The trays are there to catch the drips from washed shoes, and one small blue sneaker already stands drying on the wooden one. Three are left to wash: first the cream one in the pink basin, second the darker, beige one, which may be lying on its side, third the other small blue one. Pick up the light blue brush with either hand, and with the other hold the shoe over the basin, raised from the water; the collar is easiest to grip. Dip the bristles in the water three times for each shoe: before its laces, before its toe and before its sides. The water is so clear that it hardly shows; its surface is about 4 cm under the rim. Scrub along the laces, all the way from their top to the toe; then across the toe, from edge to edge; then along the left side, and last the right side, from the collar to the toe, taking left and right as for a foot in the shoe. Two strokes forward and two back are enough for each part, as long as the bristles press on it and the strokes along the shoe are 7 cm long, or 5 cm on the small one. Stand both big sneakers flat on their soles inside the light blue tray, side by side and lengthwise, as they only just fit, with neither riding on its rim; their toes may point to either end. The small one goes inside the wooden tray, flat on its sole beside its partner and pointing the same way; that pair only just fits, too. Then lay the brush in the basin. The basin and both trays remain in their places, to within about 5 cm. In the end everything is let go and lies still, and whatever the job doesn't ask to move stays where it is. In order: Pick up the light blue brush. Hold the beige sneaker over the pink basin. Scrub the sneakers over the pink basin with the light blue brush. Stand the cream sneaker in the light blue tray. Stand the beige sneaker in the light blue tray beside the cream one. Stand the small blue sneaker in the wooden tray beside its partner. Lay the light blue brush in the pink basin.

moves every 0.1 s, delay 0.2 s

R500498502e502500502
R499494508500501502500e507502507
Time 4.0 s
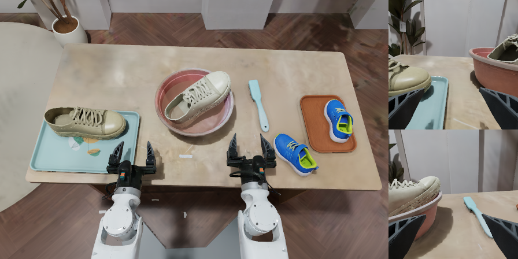C564 R548689334500509600600507499079e549669193 L459697331504516599600494497079e454668190

R497488515500501504500e514503514
R494483521499500505500e520504521
R493481524498500505500e526503527
R491480526497500504500e531501532
R489484525494499502500e534498536
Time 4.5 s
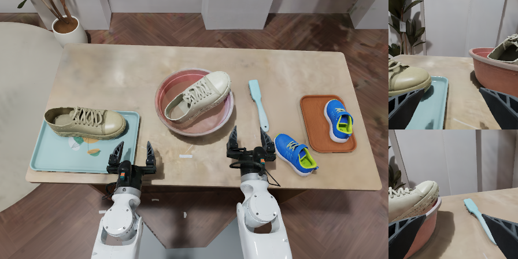C564 R548685341502511599599514497079e556670199 L459697331504516599600494497079e454668190

R489488522492499500500e537494538
R493493517490499497500e538489539
R498499511487498493500e538485538
R505502507486499490500e537481536
R513504503487500488500e535478533
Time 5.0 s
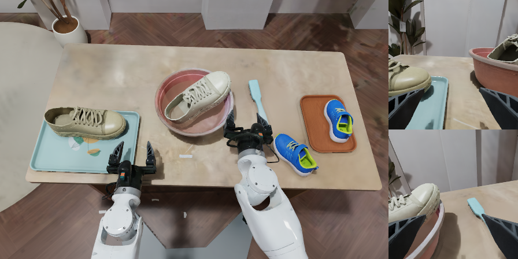C564 R545682350502525597598516493079e572668215 L459697331504516599600494497079e454668190

R520505499487501486500e532476528
R527505495487502485500e529475523
R528502494489502486500e525477519
R527501494491502488500e520480514
R521500495494501490500e514485509
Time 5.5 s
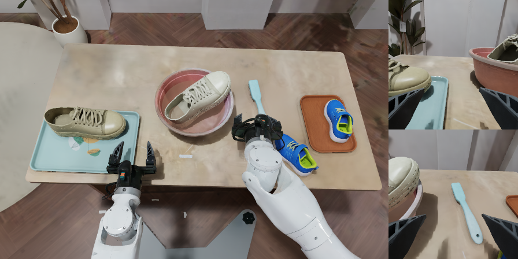C564 R554686350513549586599493489079e589657230 L459697331504516599600494497079e454668190

R513499498497501494500e508491505
R504499499e503496503
hold
hold
hold
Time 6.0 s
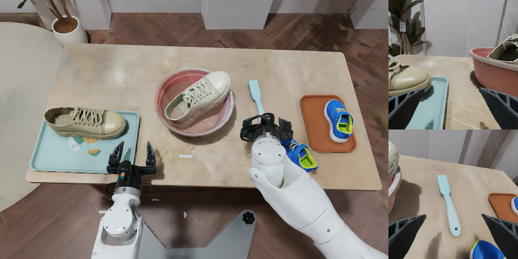C564 R563687347522555580597479487079e596651234 L459697331504516599600494497079e453668190

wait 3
L500499502e497501502
L498496507500501499500e490502506
L497491515499502499500e480504513
L496487522498502499500e470504520
L496482527497503500500e462503527
L495481528496505501500e456499532
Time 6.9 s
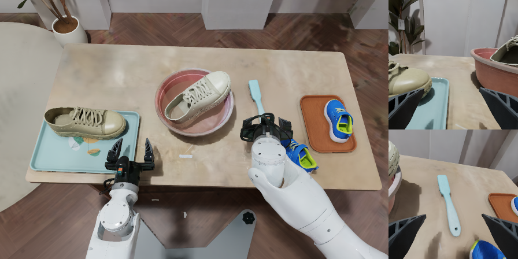C564 R563687347522555580597479488079e596651234 L457696334505518598600493496079e447668194

L493481528494506502500e451494535
L489483526492505505500e448488538
L485483523490505508500e447480539
L479486518488505510500e447473538
L470486512487503513500e449466534
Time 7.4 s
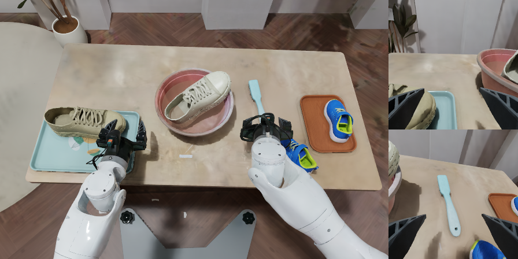C564 R563687347522555580597479488079e596651234 L452690347511532594599495490079e424665210

L462487506486502515500e453461529
L456486501486500515500e458458524
L450486496487498515500e463456518
L450485492488498515500e469458511
L453485489489497513500e475462507
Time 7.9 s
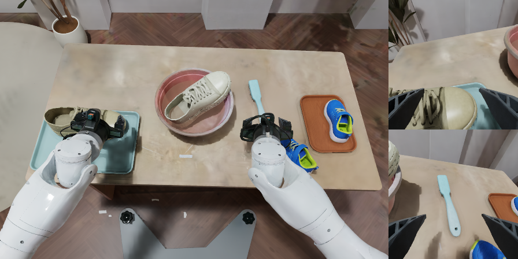C564 R563687347522555580597479488079e596651234 L436686350505556583598512486079e401649225

L460486489491497510500e481468503
L469489490493498508500e487476501
L481492494496498505500e493486500
L494496498e498495500
hold
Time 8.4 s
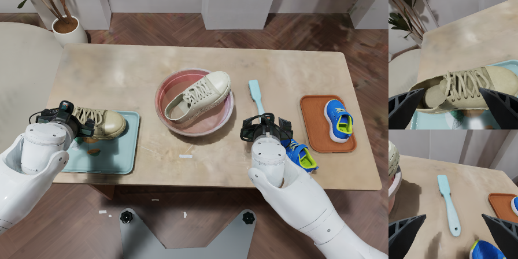C564 R563687347522555580597479488079e596651234 L412680344487571570594530487079e389631228

hold
hold
hold
R500502503499499498460 L498500500497508501460
R499503507498498496460 L495500499495515502460
R499503509498498495474 L487499499495516504466
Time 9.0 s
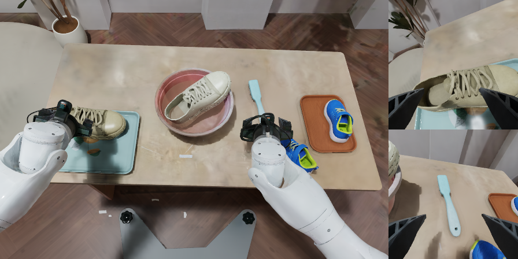C564 R563687347522555580597478488073e596651234 L412680344488572569594531484072e388629228

R499503508498498496492 L490500499494516504485
R499504508498498496500 L490500499494516503494
R499504508498498496500 L491498500494517503500e496482504
R498504508498498496500 L490499500494516503500
R499503509498498495500 L490499501495516503500
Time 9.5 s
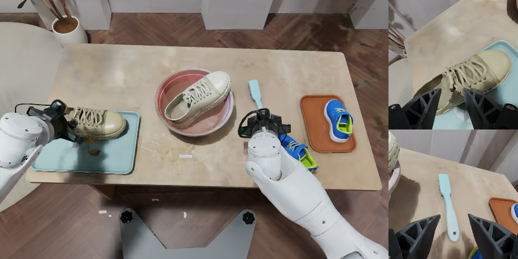C564 R563688351524556579595471492039e594650238 L410680343504578563584532456031e384619228

R499504509498498495500 L490499500495516503500
R499504509498499496500 L491499500494516503500
R499504508498499496500 L492499500494517503500
R499503508498498496500e499492513 L492500501494516503500
R499504508498498496500e500490513 L492500501494516503500
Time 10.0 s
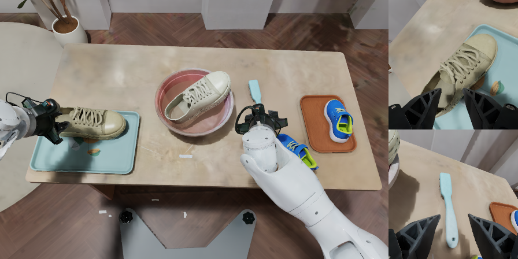C564 R563690355526558578593463497039e592649243 L406680342517585550563530428031e384615232

R501503510499498495500 L493500501494516502500
R500505510498498495500 L492501501494516502500
R499506510498498495500 L492502501495516503500
R499508511498499496500 L493503501495516503500
R499510511498499496500 L494505500494517503500
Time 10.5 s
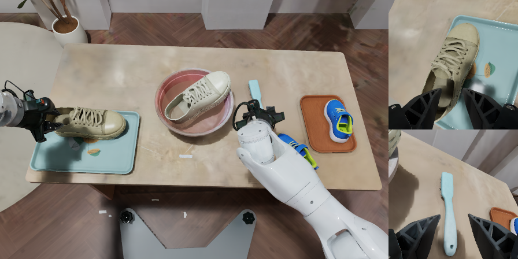C564 R562692359527559576590455502039e591646248 L403681341526591532535523409031e388615241

R500511510498499496500e495493513 L496508502495512502500
R501511508e496492511 L498508503497506501500
R501507508 L499508501498504501500
R500507506500500499500 L499507500499504501500
R500506505 L500506499498504501500
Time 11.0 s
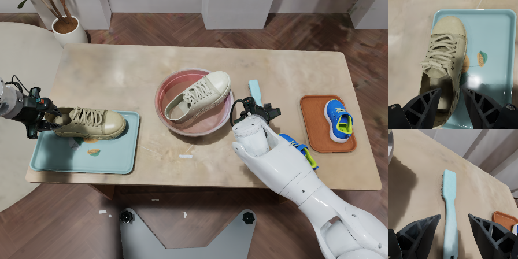C564 R562697364530559575586450505039e587644254 L401685342529594518510516402031e394616252

R499506505 L500506499498503501500e504494508
R499505506500500499500 L500505501499503500500e504493508
R500505506 L497506500499504501500
R500503504 L499503500
hold
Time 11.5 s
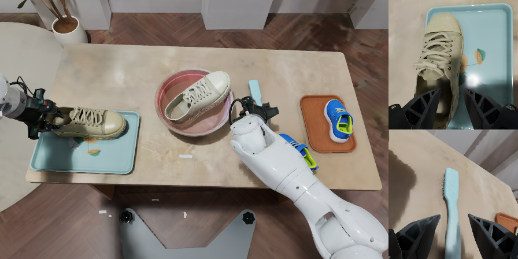C564 R563700367531559574585448506039e585644256 L401688342529595514503514401031e396615255

hold
hold
hold
hold
hold
hold
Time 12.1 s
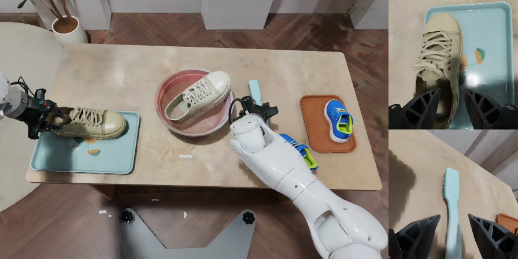C564 R563700367531559574585448506039e584644257 L401688342529595513502513401031e397615256

R507513498 L502509502499499501500
R514526496501499500500 L504517503
R513523494 L505514502
R510516501 L503515500
R506512512 L504519502
R507510512 L505519501
R506507509 L504515500
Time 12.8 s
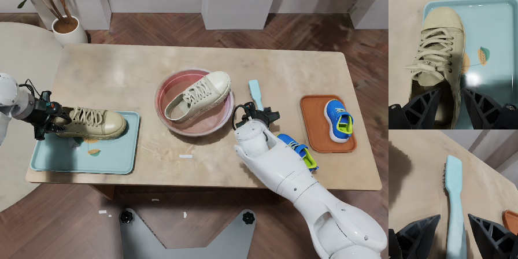C564 R566709368530558575585448506039e584645256 L403694344528595513502513401031e399617258

R503503505500501499460 L501508500499499500470
R501501501500501499460 L501504499499500500470
R500500500500500500472 L500502499500500500485
R501500500500500500474 L500501500500500500493
R501500500500500500474 L501501500500500500493
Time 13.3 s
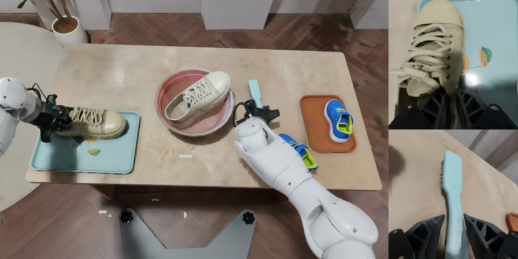C564 R568711371531558575585448506027e581644258 L404698344528595512503512401008e401619260

R501500499500500500474 L500501500500500500493
R501498500 L500495498
R501496500 L501489496
R500496500 L500484495
R500497500 L501483496e489487492
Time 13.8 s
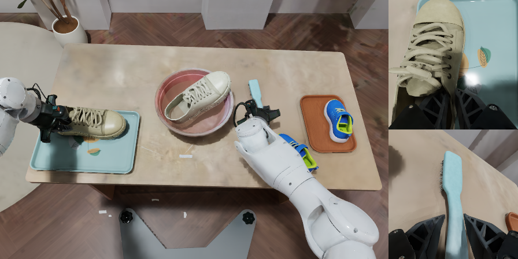C564 R568711371531558575585448506026e581644258 L404698343527595512502511401006e400618259

R500498499 L502483498e491487493
L500486498
R501499500 L501488498
R500499500 L502489499
L501489499
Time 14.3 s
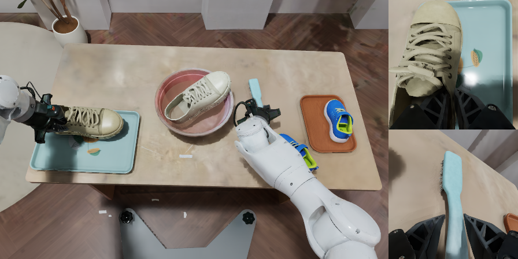C564 R568710371531558576585448506026e582644258 L404692340527596511502511401005e396615255

R500499500 L502489499
R500499500 L502489500
L502491501
L501493502
L501495502
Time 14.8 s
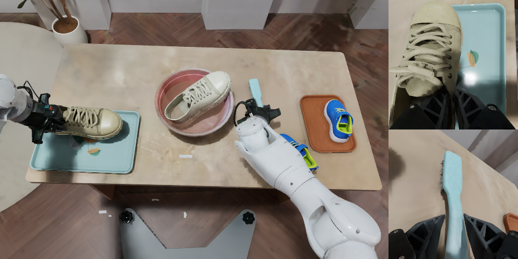C564 R568709371531558575585448506026e582644258 L404689338527596511502511401005e394613253

L501495503
L501495503
L502495502
L502497502
hold
hold
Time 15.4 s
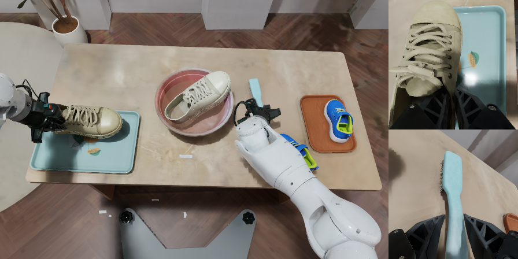C564 R568709371531558575585448506026e582644258 L404688339527595512502511401005e394613253

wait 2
R499497499499501505490 L514499495
R499494499498502510490 L528499490498501500496
R500492500499503512490 L536501487497503500496
R499495500499503512490 L535502486497503500496
R498497499498503513490 L533503485497502500496
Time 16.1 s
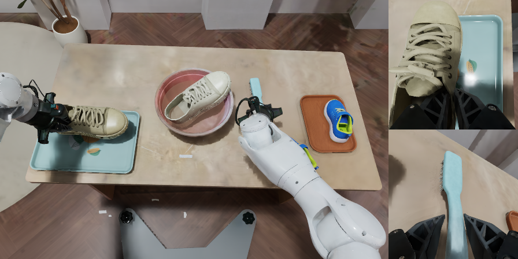C564 R568707371527562574590456505026e584643258 L411687337528596511502510401005e393613252

R498498498498503512490 L533503486498502500496
R499498499499503512490 L534503486498502501496
R498500498499503513490 L533503484497502501496
R500499499499503512490 L533503484497503501496e500495502
R499499500499503512490 L533504484498503501496e501495503
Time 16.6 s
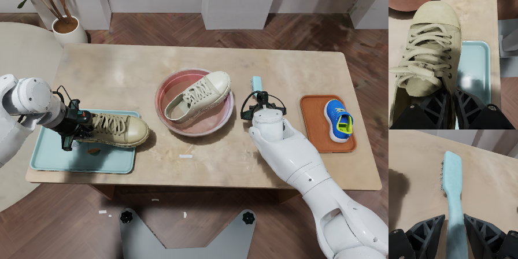C564 R567706371515569571598478500026e587642256 L429686330528596506500506400005e392613250

R499499500499503512490 L533502485498503501496
R500500500499503512490 L532502485498502500496
R501501500498504512490 L533502486498502501496
R501502499498504512490 L534504485498503501496
R501502499499503512490 L534504485498503501496
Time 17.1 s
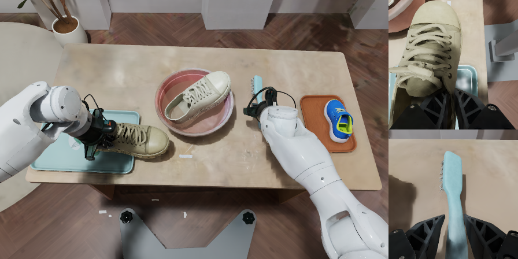C564 R565705371503573569600501496026e589642254 L445687323527596501497502400005e393612252

R501503498498503512490 L533504486498502501496
R502502499498504512490 L534504487497502501496
R501502499499504512490 L534504487497502500496
R501504499498503512490 L534503489
R501504499498503512490 L535503490499502500496e513499515
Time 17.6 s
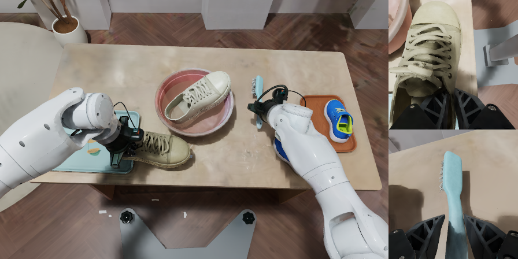C564 R564704370489574567597523490026e590643253 L463688317525597497494498400005e398614257

R501503499498504512490 L535503490e514499516
R500504498498503512490 L533502493499502500496
R500505498498503512490 L535502494
R500505498498503512490 L535503495498501499496
R499504498498503512490 L533507498
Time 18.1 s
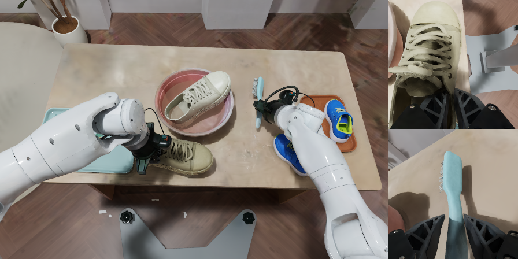C564 R564705370478572566590542485026e590643252 L479688312526596494491497400005e404615264

R500504499498503511490 L529509502
R499504499498503509490 L524509502500500499496
R499504499498502507490 L519508502
R499504499499501505490 L511506501
R500504499499502508490 L504509500
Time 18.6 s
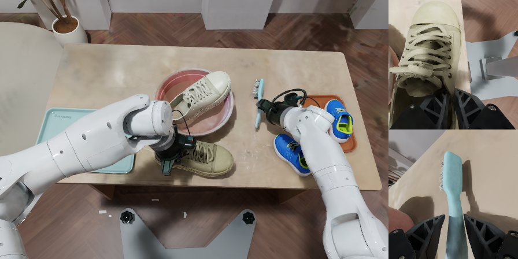C564 R564705370466567566578559479026e589644252 L496691312528596493490495401005e414618271

R498502499498503511490 L500512500
R500504498498503509490 L500513499e502500501
R499503499499502507490 L500510498e501498502
R499506498499501503490 L499508499
R499507499 L499508500
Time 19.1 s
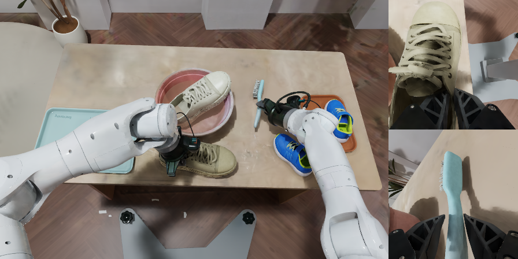C564 R564706370460563566568569476026e588644253 L498694312528596493491495401005e417620272

R499507499 L500509499
R500506499 L500509498
R500504500 L500508498
R500503500500500500514 L499506499499501500523
R500502501500500500514 L499504499499501500523
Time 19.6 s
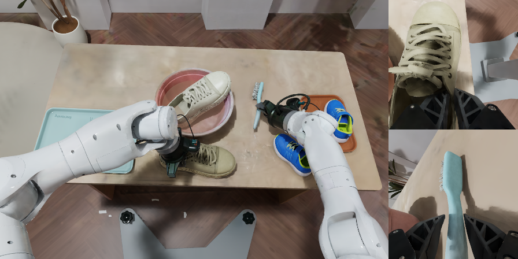C564 R563708370458563566566571474026e588645253 L498697313528596493491495401005e417620272

R499501501500500500511 L499503498500500501515
R499502500 L499503498
R499502499 L499503498
R500502499 L498503499
L499502499
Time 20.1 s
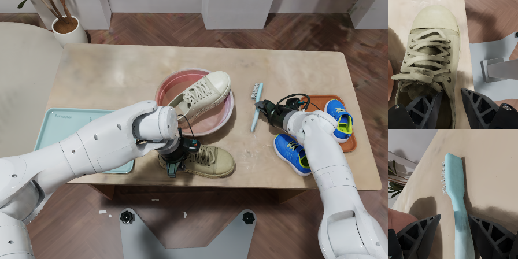C564 R563708370458563566566571475038e587645253 L498698313528596492490495401026e417621272

L499502499
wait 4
R504492494 L497492499
R507483488 L495483499
R512469484 L493472502
R513461480 L492467504
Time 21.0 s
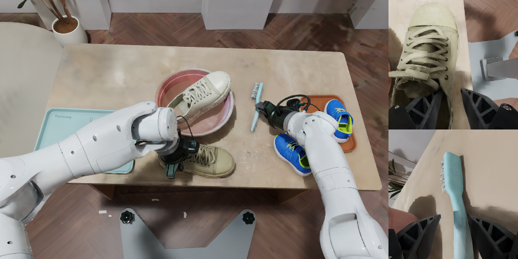C564 R564708369458563565566571474038e588645252 L498698312528596492490495401026e417621272

R510465482503500494500 L493465512502496494500
R505473484505500488500 L494465519504492489500
R495485488506500485500 L495474522505490487500
R495493493506501484500 L499485520505490486500
R491500494505500484500 L501492519504490485500
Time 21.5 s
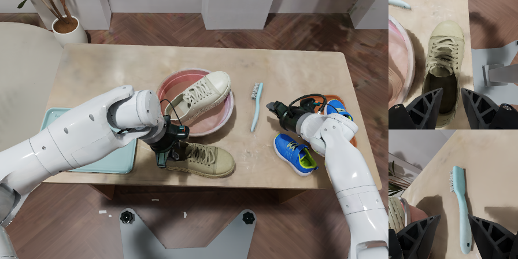C564 R570692360467565569574563475038e600644239 L493682317537593498498499400026e409616268

R492502496505501484500 L501494519504490485500e488509485
R491503496506501484500 L501495519504489486500e489509486
R489503496506500484500 L499496519504489487500
R489505496505500485500 L501496518504490486500
R490504498505501485500 L501497519504490486500
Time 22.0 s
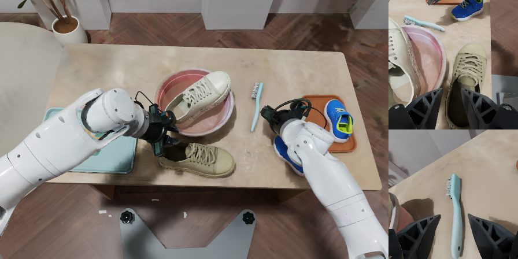C564 R568693358490564576589540478038e600646236 L494678328558580515517505402026e403621260

R490505498505501484500 L500497520504490486500
R489504498505501484500 L500497520504489486500
R490504499505501485500 L500498520504489486500
R490504499506500485500 L501499520504490485500
R491507501506501484500 L501500521504489486500
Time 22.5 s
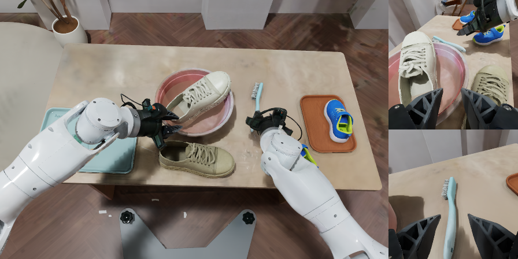C564 R565695357512556582597513478038e596649237 L495675338572561533537506407026e401628254

R493509502505502485500 L503502520503490487500
R494506501502501491500 L503501512502494491500
R498507504501500495500 L503504509501496495500
R500506507502500495500 L505504510501497496500
R499508506501501495500 L505505509501497496500
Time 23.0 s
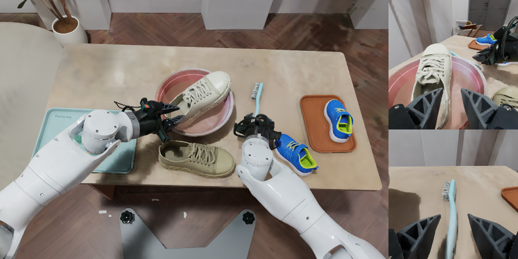C564 R561698358525545586597492476038e589653240 L496676347577543547551502414026e403635251

R499506505501501497500 L503504508501497496500
R500504505501501497500 L503504507501498497500
R501504505501501497500 L503503507501498497500
R499504505501500497500 L503502507501498497500
R500504505501500497500 L503503506500498497500
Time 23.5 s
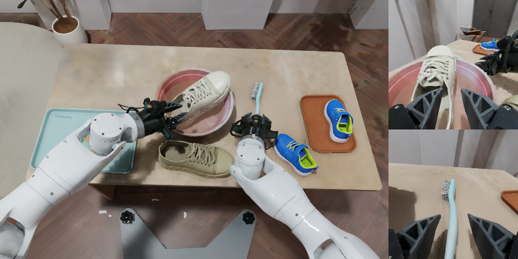C564 R561702360529542586596485475038e586654242 L498678350577538551555501416026e406638252

R500502504 L502502505
R500500502 L500500503
R500498502 L500498502
R500498501 L500498502
R500498501 L500498501
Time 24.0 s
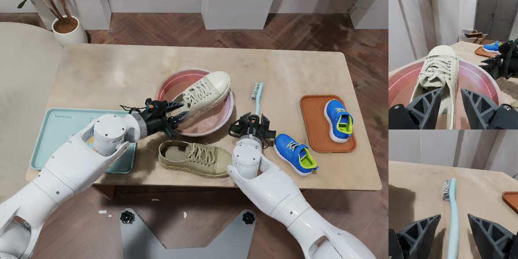C564 R561704361530540586595482475038e584654244 L499680352577536553557499418026e408640253

L500497501
L500498501
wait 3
R503514502501501500500 L504513503
R507529504 L508526505
R506526501500501499500 L507523502
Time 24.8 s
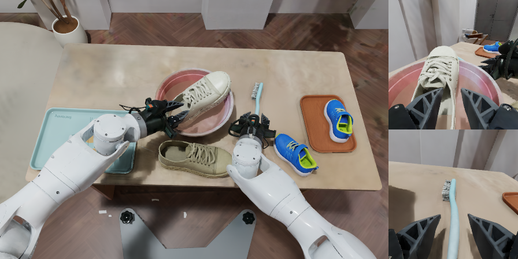C564 R561704362530539587595483474038e583655244 L499680353577535553557499418026e409641253

R506514507 L508515504
R505509514 L513509509
R507507514 L513507508
R506505511 L509505507
R502503506499500500461 L504503504500500501474
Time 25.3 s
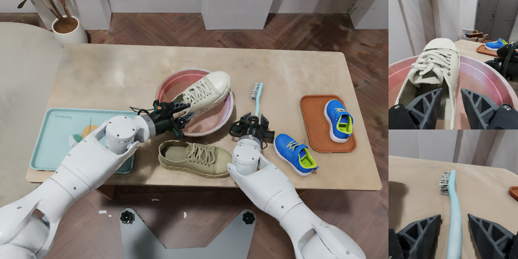C564 R564713366531538587595483473038e578655247 L505688356577535553557499418026e415644256

R501502501499500500461 L502501501500501501474
R500502499499500500476 L500501500500501501488
R500502499499500499482 L500501500501500500492
R500502499499500499483 L500501499501500500493
R500502499499500500483 L500501499500500500493
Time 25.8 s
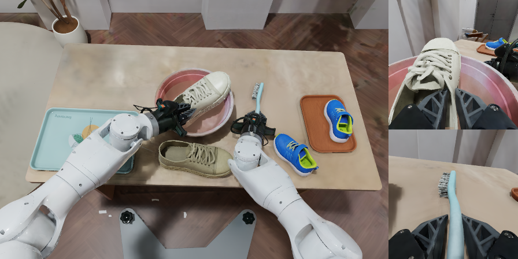C564 R565713368532538587595483473018e577655249 L506689358577535553557499418008e418644258

R500496499 L500495500
R500490499 L500489499
R500475500 L501473500
R500463500 L501458502
R500474501 L501465505503500499493
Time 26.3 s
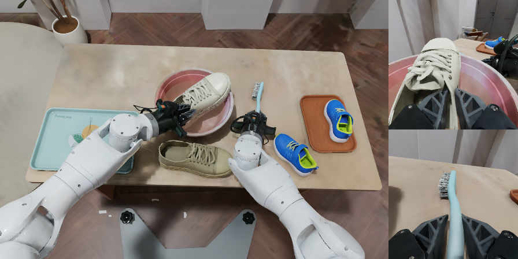C564 R565710368532539586595482474017e578654249 L506688356577537552557498418008e417643257

R499489502 L501482504
L500495502
L500495502
L500495502
L500495502
L500495502
L500496502
L500497501
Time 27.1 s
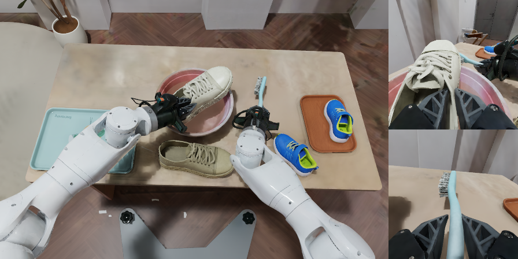C564 R565703368532539586595482474017e582653248 L506679357577536553557499418008e414641258

hold
hold
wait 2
R499493497501494495490 L499493502500501501494
R498485495502487490490 L497487503501502502494
R495484494501485488490 L496482504502502503494
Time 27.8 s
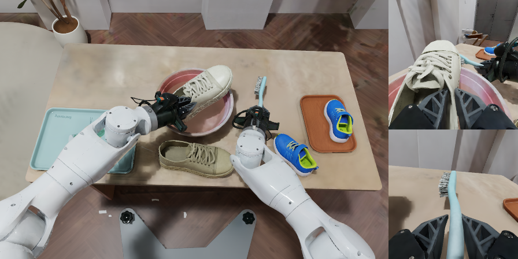C564 R565702368531538587595481475017e583652248 L506678357577536553556500417008e414641258

R491485494501485487490 L496483504502502503494
R487483496501485487490 L496484503502503503494
R487483497501486487490 L496485503501503503494
R484482498502486488490 L496485504501502503494
R484482497501485488490 L496486504502502503494
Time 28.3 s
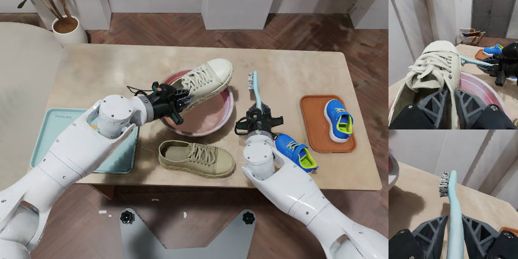C564 R561693366515531594592460499017e593647245 L504670359578537551553505415008e412637260

R484483497501486487490 L495487504502502503494
R484482498502486487490 L495489504501502504494
R481486497501485487490 L495490504501503504494
R484487498501486487490 L494491504501503503494
R482490498500487487490 L493492505501502503494
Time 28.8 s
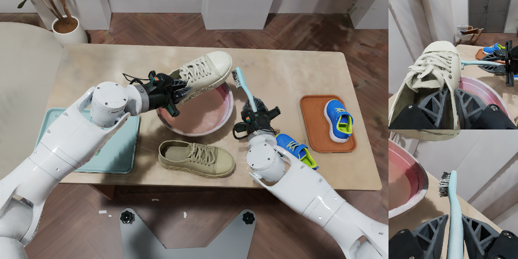C564 R553684365496528596577440520017e600639245 L502662361578540549549510413008e411632262

R481493497500487487490 L494493505502502504494
R480496497501486487490 L494495505502502504494
R482499497500487486490 L494496505501502504494
R482500497500487486490 L493497505501502503494
R481499498501487487490 L494497505501502503494
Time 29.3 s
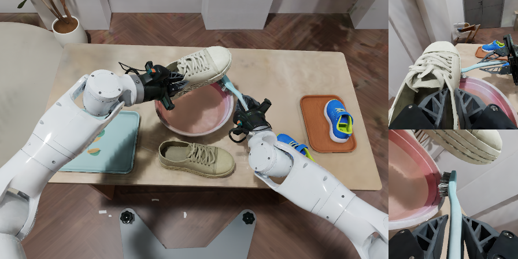C564 R544680364481530594556425535017e603633247 L500658364577542547545516412008e411629264

R482500498500487487490 L494499505501503504494
R481500498500486486490 L495499505502503504494
R482499499501486486490 L495500505502502503494
R482500498501487487490 L495502505501502503494
R482500498501487487490 L495504505501502504494
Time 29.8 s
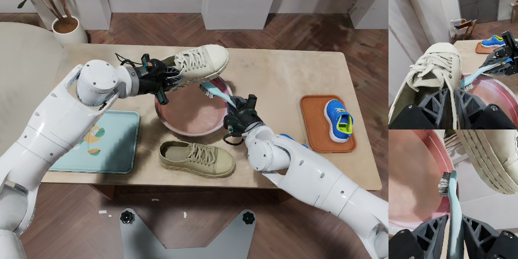C564 R534680363467538586521414546017e603627252 L496656366577546545539522411008e412625266

R482500499501486487490 L494504505501502504494
R483500499501486487490 L494506504501502503494
R483500499502487487490 L494507505501502503494
R483501499502486487490 L495509504501502503494
R483503499501486487490 L495509504501502503494
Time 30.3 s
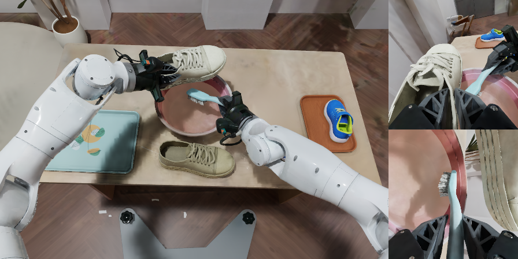C564 R526680362458545579492412546017e601622256 L494657369576548543534526410008e413623268

R485504499502486487490 L495510504501502504494
R484505498503486487490 L495511505501502504494
R486507498502486487490 L495511504501503503494
R485508497502486487490 L494513504501502503494
R488511497503486487490 L494514505501502504494
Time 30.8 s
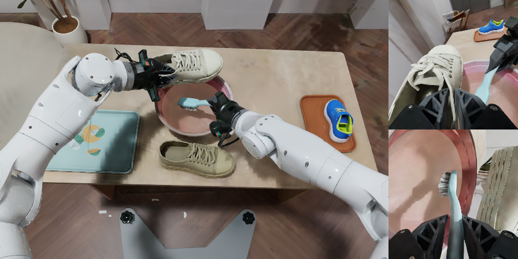C564 R517681361450554568457417535017e597617262 L492662371575552541528532409007e415622270

R488514494503485488490 L495514504501502504494
R497496494504490494490 L495506502500502503494
R505475494504494500490 L494501500499503503494
R508465494504495503490 L495497500499504503494
R504478496503497502490 L497498501
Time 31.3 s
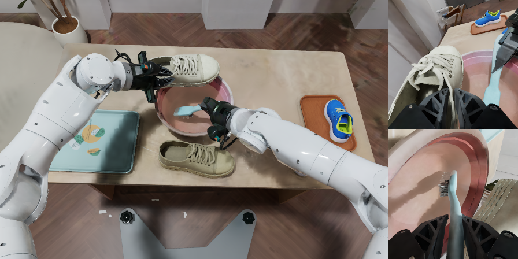C564 R512682359446559560438424519017e595613265 L489666372574555538521535409007e418622272

R504479496502498503490 L499499499499500499494
R506472494503498506490 L501500495497501498494
R510464495504498507490 L502500494496501498494
R506479495502498504490 L501500497
R505478496502499506490 L503499496498501497494
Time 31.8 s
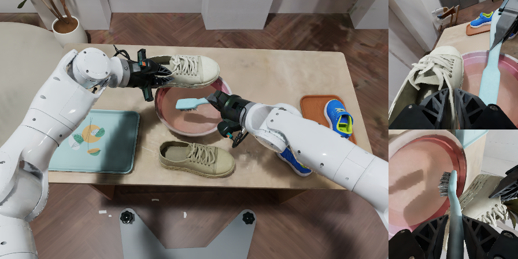C564 R516668356439551561443419511017e602609259 L489665371575556534517533407007e419620273

R506472493503498509490 L505499493496502496494
R510466493504498510490 L505501493495502496494
R506480495502498505490 L503502495497501498494
R504479496503497508490 L506501492497501496494
R504472495505496513490 L511500488495503494494
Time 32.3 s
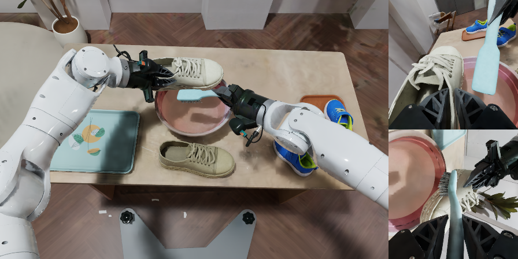C564 R520654354432539562454411505017e609607252 L491664368579554529516527405007e420621273

R507481497503498510490 L509502490496503496494
R505489499503498510490 L509503488496503495494
R503490502504497512490 L510503484495503493494
R504496503503498509490 L508504486496503495494
R501503505502498507490 L504504487497503496494
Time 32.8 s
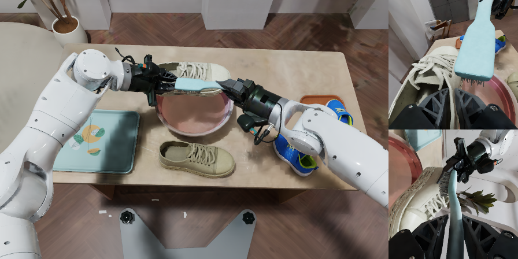C564 R521642353422519560473404495017e611608249 L496663363585549521513521403007e420622273

R499506506502498506490 L501503488497502496494
R500509506501499504490 L500504488497501497494
R500507504501499503490 L500503490498501497494
R499506504501498503490 L501503491498501497494
R499506504501498503490 L500503492497502497494
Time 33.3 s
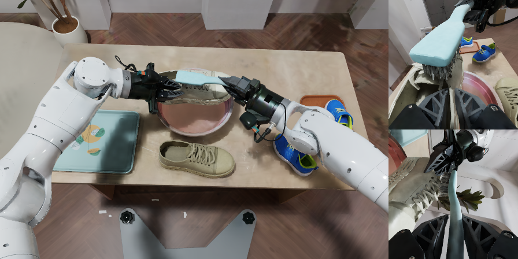C564 R522642355420506559485402490017e609611251 L497664357589544516509516402007e419625271

R499506504501499503490 L500503491497502497494
R499506504501499503490 L500503493498501498494
R499505502 L500503495
R500504500 L500502498
R499502499
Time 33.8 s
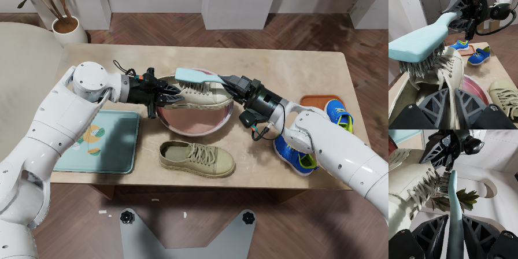C564 R522643358418500558491401486017e606614254 L497664354590541512507514401007e418626270

R499502499
R499502499
R499502499
R500502499
hold
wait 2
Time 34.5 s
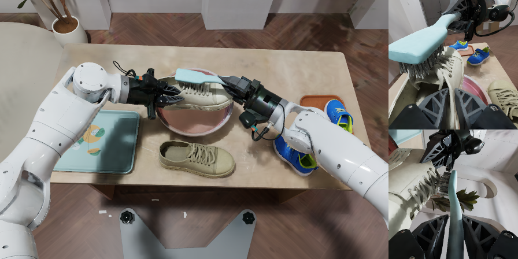C564 R522644358418500558491401487017e606614254 L497665353591541512507513401007e417626270

hold
R502508500497502505490
R505516501494503509490
R506523501492504509490
R506522500492504509490
R502516500496502505490
R500511500
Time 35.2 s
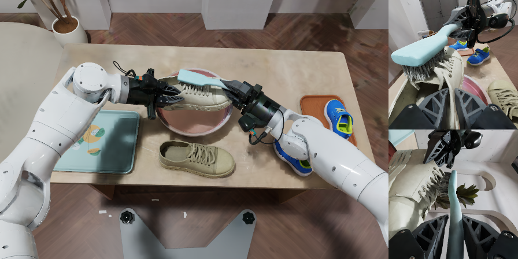C564 R524650358421495561502400495017e605617254 L497665353591541512507513401007e417626270

R514508501
R530508501
R529508502
R529509502
R531509500
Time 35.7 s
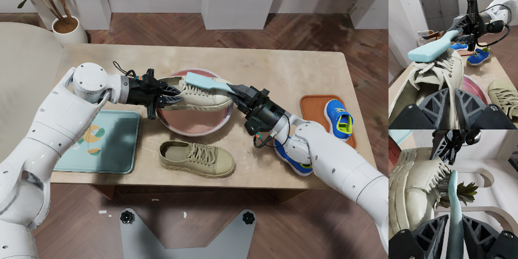C564 R530653358422493562506400497017e605620253 L497665353591541512507513401007e417626270

R529508502
R528508502
R532509501
R528508502
R528508502499502501490
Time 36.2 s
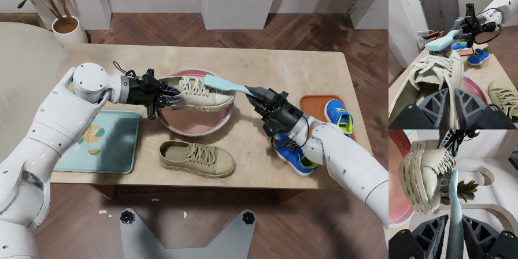C564 R542656358421493561506400497017e606620251 L497665353591541512507513401007e417626270

R532509501
R527509501
R497501501
R472495499500500499490
R472494498
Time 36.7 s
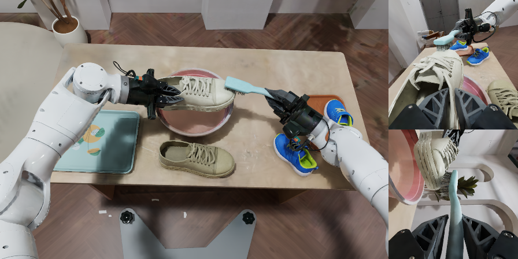C564 R557660359423493563507400498017e606621251 L497665353591541512507513401007e417626270

R472494498
R468493499
R472494498
R471495497
R468494499
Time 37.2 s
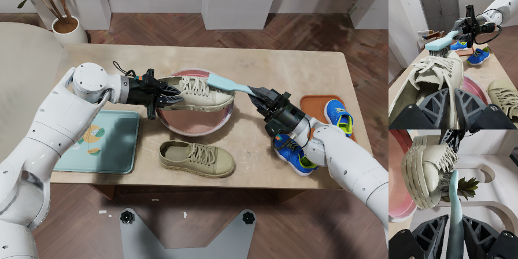C564 R543657358423494563506400497017e607620251 L497665353591541512507513401007e417626270

R471495498
R471495497
R467495499
R470496497
R500501498
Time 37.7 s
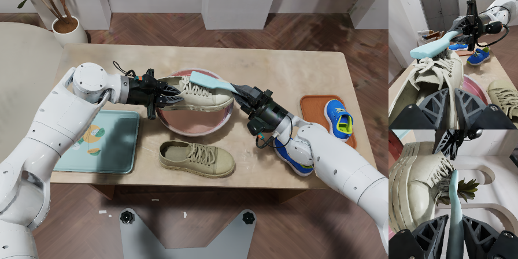C564 R532655359423493564506400497017e605620252 L497665353591541512507513401007e417626270

R527506501
R529506503
R528507502
R531508500
R528508502
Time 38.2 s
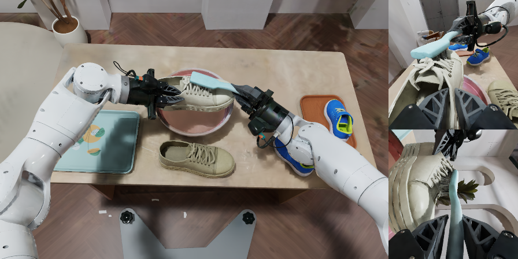C564 R532654358423493563506400497017e605620253 L497665353591540512507513401007e418626270

R528507502
R532508501
R528507502
R528508502
R531508501500500501490
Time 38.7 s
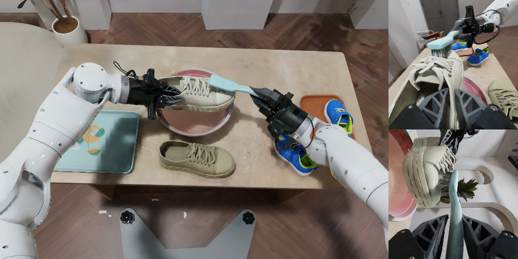C564 R548658358422493563506400497017e606620251 L497665353591540512507513401007e418626270

R528509502
R497502500
R472495499500500499490
R471493498
R472493498 L502499499
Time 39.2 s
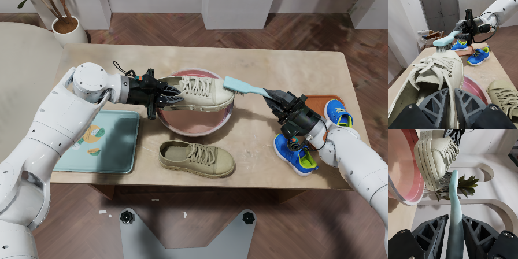C564 R555660359423493563507400497017e606621251 L497665353591541512507513401007e417626270

R469493499500500499490
R472494498
R472495498
R467494499
R470495497
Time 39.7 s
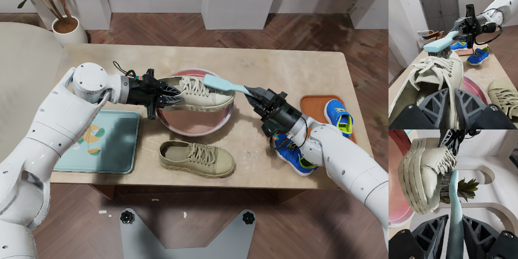C564 R541656358423494563506400497017e606620251 L497665353591541512507513401007e417626270

R470496496
R467496499
R470496497
R486489496
R499481498
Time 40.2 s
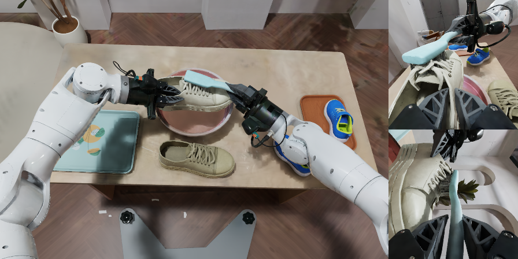C564 R526654358423493563506400497017e605620253 L497665353591541512507513401007e418626270

R501478493498501495490 L496497515500496500494
R500479487496503490490 L492495530501492500494
R498482488497502493490e514489484 L492494528501493500494
R495494490497502492490e508494490 L492495520501494500494
R496509492494504488490 L492495518501493500494
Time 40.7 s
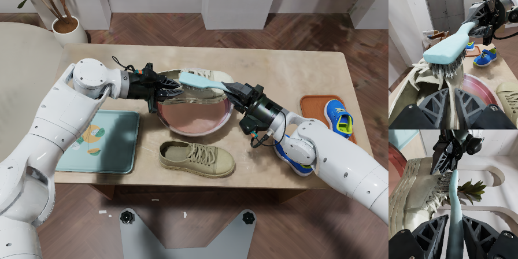C564 R524647354423504564497400503017e609614249 L496663360590540517513513402007e420626271

R494514494493504486490 L491494516500492500494
R493517497494505486490 L492494513500492501494
R493522500494505486490 L493496509501492501494
R491526500494504486490 L494499506501493500494
R492529503494505486490 L494504503501493500494
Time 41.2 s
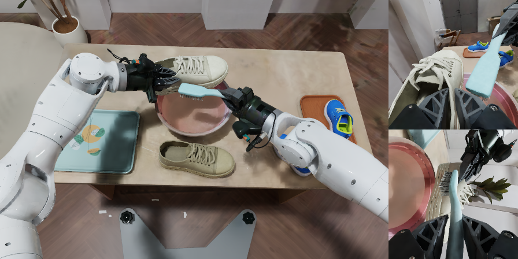C564 R523654352433529568474405516017e611612248 L494660368587539530526515404007e420625272

R492532503494505486490 L494505503501493500494
R494519502496502492490 L496504501500496500494
R497520504497503493490 L496506501500496501494
R498529506496505490490 L495508503500494501494
R495527502496503491490 L494508502500495500494
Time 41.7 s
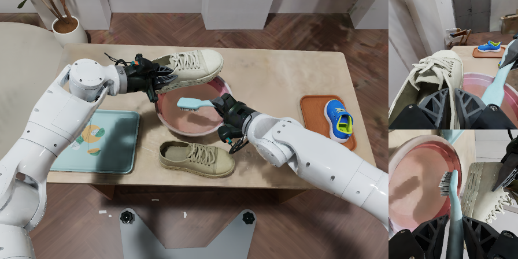C564 R519668353446550568456414527017e606612255 L492660370584538539536516408007e416626268

R497528503496503491490 L495509502500495500494
R499533505496504490490 L495510503500494501494
R496532503496504491490 L495511502500494501494
R504504503497505494490 L496506500500493502494
R510477504499505497490 L497502498500491503494
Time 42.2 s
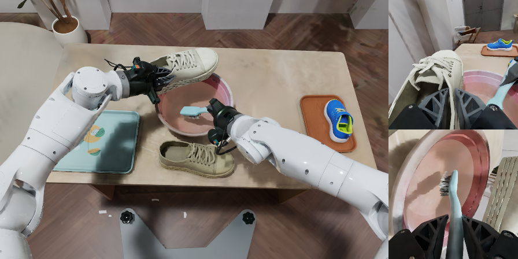C564 R518683355460563567444425537017e599614262 L490663372579538548545517412007e413629266

R509469506501504499490 L499499497500493503494
R508469505502503501490 L502501496500495502494
R510467503502504502490 L502502498500495502494
R512463504502504503490 L501503497499496502494
R511463505502504503490 L502502497500496502494
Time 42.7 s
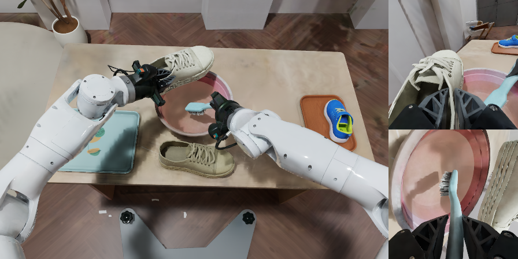C564 R522675356467565568444428542017e599610263 L490663372571541558555519419007e410630263

R513463506502504503490 L501502498500496503494
R512464505502504504490 L502503497500496503494
R513464507503505504490 L503503497500496502494
R512465508503505505490 L504504496500496502494
R512465509503505505490 L503503497500496502494
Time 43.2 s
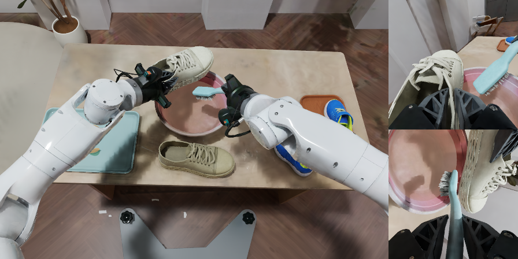C564 R528658359468562572451424543017e604605259 L492663370565543563560521423007e410631262

R512468515503507506490 L508503494500496501494
R511469521503508507490 L511504492501496501494
R510473521503508507490 L512505490501497501494
R504484527504509508490 L515505487502497499494
R499495531503510509490 L518505485502496498494
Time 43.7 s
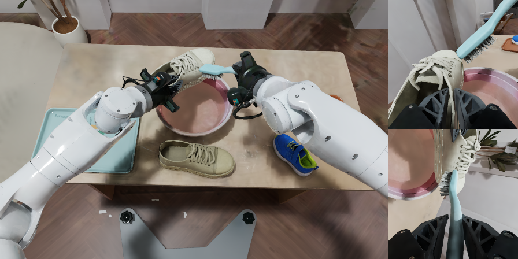C564 R533642366470555578465418545017e605603258 L495664368559544568566523428007e410634260

R499503526501508507490 L517506485501497499494
R499507520501506505490 L512505488502498499494
R498510515500506503490 L506504491503499498494
R497512511499504502490 L505504492502499498494
R497508510500503502490 L503503494
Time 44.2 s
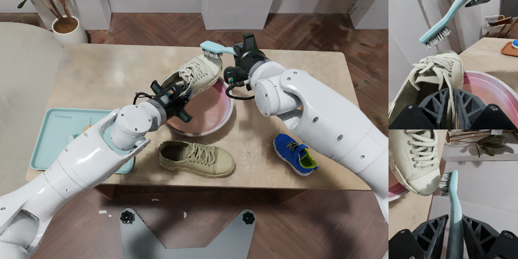C564 R533641378475548584481412544017e599605263 L503666361557540572570523433007e412639258

R500507508500503502490 L502502496502499500494
R499506506500502502490 L502502497
R500505506500502502490 L502503497501499500494
R500505506500503501490 L502502497
R500505505 L502502496501500499494
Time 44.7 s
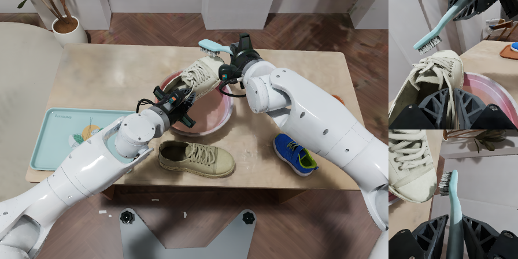C564 R532644382477547585485412545017e595608266 L504666359556537574572522434007e412641256

R499504505500502501490 L501502497
R500503503 L499503499
L498502500
L498501500
L498501500
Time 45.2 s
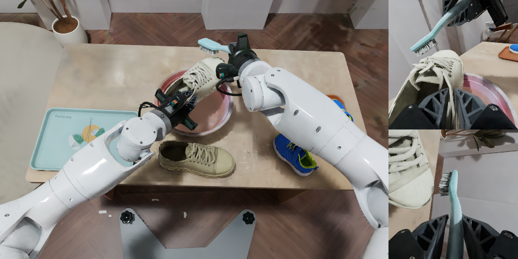C564 R531646385479547586488411545017e593609268 L506667358557536574572521434007e412642255

L498501501
hold
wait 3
R501509499497500500490
R502518498495499499490
R501516498496499499490
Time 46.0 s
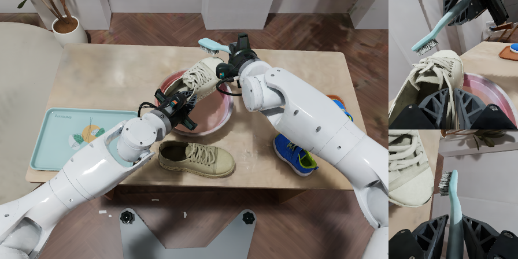C564 R531647385479547586488412546017e593610268 L505667358557536574572522434007e412642255

R501512497
R506508491504498504490 L499498501496500496494
R512508486509497509490 L497496502491502491494
R517511482510497510490 L495495504490502490494
R516512480510497510490 L492494506490502490494
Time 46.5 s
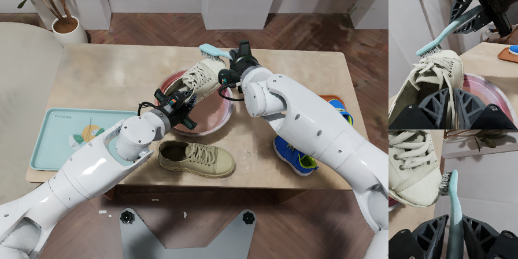C564 R534652383476545586491411544017e595612265 L506667358559537572572516433007e412642255

R517513480510497511490 L494492506489502489494
R518514480510497511490 L493492507489502489494
R518516482509497510490 L494493507489502489494
R516516483509497510490 L495494507489502489494
R516517486509497510490 L495494507490503489494
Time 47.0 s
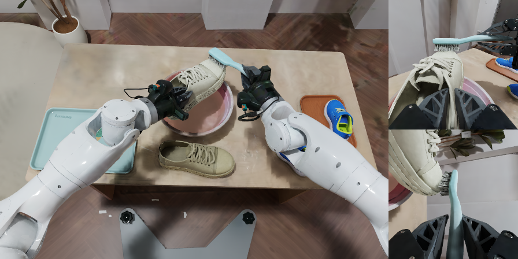C564 R542656374465520592508403524017e605621252 L502665360569538562570488430007e411640256

R516519488509498510490 L495494506490503490494
R504507497501500501490 L499496502499500499494
R491497505491501492490 L504497498508498507494
R483483511490502490490 L509497494511499508494
R482484513490502490490 L513498491510500508494
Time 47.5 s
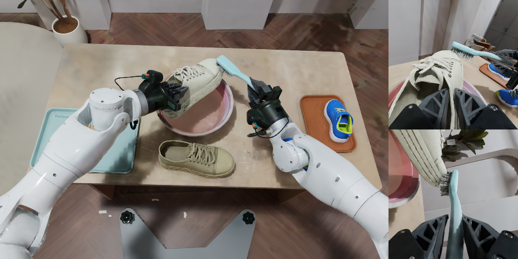C564 R547662370462508592517403515017e607625248 L499665362572539557568475431007e412640257

R479487514489501490490 L512500491511499509494
R478488515489501490490 L512499491512500509494
R478490515490501489490 L512500491511500509494
R479491516490501489490 L512500492511499509494
R481493515489502490490 L512500493511499509494
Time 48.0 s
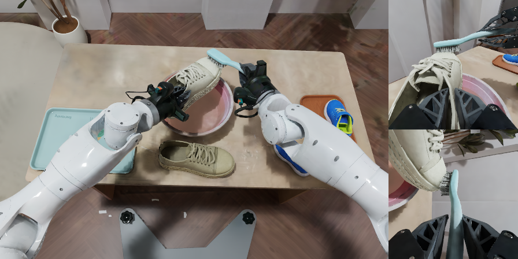C564 R539655377470533589500406535017e603618256 L502667360562539568573502432007e411641255

R483494515490502489490 L513500493511500509494
R496499502499500498490 L508496496502502500494
R509504490508498507490 L504493499492503491494
R520513482509497510490 L496492504490502490494
R517512481509497510490 L492492507490502490494
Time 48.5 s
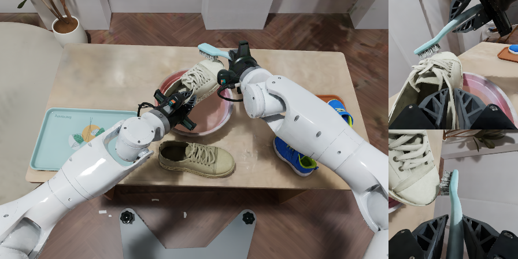C564 R533652382476544586492410543017e595613265 L505668357559537572572516433007e412642255

R517512481510497510490 L494493506489502489494
R517514480510496511490 L493493507489502489494
R518516482509497511490 L494493507489502489494
R517516484509498510490 L495493507490502490494
R515517486510498510490 L496494506490503490494
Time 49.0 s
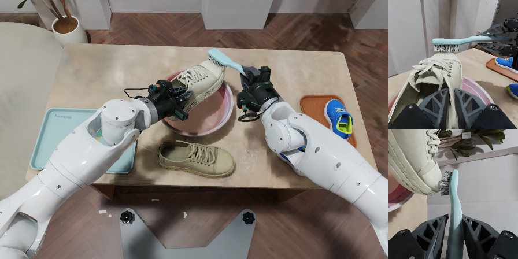C564 R542656374465520591508403524017e605621252 L502665360569538562570488430007e411640256

R515519488510497510490 L495494506489503489494
R504509497500499501490 L499496503498500498494
R492497506491502492490 L503498499508498507494
R483482511490502490490 L510498493511499509494
R482484512490502490490 L512499490511500508494
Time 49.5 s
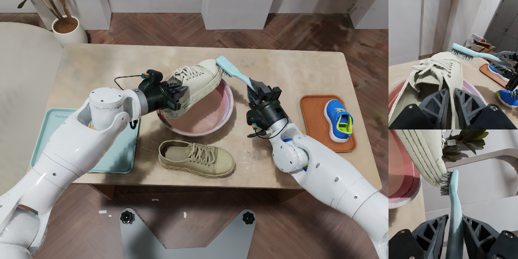C564 R548664369461505592519403514017e607626247 L500665362574538556567471431007e413639258

R479485514490501490490 L512499490511500509494
R477487515489501489490 L511500491511499510494
R479488516489501489490 L513500492511499509494
R480490516490501490490 L513501492511500509494
R482493515490502489490 L512501492511500509494
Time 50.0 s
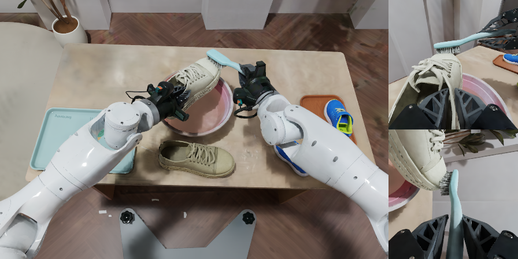C564 R539656377470534589500406535017e602618257 L502666360562539568573503432007e411641255

R483494514490502489490 L511501493511499509494
R489486513494501494490 L509499495506500504494
R495478512 L508497496
R502483511500499498490 L494490490502502501494
R502489508501497497490 L483483483503503502494
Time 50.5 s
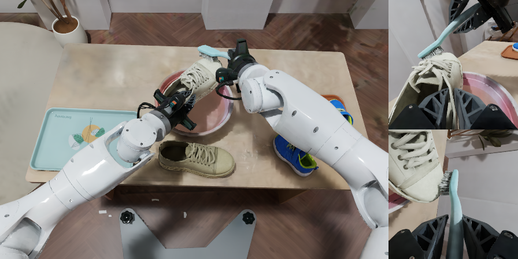C564 R531652384479551583488414549017e592611268 L505668358555536575573523436007e412642255

R503495506501497496490 L478480481503503502494
R501506497499495494490 L479476487504504502494
R499515489499493492490 L480472492506505502494
R499518486499493492490 L481471497507504502494
R495519480498492493490 L487478505506504502494
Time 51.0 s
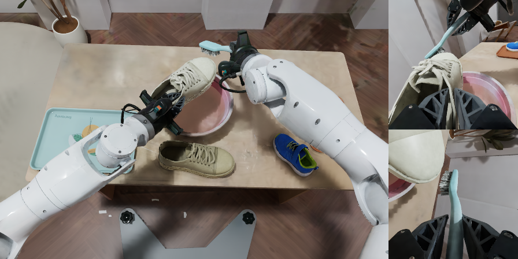C564 R532649386478553582479415549017e592608269 L496659351559533574568529433007e402636249

R491521474498491494490 L493486512505505502494
R490522472498491494490 L493489515505504502494
R489525473498492494490 L493497517505504502494
R488526474498492494490 L496503517505505502494
R488526474498492495490 L496507517504504502494
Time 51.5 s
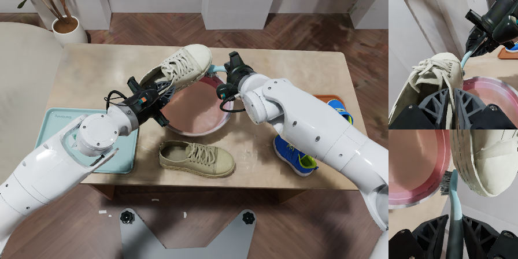C564 R529659375474557578463420547017e596608266 L490651355564527572561539431007e398631248

R490528477498492496490 L496511516504504501494
R490532479498492496490 L496515515504505501494
R491533480498493495490 L495519515503504502494
R491533481498494496490 L495521514504504502494
R490534483498493497490 L495523513504505501494
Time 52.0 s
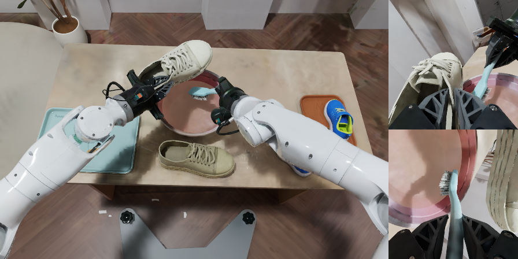C564 R524673365469562573451424543017e597611264 L488656363569523568554546430007e401632252

R492536484498493496490 L495525513503505501494
R498507489498494498490 L494515509504505504494
R501478492498494501490 L494504504506506505494
R503468499500496502490 L495497502505505504494
R502468499500497503490 L498499501504503503494
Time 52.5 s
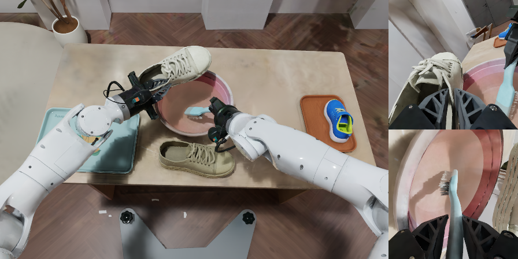C564 R520685357465566567443429540017e596614264 L486666368575521563545553428007e406635256

R502466498499497503490 L501499499504503503494
R504460500500498503490 L501500498503502503494
R502475500
R502476499500498502490 L501499499502502501494
R503470496499497503490 L502499499504503502494
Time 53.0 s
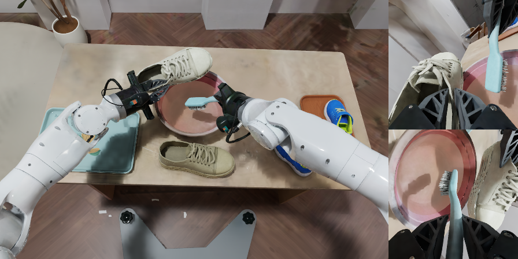C564 R522667357459564565445426538017e602606260 L485667367577522559536562430007e407634257

R505460499500497504490 L502500499504502502494
R503476499500498503490 L502499500
R503475500500498503490 L503499499502502501494
R502469497499497504490 L504501498504503502494
R504459500500497505490 L505501497504503502494
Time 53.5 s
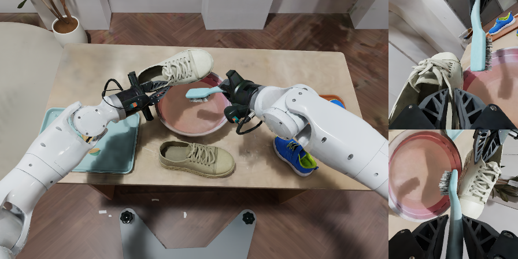C564 R524654356453563562448423538017e606602257 L486667366579521558532567433007e407634257

R503476500500498502490 L503500499
R501477505500498504490 L505500495504502501494
R498471507499497507490 L509502490507504502494
R499463511500497507490 L511505486507506502494
R491480517498495508490 L513507479508507501494
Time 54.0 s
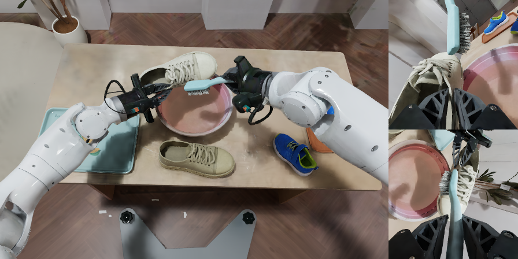C564 R524640356445560558453420537017e607600256 L488668364581519555525573437007e407634257

R484496524498494509490 L515507473509507499494
R485506522497495507490 L515508474507506499494
R489512515497497504490 L508507482504504498494
R492514510498498502490 L503504489503503497494
R494516505499498501490 L500504493
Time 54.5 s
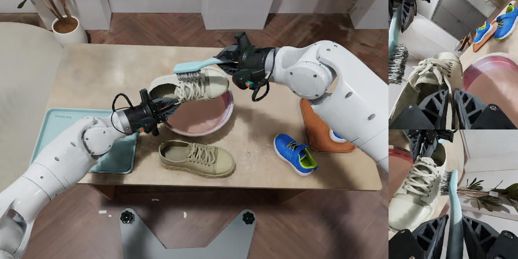C564 R519634364433553551461416537017e601599262 L494671354587513548518582446007e406636254

R496514504499498501490 L500503495501501499494
R496512503 L501501495
R497509503499498501490 L500502497501500498494
R497508502 L500502497
R498508503 L501502497500500499494
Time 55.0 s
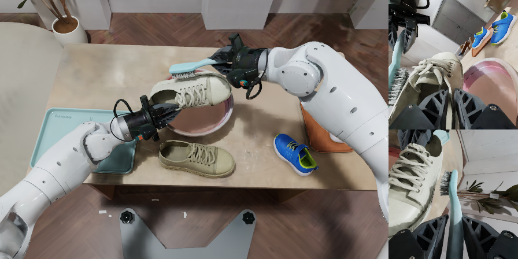C564 R515640368429552548463415537017e596602266 L495672349589508544518584449007e406637253

R497507501499498500490 L501500497501501499494
R497508501 L501500497
R499506501
R499503499
hold
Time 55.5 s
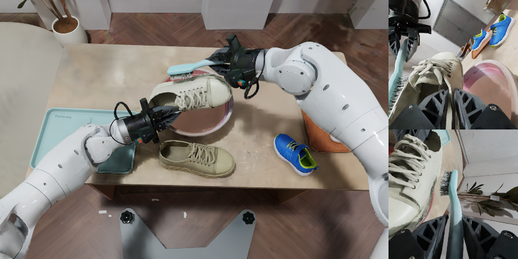C564 R514643370428552547463415537017e594604268 L495672347590507543518585450007e406638252

hold
hold
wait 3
R500508501498496500490
R500516501497493500490
R503516501498497499490
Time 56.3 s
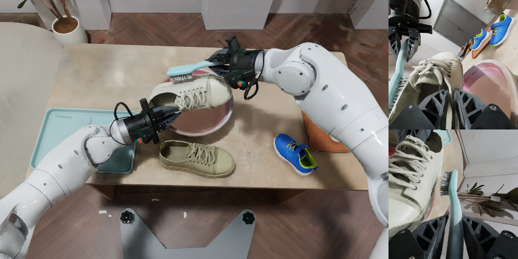C564 R514643370428552546463415537017e594604268 L495673347590507544518584450007e406638252

R504512499
R516501497503500501490
R530495495506499502490
R530496496505500501490
R529497495505500502490
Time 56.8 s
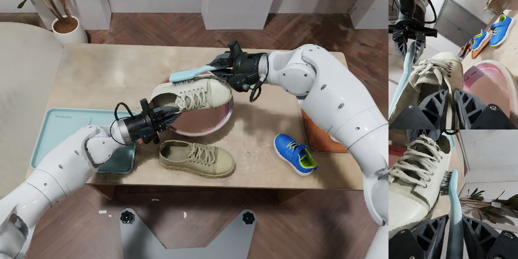C564 R517647369424551541461414533017e594605268 L495673347590507543518584449007e406638252

R531496492506499503490
R531497494505501502490
R531501496503501504490
R533504496503501506490
R533505499502502505490
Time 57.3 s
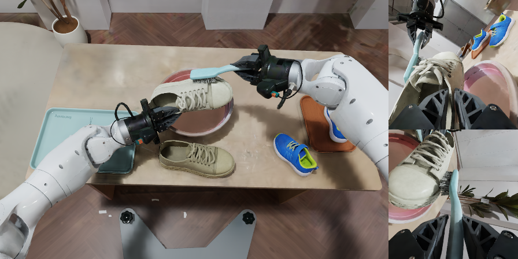C564 R532643366422542546465409524017e602606260 L495673347590507543518584449007e406638252

R532508497501502506490
R535512496501502507490
R537514496501503507490
R509506500499502499490
R480498503498500493490
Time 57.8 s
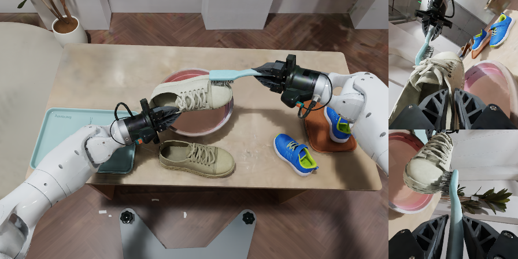C564 R548645364418529549478404519017e606609255 L495673347590507544518584449007e406638252

R466491504499498492490
R463495502498497493490 L503498499
R462498501497498493490 L503498499
R467500500497499494490 L502499499
R468504501495499495490
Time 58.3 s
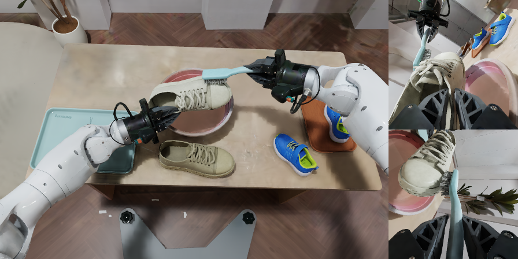C564 R540644366421538548470407522017e605608257 L494673348590507544518584449008e406638252

R467509504493500495490
R471509504494499496490
R472510503494500497490
R470512504492501497490
R473511502494500498490
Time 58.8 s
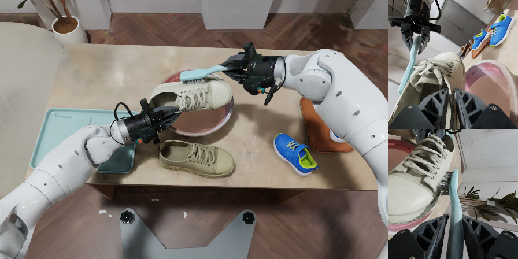C564 R523646368424549543462413531017e597605265 L495673347590507544518584449008e406638252

R502502499501500500490
R528495497505500501490
R530495497505500501490
R529496496505500502490 L498501501
R531496493506500503490 L498501501
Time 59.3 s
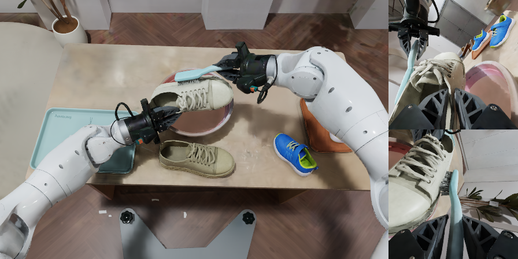C564 R520647369424550542461414532017e595605267 L496672347590506543519584450008e406638252

R530497494505500502490 L498501501
R530501495504500504490 L498501501
R534504496503501506490
R533505498502502506490
R532508497502502506490
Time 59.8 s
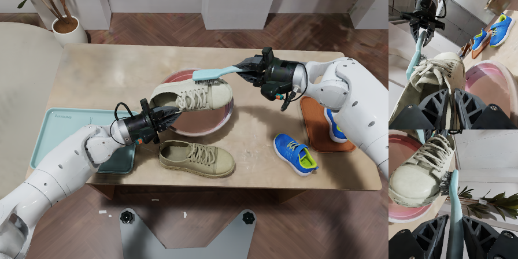C564 R535644366420539546467408522017e603607259 L495673347590506543518584449008e406638252

R534511496501502507490
R536513496500503507490
R508505500499502500490
R480497504498500493490
R467491504499498492490
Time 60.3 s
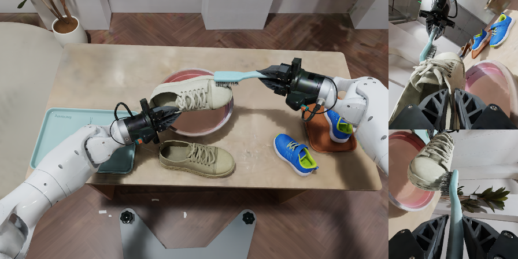C564 R549646364417528549479404520017e607610254 L495673347590507544518584449008e406638252

R463494502498498493490 L503498499
R462499501497498493490 L503498499
R467500500497498494490 L502499499
R468504502495499495490
R467509504493500495490
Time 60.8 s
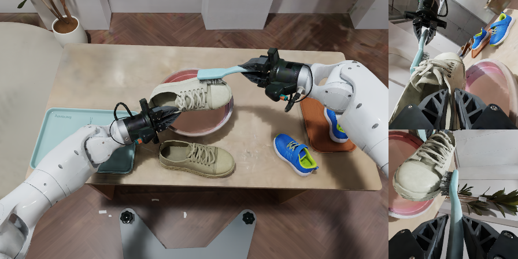C564 R535644366422541547467409524017e603607259 L495673348590507544518584449008e406638252

R471509503494499496490
R472510503494500497490
R470513504492501497490
R473511501494500498490
R484496505
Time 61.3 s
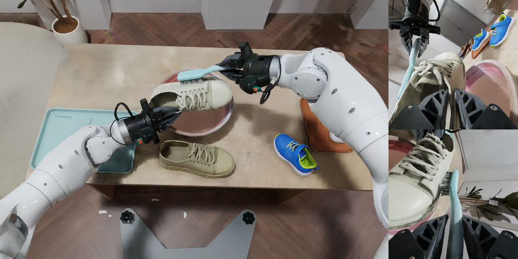C564 R520647369424550542462414534017e596605266 L495673347590507544518584449008e406638252

R492484509
R491473504508499500490 L502494501494502500494
R490467496515496501490 L505488501489504501494
R492475487517495501490 L504488501489504501494
R494481484518495502490 L502493500490504501494
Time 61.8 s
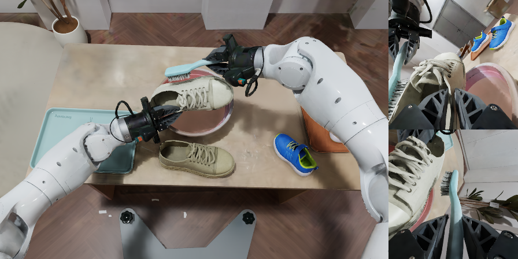C564 R512642370425550542459414530017e591603269 L496671347591508541518581444008e406637253

R495487480517495502490 L499499500490503502494
R496491479517495501490 L497499501490502502494
R496493478517495501490 L495498501490502502493
R496494478517495501490 L493498502490502501494
R497496477517495500490 L491498504490502501493
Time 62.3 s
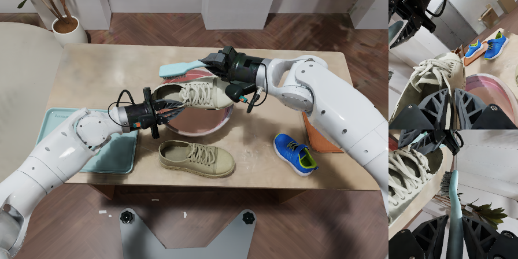C564 R509633362420534549459409495017e601604262 L498666347593516533513569429008e406633257

R497497477516495500490 L490498504490501501494
R498500476516495500490 L489498503490501501494
R500502476517495500490 L488498503489502500493
R502506477517495500490 L486499505489502499494
R503509478517496499490 L487499505489501499494
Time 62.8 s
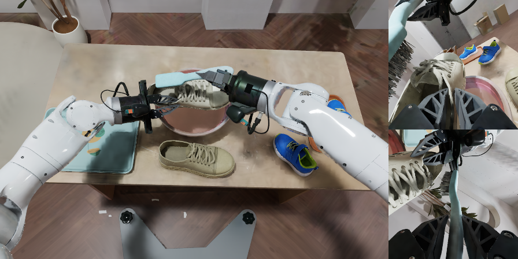C564 R507631350415518549460416462017e607607254 L494664348594522526510554417008e406630259

R503513479516496498490 L486500504489501499494
R504515479516495498490 L486499503489502498494
R505519481517496498490 L487499503488502497494
R505522484517496498490 L488500502489502497494
R504524486516496498490 L491500500489502497493
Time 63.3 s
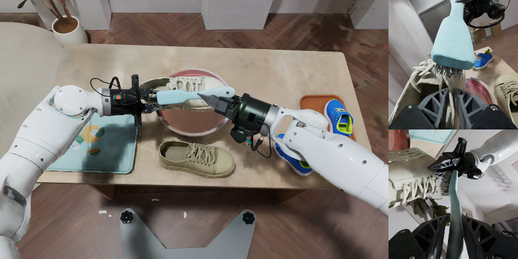C564 R508636339411506545462435434017e610610249 L488663350596523517508536407008e409628263

R504523489516496498490 L493500498489502498494
R501515493509498499490 L495500499493501499494
R500513496508498499490 L497499498494501499494
R498511494511497499490 L498499495493502498494
R499514494510498499490 L499499495493502498493
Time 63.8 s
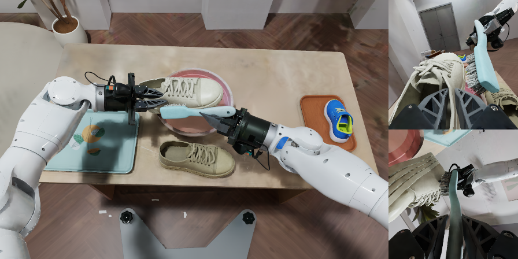C564 R509646333408499539466456417017e610615249 L485662349597521510506520402008e413628266

R499508496506499499490 L498501497495501499494
R499507497504499499490 L499501497496501499494
R498505497506498500490 L499501497496502499494
R498506497506498500490 L499500496496502499494
R498506497506499500490 L499500497496501499494
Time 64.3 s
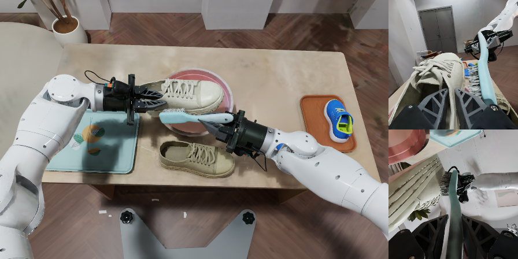C564 R509651330406496535468469410017e608617251 L485661348598519505503511401008e415628267

R498506497506499500490 L499501496496501499494
R498506496505499499490 L499501496495501500494e499495502
R499504498503499500490 L499501497496501500494e499494502
Re500505498 L497503498
L497504498
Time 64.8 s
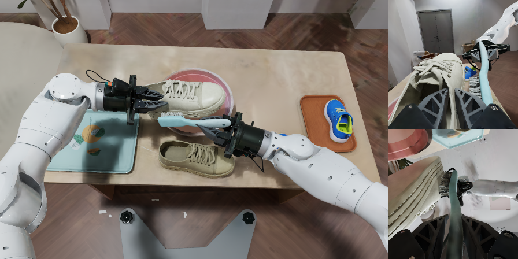C564 R507654329405494532470479407017e606619252 L486660346598517503502505400008e416627268

R501498500 L498502498
L498502498
L499502499
hold
hold
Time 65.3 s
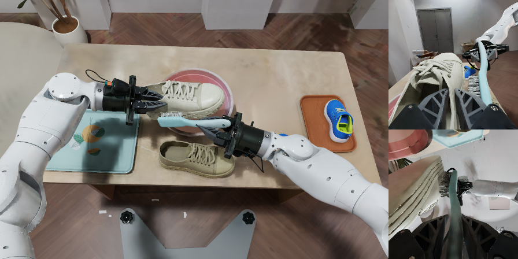C564 R508654329405493531471479407017e606621252 L486661346598518502501505400008e416626269

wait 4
R501502504500502499490
R502504509500504499490
R502504509
R501503507
R514494506497500500490
R528486506494501500490
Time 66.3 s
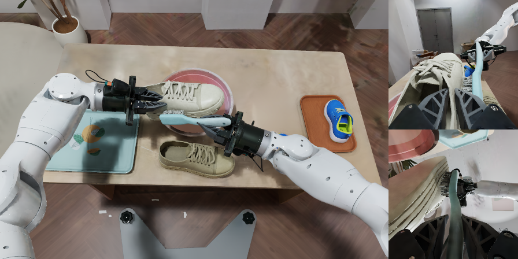C564 R508655331406494534468479408017e606621252 L485661346598518502501504400008e416626269

R527485507495502500490
R526484507495501501490
R531482507493501502490
R528485507495501501490
R528489509496499501490
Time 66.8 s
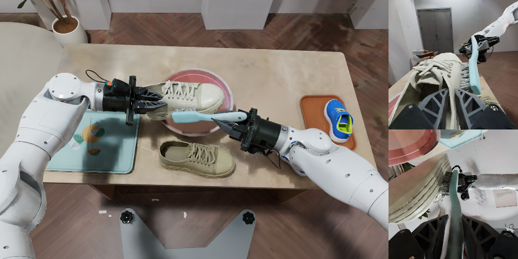C564 R519650332406497534469468410017e610617248 L485661346598518502501504400008e416626269

R533490511495497503490
R532492511496498502490
R530494514497497502490
R533494517497495504490
R532496518497496503490
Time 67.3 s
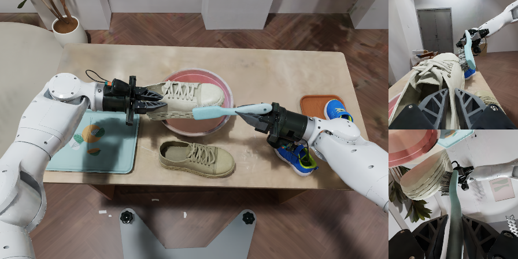C564 R533645334405496530474459412017e611615246 L485661346598518502501504400007e416626269

R504501507500502499490
R478503496503507496490
R470502487504505497490
R467505487505504497490 L504498498
R466508490505504497490 L502499499
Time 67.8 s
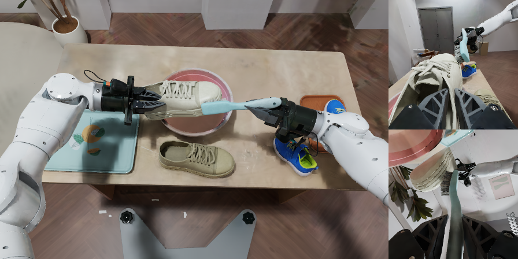C564 R537644337405495530475458413017e610615248 L484661346598519503502504400007e416626269

R471509492504503497490
R473512494505502498490
R471517496507502498490
R474517497506501499490
R475517498505500499490
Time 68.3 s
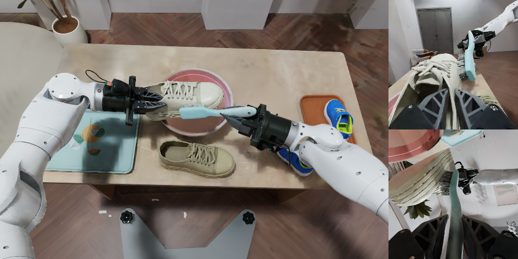C564 R521648333406496535468469410017e610616247 L485661346598518502501504400007e416626269

R472517498507500499490
R477515499506500499490
R504502502499501500490
R526488505494501501490
R526486505494501500490
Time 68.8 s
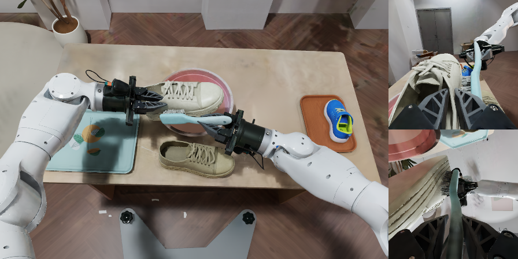C564 R509655332406495534468478408017e606620252 L485661346598518502501504400007e416626269

R525484506495501500490
R530482507493501501490
R527484507494501501490
R527488508496498502490
R533490510496496503490
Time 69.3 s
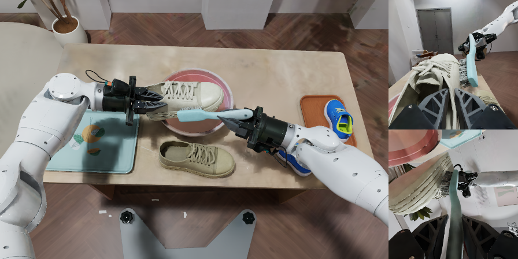C564 R521649333406497534468467411017e611616247 L485661346598518502501504400007e416626269

R531493512496498502490
R529494513497497503490
R531495515497495504490
R531497517497496503490
R504500506500502499490
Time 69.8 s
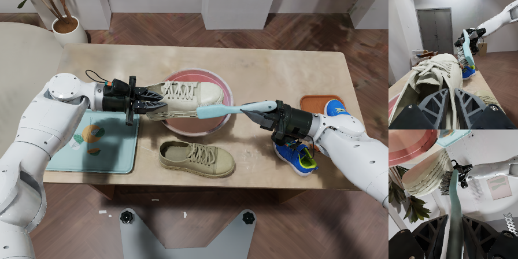C564 R537644336404494526478457412017e610615248 L485661346598518502501504400007e416626269

R478503495503506496490
R469502486504505497490 L501499499
R467505488504504497490 L504498498
R466508490505504497490 L504498498
R471508492504504497490 L502499499
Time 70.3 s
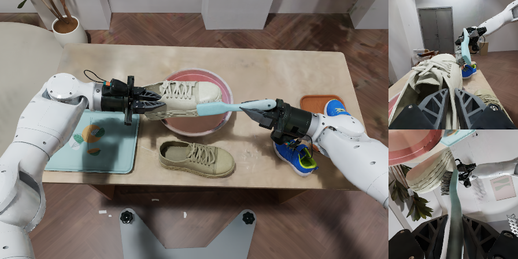C564 R534644336405496531473460412017e610615247 L484661347598519503502504400007e416626269

R473513494505502498490
R472517496508501498490
R475517497506501499490
R478515498504501499490
R480513499505500499490
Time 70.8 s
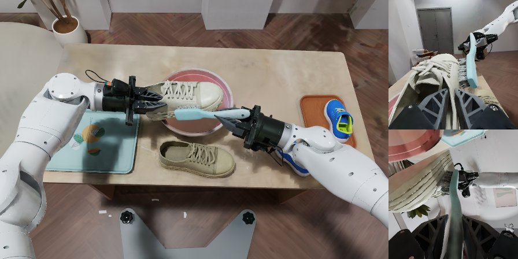C564 R518650333406496535468472410017e609617248 L485661346598518502501504400007e416626269

R481511499504500500490
R487510501503500500490
R491507501
R495503498
R498500495
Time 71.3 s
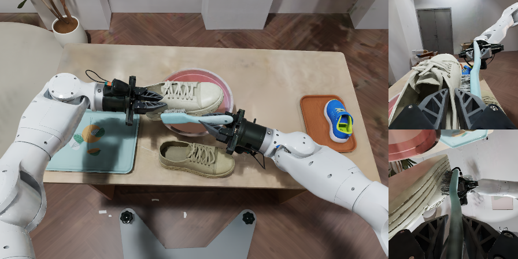C564 R509655332406494534468478408017e606621252 L485661346598518502501504400007e416627269

R498499493
R498498493
R498498492
R499498493
R499498495
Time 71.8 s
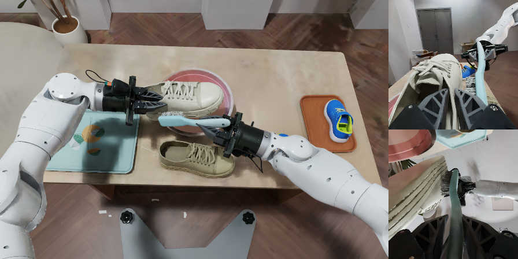C564 R508655330406494534468478408017e606620251 L485661346598518502501504400007e416627269

R500499498
hold
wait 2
R502495502495504500490 L485504503502499505494
R503490504488507500490 L471508505503498509494
R501491501491504500490 L477505505502498507494
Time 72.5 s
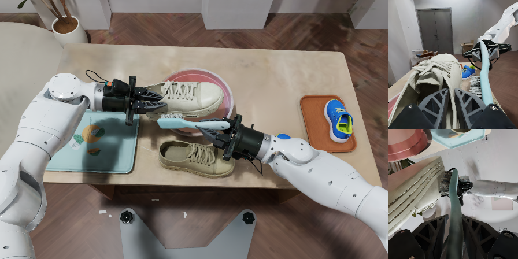C564 R508654328407495535467477409017e607619250 L485661346598519502501505400007e416626269

R501490501491504500490 L478504503502499507494
R503490505486507500490 L472506502503499509494
R501491503492504500490 L477504503502499507494
R500492505492504500490 L477503501501499507494
R502494511486507500490 L472503499502500509494
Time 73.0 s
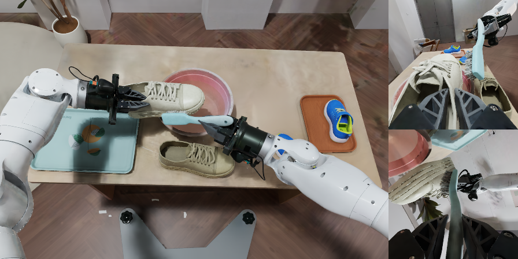C564 R509651330411503546457459419017e611615246 L471665348594533506503510401007e412622267

R501492506492504500490 L477501500502499506494
R500494508493504500490 L478499498502499506494
R502498514487508500490 L472499494503500509494
R500497516486509499490 L464496493503499511494
R499498516486508499490 L467494491503500511494e479479486
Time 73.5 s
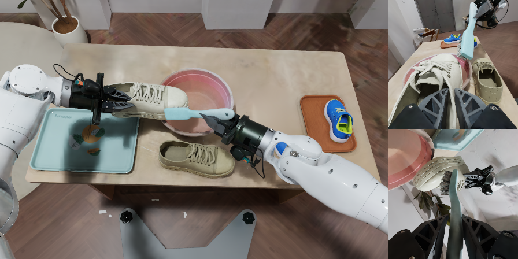C564 R511649335417513554449444434017e612613245 L459666347589544508502514401007e407618265

R498499517486508499490 L470494490503500511494e480479485
R497500518486508499490 L469495489503500512494
R496500517486508499490 L471499489502500512494
R498500519486508498490 L474502491502500513494
R498500518486508499490 L476507492502500514494
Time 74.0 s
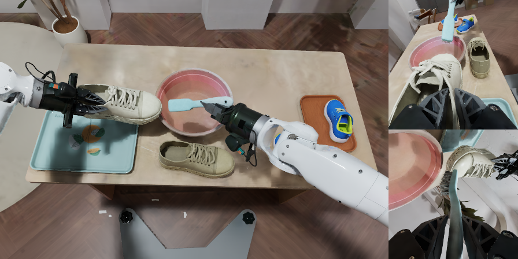C564 R511650343426529561440432459017e611611248 L443664343580560511499519402007e397611258

R499500518486509499490 L478510493501500514494
R499501517486508498490 L480516494501500514494
R498499517486508499490 L481519495501500514494
R499498517486509499490 L484523495500499512494
R499499517486508499490 L487526497501499510494
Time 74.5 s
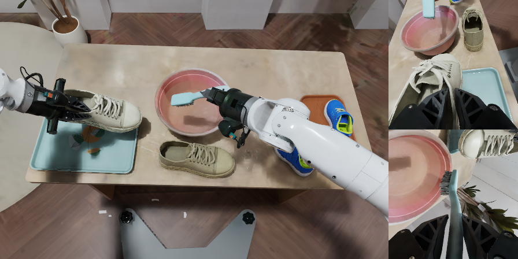C564 R512653353439550561433426494017e605609256 L429670339560579513493521403007e392606252

R499497511493504499490 L493524498500500505494
R499496505 L498522497
L494522500
L488522501500499502494
L483520502500498503494
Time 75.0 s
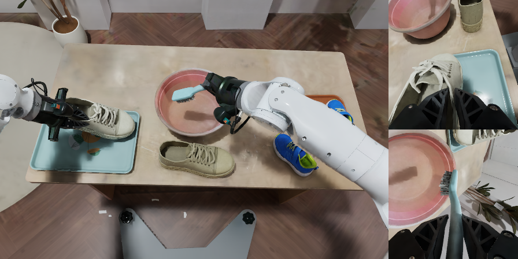C564 R512653358445560558433427511017e600608262 L425680339551585514491522403007e392607252

L484517502499499503494
L488514499498500503494
L490513498
L490513498499500502494
L489513498499499503494
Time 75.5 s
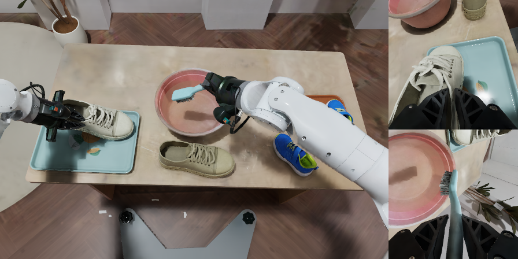C564 R511653358445560558432427511017e600607262 L419686341549586516492523403007e394609254

L492511497
L493510497
L492511498
L492511498498500502494
L492511498498499503494
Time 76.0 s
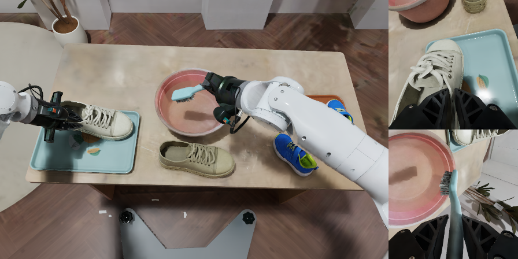C564 R511653358445560558432427511017e600607262 L416689342548586517492523403007e395610255

L494509497
L495508496
L496507496
L497506496
L497506496
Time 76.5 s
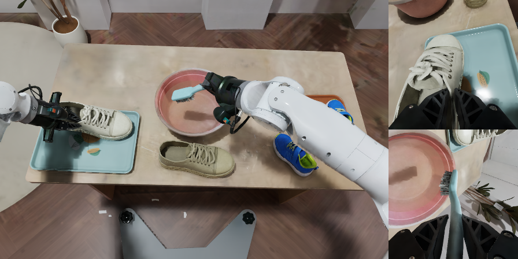C564 R511653358445560558432427511017e600607262 L414690342546587517492523403007e396611256

L497506496
L498505497
L499503498
L500502499
hold
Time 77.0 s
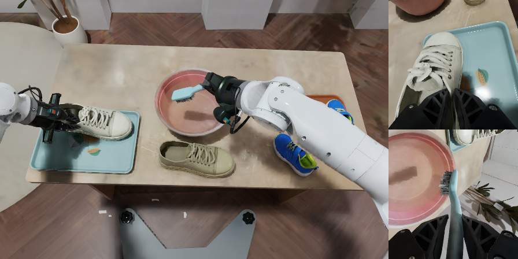C564 R511653358445560558432427511017e600607262 L413691342545588516492522403007e396611256

hold
L499503500498499501495
L496505501497497502495
L495506502
L495506502
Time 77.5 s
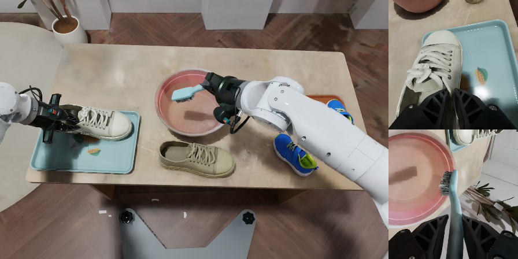C564 R511653358445560558432427511017e600607262 L413692342544588515493520402006e396611257

L495506501
L497504500
L497504500
L497505501
L498504501500500500516
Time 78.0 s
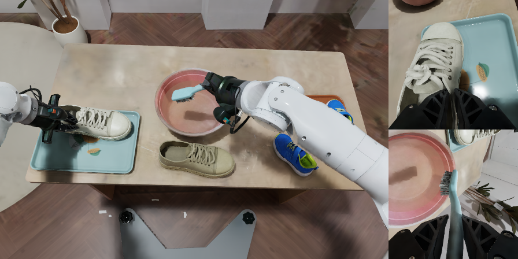C564 R511653358445560558432427511017e600607262 L411695343543589515494519402006e398613259

L500502500500500500516
L501500500500500500510
hold
L499498502
L499498502
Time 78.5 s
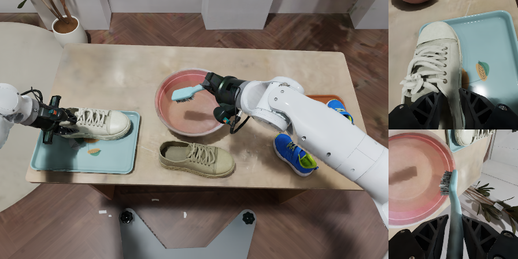C564 R511653358445560558432427511017e600607262 L411696342543589514494518402020e399613259

L499498501
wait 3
L496491499
L492483497
L488475496
L488471497
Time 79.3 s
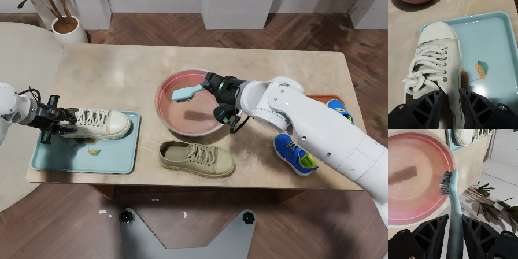C564 R511653358445560558432427511017e600607262 L409694342543589514494518402020e398612258

L507470492499501496500
L527471486498502493500
L536481486498502493500
L537491488498502493500
L535496490498502494500
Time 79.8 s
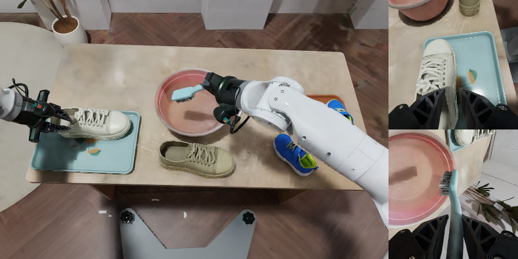C564 R511653358445560558432427511017e600607262 L412681337548587512495516401020e393607253

L534499489498502494500
L535500489497502494500
L534501489497502495500
L534500490498502494500
L536501489497501494500
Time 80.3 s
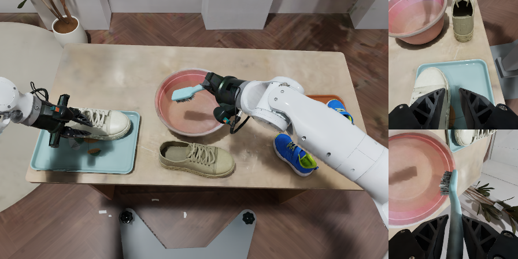C564 R511653358445560558432427511017e600607262 L430679332557582507494513401020e391607250

L533502489497501495500
L534501489498502494500
L536501489498502494500
L535501488497502495500
L535501489497502494500
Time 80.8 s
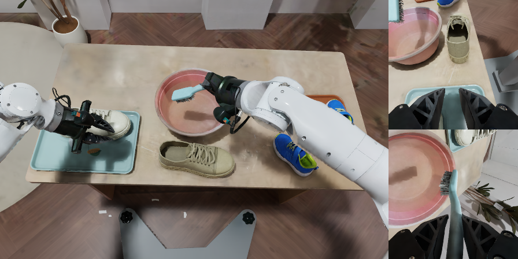C564 R511653358445560558432427511017e600607262 L447679327565576503493510401020e391609250

L535502489497501494500
L534502489497501495500
L535502489498502494500
L536502489498502494500
L534503488497502495500
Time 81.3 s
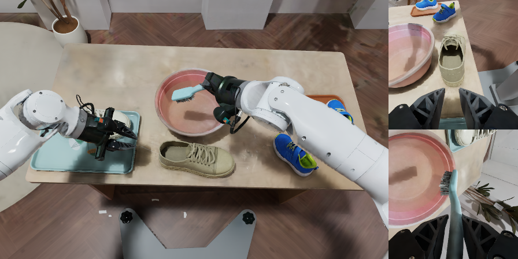C564 R511653358445560558432427511017e600607262 L464679322572569498492506401020e392611251

L534504489497501494500
L534505489497501494500
L531506489497502496500
L521504493498501497500
L516506494
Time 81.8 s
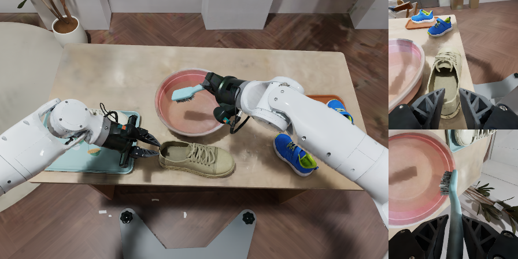C564 R511653358445560558432427511017e600607262 L481680317578562493490502401020e395615254

L514509495499500498500
L515509494
L511508495499501498500
L509506496
L507506497
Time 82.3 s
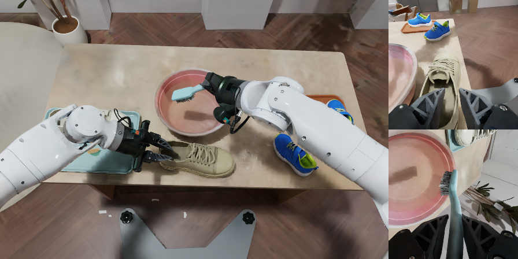C564 R511653358445560558432427511017e600607262 L489683315580559492489501401020e397617256

L507505497
L507505497499500499500
L507506497
L506505497
L503503497
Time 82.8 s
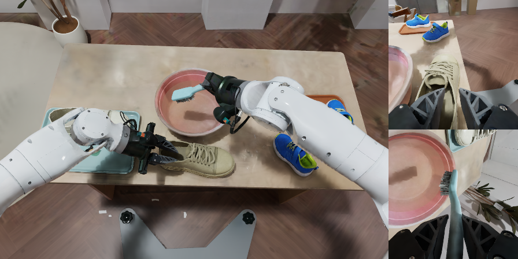C564 R511653358445560558432427511017e600607262 L493685314581558492489501401020e399619257

L501502498
L501502498
L501502498
L501502498
L501501498
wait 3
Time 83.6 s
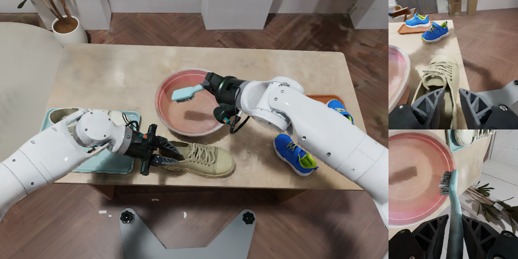C564 R511653358445560558432427511017e600607262 L494686313581557491489501401020e399620258

hold
L501515499
L502530498
L500528497
L506517498
L513512500
L514510498
L509508499
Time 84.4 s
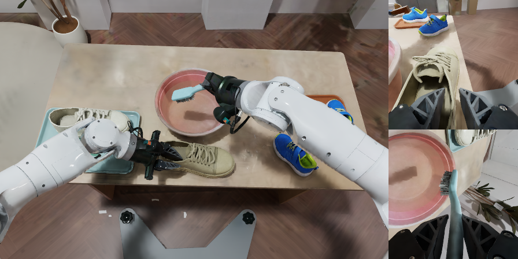C564 R511653358445560558432427511017e600607262 L495695313582557492489501401020e402623259

L503505500500499501480
L500502500500500501480
L499501498500501500491
L499501499500500500493
L500501499499500500494
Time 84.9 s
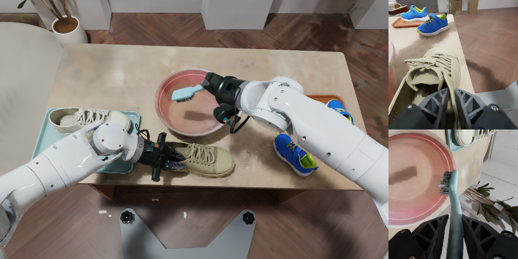C564 R511653358445560558432427511017e600607262 L500698312582557492490501401008e405625260

L500501499499500500494
L499495499
L499489499
L500473500
L502459503
L503467506503500498495
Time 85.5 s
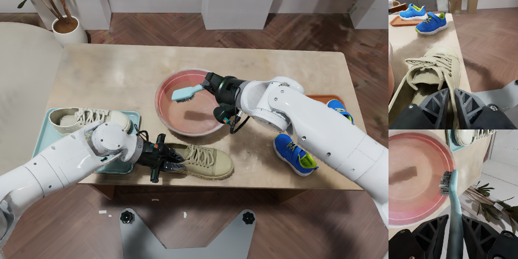C564 R511653358445560558432427511017e600607262 L499697311581558491489498401007e404625260

L503484506
L502494504
L502495504
L502495504
L502495504
L501495503
L501496502
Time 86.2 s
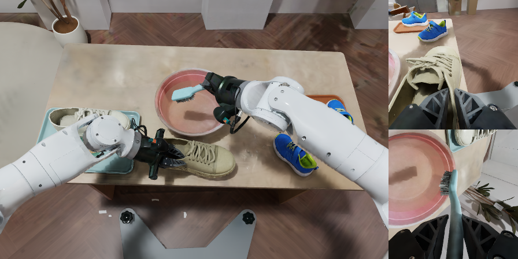C564 R511653358445560558432427511017e600607262 L499689311581558491489500401006e401621259

L501497501
hold
hold
hold
hold
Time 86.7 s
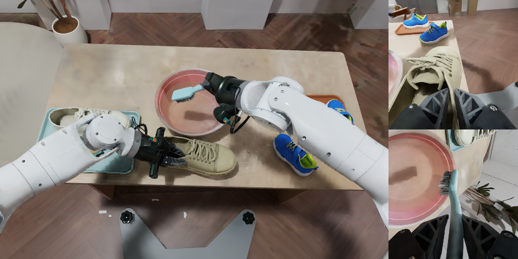C564 R511653358445560558432427511017e601607262 L500688312581557492489501401006e401620259

R507502499499501500490 L496486498
R513505498498502499490 L492472495501499501495
R517506496498502498490 L490465494503498501495
R509504496 L495477496
R510505497499501499490 L494479503502499500495
R514506496498501499490 L490474507502498501495
R517508495498502498490 L487467511504497501495
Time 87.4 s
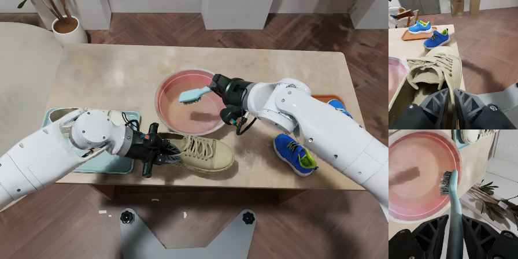C564 R517654357447562558432428514017e602607260 L496677310581558495491503400006e396616254

R510505496 L493479507503498500495
R509505496 L492483511502497500495
R513506496499502499490 L489481517502496501495
R516509494498502499490 L486474524504495501495
R508506495 L491483516502497500495
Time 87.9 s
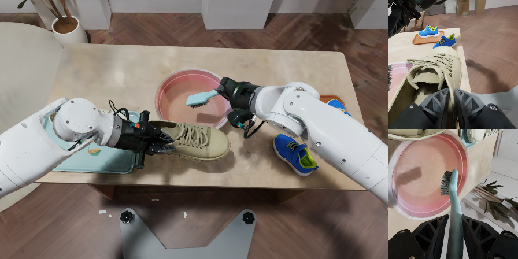C564 R523657355450564558430430517017e605607257 L492664315581559502497508400006e393611252

R508508496498501499490 L491487518502497500495
R508509494498501499490 L489487525502495500495
R511511493498502500490 L488483532504494500495
R507508495 L492489520502497500495
R503509497499502500490 L495494522502496500495
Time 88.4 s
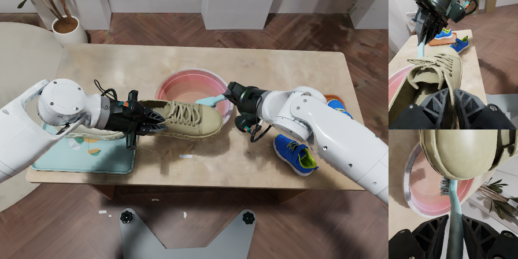C564 R528660353452566558430432520017e607607254 L486655327580558511504513401006e393609253

R500512496 L495495530502494499495
R500515495499502500490 L494493537503493499495
R501510496 L496496523502496499495
R496512498499502500490 L500501523502495499495
R491516500499503501490 L503505531502494498495
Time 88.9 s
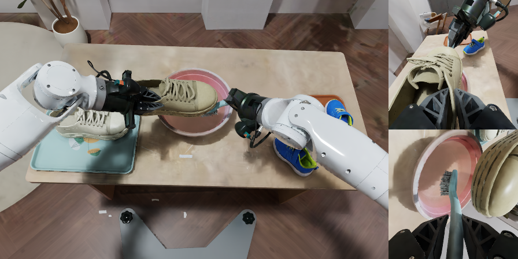C564 R530665352454567558431432523017e608608253 L484651340580557520513516402006e396609257

R487520498499502501490 L504508535501493497495e517513516
R493514499 L502507522500495498495e511511509
R493516501500502501490 L502511521500495497495
R490520505501503502490 L503516527501494497495
R487525503500503502490 L504521531501493496495
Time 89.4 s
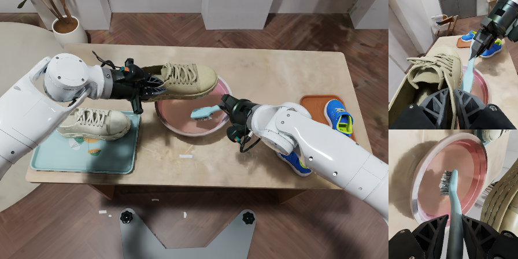C564 R526671351455567559432431525017e606611255 L485652353580553528522518404006e401612262

R493517502 L502514519500495497495
R493517504500502501490 L501516518499495497495
R491521507501503502490 L502520524500494496495
R488527506501503503490 L503527527500493496495
R494519504 L501519516499495497495
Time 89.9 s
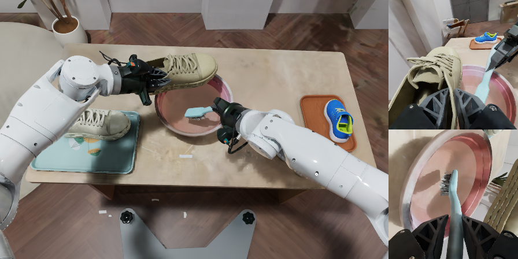C564 R520680355455564563436428527017e602616259 L488660367580547538533519408006e409617268

R498494500501500505490 L498508507498498498495
R499471501504499511490 L496501504497500498495
R500471500504499510490 L497500503497500498495
R502473496503498509490 L496499499498502498495
R502469492503496510490 L495499494498504498495
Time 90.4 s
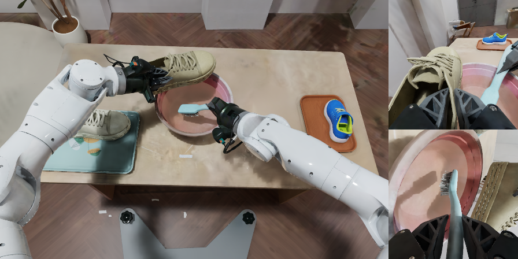C564 R517679356450557565443421525017e601619259 L488666372580544541539514409006e415621271

R505468494503497510490 L494499494497504499495
R504468493504496511490 L495499492497504499495
R503465491504495512490 L497499490498505499495
R504474492503497509490 L498500491498505499495
R503474493504496510490 L498500488498505498495
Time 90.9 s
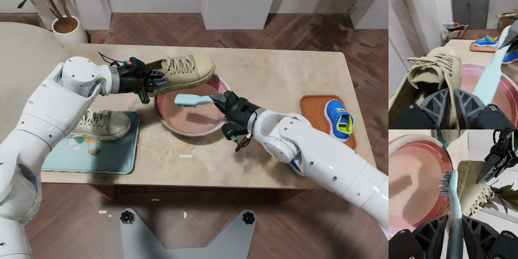C564 R518661353435540565459410515017e607616252 L486665369584543533532509406006e416620271

R502470492504494514490 L501500483498507497495
R504471498505494515490 L505501476497509496495
R504477502505495513490 L506501475497508496495
R504489502502498508490 L504501483498505498495
R500498504501499505490 L505501486499503498495
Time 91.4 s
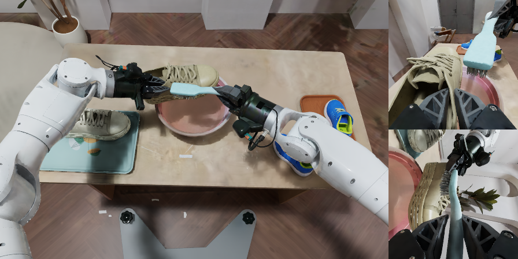C564 R519646350422518560480402504017e611615247 L487664360590540520520504402006e416621271

R497501505502498505490 L507501486500503497495
R498503506502498504490 L508502486500504497495
R499503505501499503490 L507502489499503498495
R499502504500499503490 L505501491
R498502502501499502490 L504501492499502499495
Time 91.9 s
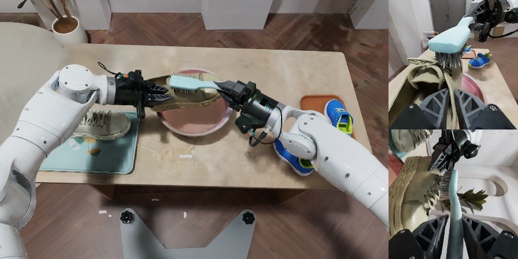C564 R519644352419508558489401500017e609617248 L489664354592536514514503401006e413622269

R499501503501499502490 L503501492499502498495
R499501503 L504501492
R499501503500499502490 L504502492499502499495
L503502494
R500502501 L501502497
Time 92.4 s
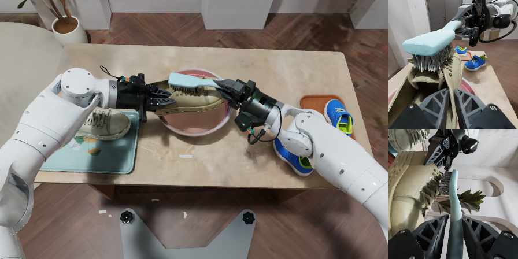C564 R518644354418504557494400498017e607619250 L492664350593534511511502401006e412623268

hold
hold
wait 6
R500509499501502501490
R501517498501504502490
R501518498499503501490
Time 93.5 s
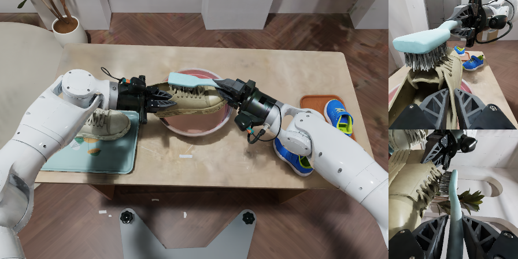C564 R518644355418503557495400497017e607619251 L492664349594534510510501401006e412623267

R500512499
R515506502
R530507504
R529506504
R529506504
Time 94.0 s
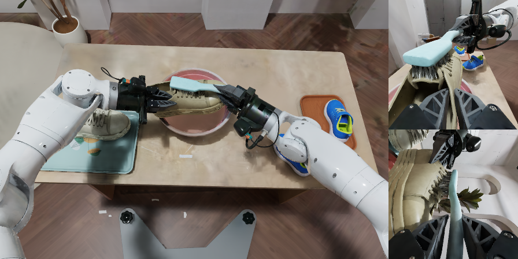C564 R521649354419500558497400497017e607621250 L492664349594534510510501401006e412623267

R533507503
R530507504
R529506503
R533507502
R529507503
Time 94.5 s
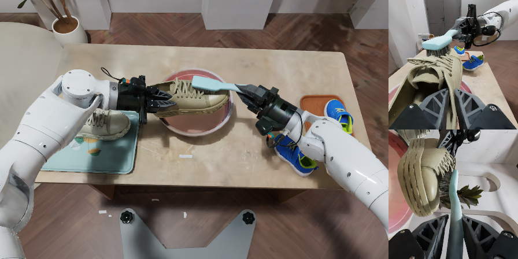C564 R535651356419500559497400497017e609620247 L492664348594534510510501401006e412623267

R528507503
R533508503499501501490
R530508504
R499504501
R474499497500500498490
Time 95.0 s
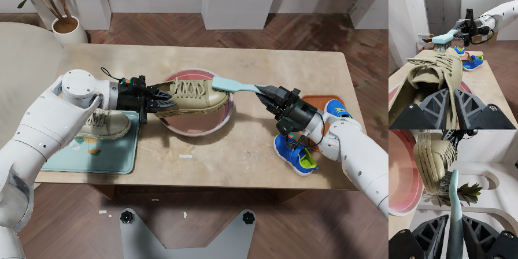C564 R549653356419500559498400497017e610620246 L492664348594534510510501401006e412623267

R473498496
R471498495 L503499499
R466498497 L502499500
R470498496 L502499499
R470498495
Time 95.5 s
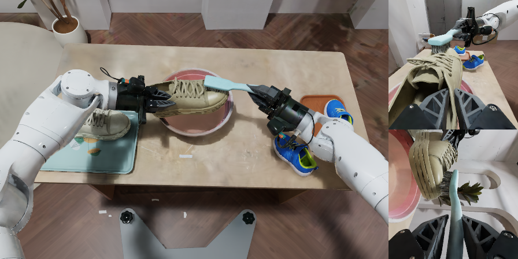C564 R541652357420501560497400497017e609620247 L491665349593534510510501401006e412623267

R467498496
R471498495
R471498495
R467498497
R470499496
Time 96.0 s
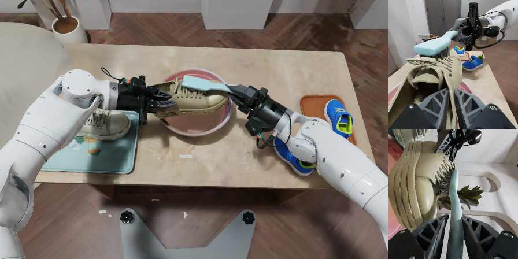C564 R527651355420501560497400497017e608621249 L492664348594534510510501401006e412623267

R501502497
R528504502
R529505504
R528506504
R533506502
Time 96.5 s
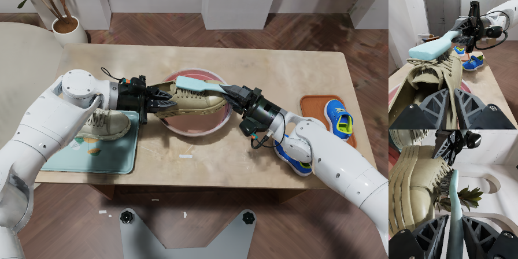C564 R525650355419500559498400497017e607621249 L492664348594534510510501400006e412623267

R530506504
R529506504
R532507502
R529507503
R529508503
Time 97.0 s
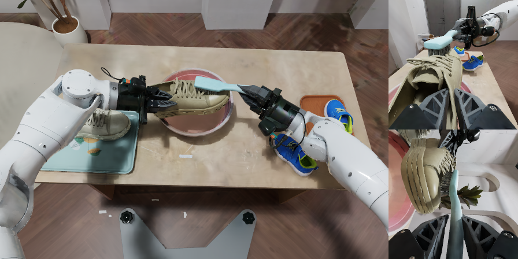C564 R538652356419500558498400497017e609620247 L492664348594534510510501400006e412623267

R533509503499500500490
R529508504
R499504501
R473500497500501498490
R472498496
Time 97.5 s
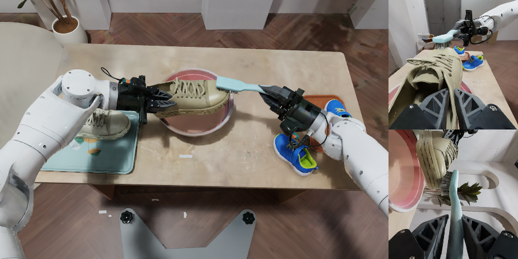C564 R551653357420500559498400497017e609620247 L492664349594534510510501401006e412623267

R471498495 L503498499
R467498496 L502498499
R470498495 L502499499
R470498495
R467498497
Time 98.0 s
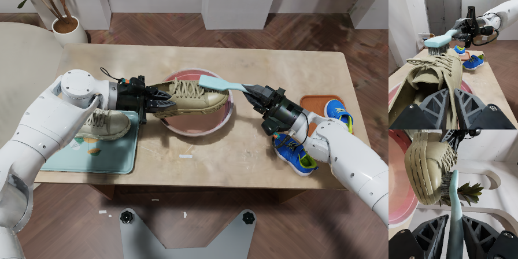C564 R539652357421501561497400497017e609620247 L491665349593534510510501401006e412623267

R470499496
R470499495
R467498496
R471498495
R486490495
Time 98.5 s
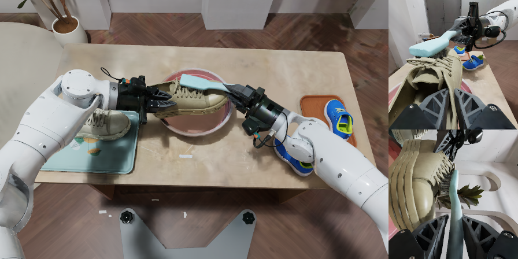C564 R524650356420501561497400497017e607621249 L492664348594534510510501401006e412623267

R498481499e504497495
R501480495499501496490 L497498516500497501495
R502484489497503493490 L494496531501493502495
R502487488496503492490 L493495533501492503495
R501500491495504490490 L492496529500492503495
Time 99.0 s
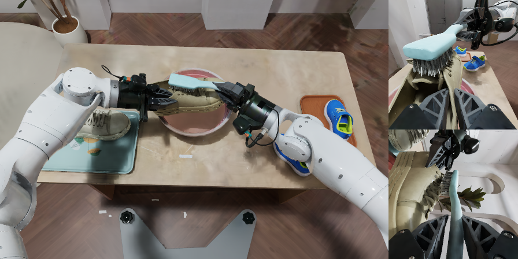C564 R518646353420504560494400499017e608620249 L492664350594534510511501401006e413623268

R503514494495506487490 L493496528500492502495
R500525497494506485490 L495497523501491502495
R499531500493507485490 L497498519501491503495
R496533503494507486490 L499501512501492503495
R495534504495506487490 L500502510501492503495
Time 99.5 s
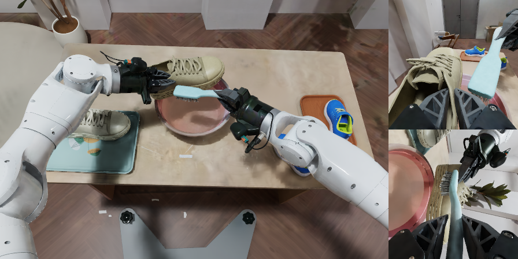C564 R520653350431531566470405513017e611616246 L491661366589536526527503404006e418621272

R496525503496504491490 L500504506500495502495
R498525505496504492490 L500506505500495502495
R499531507496506490490 L500508507500493503495
R497532506496505490490 L500508505500494503495
R497532505496505491490 L500509504500494502495
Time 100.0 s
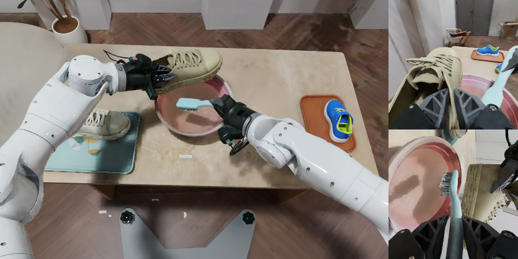C564 R519667352444548568455414524017e607617252 L491661371585538536537505407006e417621272

R499534507496506490490 L499511505500493502495
R498536506495505490490 L500512505500494503495
R503507505496506494490 L503508506500492504495
R508477505498507498490 L505504507500490504495
R506469507501505500490 L506502503501494503495
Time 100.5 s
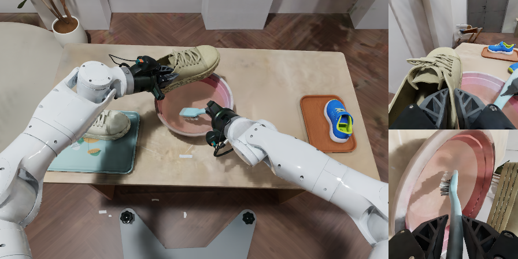C564 R517685355462563567443427537017e598621260 L493664374577542548549508413006e416622270

R506469505501504501490 L503503502500496502495
R509467503500505503490 L500505502500496502495
R509461505502505503490 L502505501500497501495
R510462504502504503490 L502505500500497501495
R510462503501504504490 L502505500500497502495
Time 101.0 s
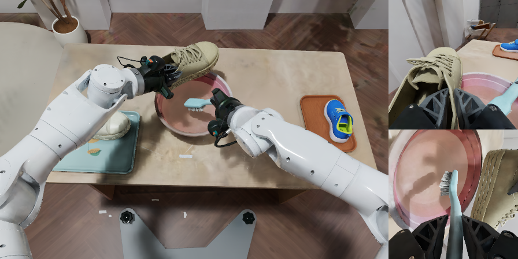C564 R521670357467564570447427542017e600616260 L495664376571544555557511419006e415623270

R513462504502505504490 L502505499500497502495
R513462506502505504490 L503504498500497502495
R513464508502505504490 L504504496499497501495
R513463509502506504490 L504504495499497501495
R514467513502507505490 L505505491500497502495
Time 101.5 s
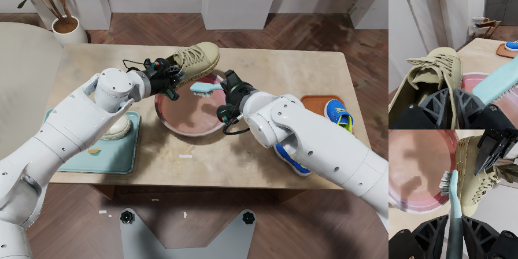C564 R526653359468560573455422545017e604611258 L498665376567545559561512422006e415624269

R514468519503508506490 L508505488500497502495
R516472521503509506490 L510505486500497501495
R510486527503509506490 L511506480501497500495
R505501533502510506490 L511507476502497499495
R503510530500510505490 L511508475501498499495
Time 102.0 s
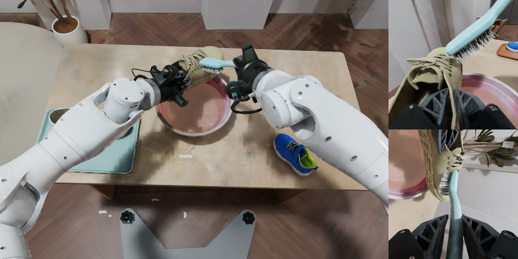C564 R533639365472555579467418546017e604608258 L502666372563546562565512425006e414626268

R502506516500506503490 L506505486
R501508510500504502490 L501503491501499499495
R501512511500504502490 L498502493e496508492
R500515510499504502490 L500503491501499499495
R500512508499503501490 L499503493
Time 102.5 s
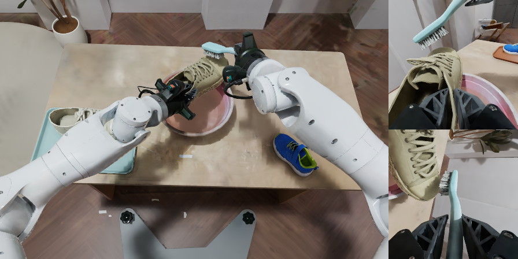C564 R534641378478551583480414547017e598611264 L506667362562542566568512428006e411629264

R500509507499502501490 L498503494501498500495
R501508506500502501490 L498502496
R501508505500502501490 L500502496
R500507504499502501490 L499502497
R501506505499503501490 L498502496501499500495
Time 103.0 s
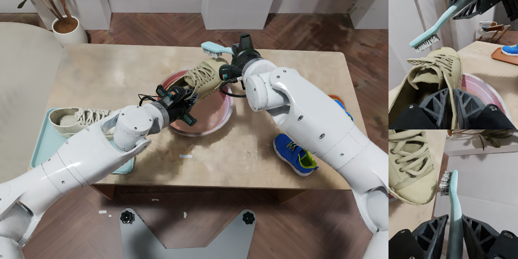C564 R533645382480551584483414548017e594613266 L507667359562541567569512429006e410632261

R501505505 L498502496
R501504503 L498503498
R501502501 L498502500
L497502501
L497502501
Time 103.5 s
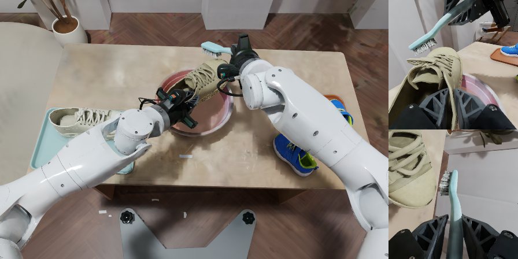C564 R533648384482551584485414549017e592614267 L507667357562540567570511429006e409632261

L497502501
L498501501
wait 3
R502506496
R503511493499501499490
R502512493
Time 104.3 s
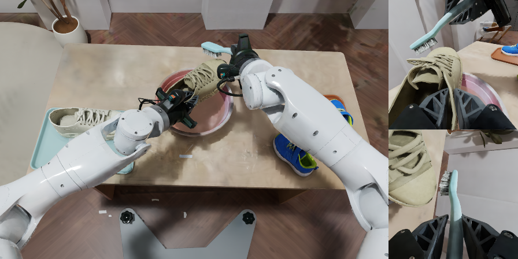C564 R533648384482551584486414549017e592615267 L507668357562540568570512429006e409632260

R500508495
R507507491505499504490 L498498501496501496495
R513507485509498509490 L496496503491502491495
R518511481509497510490 L494495505489502490495
R516509480510497510490 L495494506490502490495
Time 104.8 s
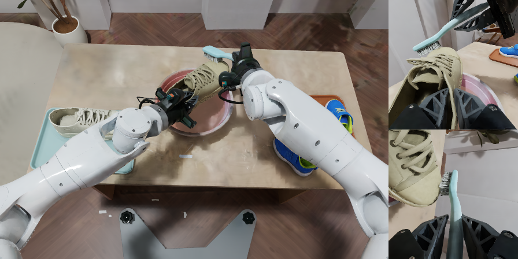C564 R534651381482548586487412546017e595617265 L507668357563541566569509429006e409632260

R517511480510497510490 L495494506489502489495
R517512480511497510490 L495494506488503489495
R518514481511497510490 L495494506489503490495
R517516482510497510490 L496494507490502490495
R516517485509497510490 L496496506489502490495
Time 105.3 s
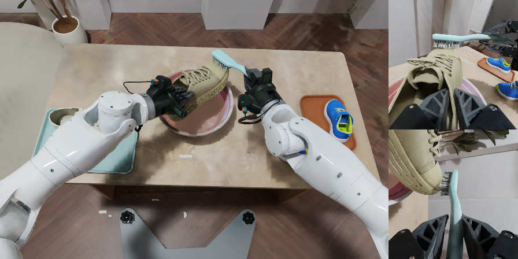C564 R544655372471524592503404526017e606625249 L504667359574541554565480427006e409631261

R515517488509497510490 L496496506489503489495
R505506498500500501490 L499497503499500498495
R493496507491503492490 L503498499508498507495
R484483512490502490490 L509496493511499508495
R483484514490502491490 L512497491511499508495
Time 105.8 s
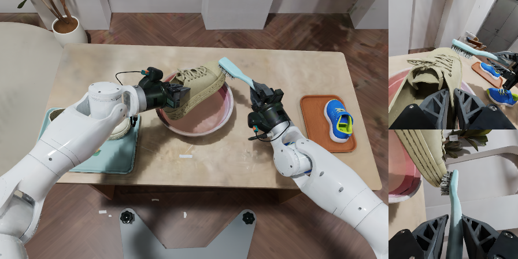C564 R550662366465508593515402514017e609629241 L501667362579539547560461430006e412631263

R480487515490502490490 L513499489511500509495
R477489516489501489490 L513499490511500509495
R477489517489501490490 L513499491511500509495
R479490518490502490490 L513499491512500508495
R481493516489502490490 L511500492512499508495
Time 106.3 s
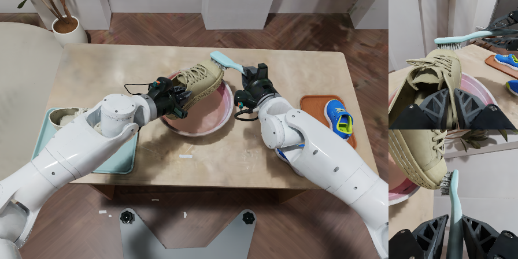C564 R542656374474533591499406534017e604624252 L502668360569542559569489428006e409631261

R483495515489501490490 L511501492511499509495
R496498503499499498490 L509496495501502500495
R509503490508498507490 L506492497492504491495
R519512482510498510490 L497492505490503490495
R517511480510497510490 L493494507490502490495
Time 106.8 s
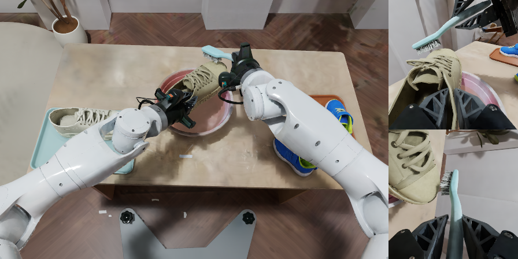C564 R535652380480546587489411545017e596618263 L507668357564541565569505428006e409632260

R516512479510497510490 L494494506489502490495
R518512480511497510490 L495494506488502489495
R517514481510497510490 L496494507489502489495
R517515483509497510490 L496495506490503490495
R515516486510497510490 L496496505489503490495
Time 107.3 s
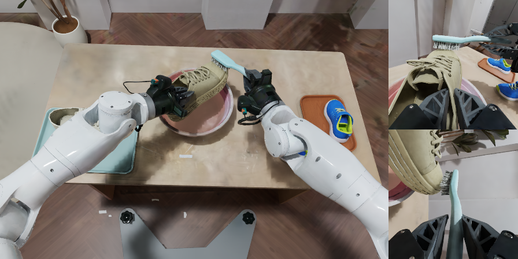C564 R543656372470524592503404526017e606625249 L504666359573540554565480427006e409631261

R516518488510498510490 L495495506489502490495
R504508497500500501490 L499497503499500498495
R493495507491502492490 L504498499508498506495
R484482513490502490490 L509497493511499508495
R483483514490502490490 L512498490511500509495
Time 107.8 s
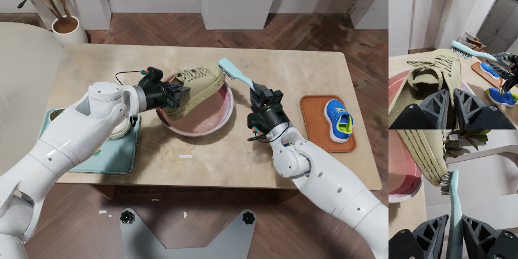C564 R549662366466510593514402516017e608629242 L501666362578539548561464430006e411631263

R479486515490501490490 L512499490511500509495
R477487516489501490490 L512499490511500509495
R478489517489501490490 L513500491511499509495
R480490517490501490490 L513499491511500508495e501507497
R482493516490502490490 L512500491511500508495
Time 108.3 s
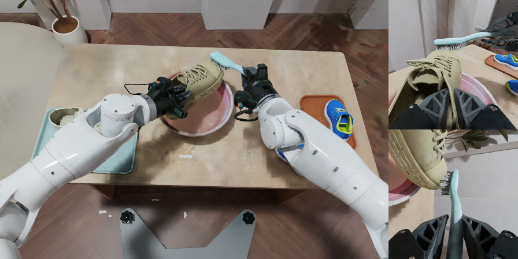C564 R541656374475535590497407536017e603623253 L503668360568542560569492428006e409631261

R482494515489502490490 L512500493511499508495
R488486514494501494490 L510498494507500505495
R494478514 L509496495
R498471505500498499490 L499493504501503500495
R496463495500496498490 L491491512502504501495
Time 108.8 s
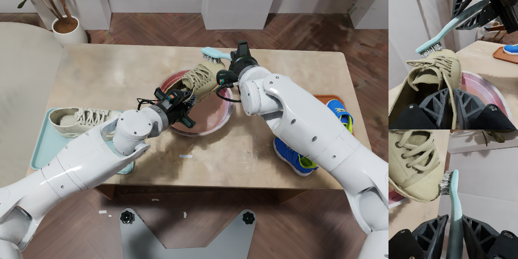C564 R534651382483552584486415550017e593615266 L506668358561540569570512430006e409633260

R495462492500496498490 L487488516503503502495
R495467484500495498490 L486491515503503502495
R496472475499493498490 L486492515503504502495
R496475473499493497490 L485494515502504502495
R495487471499492496490 L485492517503504502495
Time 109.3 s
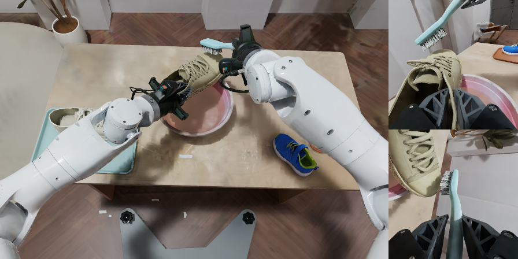C564 R532637379481554582481416551017e595609267 L502664362564539566566516427006e409630261

R493500467499491496490 L486491517504505502495
R494507469498492496490 L487492516504504502495
R492518475498493495490 L491494511503503502495
R492527481499494495490 L494495508502504501495
R492531482499494496490 L496495507502504501495
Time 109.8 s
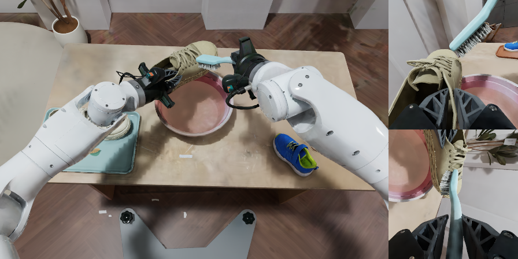C564 R530634363474559577468420551017e602605260 L494661371568537563559523423006e409626263

R493533487499495497490 L496496505502503501495
R492535492499495497490 L497498502502504501495
R492537493498496497490 L498500501502504501495
R492536495499496497490 L498502501502503501495
R492537497500496497490 L499503500501503501495
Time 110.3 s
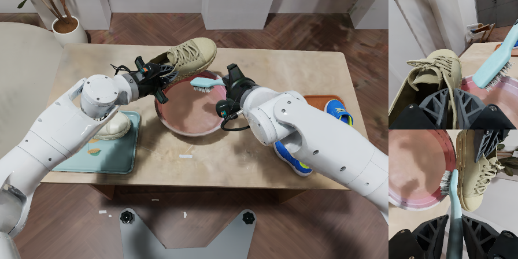C564 R526650357471561573459423549017e604609258 L492660373572536560553527420006e409625265

R493537497499497497490 L500504500501503500495
R493537498499497497490 L500505500501503500495
R493536499500497498490 L499507499501503501495
R494535499499497498490 L499508498
R496523499499498498490 L500506498
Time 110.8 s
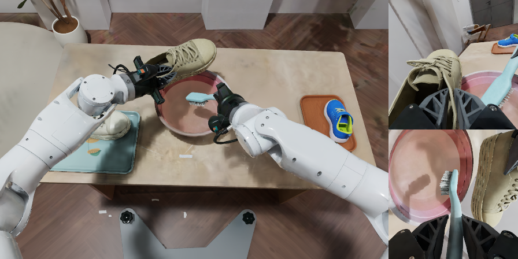C564 R522666356470563572454424546017e601615260 L491661374574535557549530418006e410625265

R497518500 L501506498500502500495
R497517500500498499490 L500505499
R498518499 L500506499500502500495
R498514500 L501505498
R497511499 L501505498
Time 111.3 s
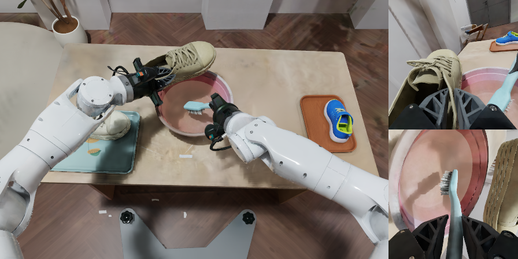C564 R520678356470564571451426546017e598619261 L490663374575535556547532417006e411625266

R498509499500499499490 L501504499
R498508500 L501503499
R498508500 L502503498500501501495
R498508500500498499490 L502503498
R499508500 L502503498
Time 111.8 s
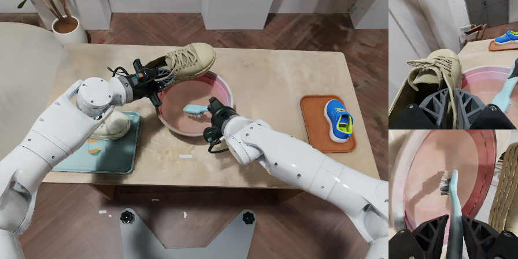C564 R519684356470564571450426545017e597621262 L490665373576535555546532417006e411625266

R499505500 L502501499
R499502499 L501501499
L501501499
L502501499
hold
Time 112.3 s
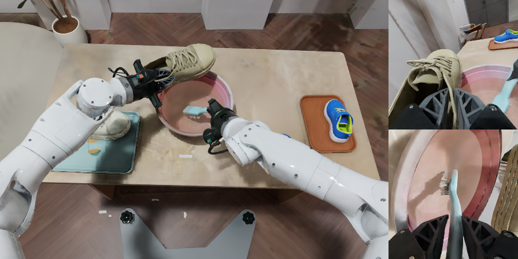C564 R519686356469564570449427545017e596622262 L490665373576535555545533417006e411626266

hold
hold
hold
R501485500 L500499497502504501495
R502470500499499501490 L500498494504507503495
R501466502 L498497496504505503495
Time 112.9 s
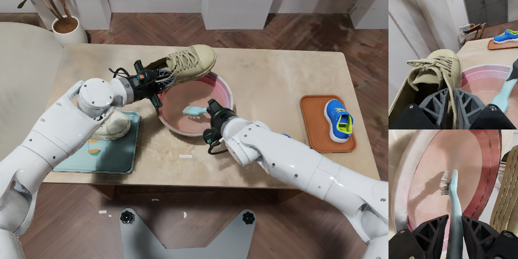C564 R519686356469564570449427544017e596622262 L490666373576535554545532417006e411626266

R503465502 L498497498504503502495
R503464499500499501490 L499499499503503502495
R503459500500498502490 L500500498503503501495
R502474500
R502474500501500502490 L499501500502501501495
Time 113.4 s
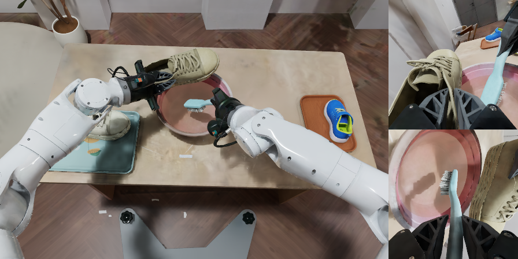C564 R521670355467565568449427545017e600615260 L490665370580535549535540415006e411625266

R503469496499499502490 L499502499502502502495
R504459498 L500502499503502502495
R502473500
R501474499500499502490 L501500500502501500495
R503469497498498503490 L502501499503502501495
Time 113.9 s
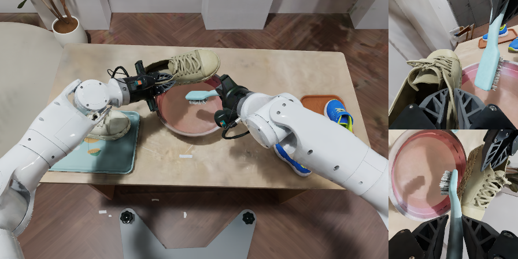C564 R523657354465565567450427545017e603610258 L490666370581534548532544416006e411625266

R504459500500499504490 L503502498503502501495
R502474500 L502501498
R501474502500499503490 L503502495503502501495
R500469504498498504490 L506503491504503501495
R503458509499499505490 L508503489504503501495
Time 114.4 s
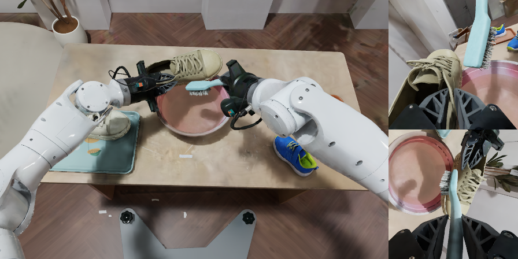C564 R523642353460565565452425546017e605605257 L492665369582532547528548417006e411625266

R501474506 L505502493502502501495
R497482515498497505490 L508505484504504500495
R492485524494495509490 L513508474507506500495
R497484526496497508490 L514510474506506500495
R496502522496497507490 L508508479505505499495
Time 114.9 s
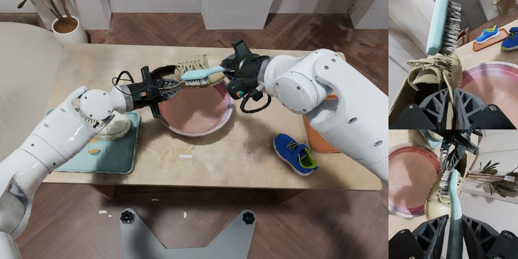C564 R522630357451564559456424547017e603603259 L496666363585529544523555420006e409626264

R493519521493495507490 L503505482505505499495
R494527521492496507490 L501507482504504499495
R497518515495498504490 L501505488502502499495
R498516510496498503490 L499504492502502499495
R497515508496498503490 L498502494
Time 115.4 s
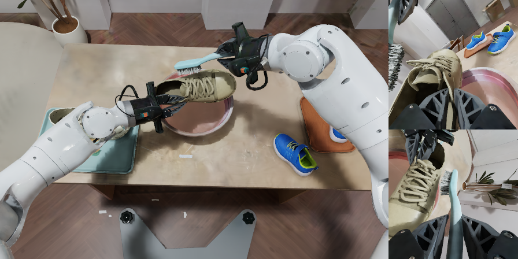C564 R519635368439563548462423551017e595605267 L499669353589524539516562423006e406628261

R499517508496498503490 L497504495501501500495
R498513506497498503490 L498503495
R499511505 L498503496501501500495
R498508504498499501490 L498502497
R498508503 L498502498501500500495
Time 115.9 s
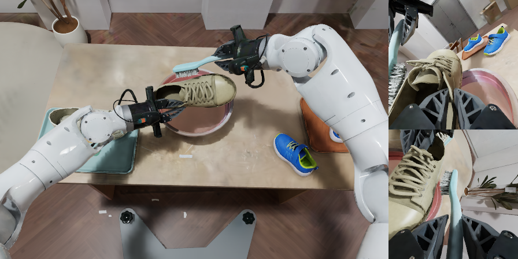C564 R518642372434562543463424554017e590607270 L498670350590523536514564425006e405628259

R499507503499499502490 L498502498
R499507503498499502490 L499502497501501499495
R499507504 L499502497
R498504502 L499502499
R499502500
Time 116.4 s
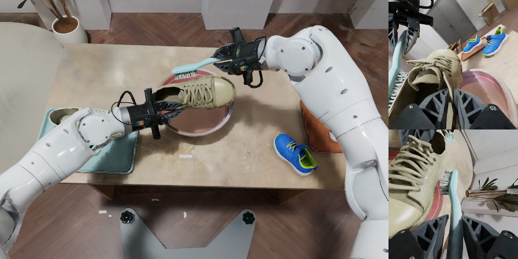C564 R518645374432562540464425555017e587608272 L498670348591521536514565426006e405629259

hold
hold
hold
R501507499498497500490
R502514499496496500490
R503514499497499500490
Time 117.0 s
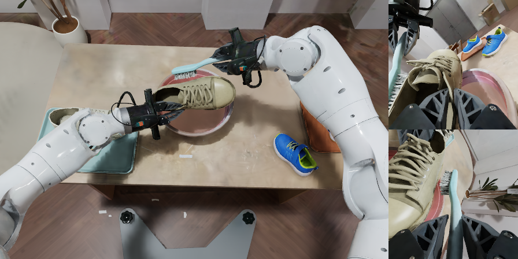C564 R518646374432562538463425555017e586609273 L498671348591521536514565426006e405629259

R503509496
R516500495503499501490
R529494495506499501490
R530494496505500500490
R529495494505501501490 L499500502
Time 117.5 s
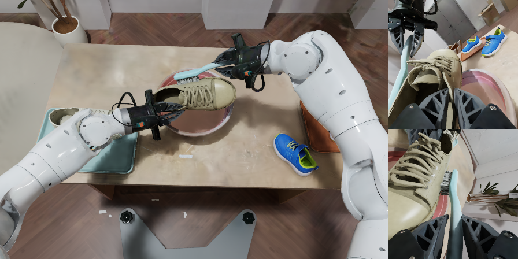C564 R519649372429561536463425554017e586610272 L498671348591521535514565425006e405629259

R532494493507500502490 L499500502
R530496493505500502490
R531500494503502503490
R533502493504502505490
R533503495503502505490
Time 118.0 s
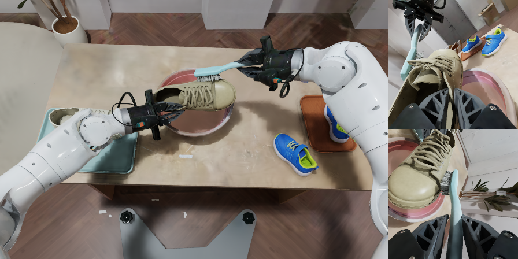C564 R536645370427553543467417545017e598611263 L498671348591521535514565425006e405629259

R531506493502503505490
R533509491502504506490
R535511490501504506490
R506505498499500500490
R479498506498498494490
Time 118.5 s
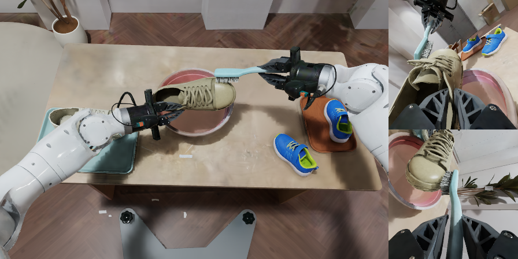C564 R552646366424542550478412541017e605613255 L498671348591521536514565426006e405629259

R467494509498497492490
R463497505497496493490 L503498498
R462500504496496493490 L503498498
R467502503496497494490 L502499499
R469506504495498495490
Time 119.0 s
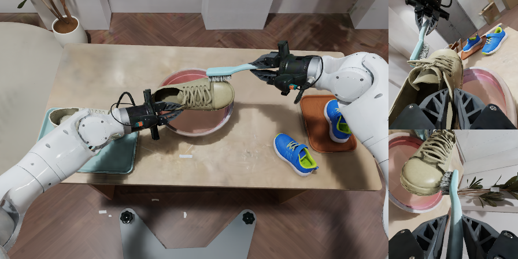C564 R542645369427550546470415544017e601611260 L497671348591522536514565425006e405629259

R468511505492499496490
R472511504493499497490
R472512503494499497490
R469514503492501497490
R472511502493500498490
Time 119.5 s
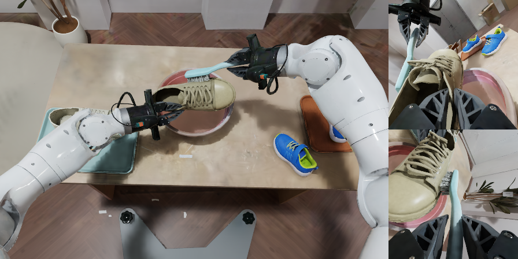C564 R527648371429559539464422551017e592610269 L497671348591521536514565426006e405629259

R501502498500499499490
R527494496506500500490
R530493497506500501490
R528494494505500502490 L497501501
R531493492506500502490 L498501501
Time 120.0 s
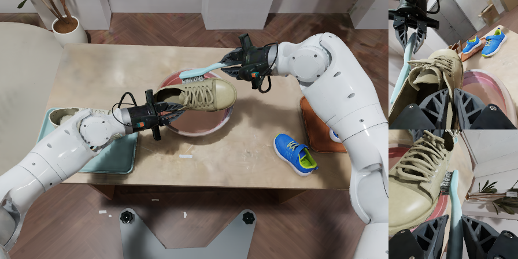C564 R525648372429560538463423552017e590610270 L498671348591521535514565426006e405629259

R530495493506500501490 L498501501
R530500494504502503490 L498501501
R533502494503502505490
R533503495503502505490
R533507494502503505490
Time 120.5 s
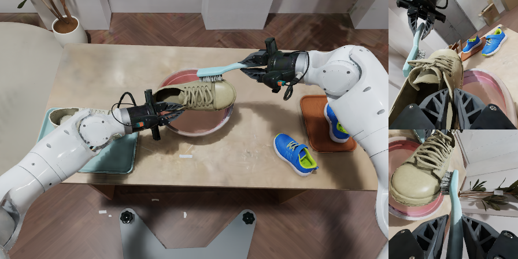C564 R539645369426551544468416544017e600611261 L498671348591521536514565426006e405629259

R534510491502504506490
R534511490501504506490
R505505497499500500490
R478499505498498494490
R467494508498497492490
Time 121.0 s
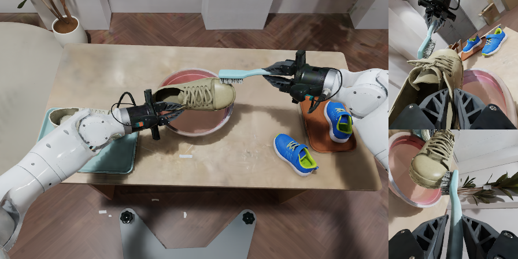C564 R554647365424541550480411541017e607613253 L497671348591521536514565426006e405629259

R463497505497496493490 L504498498
R462500504496496493490 L504498498
R467502503496497494490 L503498499
R469507504494498495490
R467512505492499496490
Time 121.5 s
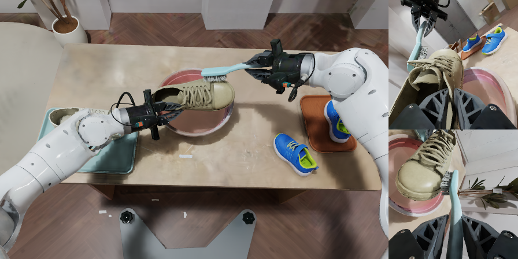C564 R539645369427552545468417545017e600610262 L497671348591522536514565425007e405629258

R471511504493499497490
R472512502493499497490
R469514503492500497490
R473511502494500498490
R483498506497500499490
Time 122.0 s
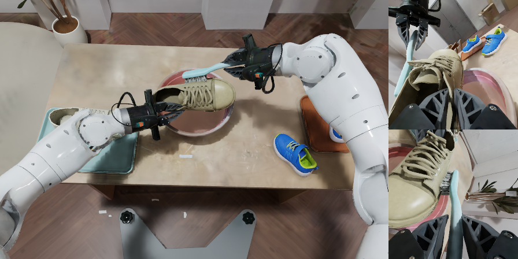C564 R524649372430560537463424554017e589609270 L497671348591521536514565425007e405629259

R492487513
R492475509507498500490 L501493500494501500495
R491469501515496502490 L503489500487502500495
R493474490517495502490 L502488500487502500495
R495480483517494502490 L500492499488501500495
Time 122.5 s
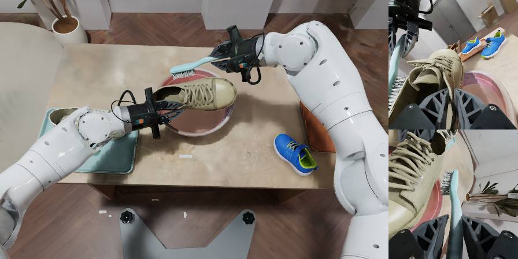C564 R516645375429560537461423551017e583607274 L498669348592523533514560421007e405628259

R496486479517494502490 L498497498489501501495
R496487478517495502490 L498498498490501501495
R496489478516495502490 L498497499489501500495
R497489477516494502490 L497498499489501500495
R498491477517494502490 L495499501489500501495
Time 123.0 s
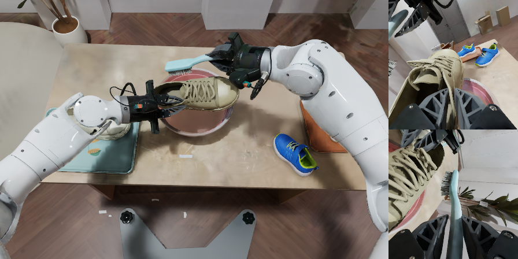C564 R514635367424544547460410519017e597609264 L499664347593528525512542410006e406624262

R498493476517495502490 L495499502489500500495
R499496475517495502490 L494499501489501500495
R500498475517495501490 L492500501489501500495
R502502476516495501490 L490500502489500499495
R502504475516494501490 L489500502489500498495
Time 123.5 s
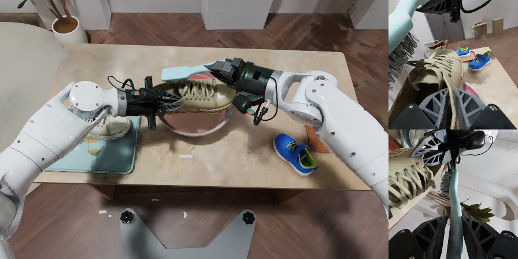C564 R512631356418527550462408488017e606613255 L498662347593532518510525404007e407623264

R504509476516495500490 L489500501488501498495
R504510478516495500490 L488500501488501498495
R505511479516495500490 L488498501489500498495
R507512481517495500490 L488498500488500498495
R506513482517495500490 L491496499488501497495
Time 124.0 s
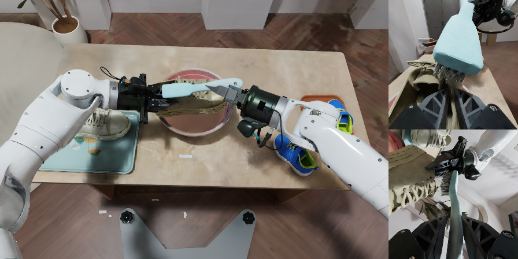C564 R513633343412510546466419453017e611616246 L493661348595531509509502400006e411622267

R505514485516496500490 L492495499489501497495
R504509493509498500490 L494497499493500499495
R502508495508499500490 L496497498493500499495
R501506493511498500490 L498495496492501498495
R500510492509497500490 L497496497493501498495
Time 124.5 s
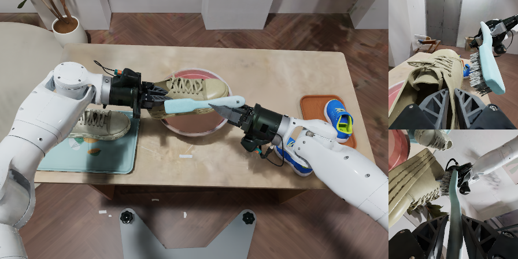C564 R515639335408500540470433432017e612618243 L490658348596528504508487401007e413622269

R500505497506499500490 L498498498495501499495
R499504499505499500490 L498499498496500500495
R499504497507498500490 L499498496495501499495
R499505497507499500490 L499497496495501499495
R499505497506499500490 L499497497495500499495
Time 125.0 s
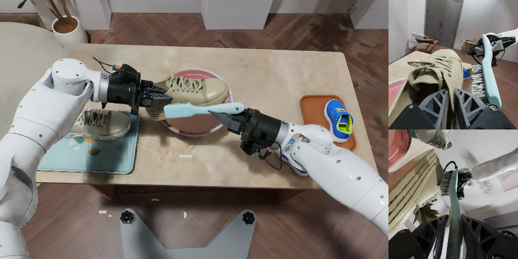C564 R515641332407494536473444422017e611620243 L490655347597526501507477403006e414621270

R498505496507498500490 L499497496494501499495
R499504498505499500490 L499499496496501499495
L499501498
L499502498
L498503498
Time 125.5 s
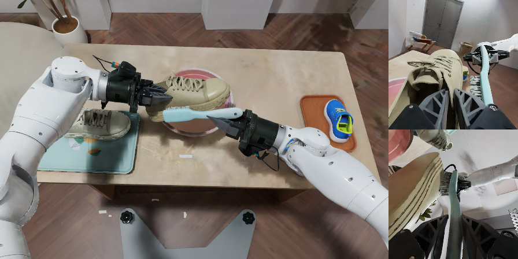C564 R514644330406491532475453415017e610622244 L490653346597523498505470405006e415621270

L498503498
L498503499
L499502499
hold
hold
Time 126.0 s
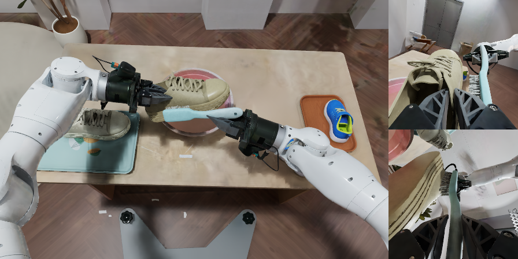C564 R514644330406491532475453415017e610622245 L489653346597523498505470405006e415621270

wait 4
R500504505500501500490
R501509510500502499490
R501509509
R502505507
R514496508496500500490
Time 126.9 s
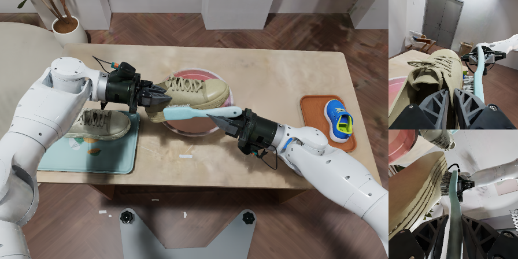C564 R514646332406491534474454415017e609623245 L489654345597523498505469405006e415621270

R527489510493501500490
R528487510495502500490
R528486512495502500490
R532485513492501500490
R529486512494501500490
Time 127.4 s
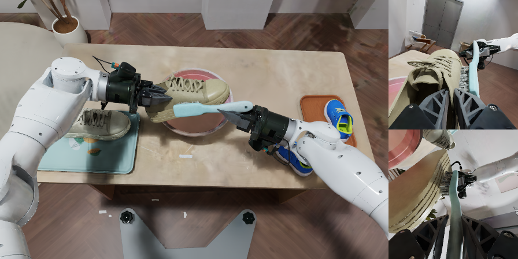C564 R522643335406493534475447419017e610621245 L490654345597523498505469405006e415621270

R530490514495500502490
R535492515495498504490
R532494515496499503490
R530497516496498503490
R533499519496497504490
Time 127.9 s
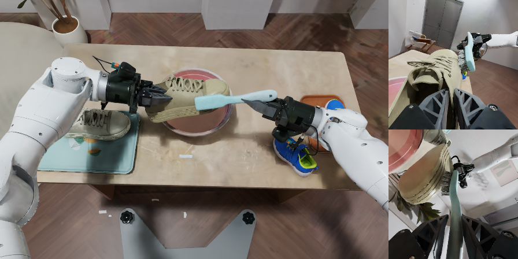C564 R537638339405493531480437425017e610618246 L489654345597523498505469405006e415621270

R531501519496497504490
R504501506499502499490
R480501493502506495490
R472499483504504495490 L502499498
R467503483504502496490 L503498498
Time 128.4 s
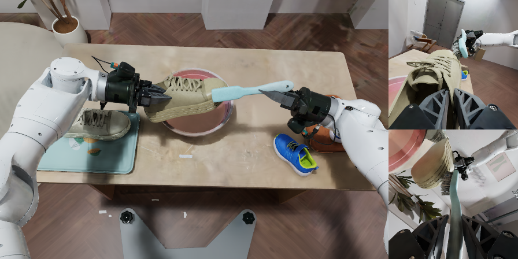C564 R546637345405491530483434427017e606619251 L489654346597524499506469405006e415621270

R465506485504502496490 L502497499
R470508487503502496490 L502497499
R472513487505501497490 L502498499
R471516488507501498490
R474517490505500499490
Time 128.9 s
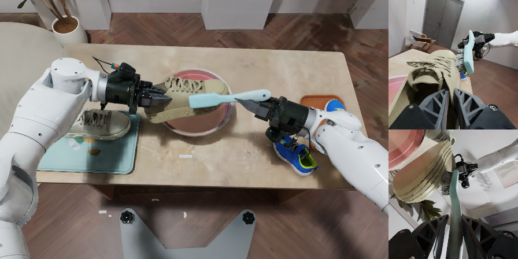C564 R530638339407494535474443422017e611618244 L489654345597524498505469405006e415621270

R472519490504499499490
R471519491506499499490
R475516493504499499490
R501504499497500499490
R523493505493501499490
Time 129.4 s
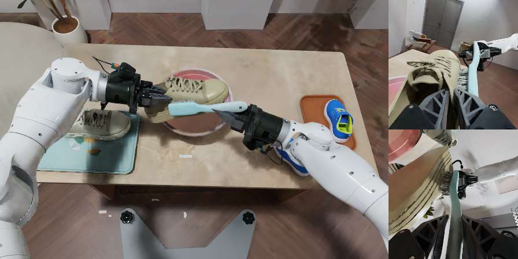C564 R518644335407491534474453416017e609622246 L489654345597524498505469405006e415621270

R526491508494501499490 L498500502
R528488512494501500490 L497502502
R533485513492501501490 L498502501
R529486512494502500490 L499502500
R530490513496500501490 L499501500
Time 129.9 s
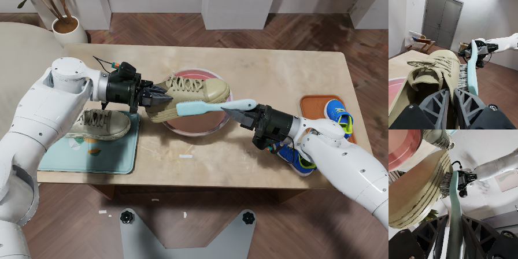C564 R525642336406494533476444421017e610620245 L490653345597523497505469405006e415621270

R535492515495498503490
R531494515495499503490
R530497516496498504490
R533499519496497505490
R531501519496497504490
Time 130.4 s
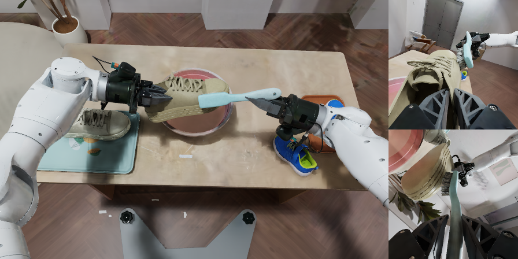C564 R540638341405492530482436426017e610618247 L489653345597523498505469405006e415621270

R504501505499501499490
R480501493503505495490
R471499484504504495490
R467503483504503496490 L502498499
R465506484504503496490 L502498499
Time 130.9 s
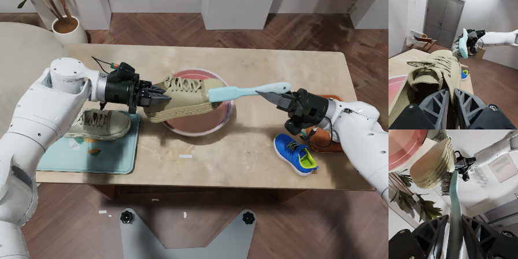C564 R545637344405491531482435426017e608618250 L489654346597524498506469405006e415621270

R470508486503502496490 L502498499
R471513487504500497490 L503498499
R471517489507500498490
R474517490505500498490
R476517491503500499490
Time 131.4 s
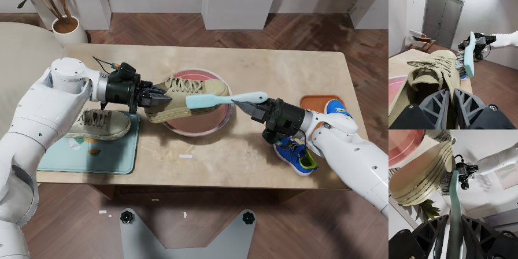C564 R529638338407494535474444421017e612618244 L489654345597524498505469405006e415621270

R479515493504500499490
R480514494503499499490
R485511496502499500490
R489509497501500500490
R494502490 L498501501
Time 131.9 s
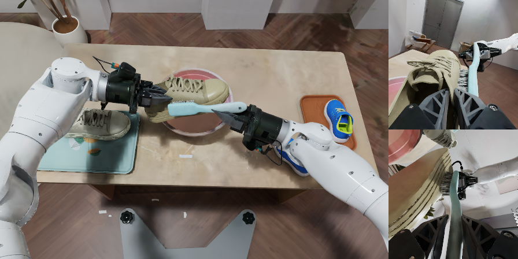C564 R517644335406491534474453416017e609622246 L489654345597524498505469405006e415621270

R495494482 L498501501
R497495486
R499497495 L499502501
L499502501
L499502501
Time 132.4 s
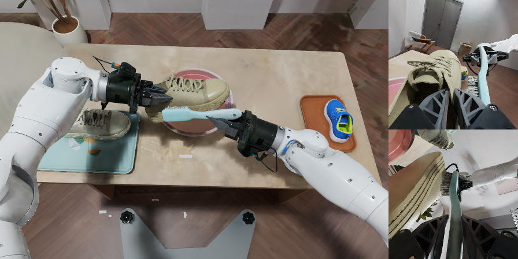C564 R514644330406491534474453416017e610622244 L490653345597523497505469405006e415621270

hold
hold
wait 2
R503501497496502506490 L491501500501500503495
R506501494492504513490 L483501500502501506495
R507504492490505515490 L479499500503501506495
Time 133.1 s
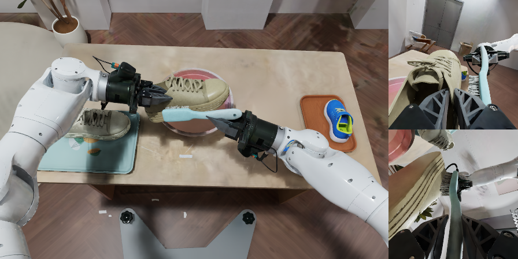C564 R514644330407490535474452416017e610622244 L489654345597524498505469405006e415620270

R507504493489505515490 L481499500503501506495
R507504494489505515490 L481500497503501506495
R507505496490506515490 L481499496503501506495
R507506497490506515490 L480499494503501506495
R506507497490505515490 L481499493503501506495
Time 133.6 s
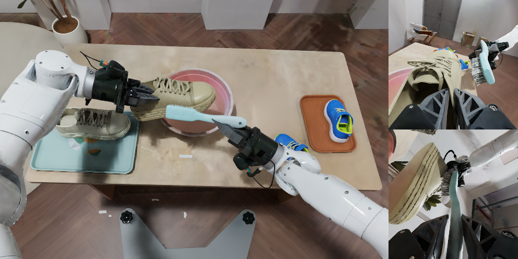C564 R518645327415474546481434428017e611626240 L480654345594534497507474404006e411617269

R506507498490505515490 L481499492502502506495
R507509499490506515490 L481499491502502506495
R507510500490506515490 L481498491503501506495
R506511500490506515490 L481499490503501506495e486486490
R506511500490506515490 L482499490503502505495e488486491
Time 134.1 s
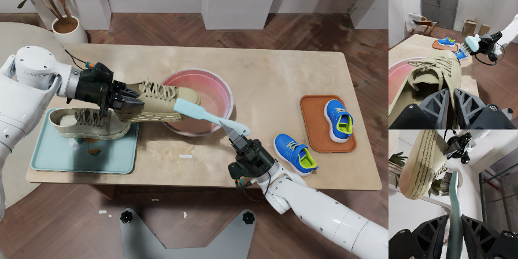C564 R523649327432461562496417444017e609632237 L469654341589545497507480402006e405613265

R506511500490506515490 L481500490503502506495
R507511501490507515490 L480501490502502506495
R507512501490506515490 L481501489502502506495
R507513500490506515490 L481502490503501506495
R507513500490506515490 L481502490503501505495
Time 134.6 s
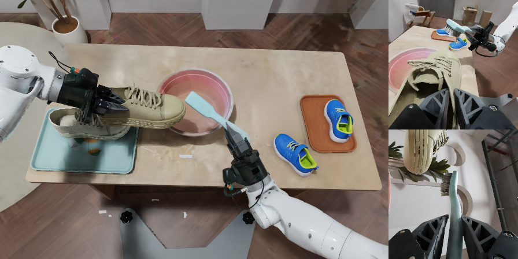C564 R527655328453458577514410460017e606640234 L459654336584555497506486401006e398608260

R506512500491506515490 L481502490502502505495
R507512500491507515490 L481503490502502506495
R508513500490507516490 L481503491503501506495
R508513500490506516490 L480504490503501505495
R508513500491506515490 L481504491502502505495e493490490
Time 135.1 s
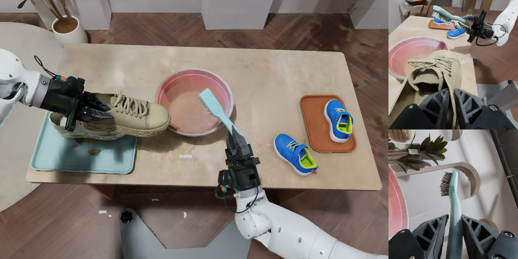C564 R532662328474463589535410473017e602646231 L449656331577563497504491400006e394605255

R507513499491506515490 L481505491502502506495e494489491
R507513499490506516490 L481504491503501506495
R508513499491506517490 L480505491503501506495
R508513499491506516490 L481506491502501506495
R508514499491507516490 L482506492502502505495
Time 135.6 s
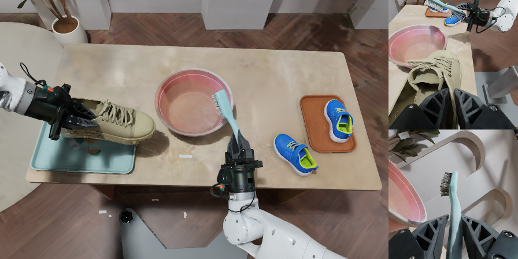C564 R537670328495476597557419483017e598651227 L439658327570571499501497400006e390601249

R507513500491507516490 L481506491502502505495
R507514500491506516490 L481506491502501506495
R508514499491506516490 L482506491503501506495
R508515499491507516490 L483507492503502505495
R508515500491507516490 L482508492502501505495
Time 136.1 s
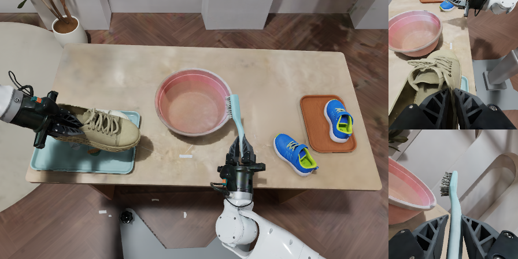C564 R541678328510492599574434488017e595655223 L430661323563578499499500400006e387601244

R508516500491507516490 L481508491502501505495
R507517500491506516490 L482509492503501505495
R506518500492506516490 L482510492503501505495e496494490
R504520501492507515490 L483512491502501506495e496495490
R502522501491506515490 L482512492502501506495
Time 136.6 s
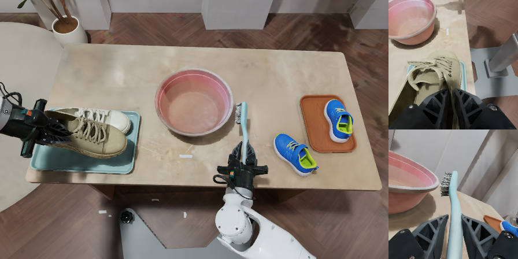C564 R546689327521517596590457488017e592658220 L420666318555584502495506400006e385600238

R501513501495504509490 L490508495502501503495
R500510502498502505490 L494510497
R497514502497502505490 L495512497500500501495
R499514501497502505490 L493513496500500502495
R498510501498501504490 L495511497
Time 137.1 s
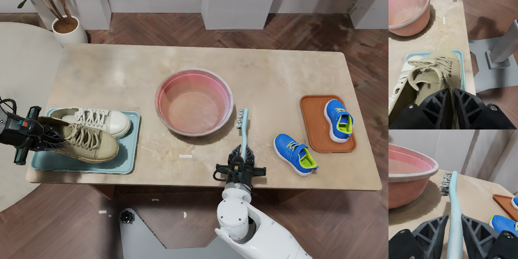C564 R546696328523531592595472485017e589660219 L415670316550587504493509401006e383599235

R499509501499501503490 L496509497
R498508501499501503490 L496508498500500502495
R499508501498501503490 L496508498
R499507501499501503490 L497507498
R499507502499502502490 L496508498
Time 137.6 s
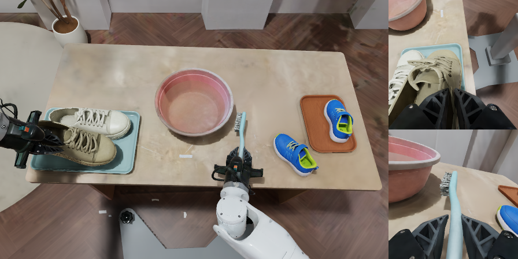C564 R545703328523537590596477485017e587662219 L413675315547588505492510401006e383600235

R499505501 L497506498
L498504498
R501499501 L499502499
R501499501 L499502499
L499502499
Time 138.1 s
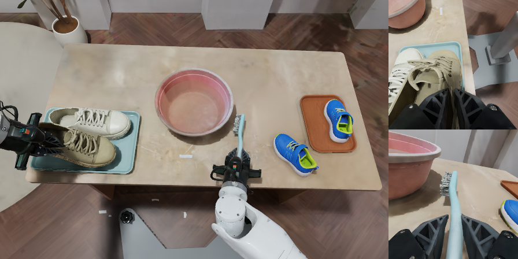C564 R544705328523539589596479484017e585662219 L412676315547588505492509401006e383600235

L499502499
L499502499
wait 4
R500502501 L502508503
R500504501 L504517506
R500506500 L498521504500500502495
R499506500 L490521501
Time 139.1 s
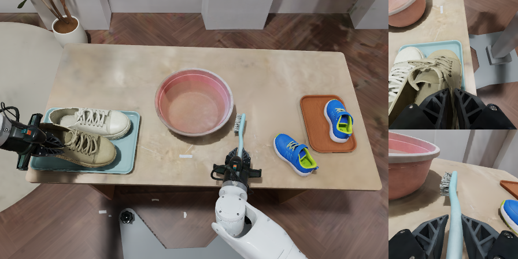C564 R545705328524539589596479483017e585662219 L412679316547588505492510401006e383601235

R499506500 L485518501499500502495
R499506500 L484518500
R499506500500500499490 L486517499499500502495
R499505500 L487516499499499503495
R499503500 L492511498
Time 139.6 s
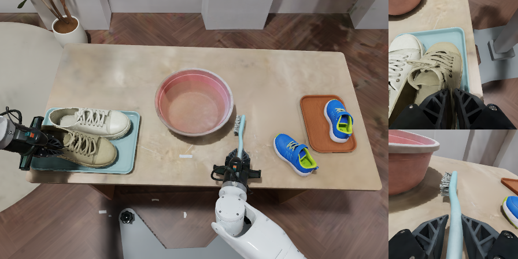C564 R545708329524539589596479483017e584663219 L407687318545589506492510401006e385602239

R499502500 L493510499
R498502500 L492511499
R499502500 L492511498499500502495
L495507498
R499502500 L496506498
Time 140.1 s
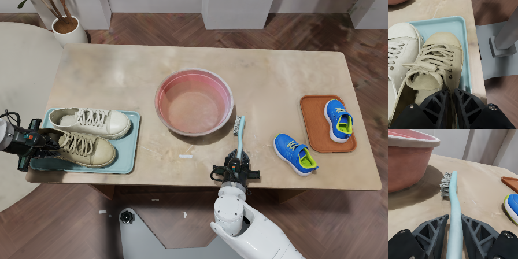C564 R545710329524539589596479483017e584663220 L402692319543590506493510401006e386604241

R499504500 L495508498
R498505499 L494509498
R498503499 L496506498
R499503500 L496506498499500502495
R499504500 L496508498
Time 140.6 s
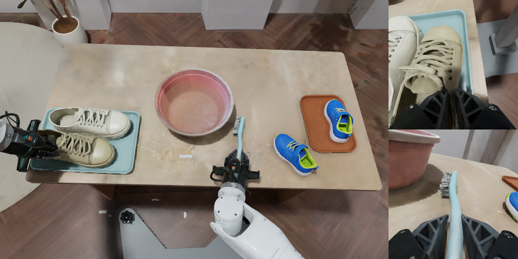C564 R545711329524538589596479483017e583663220 L401694319542591506493510401006e386604242

R499503500500500499519 L497507498499500501514
R498502499500500499519 L498505497499500501514
R499502499500500499514 L500504496499500501510
L500502498
L499502498
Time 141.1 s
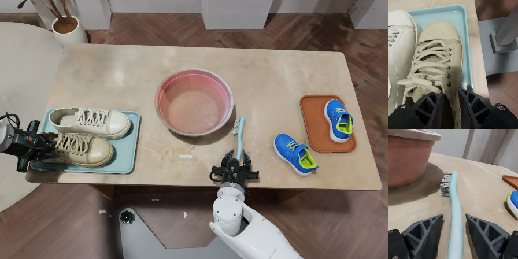C564 R545712329525538589596478482033e582664220 L399696319540591507493510401018e387605243

L499502498
L499501498
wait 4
R498493492 L496492497
R496487484 L493484495
R492478475 L490474499
R491472471 L489468502
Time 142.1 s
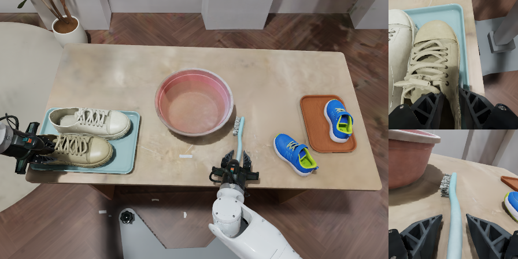C564 R545711328526538589596478482034e583664220 L399696318540592505492509401019e386604242

R498471474497495501486 L509468504503494496516
R507473477494492501486 L530469504504489493516
R514480487495493500492 L539481503504490492509
R513489495496494501500 L540492504504491493500
R514494498495495500500 L538498502502491494500
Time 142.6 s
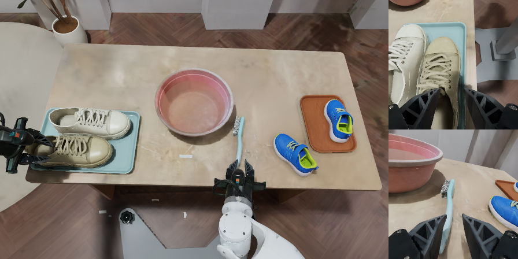C564 R544698315519543588597478490021e593658213 L402682316544589511504510401034e383601233

R514494499495494499500 L538500500502492494500
R514495500496494500500 L538501501503492494500
R514496500496495499500 L537502500502492494500
R514496500496495499500 L537503499502491494500
R513496501496494500500 L537504500502491494500
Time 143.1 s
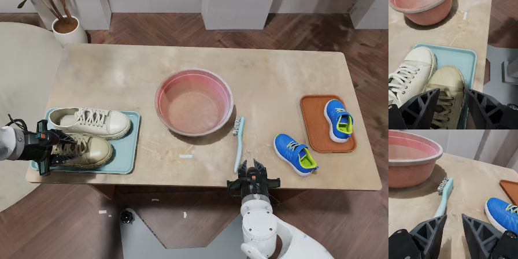C564 R550695314509550586598479502021e604647211 L421681317550583523522513403035e381601227

R514496501496495500500 L537505499501492494500
R514496501496495499500 L537504499502492494500
R514496500496494499500 L538504499502492494500
R514497500496494500500 L537505498501492494500
R514497501496495500500 L537505499501492495500
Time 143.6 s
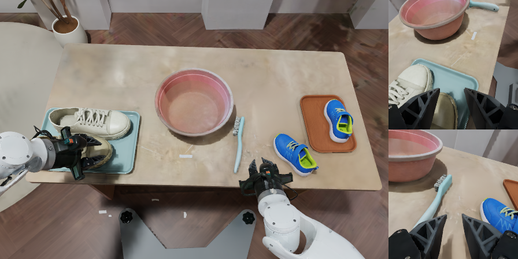C564 R557694315501557582597480513021e612636212 L439683317554577535540514409035e381602226

R514496501496495499500 L538505499502492495500
R514496501497495499500 L538504499502492494500
R515497502497495500500 L537505498501492494500
R516498501496495500500 L537505498501492494500
R516497501496495499500 L538505498501492494500
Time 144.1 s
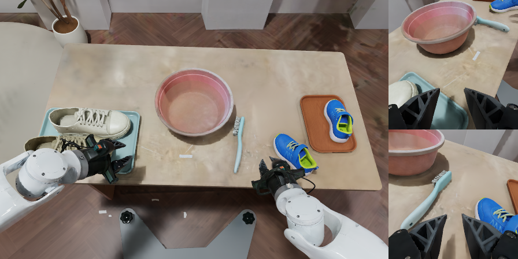C564 R562692315493562578595481524021e618624212 L456685318554570546555512417035e382604229

R515497502496495499500 L538505498502492494500e507517516
R515496503496495500500 L538505498502492494500e509520517
R515496503496495500500 L538504499501491494500
R516496503497495499500 L538504499501492494500
R515496502497495499500 L538503500502492494500
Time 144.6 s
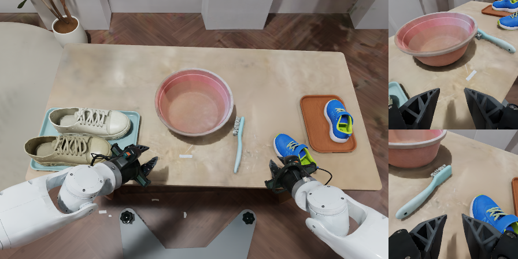C564 R568692314484568572592485535021e621612213 L474688318552563557569509428035e385610238

R515496502497495500500 L537504499502491494500
R515496503496495500500 L538503499502491494500
R516496503496496500500 L538504499501492494500
R516496503496495499500 L537504501501491494500
R516497502496495499500 L536505502502491494500
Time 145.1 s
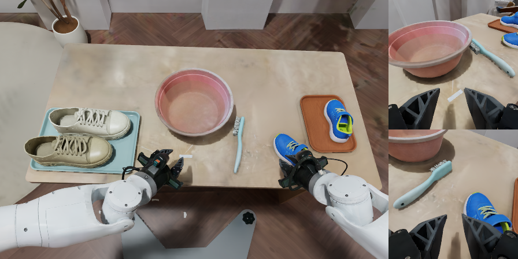C564 R575691315477573565588488545021e622604214 L493690317548556568580504440035e394622250

R516497503497496500500 L537505501502491494500e533534512
R516498502496495500500 L535505501501491494500e535534508
R516498502496495499500 L535505501501491494500
R515498503496496499500 L534506503502490495500
R514499502496496500500 L535506502502491494500
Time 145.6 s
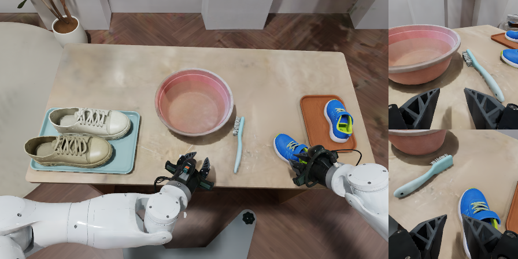C564 R582690315469577556583492556021e622602214 L513693318541549577589496456035e413638258

R514499503497496500500 L535507503501491494500
R514501503496496500500 L533509504501491495500
R512502503497496501500 L530508504501492495500
R508500503 L518506503501494497500
R505503503499499500500 L513506505501495498500
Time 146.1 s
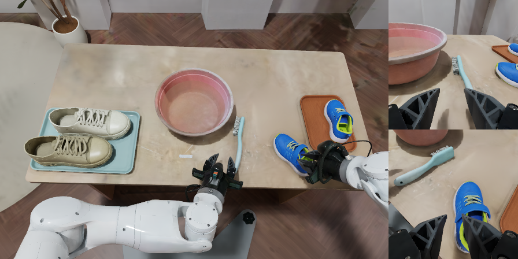C564 R589690315465581547577497564021e622606215 L531696318533542584594488470035e434650260

R503506502 L512508507500496498500
R504507502498499500500 L512508507500497499500
R504506500 L509507506500497499500e515507494
R502505501 L507505505500497499500e512507493
R502505500499499501500 L505505504
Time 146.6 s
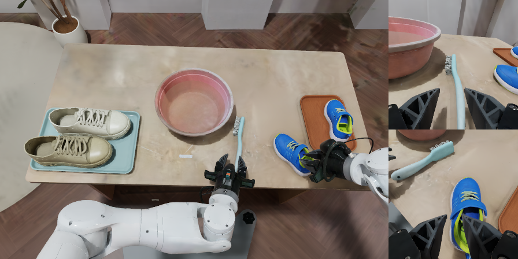C564 R591692316463582544575498566021e621611215 L538700320529541587596485475035e444654259

R501504500 L506503504500498499500
R502503501 L505503503
R501503501 L505503503500498498500
R501503500499499500500 L504503504
L503501503
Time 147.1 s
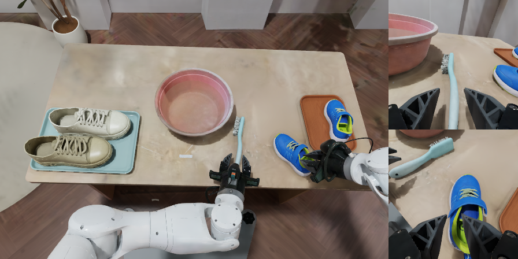C564 R592695316462582542574499567021e621614216 L542702322527540588596484478035e450656257

hold
hold
hold
R504515496 L502513505500498499500
R508529492499501499500 L505527509
R506524491 L502523506
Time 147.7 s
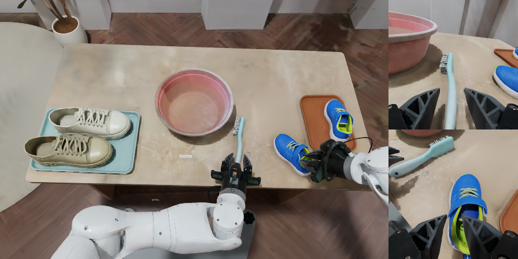C564 R593696317462582542574500568021e621615217 L543704323526540588596482479035e452656256

R498516499 L501513509
R494515507 L504509515
R493515506 L503506516
R495511504 L501504514
R498507502500500499479 L501501508500499500465
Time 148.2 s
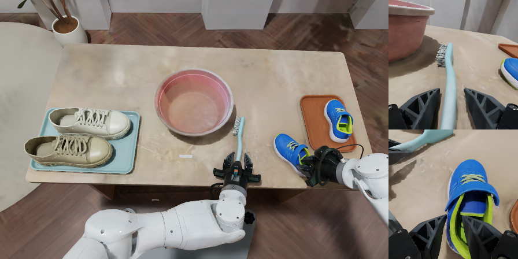C564 R593706316463583542574499567021e619621218 L546712327526540588596482480035e458657255

R500503500500500500479 L499499504500499500465
R500502498499500500491 L499498502501499499480
R501502499499500500492 L499498502501500500483
R501502499500500500492 L499499501500500500484
R501502499 L500499501500500500484
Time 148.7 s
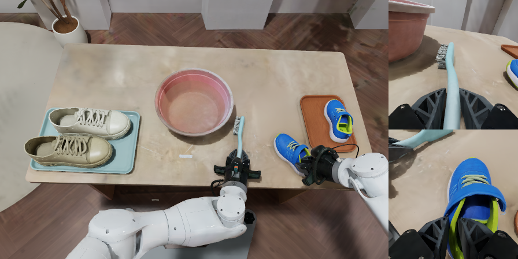C564 R592708317463583542574499567009e618623219 L546713330525539588596482481018e460657255

R500495499 L500493501
R500489499 L499487501
R501475500 L500474501
R500463501 L500463501
R500473502 L502473501
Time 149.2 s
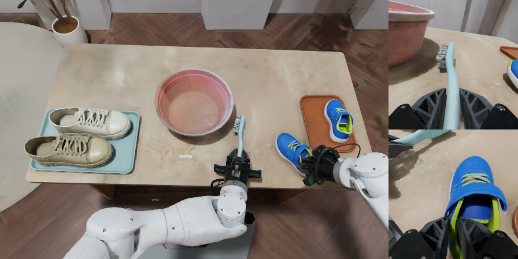C564 R592705317463583541574500567007e619621218 L546710330525540588597482481017e459656256

R499490501 L502490501
R498499500
hold
hold
hold
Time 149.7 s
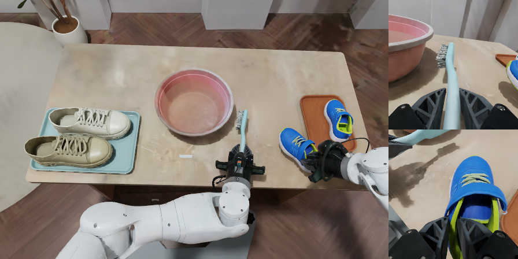C564 R592697317463583542574499567007e620616217 L546702330525539588596481481017e456654259

R491494507501498500493 L497487505497500496490
R483490513502495500493 L496473510494500493490
R477487517503494501493 L497461515494499490490
R486492512503497501493 L500473510497500493490
R485491513503496501493 L497475510496500493490
R480489516503494500493 L494473511492499492490
R476487519504494501493 L493464516493499490490
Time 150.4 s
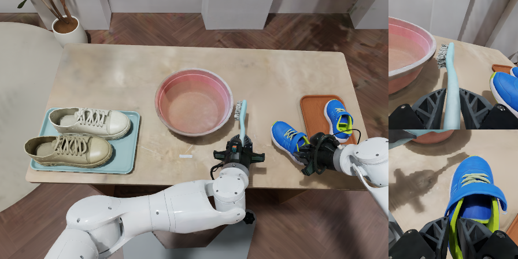C564 R585694322460582541569497572007e618621221 L545691334529545584594470484017e450652262

R476486520504493501493 L487470516491499490490
R474486521504493501493 L479475517490498489490
R480488517503495501493 L483480514493498492490e487499498
R480489517503495501493 L481487513492498492490e488501497
R477487520504493500493 L476494512488497490490
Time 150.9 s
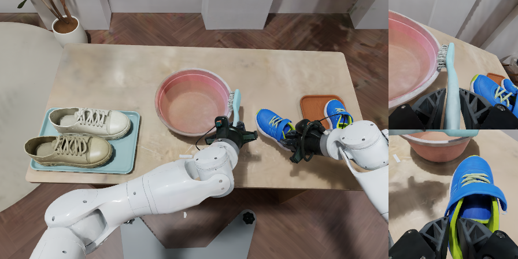C564 R573688331454579541560493580007e615626229 L538678341535554577588453492017e442649264

R480489515503495501493 L477496513492497493490
R481488516504495501493 L480497511492498492490
R477488519504493500493 L475501510488498490490
R479489516503494501493 L476499512491497493490
R480488517503494501493 L478502510491498493490
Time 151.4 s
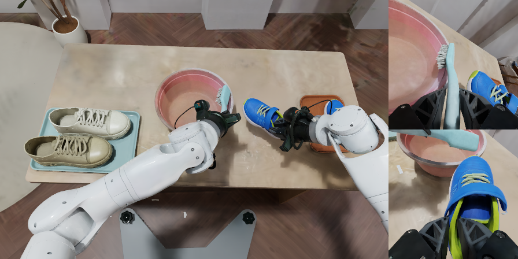C564 R563683339450577540552489585007e611629237 L528676346542562567580440505017e435648263

R478488520504493500493 L477505508488499490490
R480489516504495501493 L477504510492497493490
R481489515503495501493 L479505508492497493490
R478488519504493501493 L479508505488499490490
R481489515504494501493 L478507508492498493490
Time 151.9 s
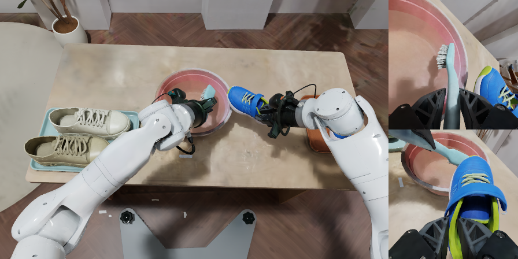C564 R553678347445574539543485589007e605631247 L517677351549566556571432519017e429647261

R482490515503495500493 L480507507492498492490
R478488519504493500493 L479510505488499489490
R480489515503495501493 L478509507491497493490
R482490515503495501493 L480507507492497493490
R478489518504493500493 L479508505489499490490
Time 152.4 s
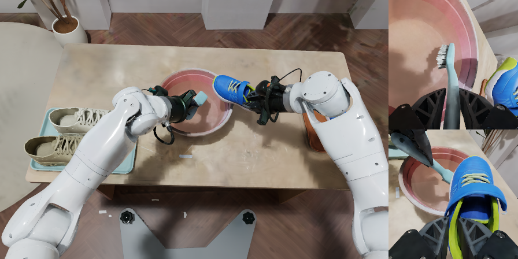C564 R543673355441572537533480592007e598630255 L508681353559567545560427532017e425646260

R481490514503495500493 L479508507492498493490
R481490515503495501493 L480506508492497493490
R478489519504493501493 L479507506489498489490
R481490514503495500493 L481507507492498492490
R489496506502495500493 L485489506498499496490
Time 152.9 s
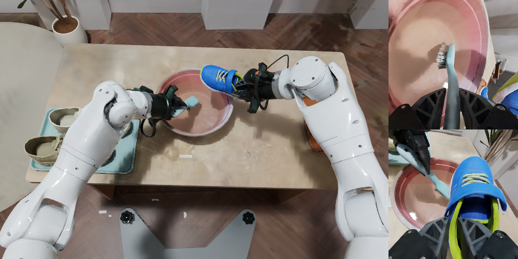C564 R532668363436569534524476594007e590627264 L497685355568565534547425547017e424645261

R492503500502493499493 L489471503502502495490
R491504499503492499493 L486465505504502495490
R495505495502493500493 L489466503506502497490
R502507492501495499493 L493464501508503498490
R504509489501495499493 L495463500508503499490
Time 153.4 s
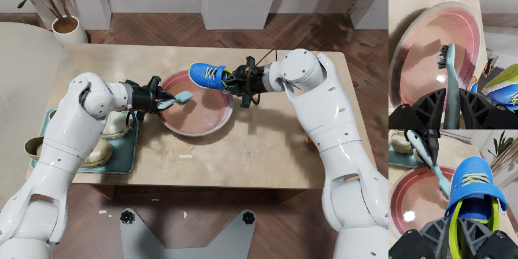C564 R526668365433568529512471595007e584625269 L490676357574559532540422548017e421642262

R506510487501494499493 L495463497510504499490
R507511485501493500493 L497462495512505498490
R507509487501494500493 L498469495510504498490
R506509488501493500493 L501474489512506497490
R504508487502492501493 L504473484515508496490
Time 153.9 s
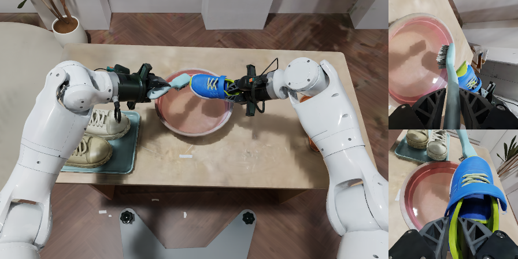C564 R529672359431569523502470595007e586627267 L487658356578551536541414531017e415640259

R502507488501492501493 L507481480515509496490
R499506489500492501493 L510486478514509496490
R493503493501493503493 L510494477513510495490
R490501495501493503493 L510497477513511495490
R487502495500492503493e492495507 L509503478511511495490e496504490
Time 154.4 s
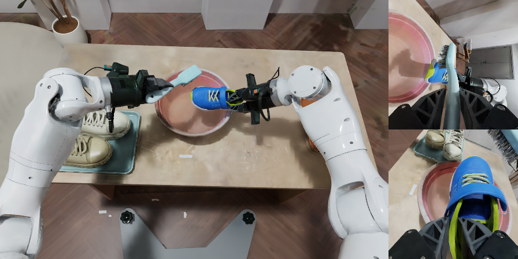C564 R530676353428568515490468594007e587628266 L490647348586537535538408504017e411642254

R485500496501492504493e490494509 L509503479511512494490e484489495
R486501497501494503493 L506510482509512496490
R487500498500495503493 L504512485507511498490
R488498499500495503493 L504509489506509498490e494488505
R491497500501497503493 L502508493504507498490
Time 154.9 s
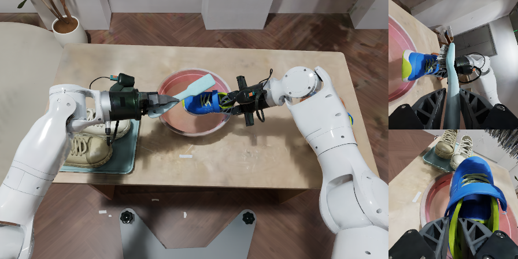C564 R522677351422563505479466592007e583627269 L494647337596520521525407474017e407641250

R493497499501498503493 L502507495503505499490
R494496499500497502493e497494504 L502506495503504499490
R493497498500497502493e496492505 L502504495503505498490e495487506
R495498499501497501493 L502505495503505498490e494484508
R495498499 L500508496503504501490
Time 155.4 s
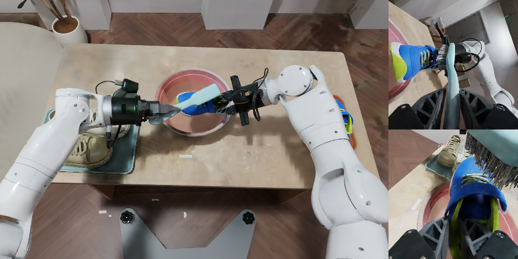C564 R518675350419559501476465591007e579626271 L496650333598515511518408464017e406639252

R496498500 L501505497
R498498501
R499498500
R499498500
hold
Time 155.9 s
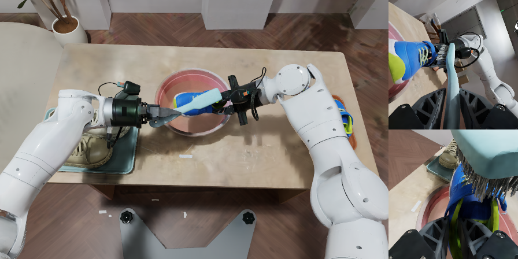C564 R516675349419558499474465590007e578625272 L496652332599514507516409461017e405635254

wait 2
L500506503502501501490
L498512506503501502490
L498511506
L498507504e498489506
L485504499e489484501
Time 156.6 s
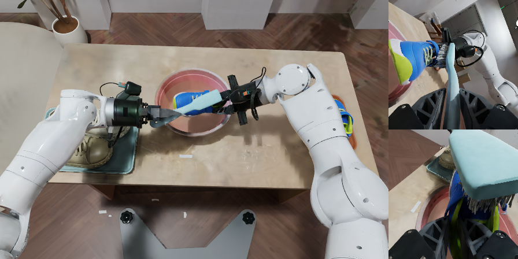C564 R516675349419558499474464590007e578625272 L496655333599516506517411458017e405635255

L469504495
L477503498
Re500493502 L478504497500500499490
Re501493503 L470505495501501498490
R502503499 L475505499e493489499
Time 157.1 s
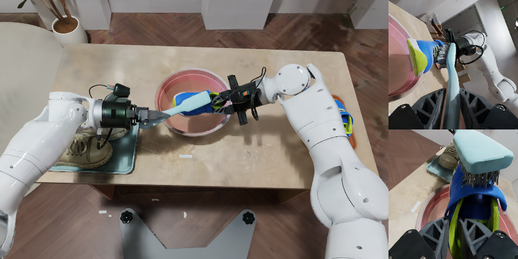C564 R516674350418558500475465590007e578625272 L487657332599514505515411458017e402630254

L476506499501501497490e498491504
L470508496501504494490
L474510499500502496490
L504501504499498502490
L527493505499496506490
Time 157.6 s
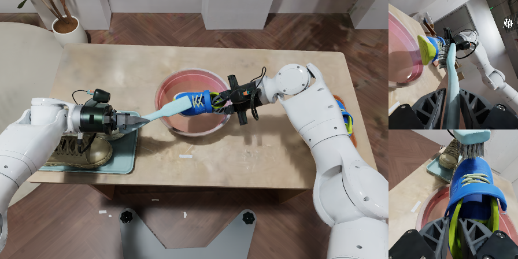C564 R516675349419558499474465590007e579623272 L473659329600507502507411456017e400627255

R499498500e499493503 L525493501499498505490
Re499493503 L525495500
R502502500 L529496505499499502490e504497507
L523497502e503494507
L523498503500500502490
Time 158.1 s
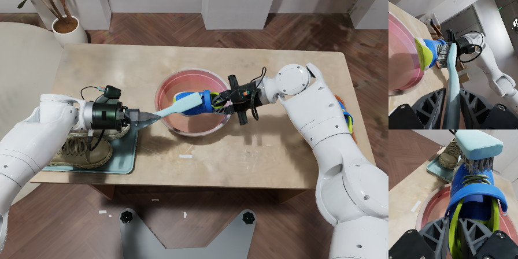C564 R517675350419559500474465590007e579622273 L484658332599514506515411458018e401627255

L529499507
L522498503
L492499498
L469501496
L477502497
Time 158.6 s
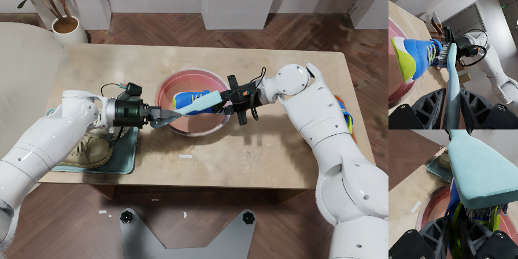C564 R516675349419558499474465590007e579622273 L495657333599515506516411458018e403627258

Re499494502 L478504496500501499490e494491497
Re499494502 L471505493500502497490e494491498
R503502500 L474507499
L476507499501501497490
L471507497502503494490
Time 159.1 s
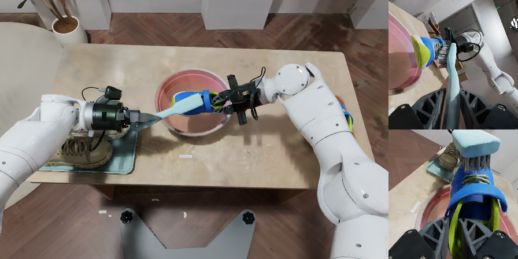C564 R516675350419558499474464590007e579620273 L481658331599513505513411457017e400624256

L474510500500501496490
L504502503499498502490
L528495504498497507490
L525493500499499505490
R498499500 L524494502500499502490
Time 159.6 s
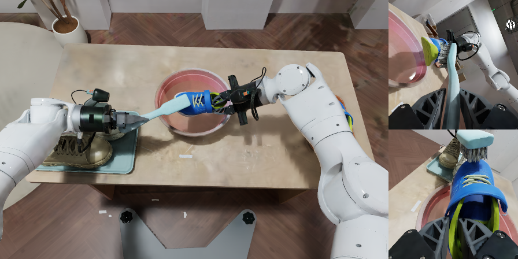C564 R517675350419559500474465590007e580620273 L474660331600509504510411456017e400624256

L529494506499498502490
L523496502
Re499495502 L524498502
Re500494502 L529498507500499501490e510498512
R502501500 L522499504e507495510
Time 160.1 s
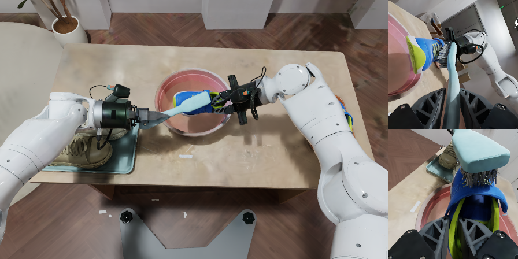C564 R516675350419558500474465590007e579620273 L489657332599515506516411458018e401624257

L507491496
L501482493
R507500511497507500493 L501479490495496502490
R513499522495513500493 L500481491489492505490
R514499524495514499493 L498493493487490506490
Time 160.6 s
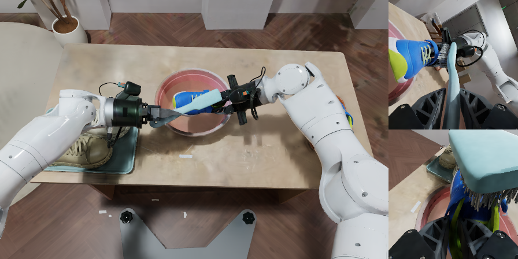C564 R516675350419558499474464590007e580619273 L496654332598516507518411458018e401622258

R511498521496513499493 L498502497488490506490
R509496519497512499493 L498511501487489506490
R509496517497511499493 L498515503487489506490
R508495514496511499493 L498519505487489506490
R508495512496511499493 L499520507487488506490
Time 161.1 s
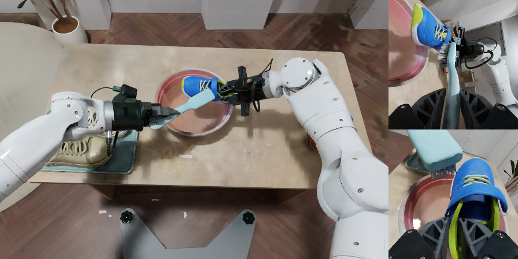C564 R522674360421560514496472596007e578618274 L495654331593531522534407488017e395618252

R506494509497510500493 L501523510488487507490
R505494507497509500493 L503524513489488507490
R503494504496509499493 L504526516489488506490
R502494503496509499493 L504528519490487506490
R500495501498505500493 L503518512494492503490
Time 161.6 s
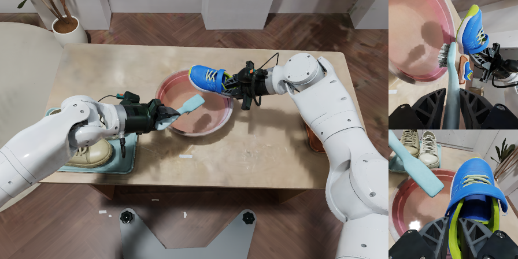C564 R526672366426562524514479597007e582616273 L494666337581548534544412518017e396618254

R501496500498505500493 L503518512494492503490
R502496501497507500493 L502526518492488505490
R501496500498505500493 L505523513493492504490
R500496500498506500493 L504523513494492504490e517518508
R501495500497507499493 L502528518493488505490e521522509
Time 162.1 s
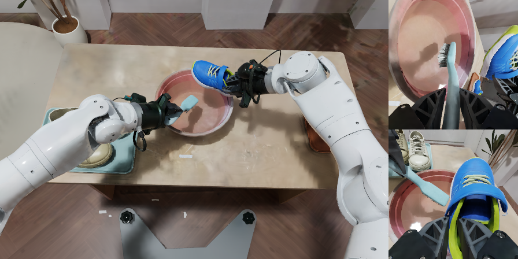C564 R527670366429564530525483595007e587615271 L496677346569559541546420538017e403621260

R501496499497505499493 L505524514493490503490
R499495495498507500493 L500498513496494501490
R499494492498510501493 L495475514499494499490
R498496489498507501493 L495469514501495498490e500504498
R498500489499504501493 L495469508501498497490e499507495
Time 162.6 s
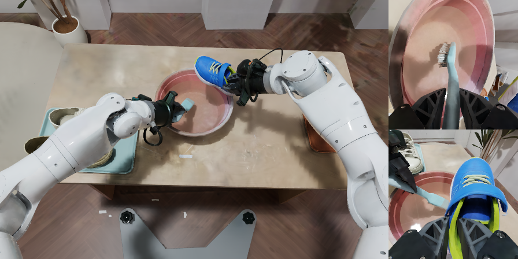C564 R527667366434566537538487591007e591615268 L497684353559567545544427553017e410627264

R498503490499503501493 L495467505501499495490
R498504489499503501493 L494464505502499496490
R496506489500503501493 L494463506504499496490
R496508488500503501493 L496461507505499496490e497505495
R495510487500503501493 L495463506504499496490e500508495
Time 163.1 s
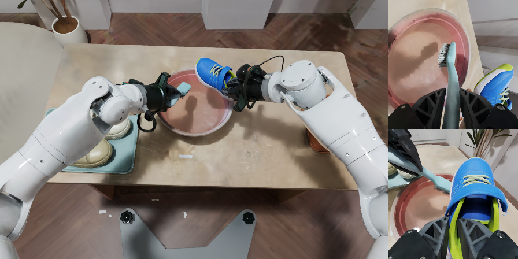C564 R526666362436565542545488588007e597616263 L495670357560564548538424553017e408626263

R491513487500503501493 L500463505506500493490
R487517486500503502493 L501465505508500493490
R486518486500503502493 L501470505508499494490
R493512490 L501484502504500497490e503510496
R490510494500501501493 L505498498503500497490e505516495
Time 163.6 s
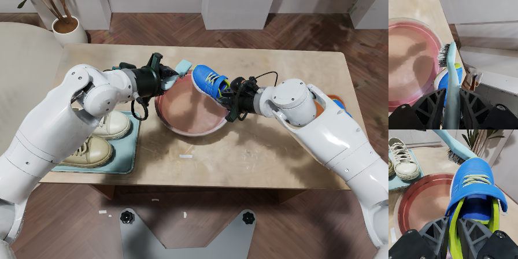C564 R522670358437562547551487585007e600620259 L493650360565552555530416544017e406627261

R488511497 L511502497504500495490
R484512494500501501493 L511504496504500497490
R487509496 L508502496503500498490
R489508496 L507502496502501498490
R491507497500500501493 L505503497502501498490e504510496
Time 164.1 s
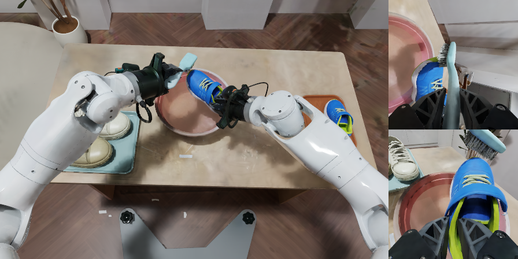C564 R518675356439560551554486583007e599623258 L497646361568543560524410537017e407632259

R492508497 L505503498502500498490e504511496
R492507497 L505502498502500498490
R492506497500501501493 L505501498502500498490
R494507497 L504501498
R495505496 L502501498
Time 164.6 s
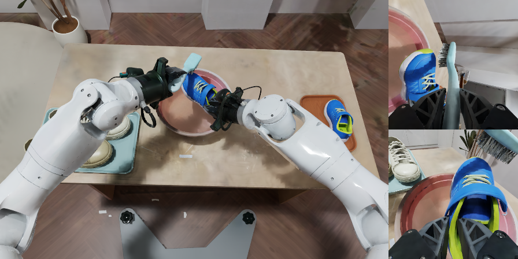C564 R513677355438559552555485582007e598625259 L500647359569537562521408532017e408635257

R497502498
R498502499
R498502499
R498502498
R499502498
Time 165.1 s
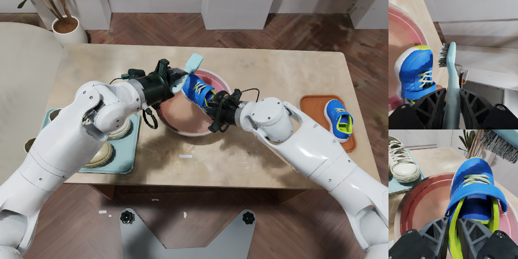C564 R512678355438559552556486582007e597626258 L501647359570537562520407532017e409636257

R499502499
hold
hold
hold
hold
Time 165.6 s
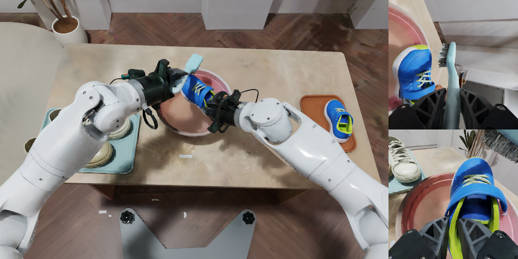C564 R512679354438559552555486582007e597626259 L501647359570537562520407532017e409636257

L499507499499502497490
L498513498497503494490
L496516499497501497490
L497511499
R501499499495498503493 L494508491505502497490
R501498499489495507493 L489508485510505494490
R504496503488495507493 L485513483510505493490
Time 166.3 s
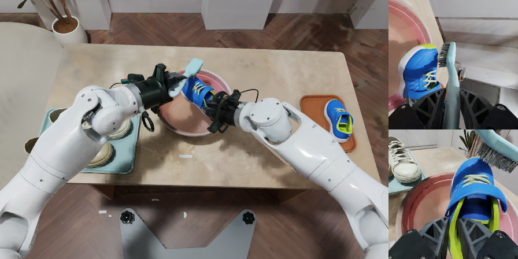C564 R512679354438559552555486582007e597626259 L500651358573534559516407534017e408637256

R504496504489496507493 L485513484511505492490
R503496502488496507493 L484517484511505493490
R504497502487496507493 L483519485510505493490
R504497503488496507493 L484520487510505492490
R505499503488496507493 L484521489510504493490e508514491
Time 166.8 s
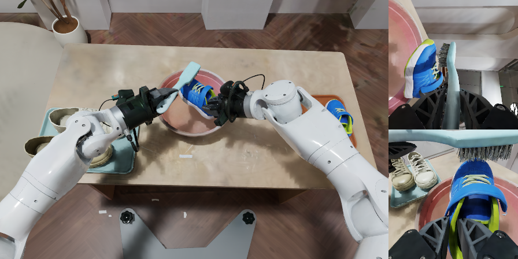C564 R511677353424558530545514588007e592624264 L493655350583508556504400508017e403642245

R505499503488496507493 L485522490510504493490
R504498504488496507493 L485520491510505492490
R503500503498501500493 L496508500500500499490
R502503504509505494493 L508495509490495506490
R498500496511504494493 L514483509489496508490
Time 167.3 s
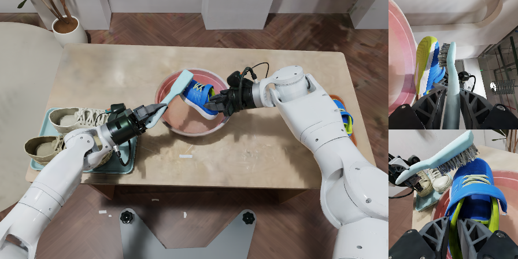C564 R513676354416553513536536586007e583623271 L486663344586487549491401490017e406647242

R495502494511504494493 L514483510488496508490
R494501494512503493493 L515483512488495508490
R494501495512503493493 L516484512489495508490
R494501495512504493493 L516486513489496508490
R495501496512504493493 L516488514489496508490
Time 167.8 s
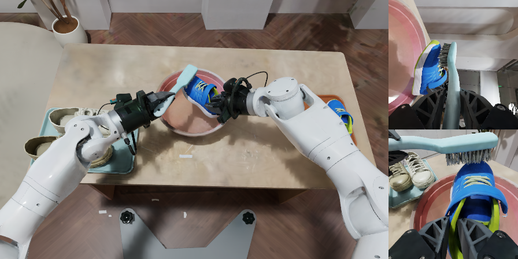C564 R514678355427559534549511587008e592624264 L492657350581511557505401513017e404643244

R495501496511503493493 L516490515489496508490
R496501497511504493493 L516492514488496507490
R497499496501500500493 L504498501498500501490
R497498494491495506493 L492504489509504495490
R504496502489496507493 L485515484510505494490
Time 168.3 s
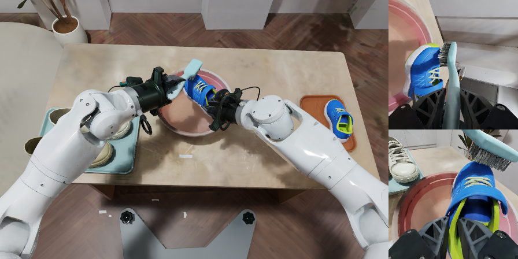C564 R512679354437560550555489583008e596626260 L499652357574531559515406531017e408640253

R504495503489496508493 L486514483510505493490
R503495503488495508493 L484516485511505492490
R504496503487495507493 L484519485511505492490
R504497504488496507493 L484522487510505493490
R505498503488496507493 L484521488510505493490
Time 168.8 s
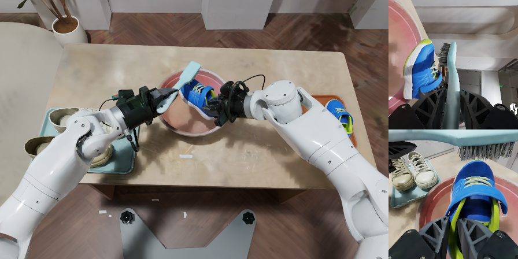C564 R511677353424558530545515588008e592624264 L493656350583507556503400508017e404643244

R505499503488496507493 L485522490510504493490
R504498504488496507493 L487523491510504493490
R503501504498501500493 L498509499500500499490
R502503504509506494493 L508495508489496506490
R498501496511504493493 L514482509489496507490
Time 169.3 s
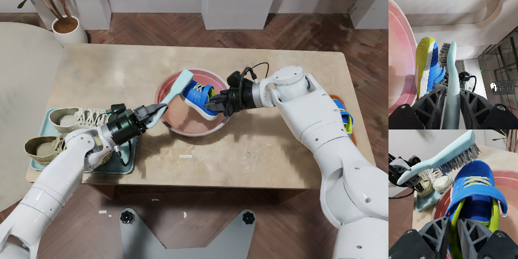C564 R513676353416552513536536586007e582623271 L486664345586487549491401490017e407647242

R495501493511503494493 L514482510489496508490
R495501495512504493493 L515482511489496508490
R495501495512504493493 L515483512489495508490
R494501495512503493493 L515485513488495508490
R495502495511503493493 L516487514488496508490
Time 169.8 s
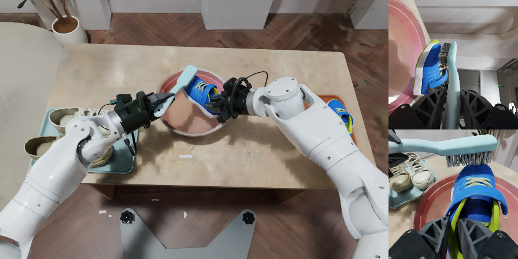C564 R514678355427559534549511586008e592624264 L492658350581511557505401512017e405644244

R495501496511504494492 L516489515489496507490
R496502497512504494492 L516491515489496507490
R497501497507501496492 L511484512494498505490
R496499496 L507476509
R513493497498498499492 L498484510500503504490
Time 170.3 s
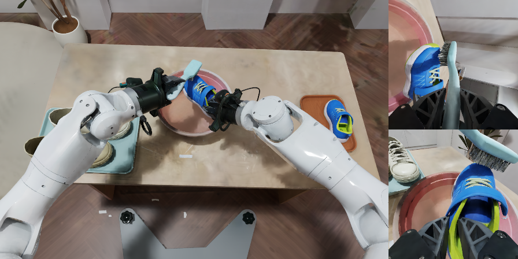C564 R512679355438559551556487582008e597625259 L499652358573534559516407533017e409640254

R527487495497496499492 L492492511500506508490e507489515
R532485499498497498493 L489497512499505509490
R526487502498497498493 L493510507499507510490
R523488505497495499493 L494527502499509513490
R517492506498497500493 L496524500498506509490
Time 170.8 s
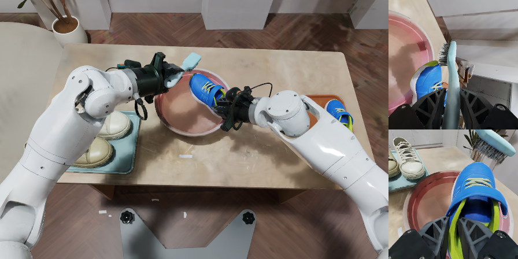C564 R520674352435561545550489586008e601621257 L497649362573543553529410533017e412636260

R512492509499499499493 L500523497498505506490
R507492508498497499493 L503530495498507508490
R507489511498496500493 L504536493498508509490
R506489512498497500493 L505534493498507507490
R504490513499497499493 L506535493498506506490
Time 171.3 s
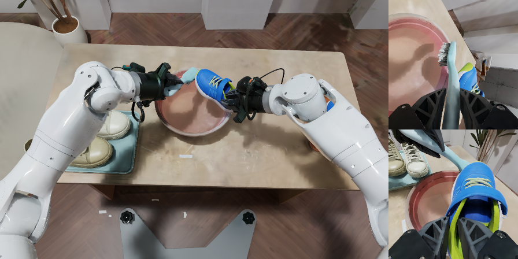C564 R526670355433563539544492589008e601618259 L496661361571555544546417530017e415634264

R502491512499497499493 L506533494498506506490
R502494508 L504522495498504504490
R503495507499499500493 L503517497499503503490
R502496505 L503516497500503502490
R502496506499499500493 L504517496499502502490
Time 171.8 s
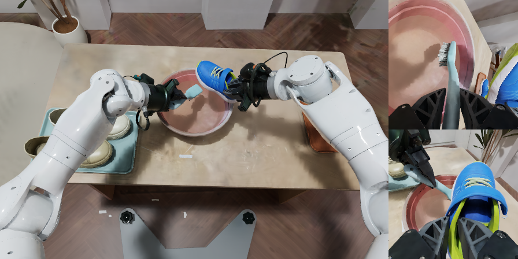C564 R527664360431564533539495592008e596614265 L499678358569564534558423527017e419636266

R501497504 L503515496499502502490
R502498505500499499493 L503512497499502502490
R501498503 L501510498
R501498503499499500493 L502509498499502501490
R501498502 L502509497
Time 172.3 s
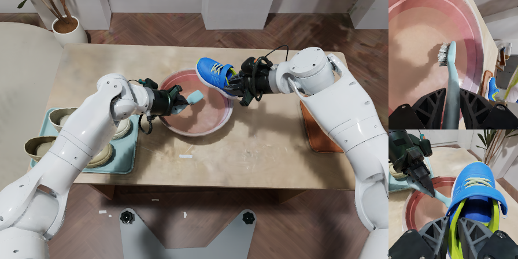C564 R527663362430565531537496593008e593613267 L500684357568566532561425525017e422636266

R502499503 L502508498500501502490
R501499502 L501507498500501502490
L502505498
L500503499
L500502499
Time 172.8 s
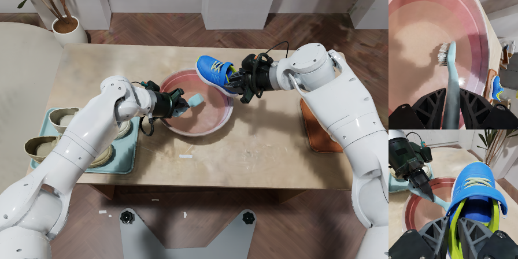C564 R527662363430565529536496593008e591612269 L501688356567568530563426524017e423637267

L500502499
L501502499
L501502499
L500501499
hold
hold
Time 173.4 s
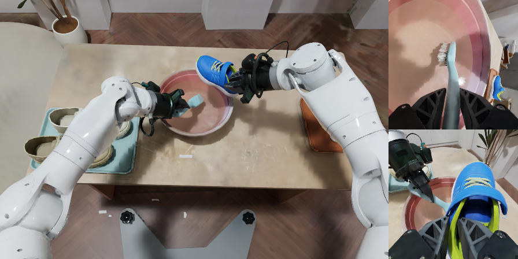C564 R527662363430565529536496593008e590612269 L501688356567568530564427524017e423637266

R499490505499494499493 L501495495504506502490
R498479509499489498493 L503490490509511505490
R498477509502491498493 L501488489512511505490
R499485502502493498493 L498488488514511503490
R498492496502493497493 L495492486513511503490
R496493495503492497493 L495495484513511503490
R495495493503492498493 L496495485514511502490
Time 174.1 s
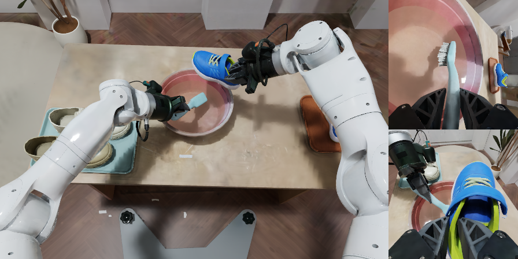C564 R526655364428567518520495598008e582607275 L500684351568567531571429498017e417636264

R495498493503493498493 L495496484513511502490e479491489
R495501492503492497493 L495497484513511502490e480489490
R496501492503492497493 L494496487514511502490
R495503492502492498493 L495496487514510502490
R494505492502492498493 L495498486513510502490
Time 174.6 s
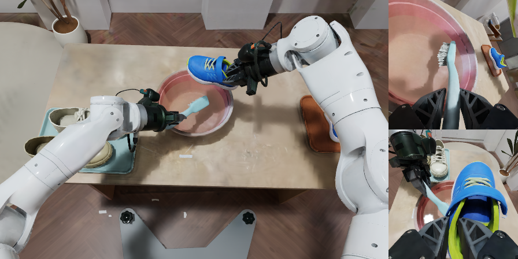C564 R524653361430570512506489599008e581605276 L497682344572561533569436466017e407633258

R495508494503493498493 L496500484513511502490
R496510494503493498493 L495500485513510502490
R495512493502493497493 L495500485513510502490
R495514492502493497493e495498502 L495500485514511502490
R495516493502492498493 L495501485513510502490
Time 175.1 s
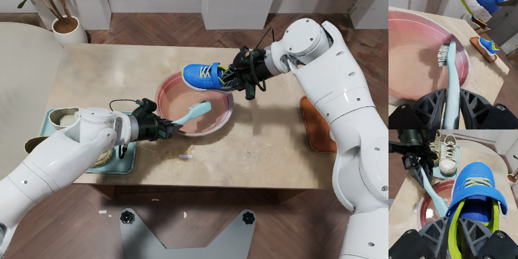C564 R522656358432573506492484598008e579605276 L495680337577555534562451438017e400630252

R497517493502492497493 L495501486513510502490
R496518494502494497493 L495500486514510502490
R497522493502494498493 L495499487514510502490
R495523491501493498493 L496499488512510502490
R496522491501494498493 L497498491511508502490
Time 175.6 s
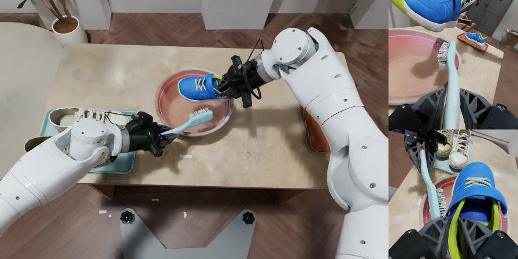C564 R521663355435576501480481596008e577606277 L492680331581550532551471419017e395627247

R497516493501496499493 L497497495509506501490
R498513493500497499493 L498497496506504501490
R499511494500497499493 L498498498505503501490
R499510495 L499497499505503500490
R498509496500498500493 L499497499504502500490
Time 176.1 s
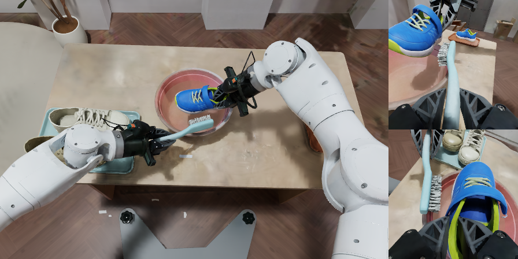C564 R519672351437578497470480593008e576609277 L490680326583546530539488409017e393625245

R498509495e500497500 L498498500504502500490
R498509496500498499493e501496500 L499498499504502500490
R501508496501498498493 L498498500503502501490
R499505497 L499498500502502500490
R500503498 L500498501
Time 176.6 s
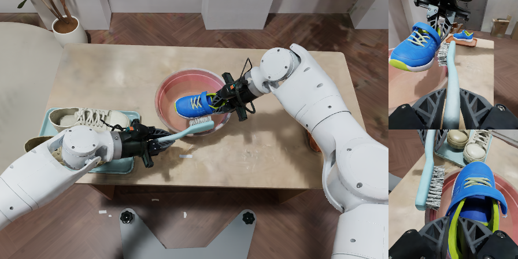C564 R518677349438578495467479592008e576609277 L490679325585545529535495406017e392625244

R500502499 L499499501
hold
hold
hold
hold
hold
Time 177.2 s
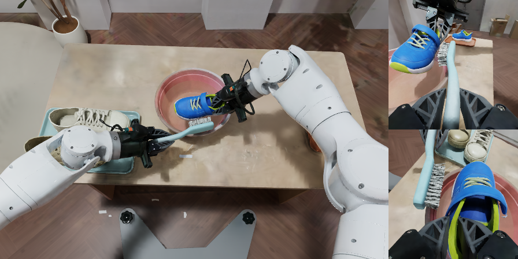C564 R518677349438578495466479592008e576609277 L490679325585544529534496406017e393625245

hold
L495502511500503499490
L490506521499507497490
L490505522500503499490
L494503515
L486499507498504499490
L474498505496509498490
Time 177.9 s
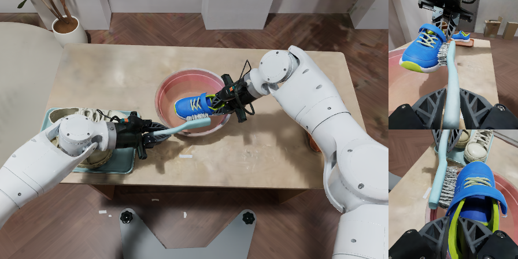C564 R518677349438578495466479592007e576609277 L487680331588542523528495404017e396627249

L466498512496509498490
L468498514496509498490
L467499516496509498490
L465499518497509498490
L478500514498504499490
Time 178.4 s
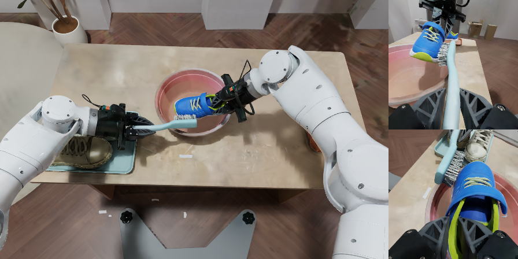C564 R518678349438578495466479592007e576609277 L474679334592540504509488401017e401626256

L506500504501494501490
L527500492503489502490
R497499497e497495502 L522500490502494500490
R494499497e496494502 L524499489502496500490
L526500492503490501490
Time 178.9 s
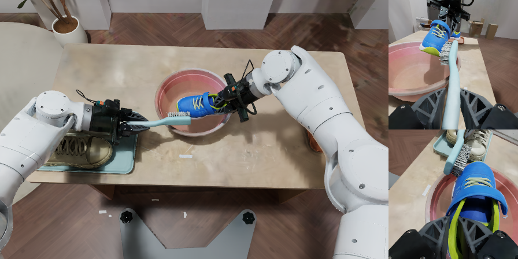C564 R519678349438578496467479592008e577609277 L472680336591541506512488401018e402626257

R497499499 L533500491504489501490
R496499498 L534500492504491501490
R497499499 L508498496500500499490
L481497501497508498490
R502499502 L466498512496508498490
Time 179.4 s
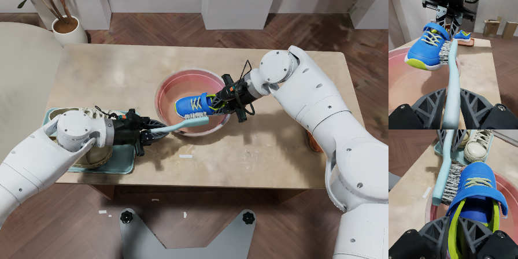C564 R518678349438578495466479592008e576608277 L486680332588542520525494403018e397626251

R502499502 L468497514496509498490
R501499501 L467499517497510498490
L466499519497510498490
L478500514498504499490
L506499504501493501490
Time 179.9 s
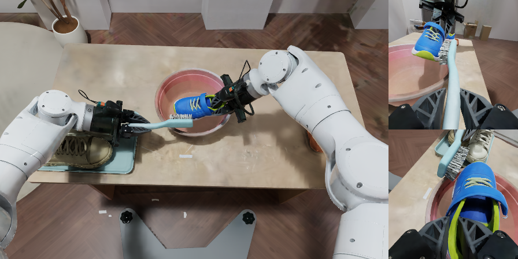C564 R518678349438578495466479592008e576607277 L473679334592539501507487401017e404627259

L526500491503489502490
R498501497 L522500488502495501490
R495501496 L524499488502496500490
R497501498 L526501492503490501490
R498501498 L533502490503490501490
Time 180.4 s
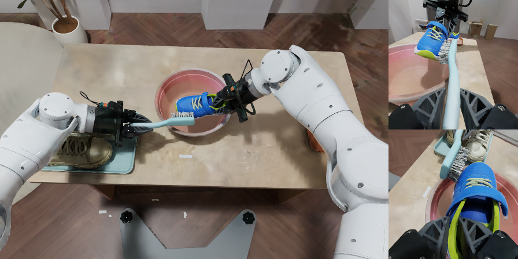C564 R519677349438579496467479592008e576607277 L475679335591541508513489401017e402626257

R498500498 L535501491504491501490
L523499485503495500490
L511497477
R500500503507498502493 L505492479495498499490
R500500506514497505493 L508486482492498497490
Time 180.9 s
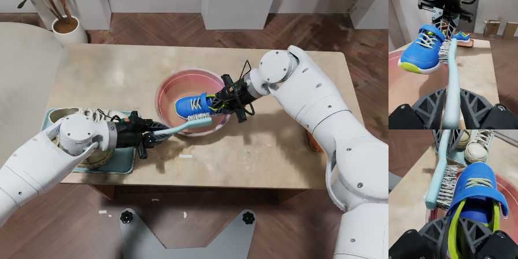C564 R518677348438578495466479592008e577607277 L487680330588542523528496404017e396626249

R502501504516497506493 L509480490490498495490
R502501503516497505493e525495488 L508478496488497494490
R501501502515497505493e521497489 L507475502488496493490
R502500502516497505493 L506473505487496493490
R502500503516498506493 L506475506486496493490
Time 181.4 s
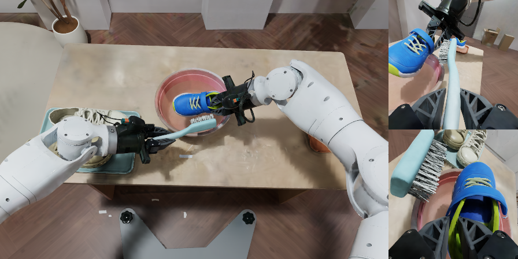C564 R517677351431572511465453581008e586607272 L491672324590540520531476408017e393624246

R501502501515497506493 L507475508485496493490
R501501501515497506493 L506479509485496493490
R502501501515497505493 L506479510486495493490
R502501501515497505493 L506483509485495493490
R502501501515498506493 L506484508485496493490
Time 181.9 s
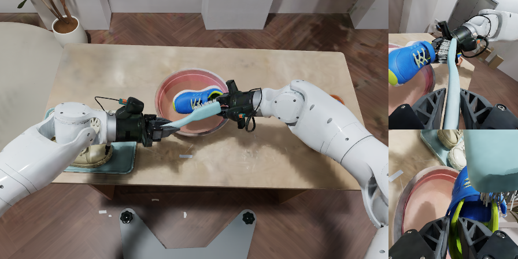C564 R517677353423558528467427560007e594609267 L494660326593533517533448421017e394623249

R502501501515498506493 L505488509485496493490
R502501501515497506493 L505489509486495493490
R502500502515497506493 L505492509485495493490
R504501503515499505493 L505495507485496494490
R504501502509500503493 L503499504491497497490
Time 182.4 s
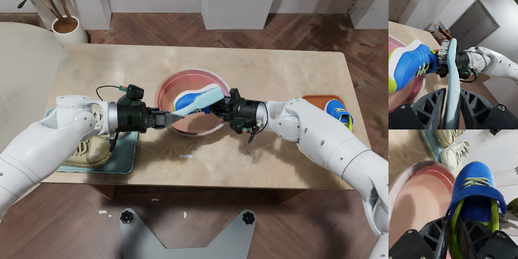C564 R516676354416539537473410534007e597615264 L498653330595526516530424442017e397625252

R504501503508500503493 L503499504492497496490
R504498506512499504493 L504499504488497494490
R504502504509499503493 L503501503490498496490
R504501504510499503493 L503501504490497496490
R503499504514499505493 L504500506487496494490
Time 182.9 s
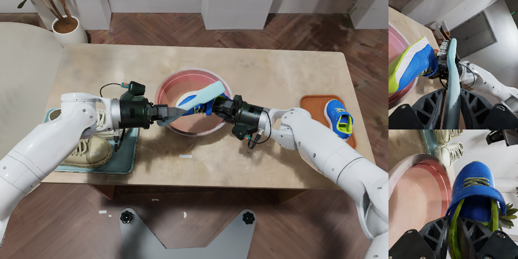C564 R517676354412525540479403514007e596620263 L500652333596521517526412461017e399627254

R503501504510500503493 L504502504490498496490
R503503503 L501502501496499498490e500496503
R503499503 Le498494501
R502499502
R502499502
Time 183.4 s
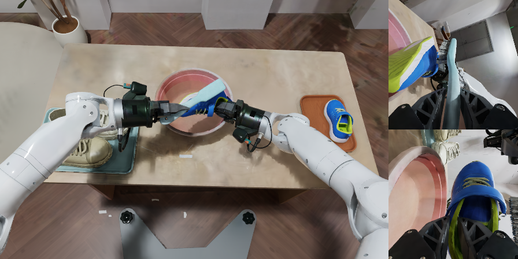C564 R517676355410515541484401500007e593624263 L501652334597518518522406475017e401628255

R502499502
R501499501
R501500501
hold
hold
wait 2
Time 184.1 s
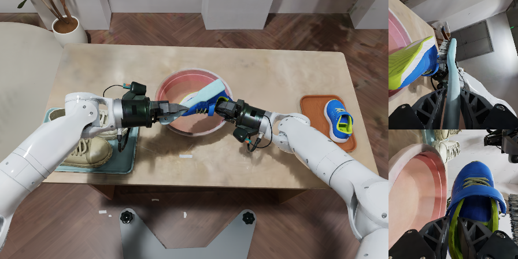C564 R518676356410515542484401500007e593624263 L501652334597518518522406475017e400627255

L499509499501501500490
L497517498
L496519500
L498514502
L487509494503501500490
L474508485506501500490
L479507490503500501490
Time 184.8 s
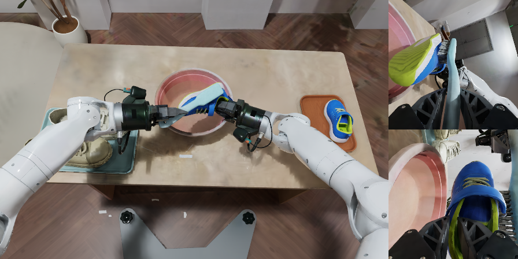C564 R518676356411515542484401500007e593624263 L499657334597517517521406472017e401628255

L481509489504501499490
L474512486506503497490e491496490
L477513491503501498490e493496493
L479516494505502497490
L474518493509504494490
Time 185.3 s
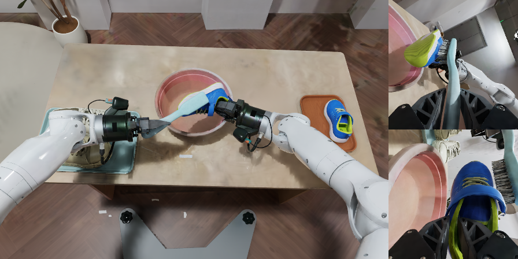C564 R518676356410515542484401500007e593624263 L488660327598511515516409463017e396627249

L480518496504502496490
L482520497505503496490
L478522496510506493490
L494511501500500500490
L516492506490493508490
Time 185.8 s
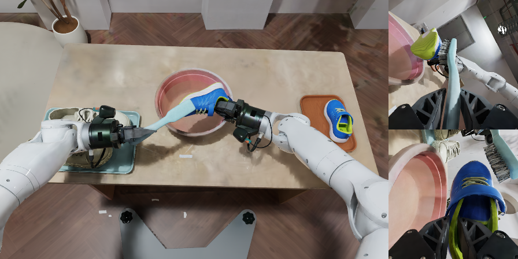C564 R518676356410515542484401500007e593624263 L477666324600498508503414449017e398629250

R497499498 L527479506490494509490
R495498497 L530479505491496509490
R496499497 L531483510492497507490
R497499499 L530486513494497505490
L521493509496498503490
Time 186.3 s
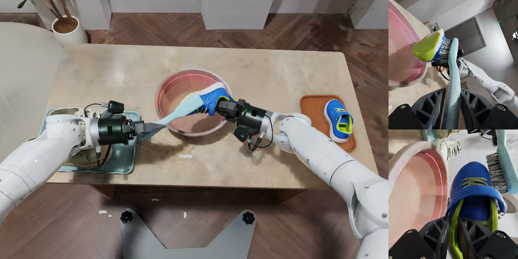C564 R518676356411515543483401500007e593624263 L486662328598511516516408464018e396627249

L521495510496500502490
R503500501 L526496517494499501490
R503500501 L518497513497499500490
R502500501 L492502497503500501490
R502501501 L473505487506500501490
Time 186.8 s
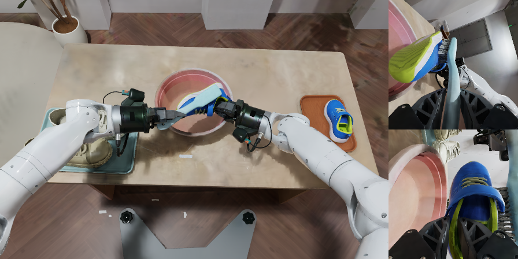C564 R517676355410515542484401500007e593624263 L499658333597517517521406473017e401628255

R502501501 L479505490503500500490
L481508490504501498490
L474511487507503497490
L477513491504501499490
L479516494504502497490
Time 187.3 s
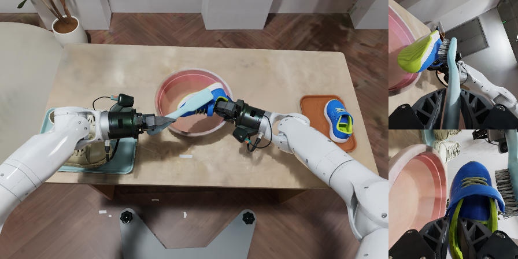C564 R517675355410515542484401500007e593624263 L492658329598513516518408465017e397627250

L475519491508505493490
L480519496504502496490
L482520498505502496490
L478521497510505493490
L494511501500500500490
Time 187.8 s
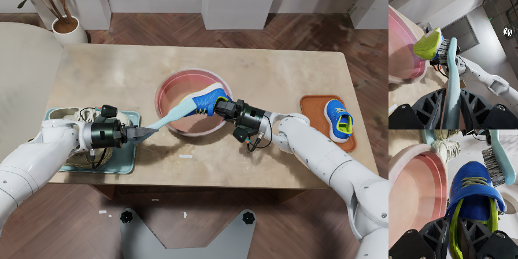C564 R517676355410515542484401500007e593624263 L479665325599502511507412453017e397629249

L516492506490494508490
R498499499 L527479506490494509490
R494498497 L529478506491495509490
R494498497 L531483509492497507490
R495499498 L530487512494498505490
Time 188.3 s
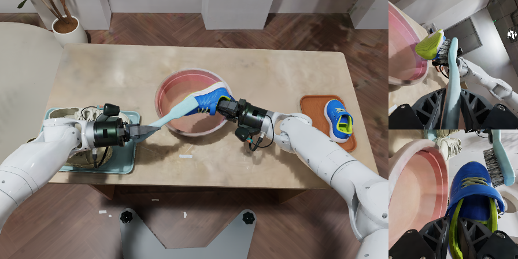C564 R519676356411515543483401500007e593624263 L483664327599508515514409461017e397629249

R498499499 L521493509496499503490
L517496509497499502490
L516498511497499501490
L516498511497500501490
L511499510497499501490
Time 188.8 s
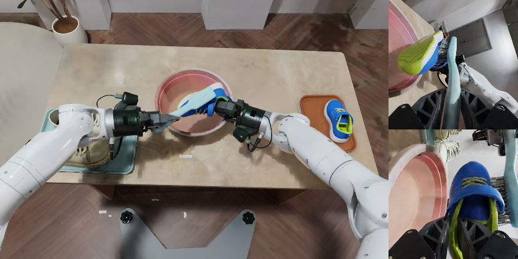C564 R517676355410515542484401500007e593624263 L496659332597516517520407470017e399628252

L506499506e503494507
L502491499e496490502
L502482494
L502486496
L501494499
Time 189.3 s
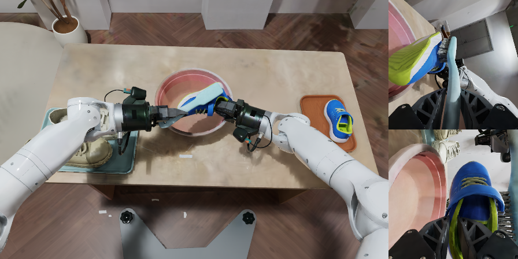C564 R517675355410515542484401500007e593624263 L500657334597517517521406474017e401627255

hold
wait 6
R513504499495505503493 L499498505502499503490
R526507497489510505493 L498497510505498506490
R531511494488512506493 L497495512506498507490
R528508495489512507493 L497497512505498508490
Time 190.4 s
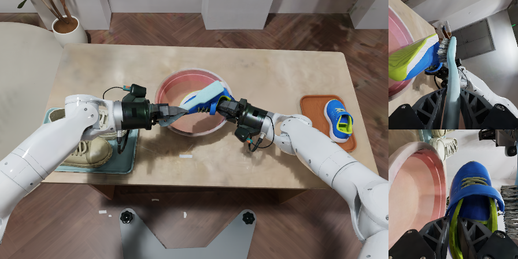C564 R521676356412514546487401506007e595623262 L500653334596520518525407472017e400625255

R527508495488512506493 L498498511505499508490
R527507496488512506493 L499499510506499508490
R526506497488512507493 L500502509505499508490
R525506498489512507493 L501504507504499509490
R524505498489511507493 L502506506504499509490
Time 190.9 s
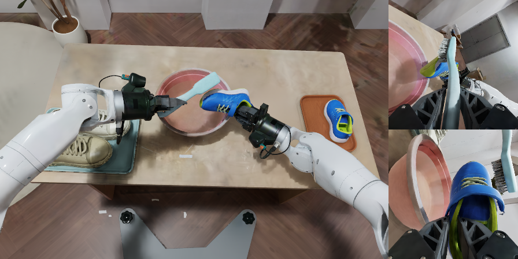C564 R537679354423516562504404529007e605622252 L499653340592532524539415464017e400622257

R524505498488511507493 L503507505504499508490
R524505499488512506493 L502509504504499508490e501492505
R524505499488512506493 L502509504504499509490e502492505
R523504498489511507493 L502510505504499510490
R524504498489511507493 L503509505504500509490
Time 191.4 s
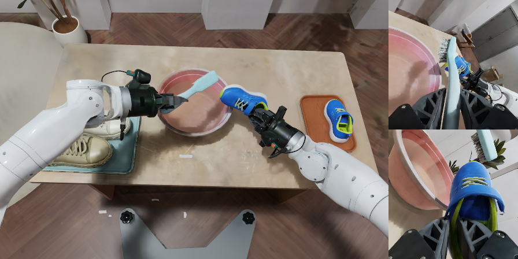C564 R550682354436521574524415546007e610620246 L499656344585543530552425460017e401620259

R524505498488511507493 L503509504504500508490
R524504499488512507493 L502509504504499508490
R524504499488512506493 L502510504504499509490
R523503499489511506493 L503510504503499509490
R523502500489511507493 L503510504503499509490
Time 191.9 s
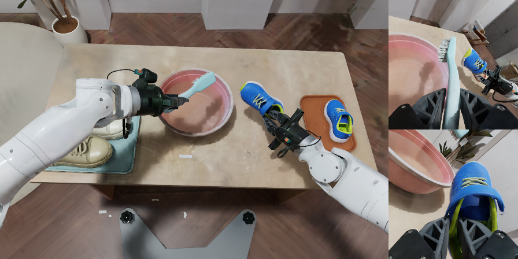C564 R563684353449530581547431555007e614617240 L499661347576554536565438456017e403618262

R523503500488511507493 L503510504504500509490
R524502500489511507493 L502509504504500509490
R524501500489512506493 L502509504504499509490
R524502499488512506493 L503509504504499508490
R522501500489511507493 L503510504504499508490
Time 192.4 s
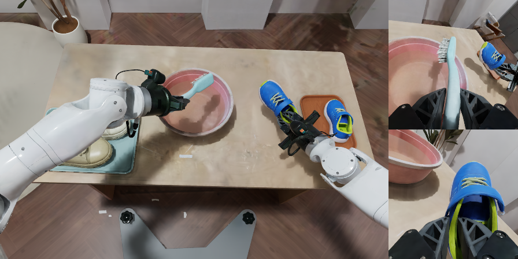C564 R575686353460541582565449556007e616614236 L500665349567562541574451453017e405618264

R524502500489511507493 L502510505504499509490
R525502500488512506493 L503510504503499509490
R527502501488512506493 L503510504503499509490
R525501501489511507493 L502510505504500509490
R526502501489512506493 L501510505504500509490
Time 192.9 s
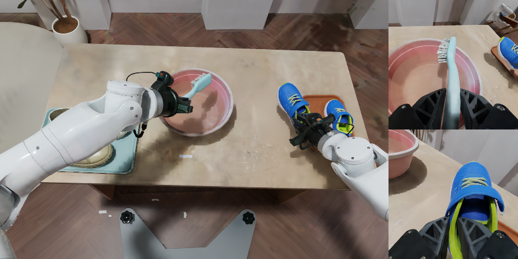C564 R587688352472555579583472549007e617612234 L500669352555569547582467453017e409618267

R526503501489512506493 L501511505504499509490
R525503501489512507493 L502512505504499509490
R525504501488512507493 L502513505503499509490
R524506501488511506493 L501514505503499509490
R522506502490510506493e495507509 L501514505503499508490
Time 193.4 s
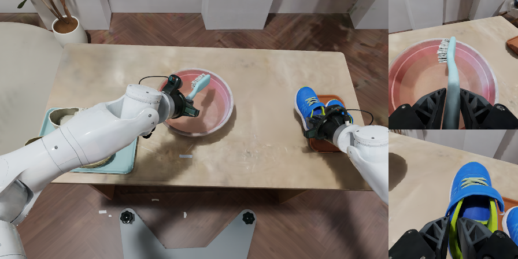C564 R601690351481569570595495531007e617611236 L501675355542573554587485452017e414618271

R515505501494507504493e496507506 L500511503502499505490
R510508500496505503493 L500512501502499503490
R507512499495503502493 L499514501501500503490
R507511499496503501493 L501516499500500503490
R506509499497503501493 L500512500500500503490
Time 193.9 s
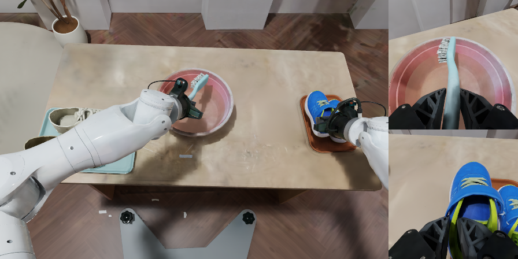C564 R610693351484576562598507518007e615613239 L501679358534574559589496454017e418619273

R505509498496502501493 L500512499
R504509498496502502493 L499511500501500502490
R504508499497502501493 L500511499501500502490
R505508498497502501493 L501511499500500503490
R502507498 L500508499
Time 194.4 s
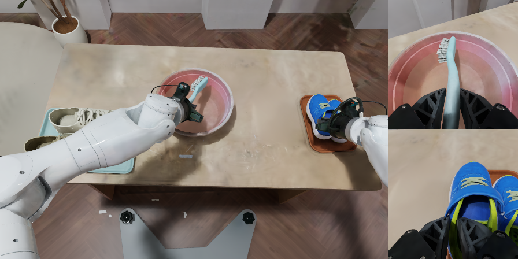C564 R613696352484579559599510513007e613614242 L502684358531574560589500454017e420621273

R501505498 L500505499
R499504498 L499504499
R499503498 L499504499
R499503498 L500504498
R500502499 L500504498
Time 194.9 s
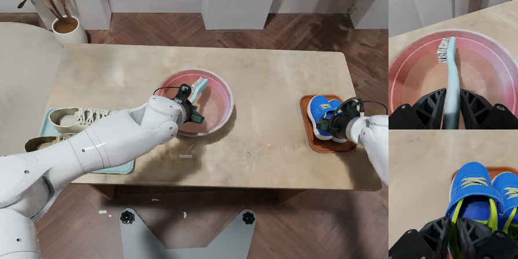C564 R614698352484580558599511511007e613615243 L502685359529574560589502454017e421621274

L500502499
hold
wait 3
R500505499
R501509499500498499493
R501511500
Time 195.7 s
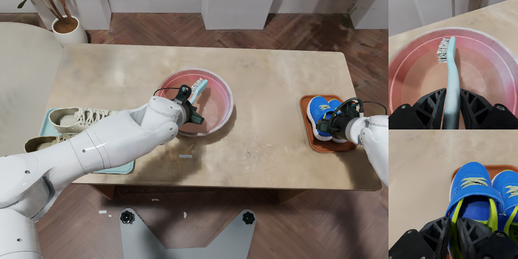C564 R613698351484580558599512511007e613615243 L502686358529575560589502454017e421622274

R501509502
R500508501
R500506501
R501505501
R501506501
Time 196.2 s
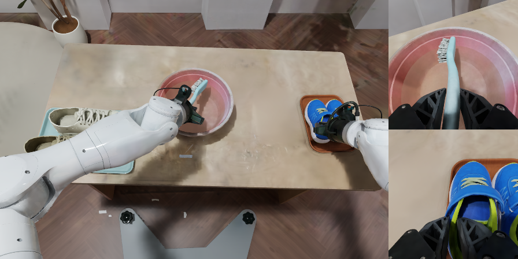C564 R614704351484581557599511513007e611617245 L502686358529575560589502454017e421622274

R500506501
R500505501
R499503501500500500514
R499501500500500500514
R499501500500500500510
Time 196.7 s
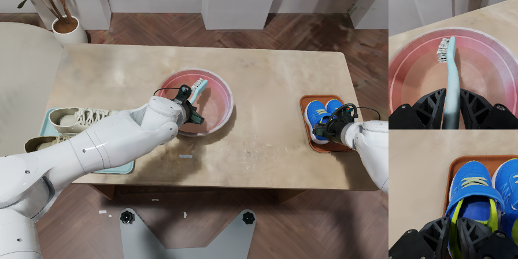C564 R614706351484580557599511512008e610618246 L502686358529575560589502454017e422622274

hold
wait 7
R501493495 L500513500
R503485490 L501525499
R505477485 L501532497498500499490
R504474486 L501528498
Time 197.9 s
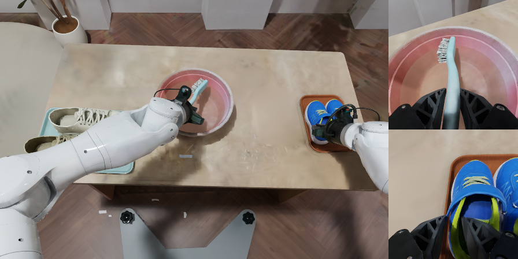C564 R614705349484581557599510512019e611618244 L502689359529574560589503454017e422623274

R502481491 L499518500
R501485493 L500510499
R502485492 L500504500
R503485493 L500503500
R502487495 L500503500
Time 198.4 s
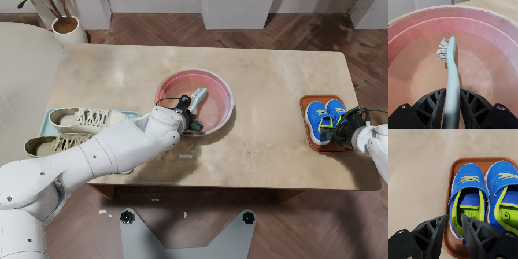C564 R616697343484581557599511512019e616612236 L502699358530575559589501454017e424626273

R501490496 L501503500
R501491497 L501502500
R501491496 L500501500
R501491497 L500501500
R501494499 L500503500
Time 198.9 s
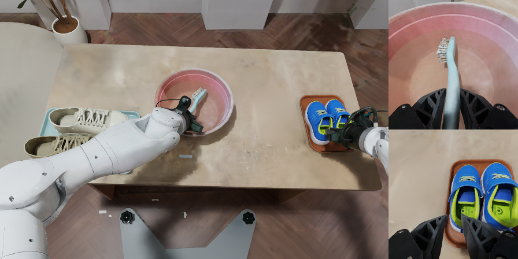C564 R617692340484581557599511512019e618610232 L502700358530575559589501454017e425627273

R500496500 L500505500
R500497500 L500504500500500500520
R500497501 L500501500500500500520
R500497501 L500500500500500500515
R500497501
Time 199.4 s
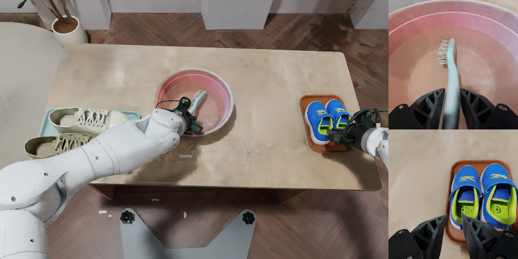C564 R617691339484581557599511512019e619609231 L502702358530575559589501454027e425627273

hold
hold
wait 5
L498491494
L495483488
L492468484
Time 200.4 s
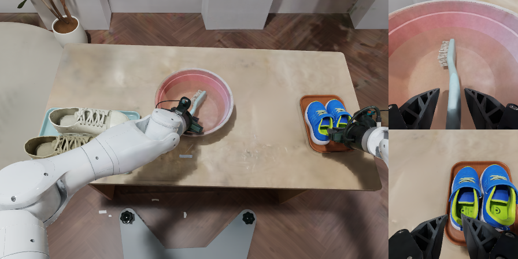C564 R617690340484581557599511512019e619609231 L502701357530575559589501454035e424627273

L491457482
L494457487
L497463493
L498466495
L497466495
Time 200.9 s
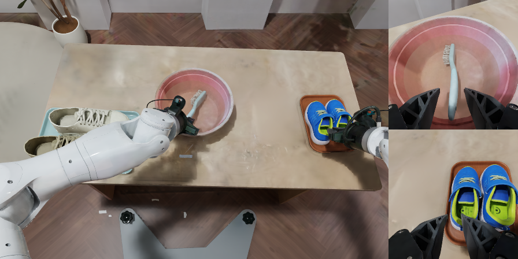C564 R617690340484581557599511512019e619609231 L498686349529576558589501454035e415622270

L498478498
L500490501
L499498500e500504498
L499498501e500504498
hold
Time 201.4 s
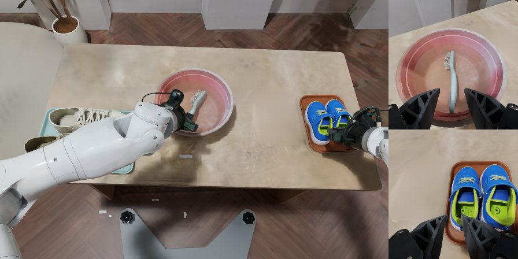C564 R617690340484581557599511512019e619609231 L497676347530575559589501454035e411618269

hold
hold
hold
hold
hold
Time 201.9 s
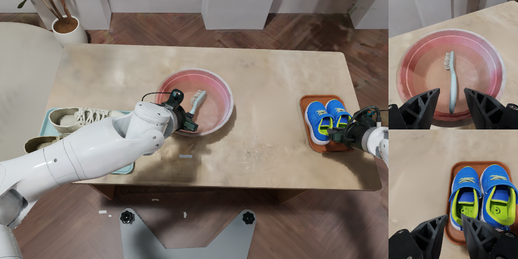C564 R617690340484581557599511512019e619609231 L497676347530575559589501454035e411619269

hold
hold
hold
hold
hold
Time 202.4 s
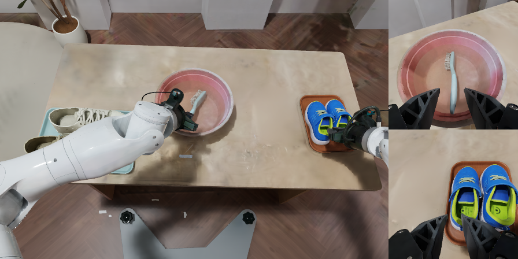C564 R617690340484581557599511512019e619609231 L497676348530575559589501454035e411619269

hold
hold
hold
hold
hold
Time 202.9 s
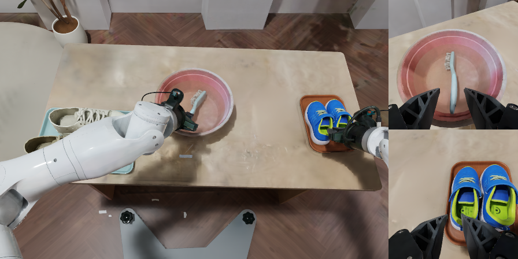C564 R617690340484581557599511512019e619609231 L497676348530575559589501454035e411619269

done
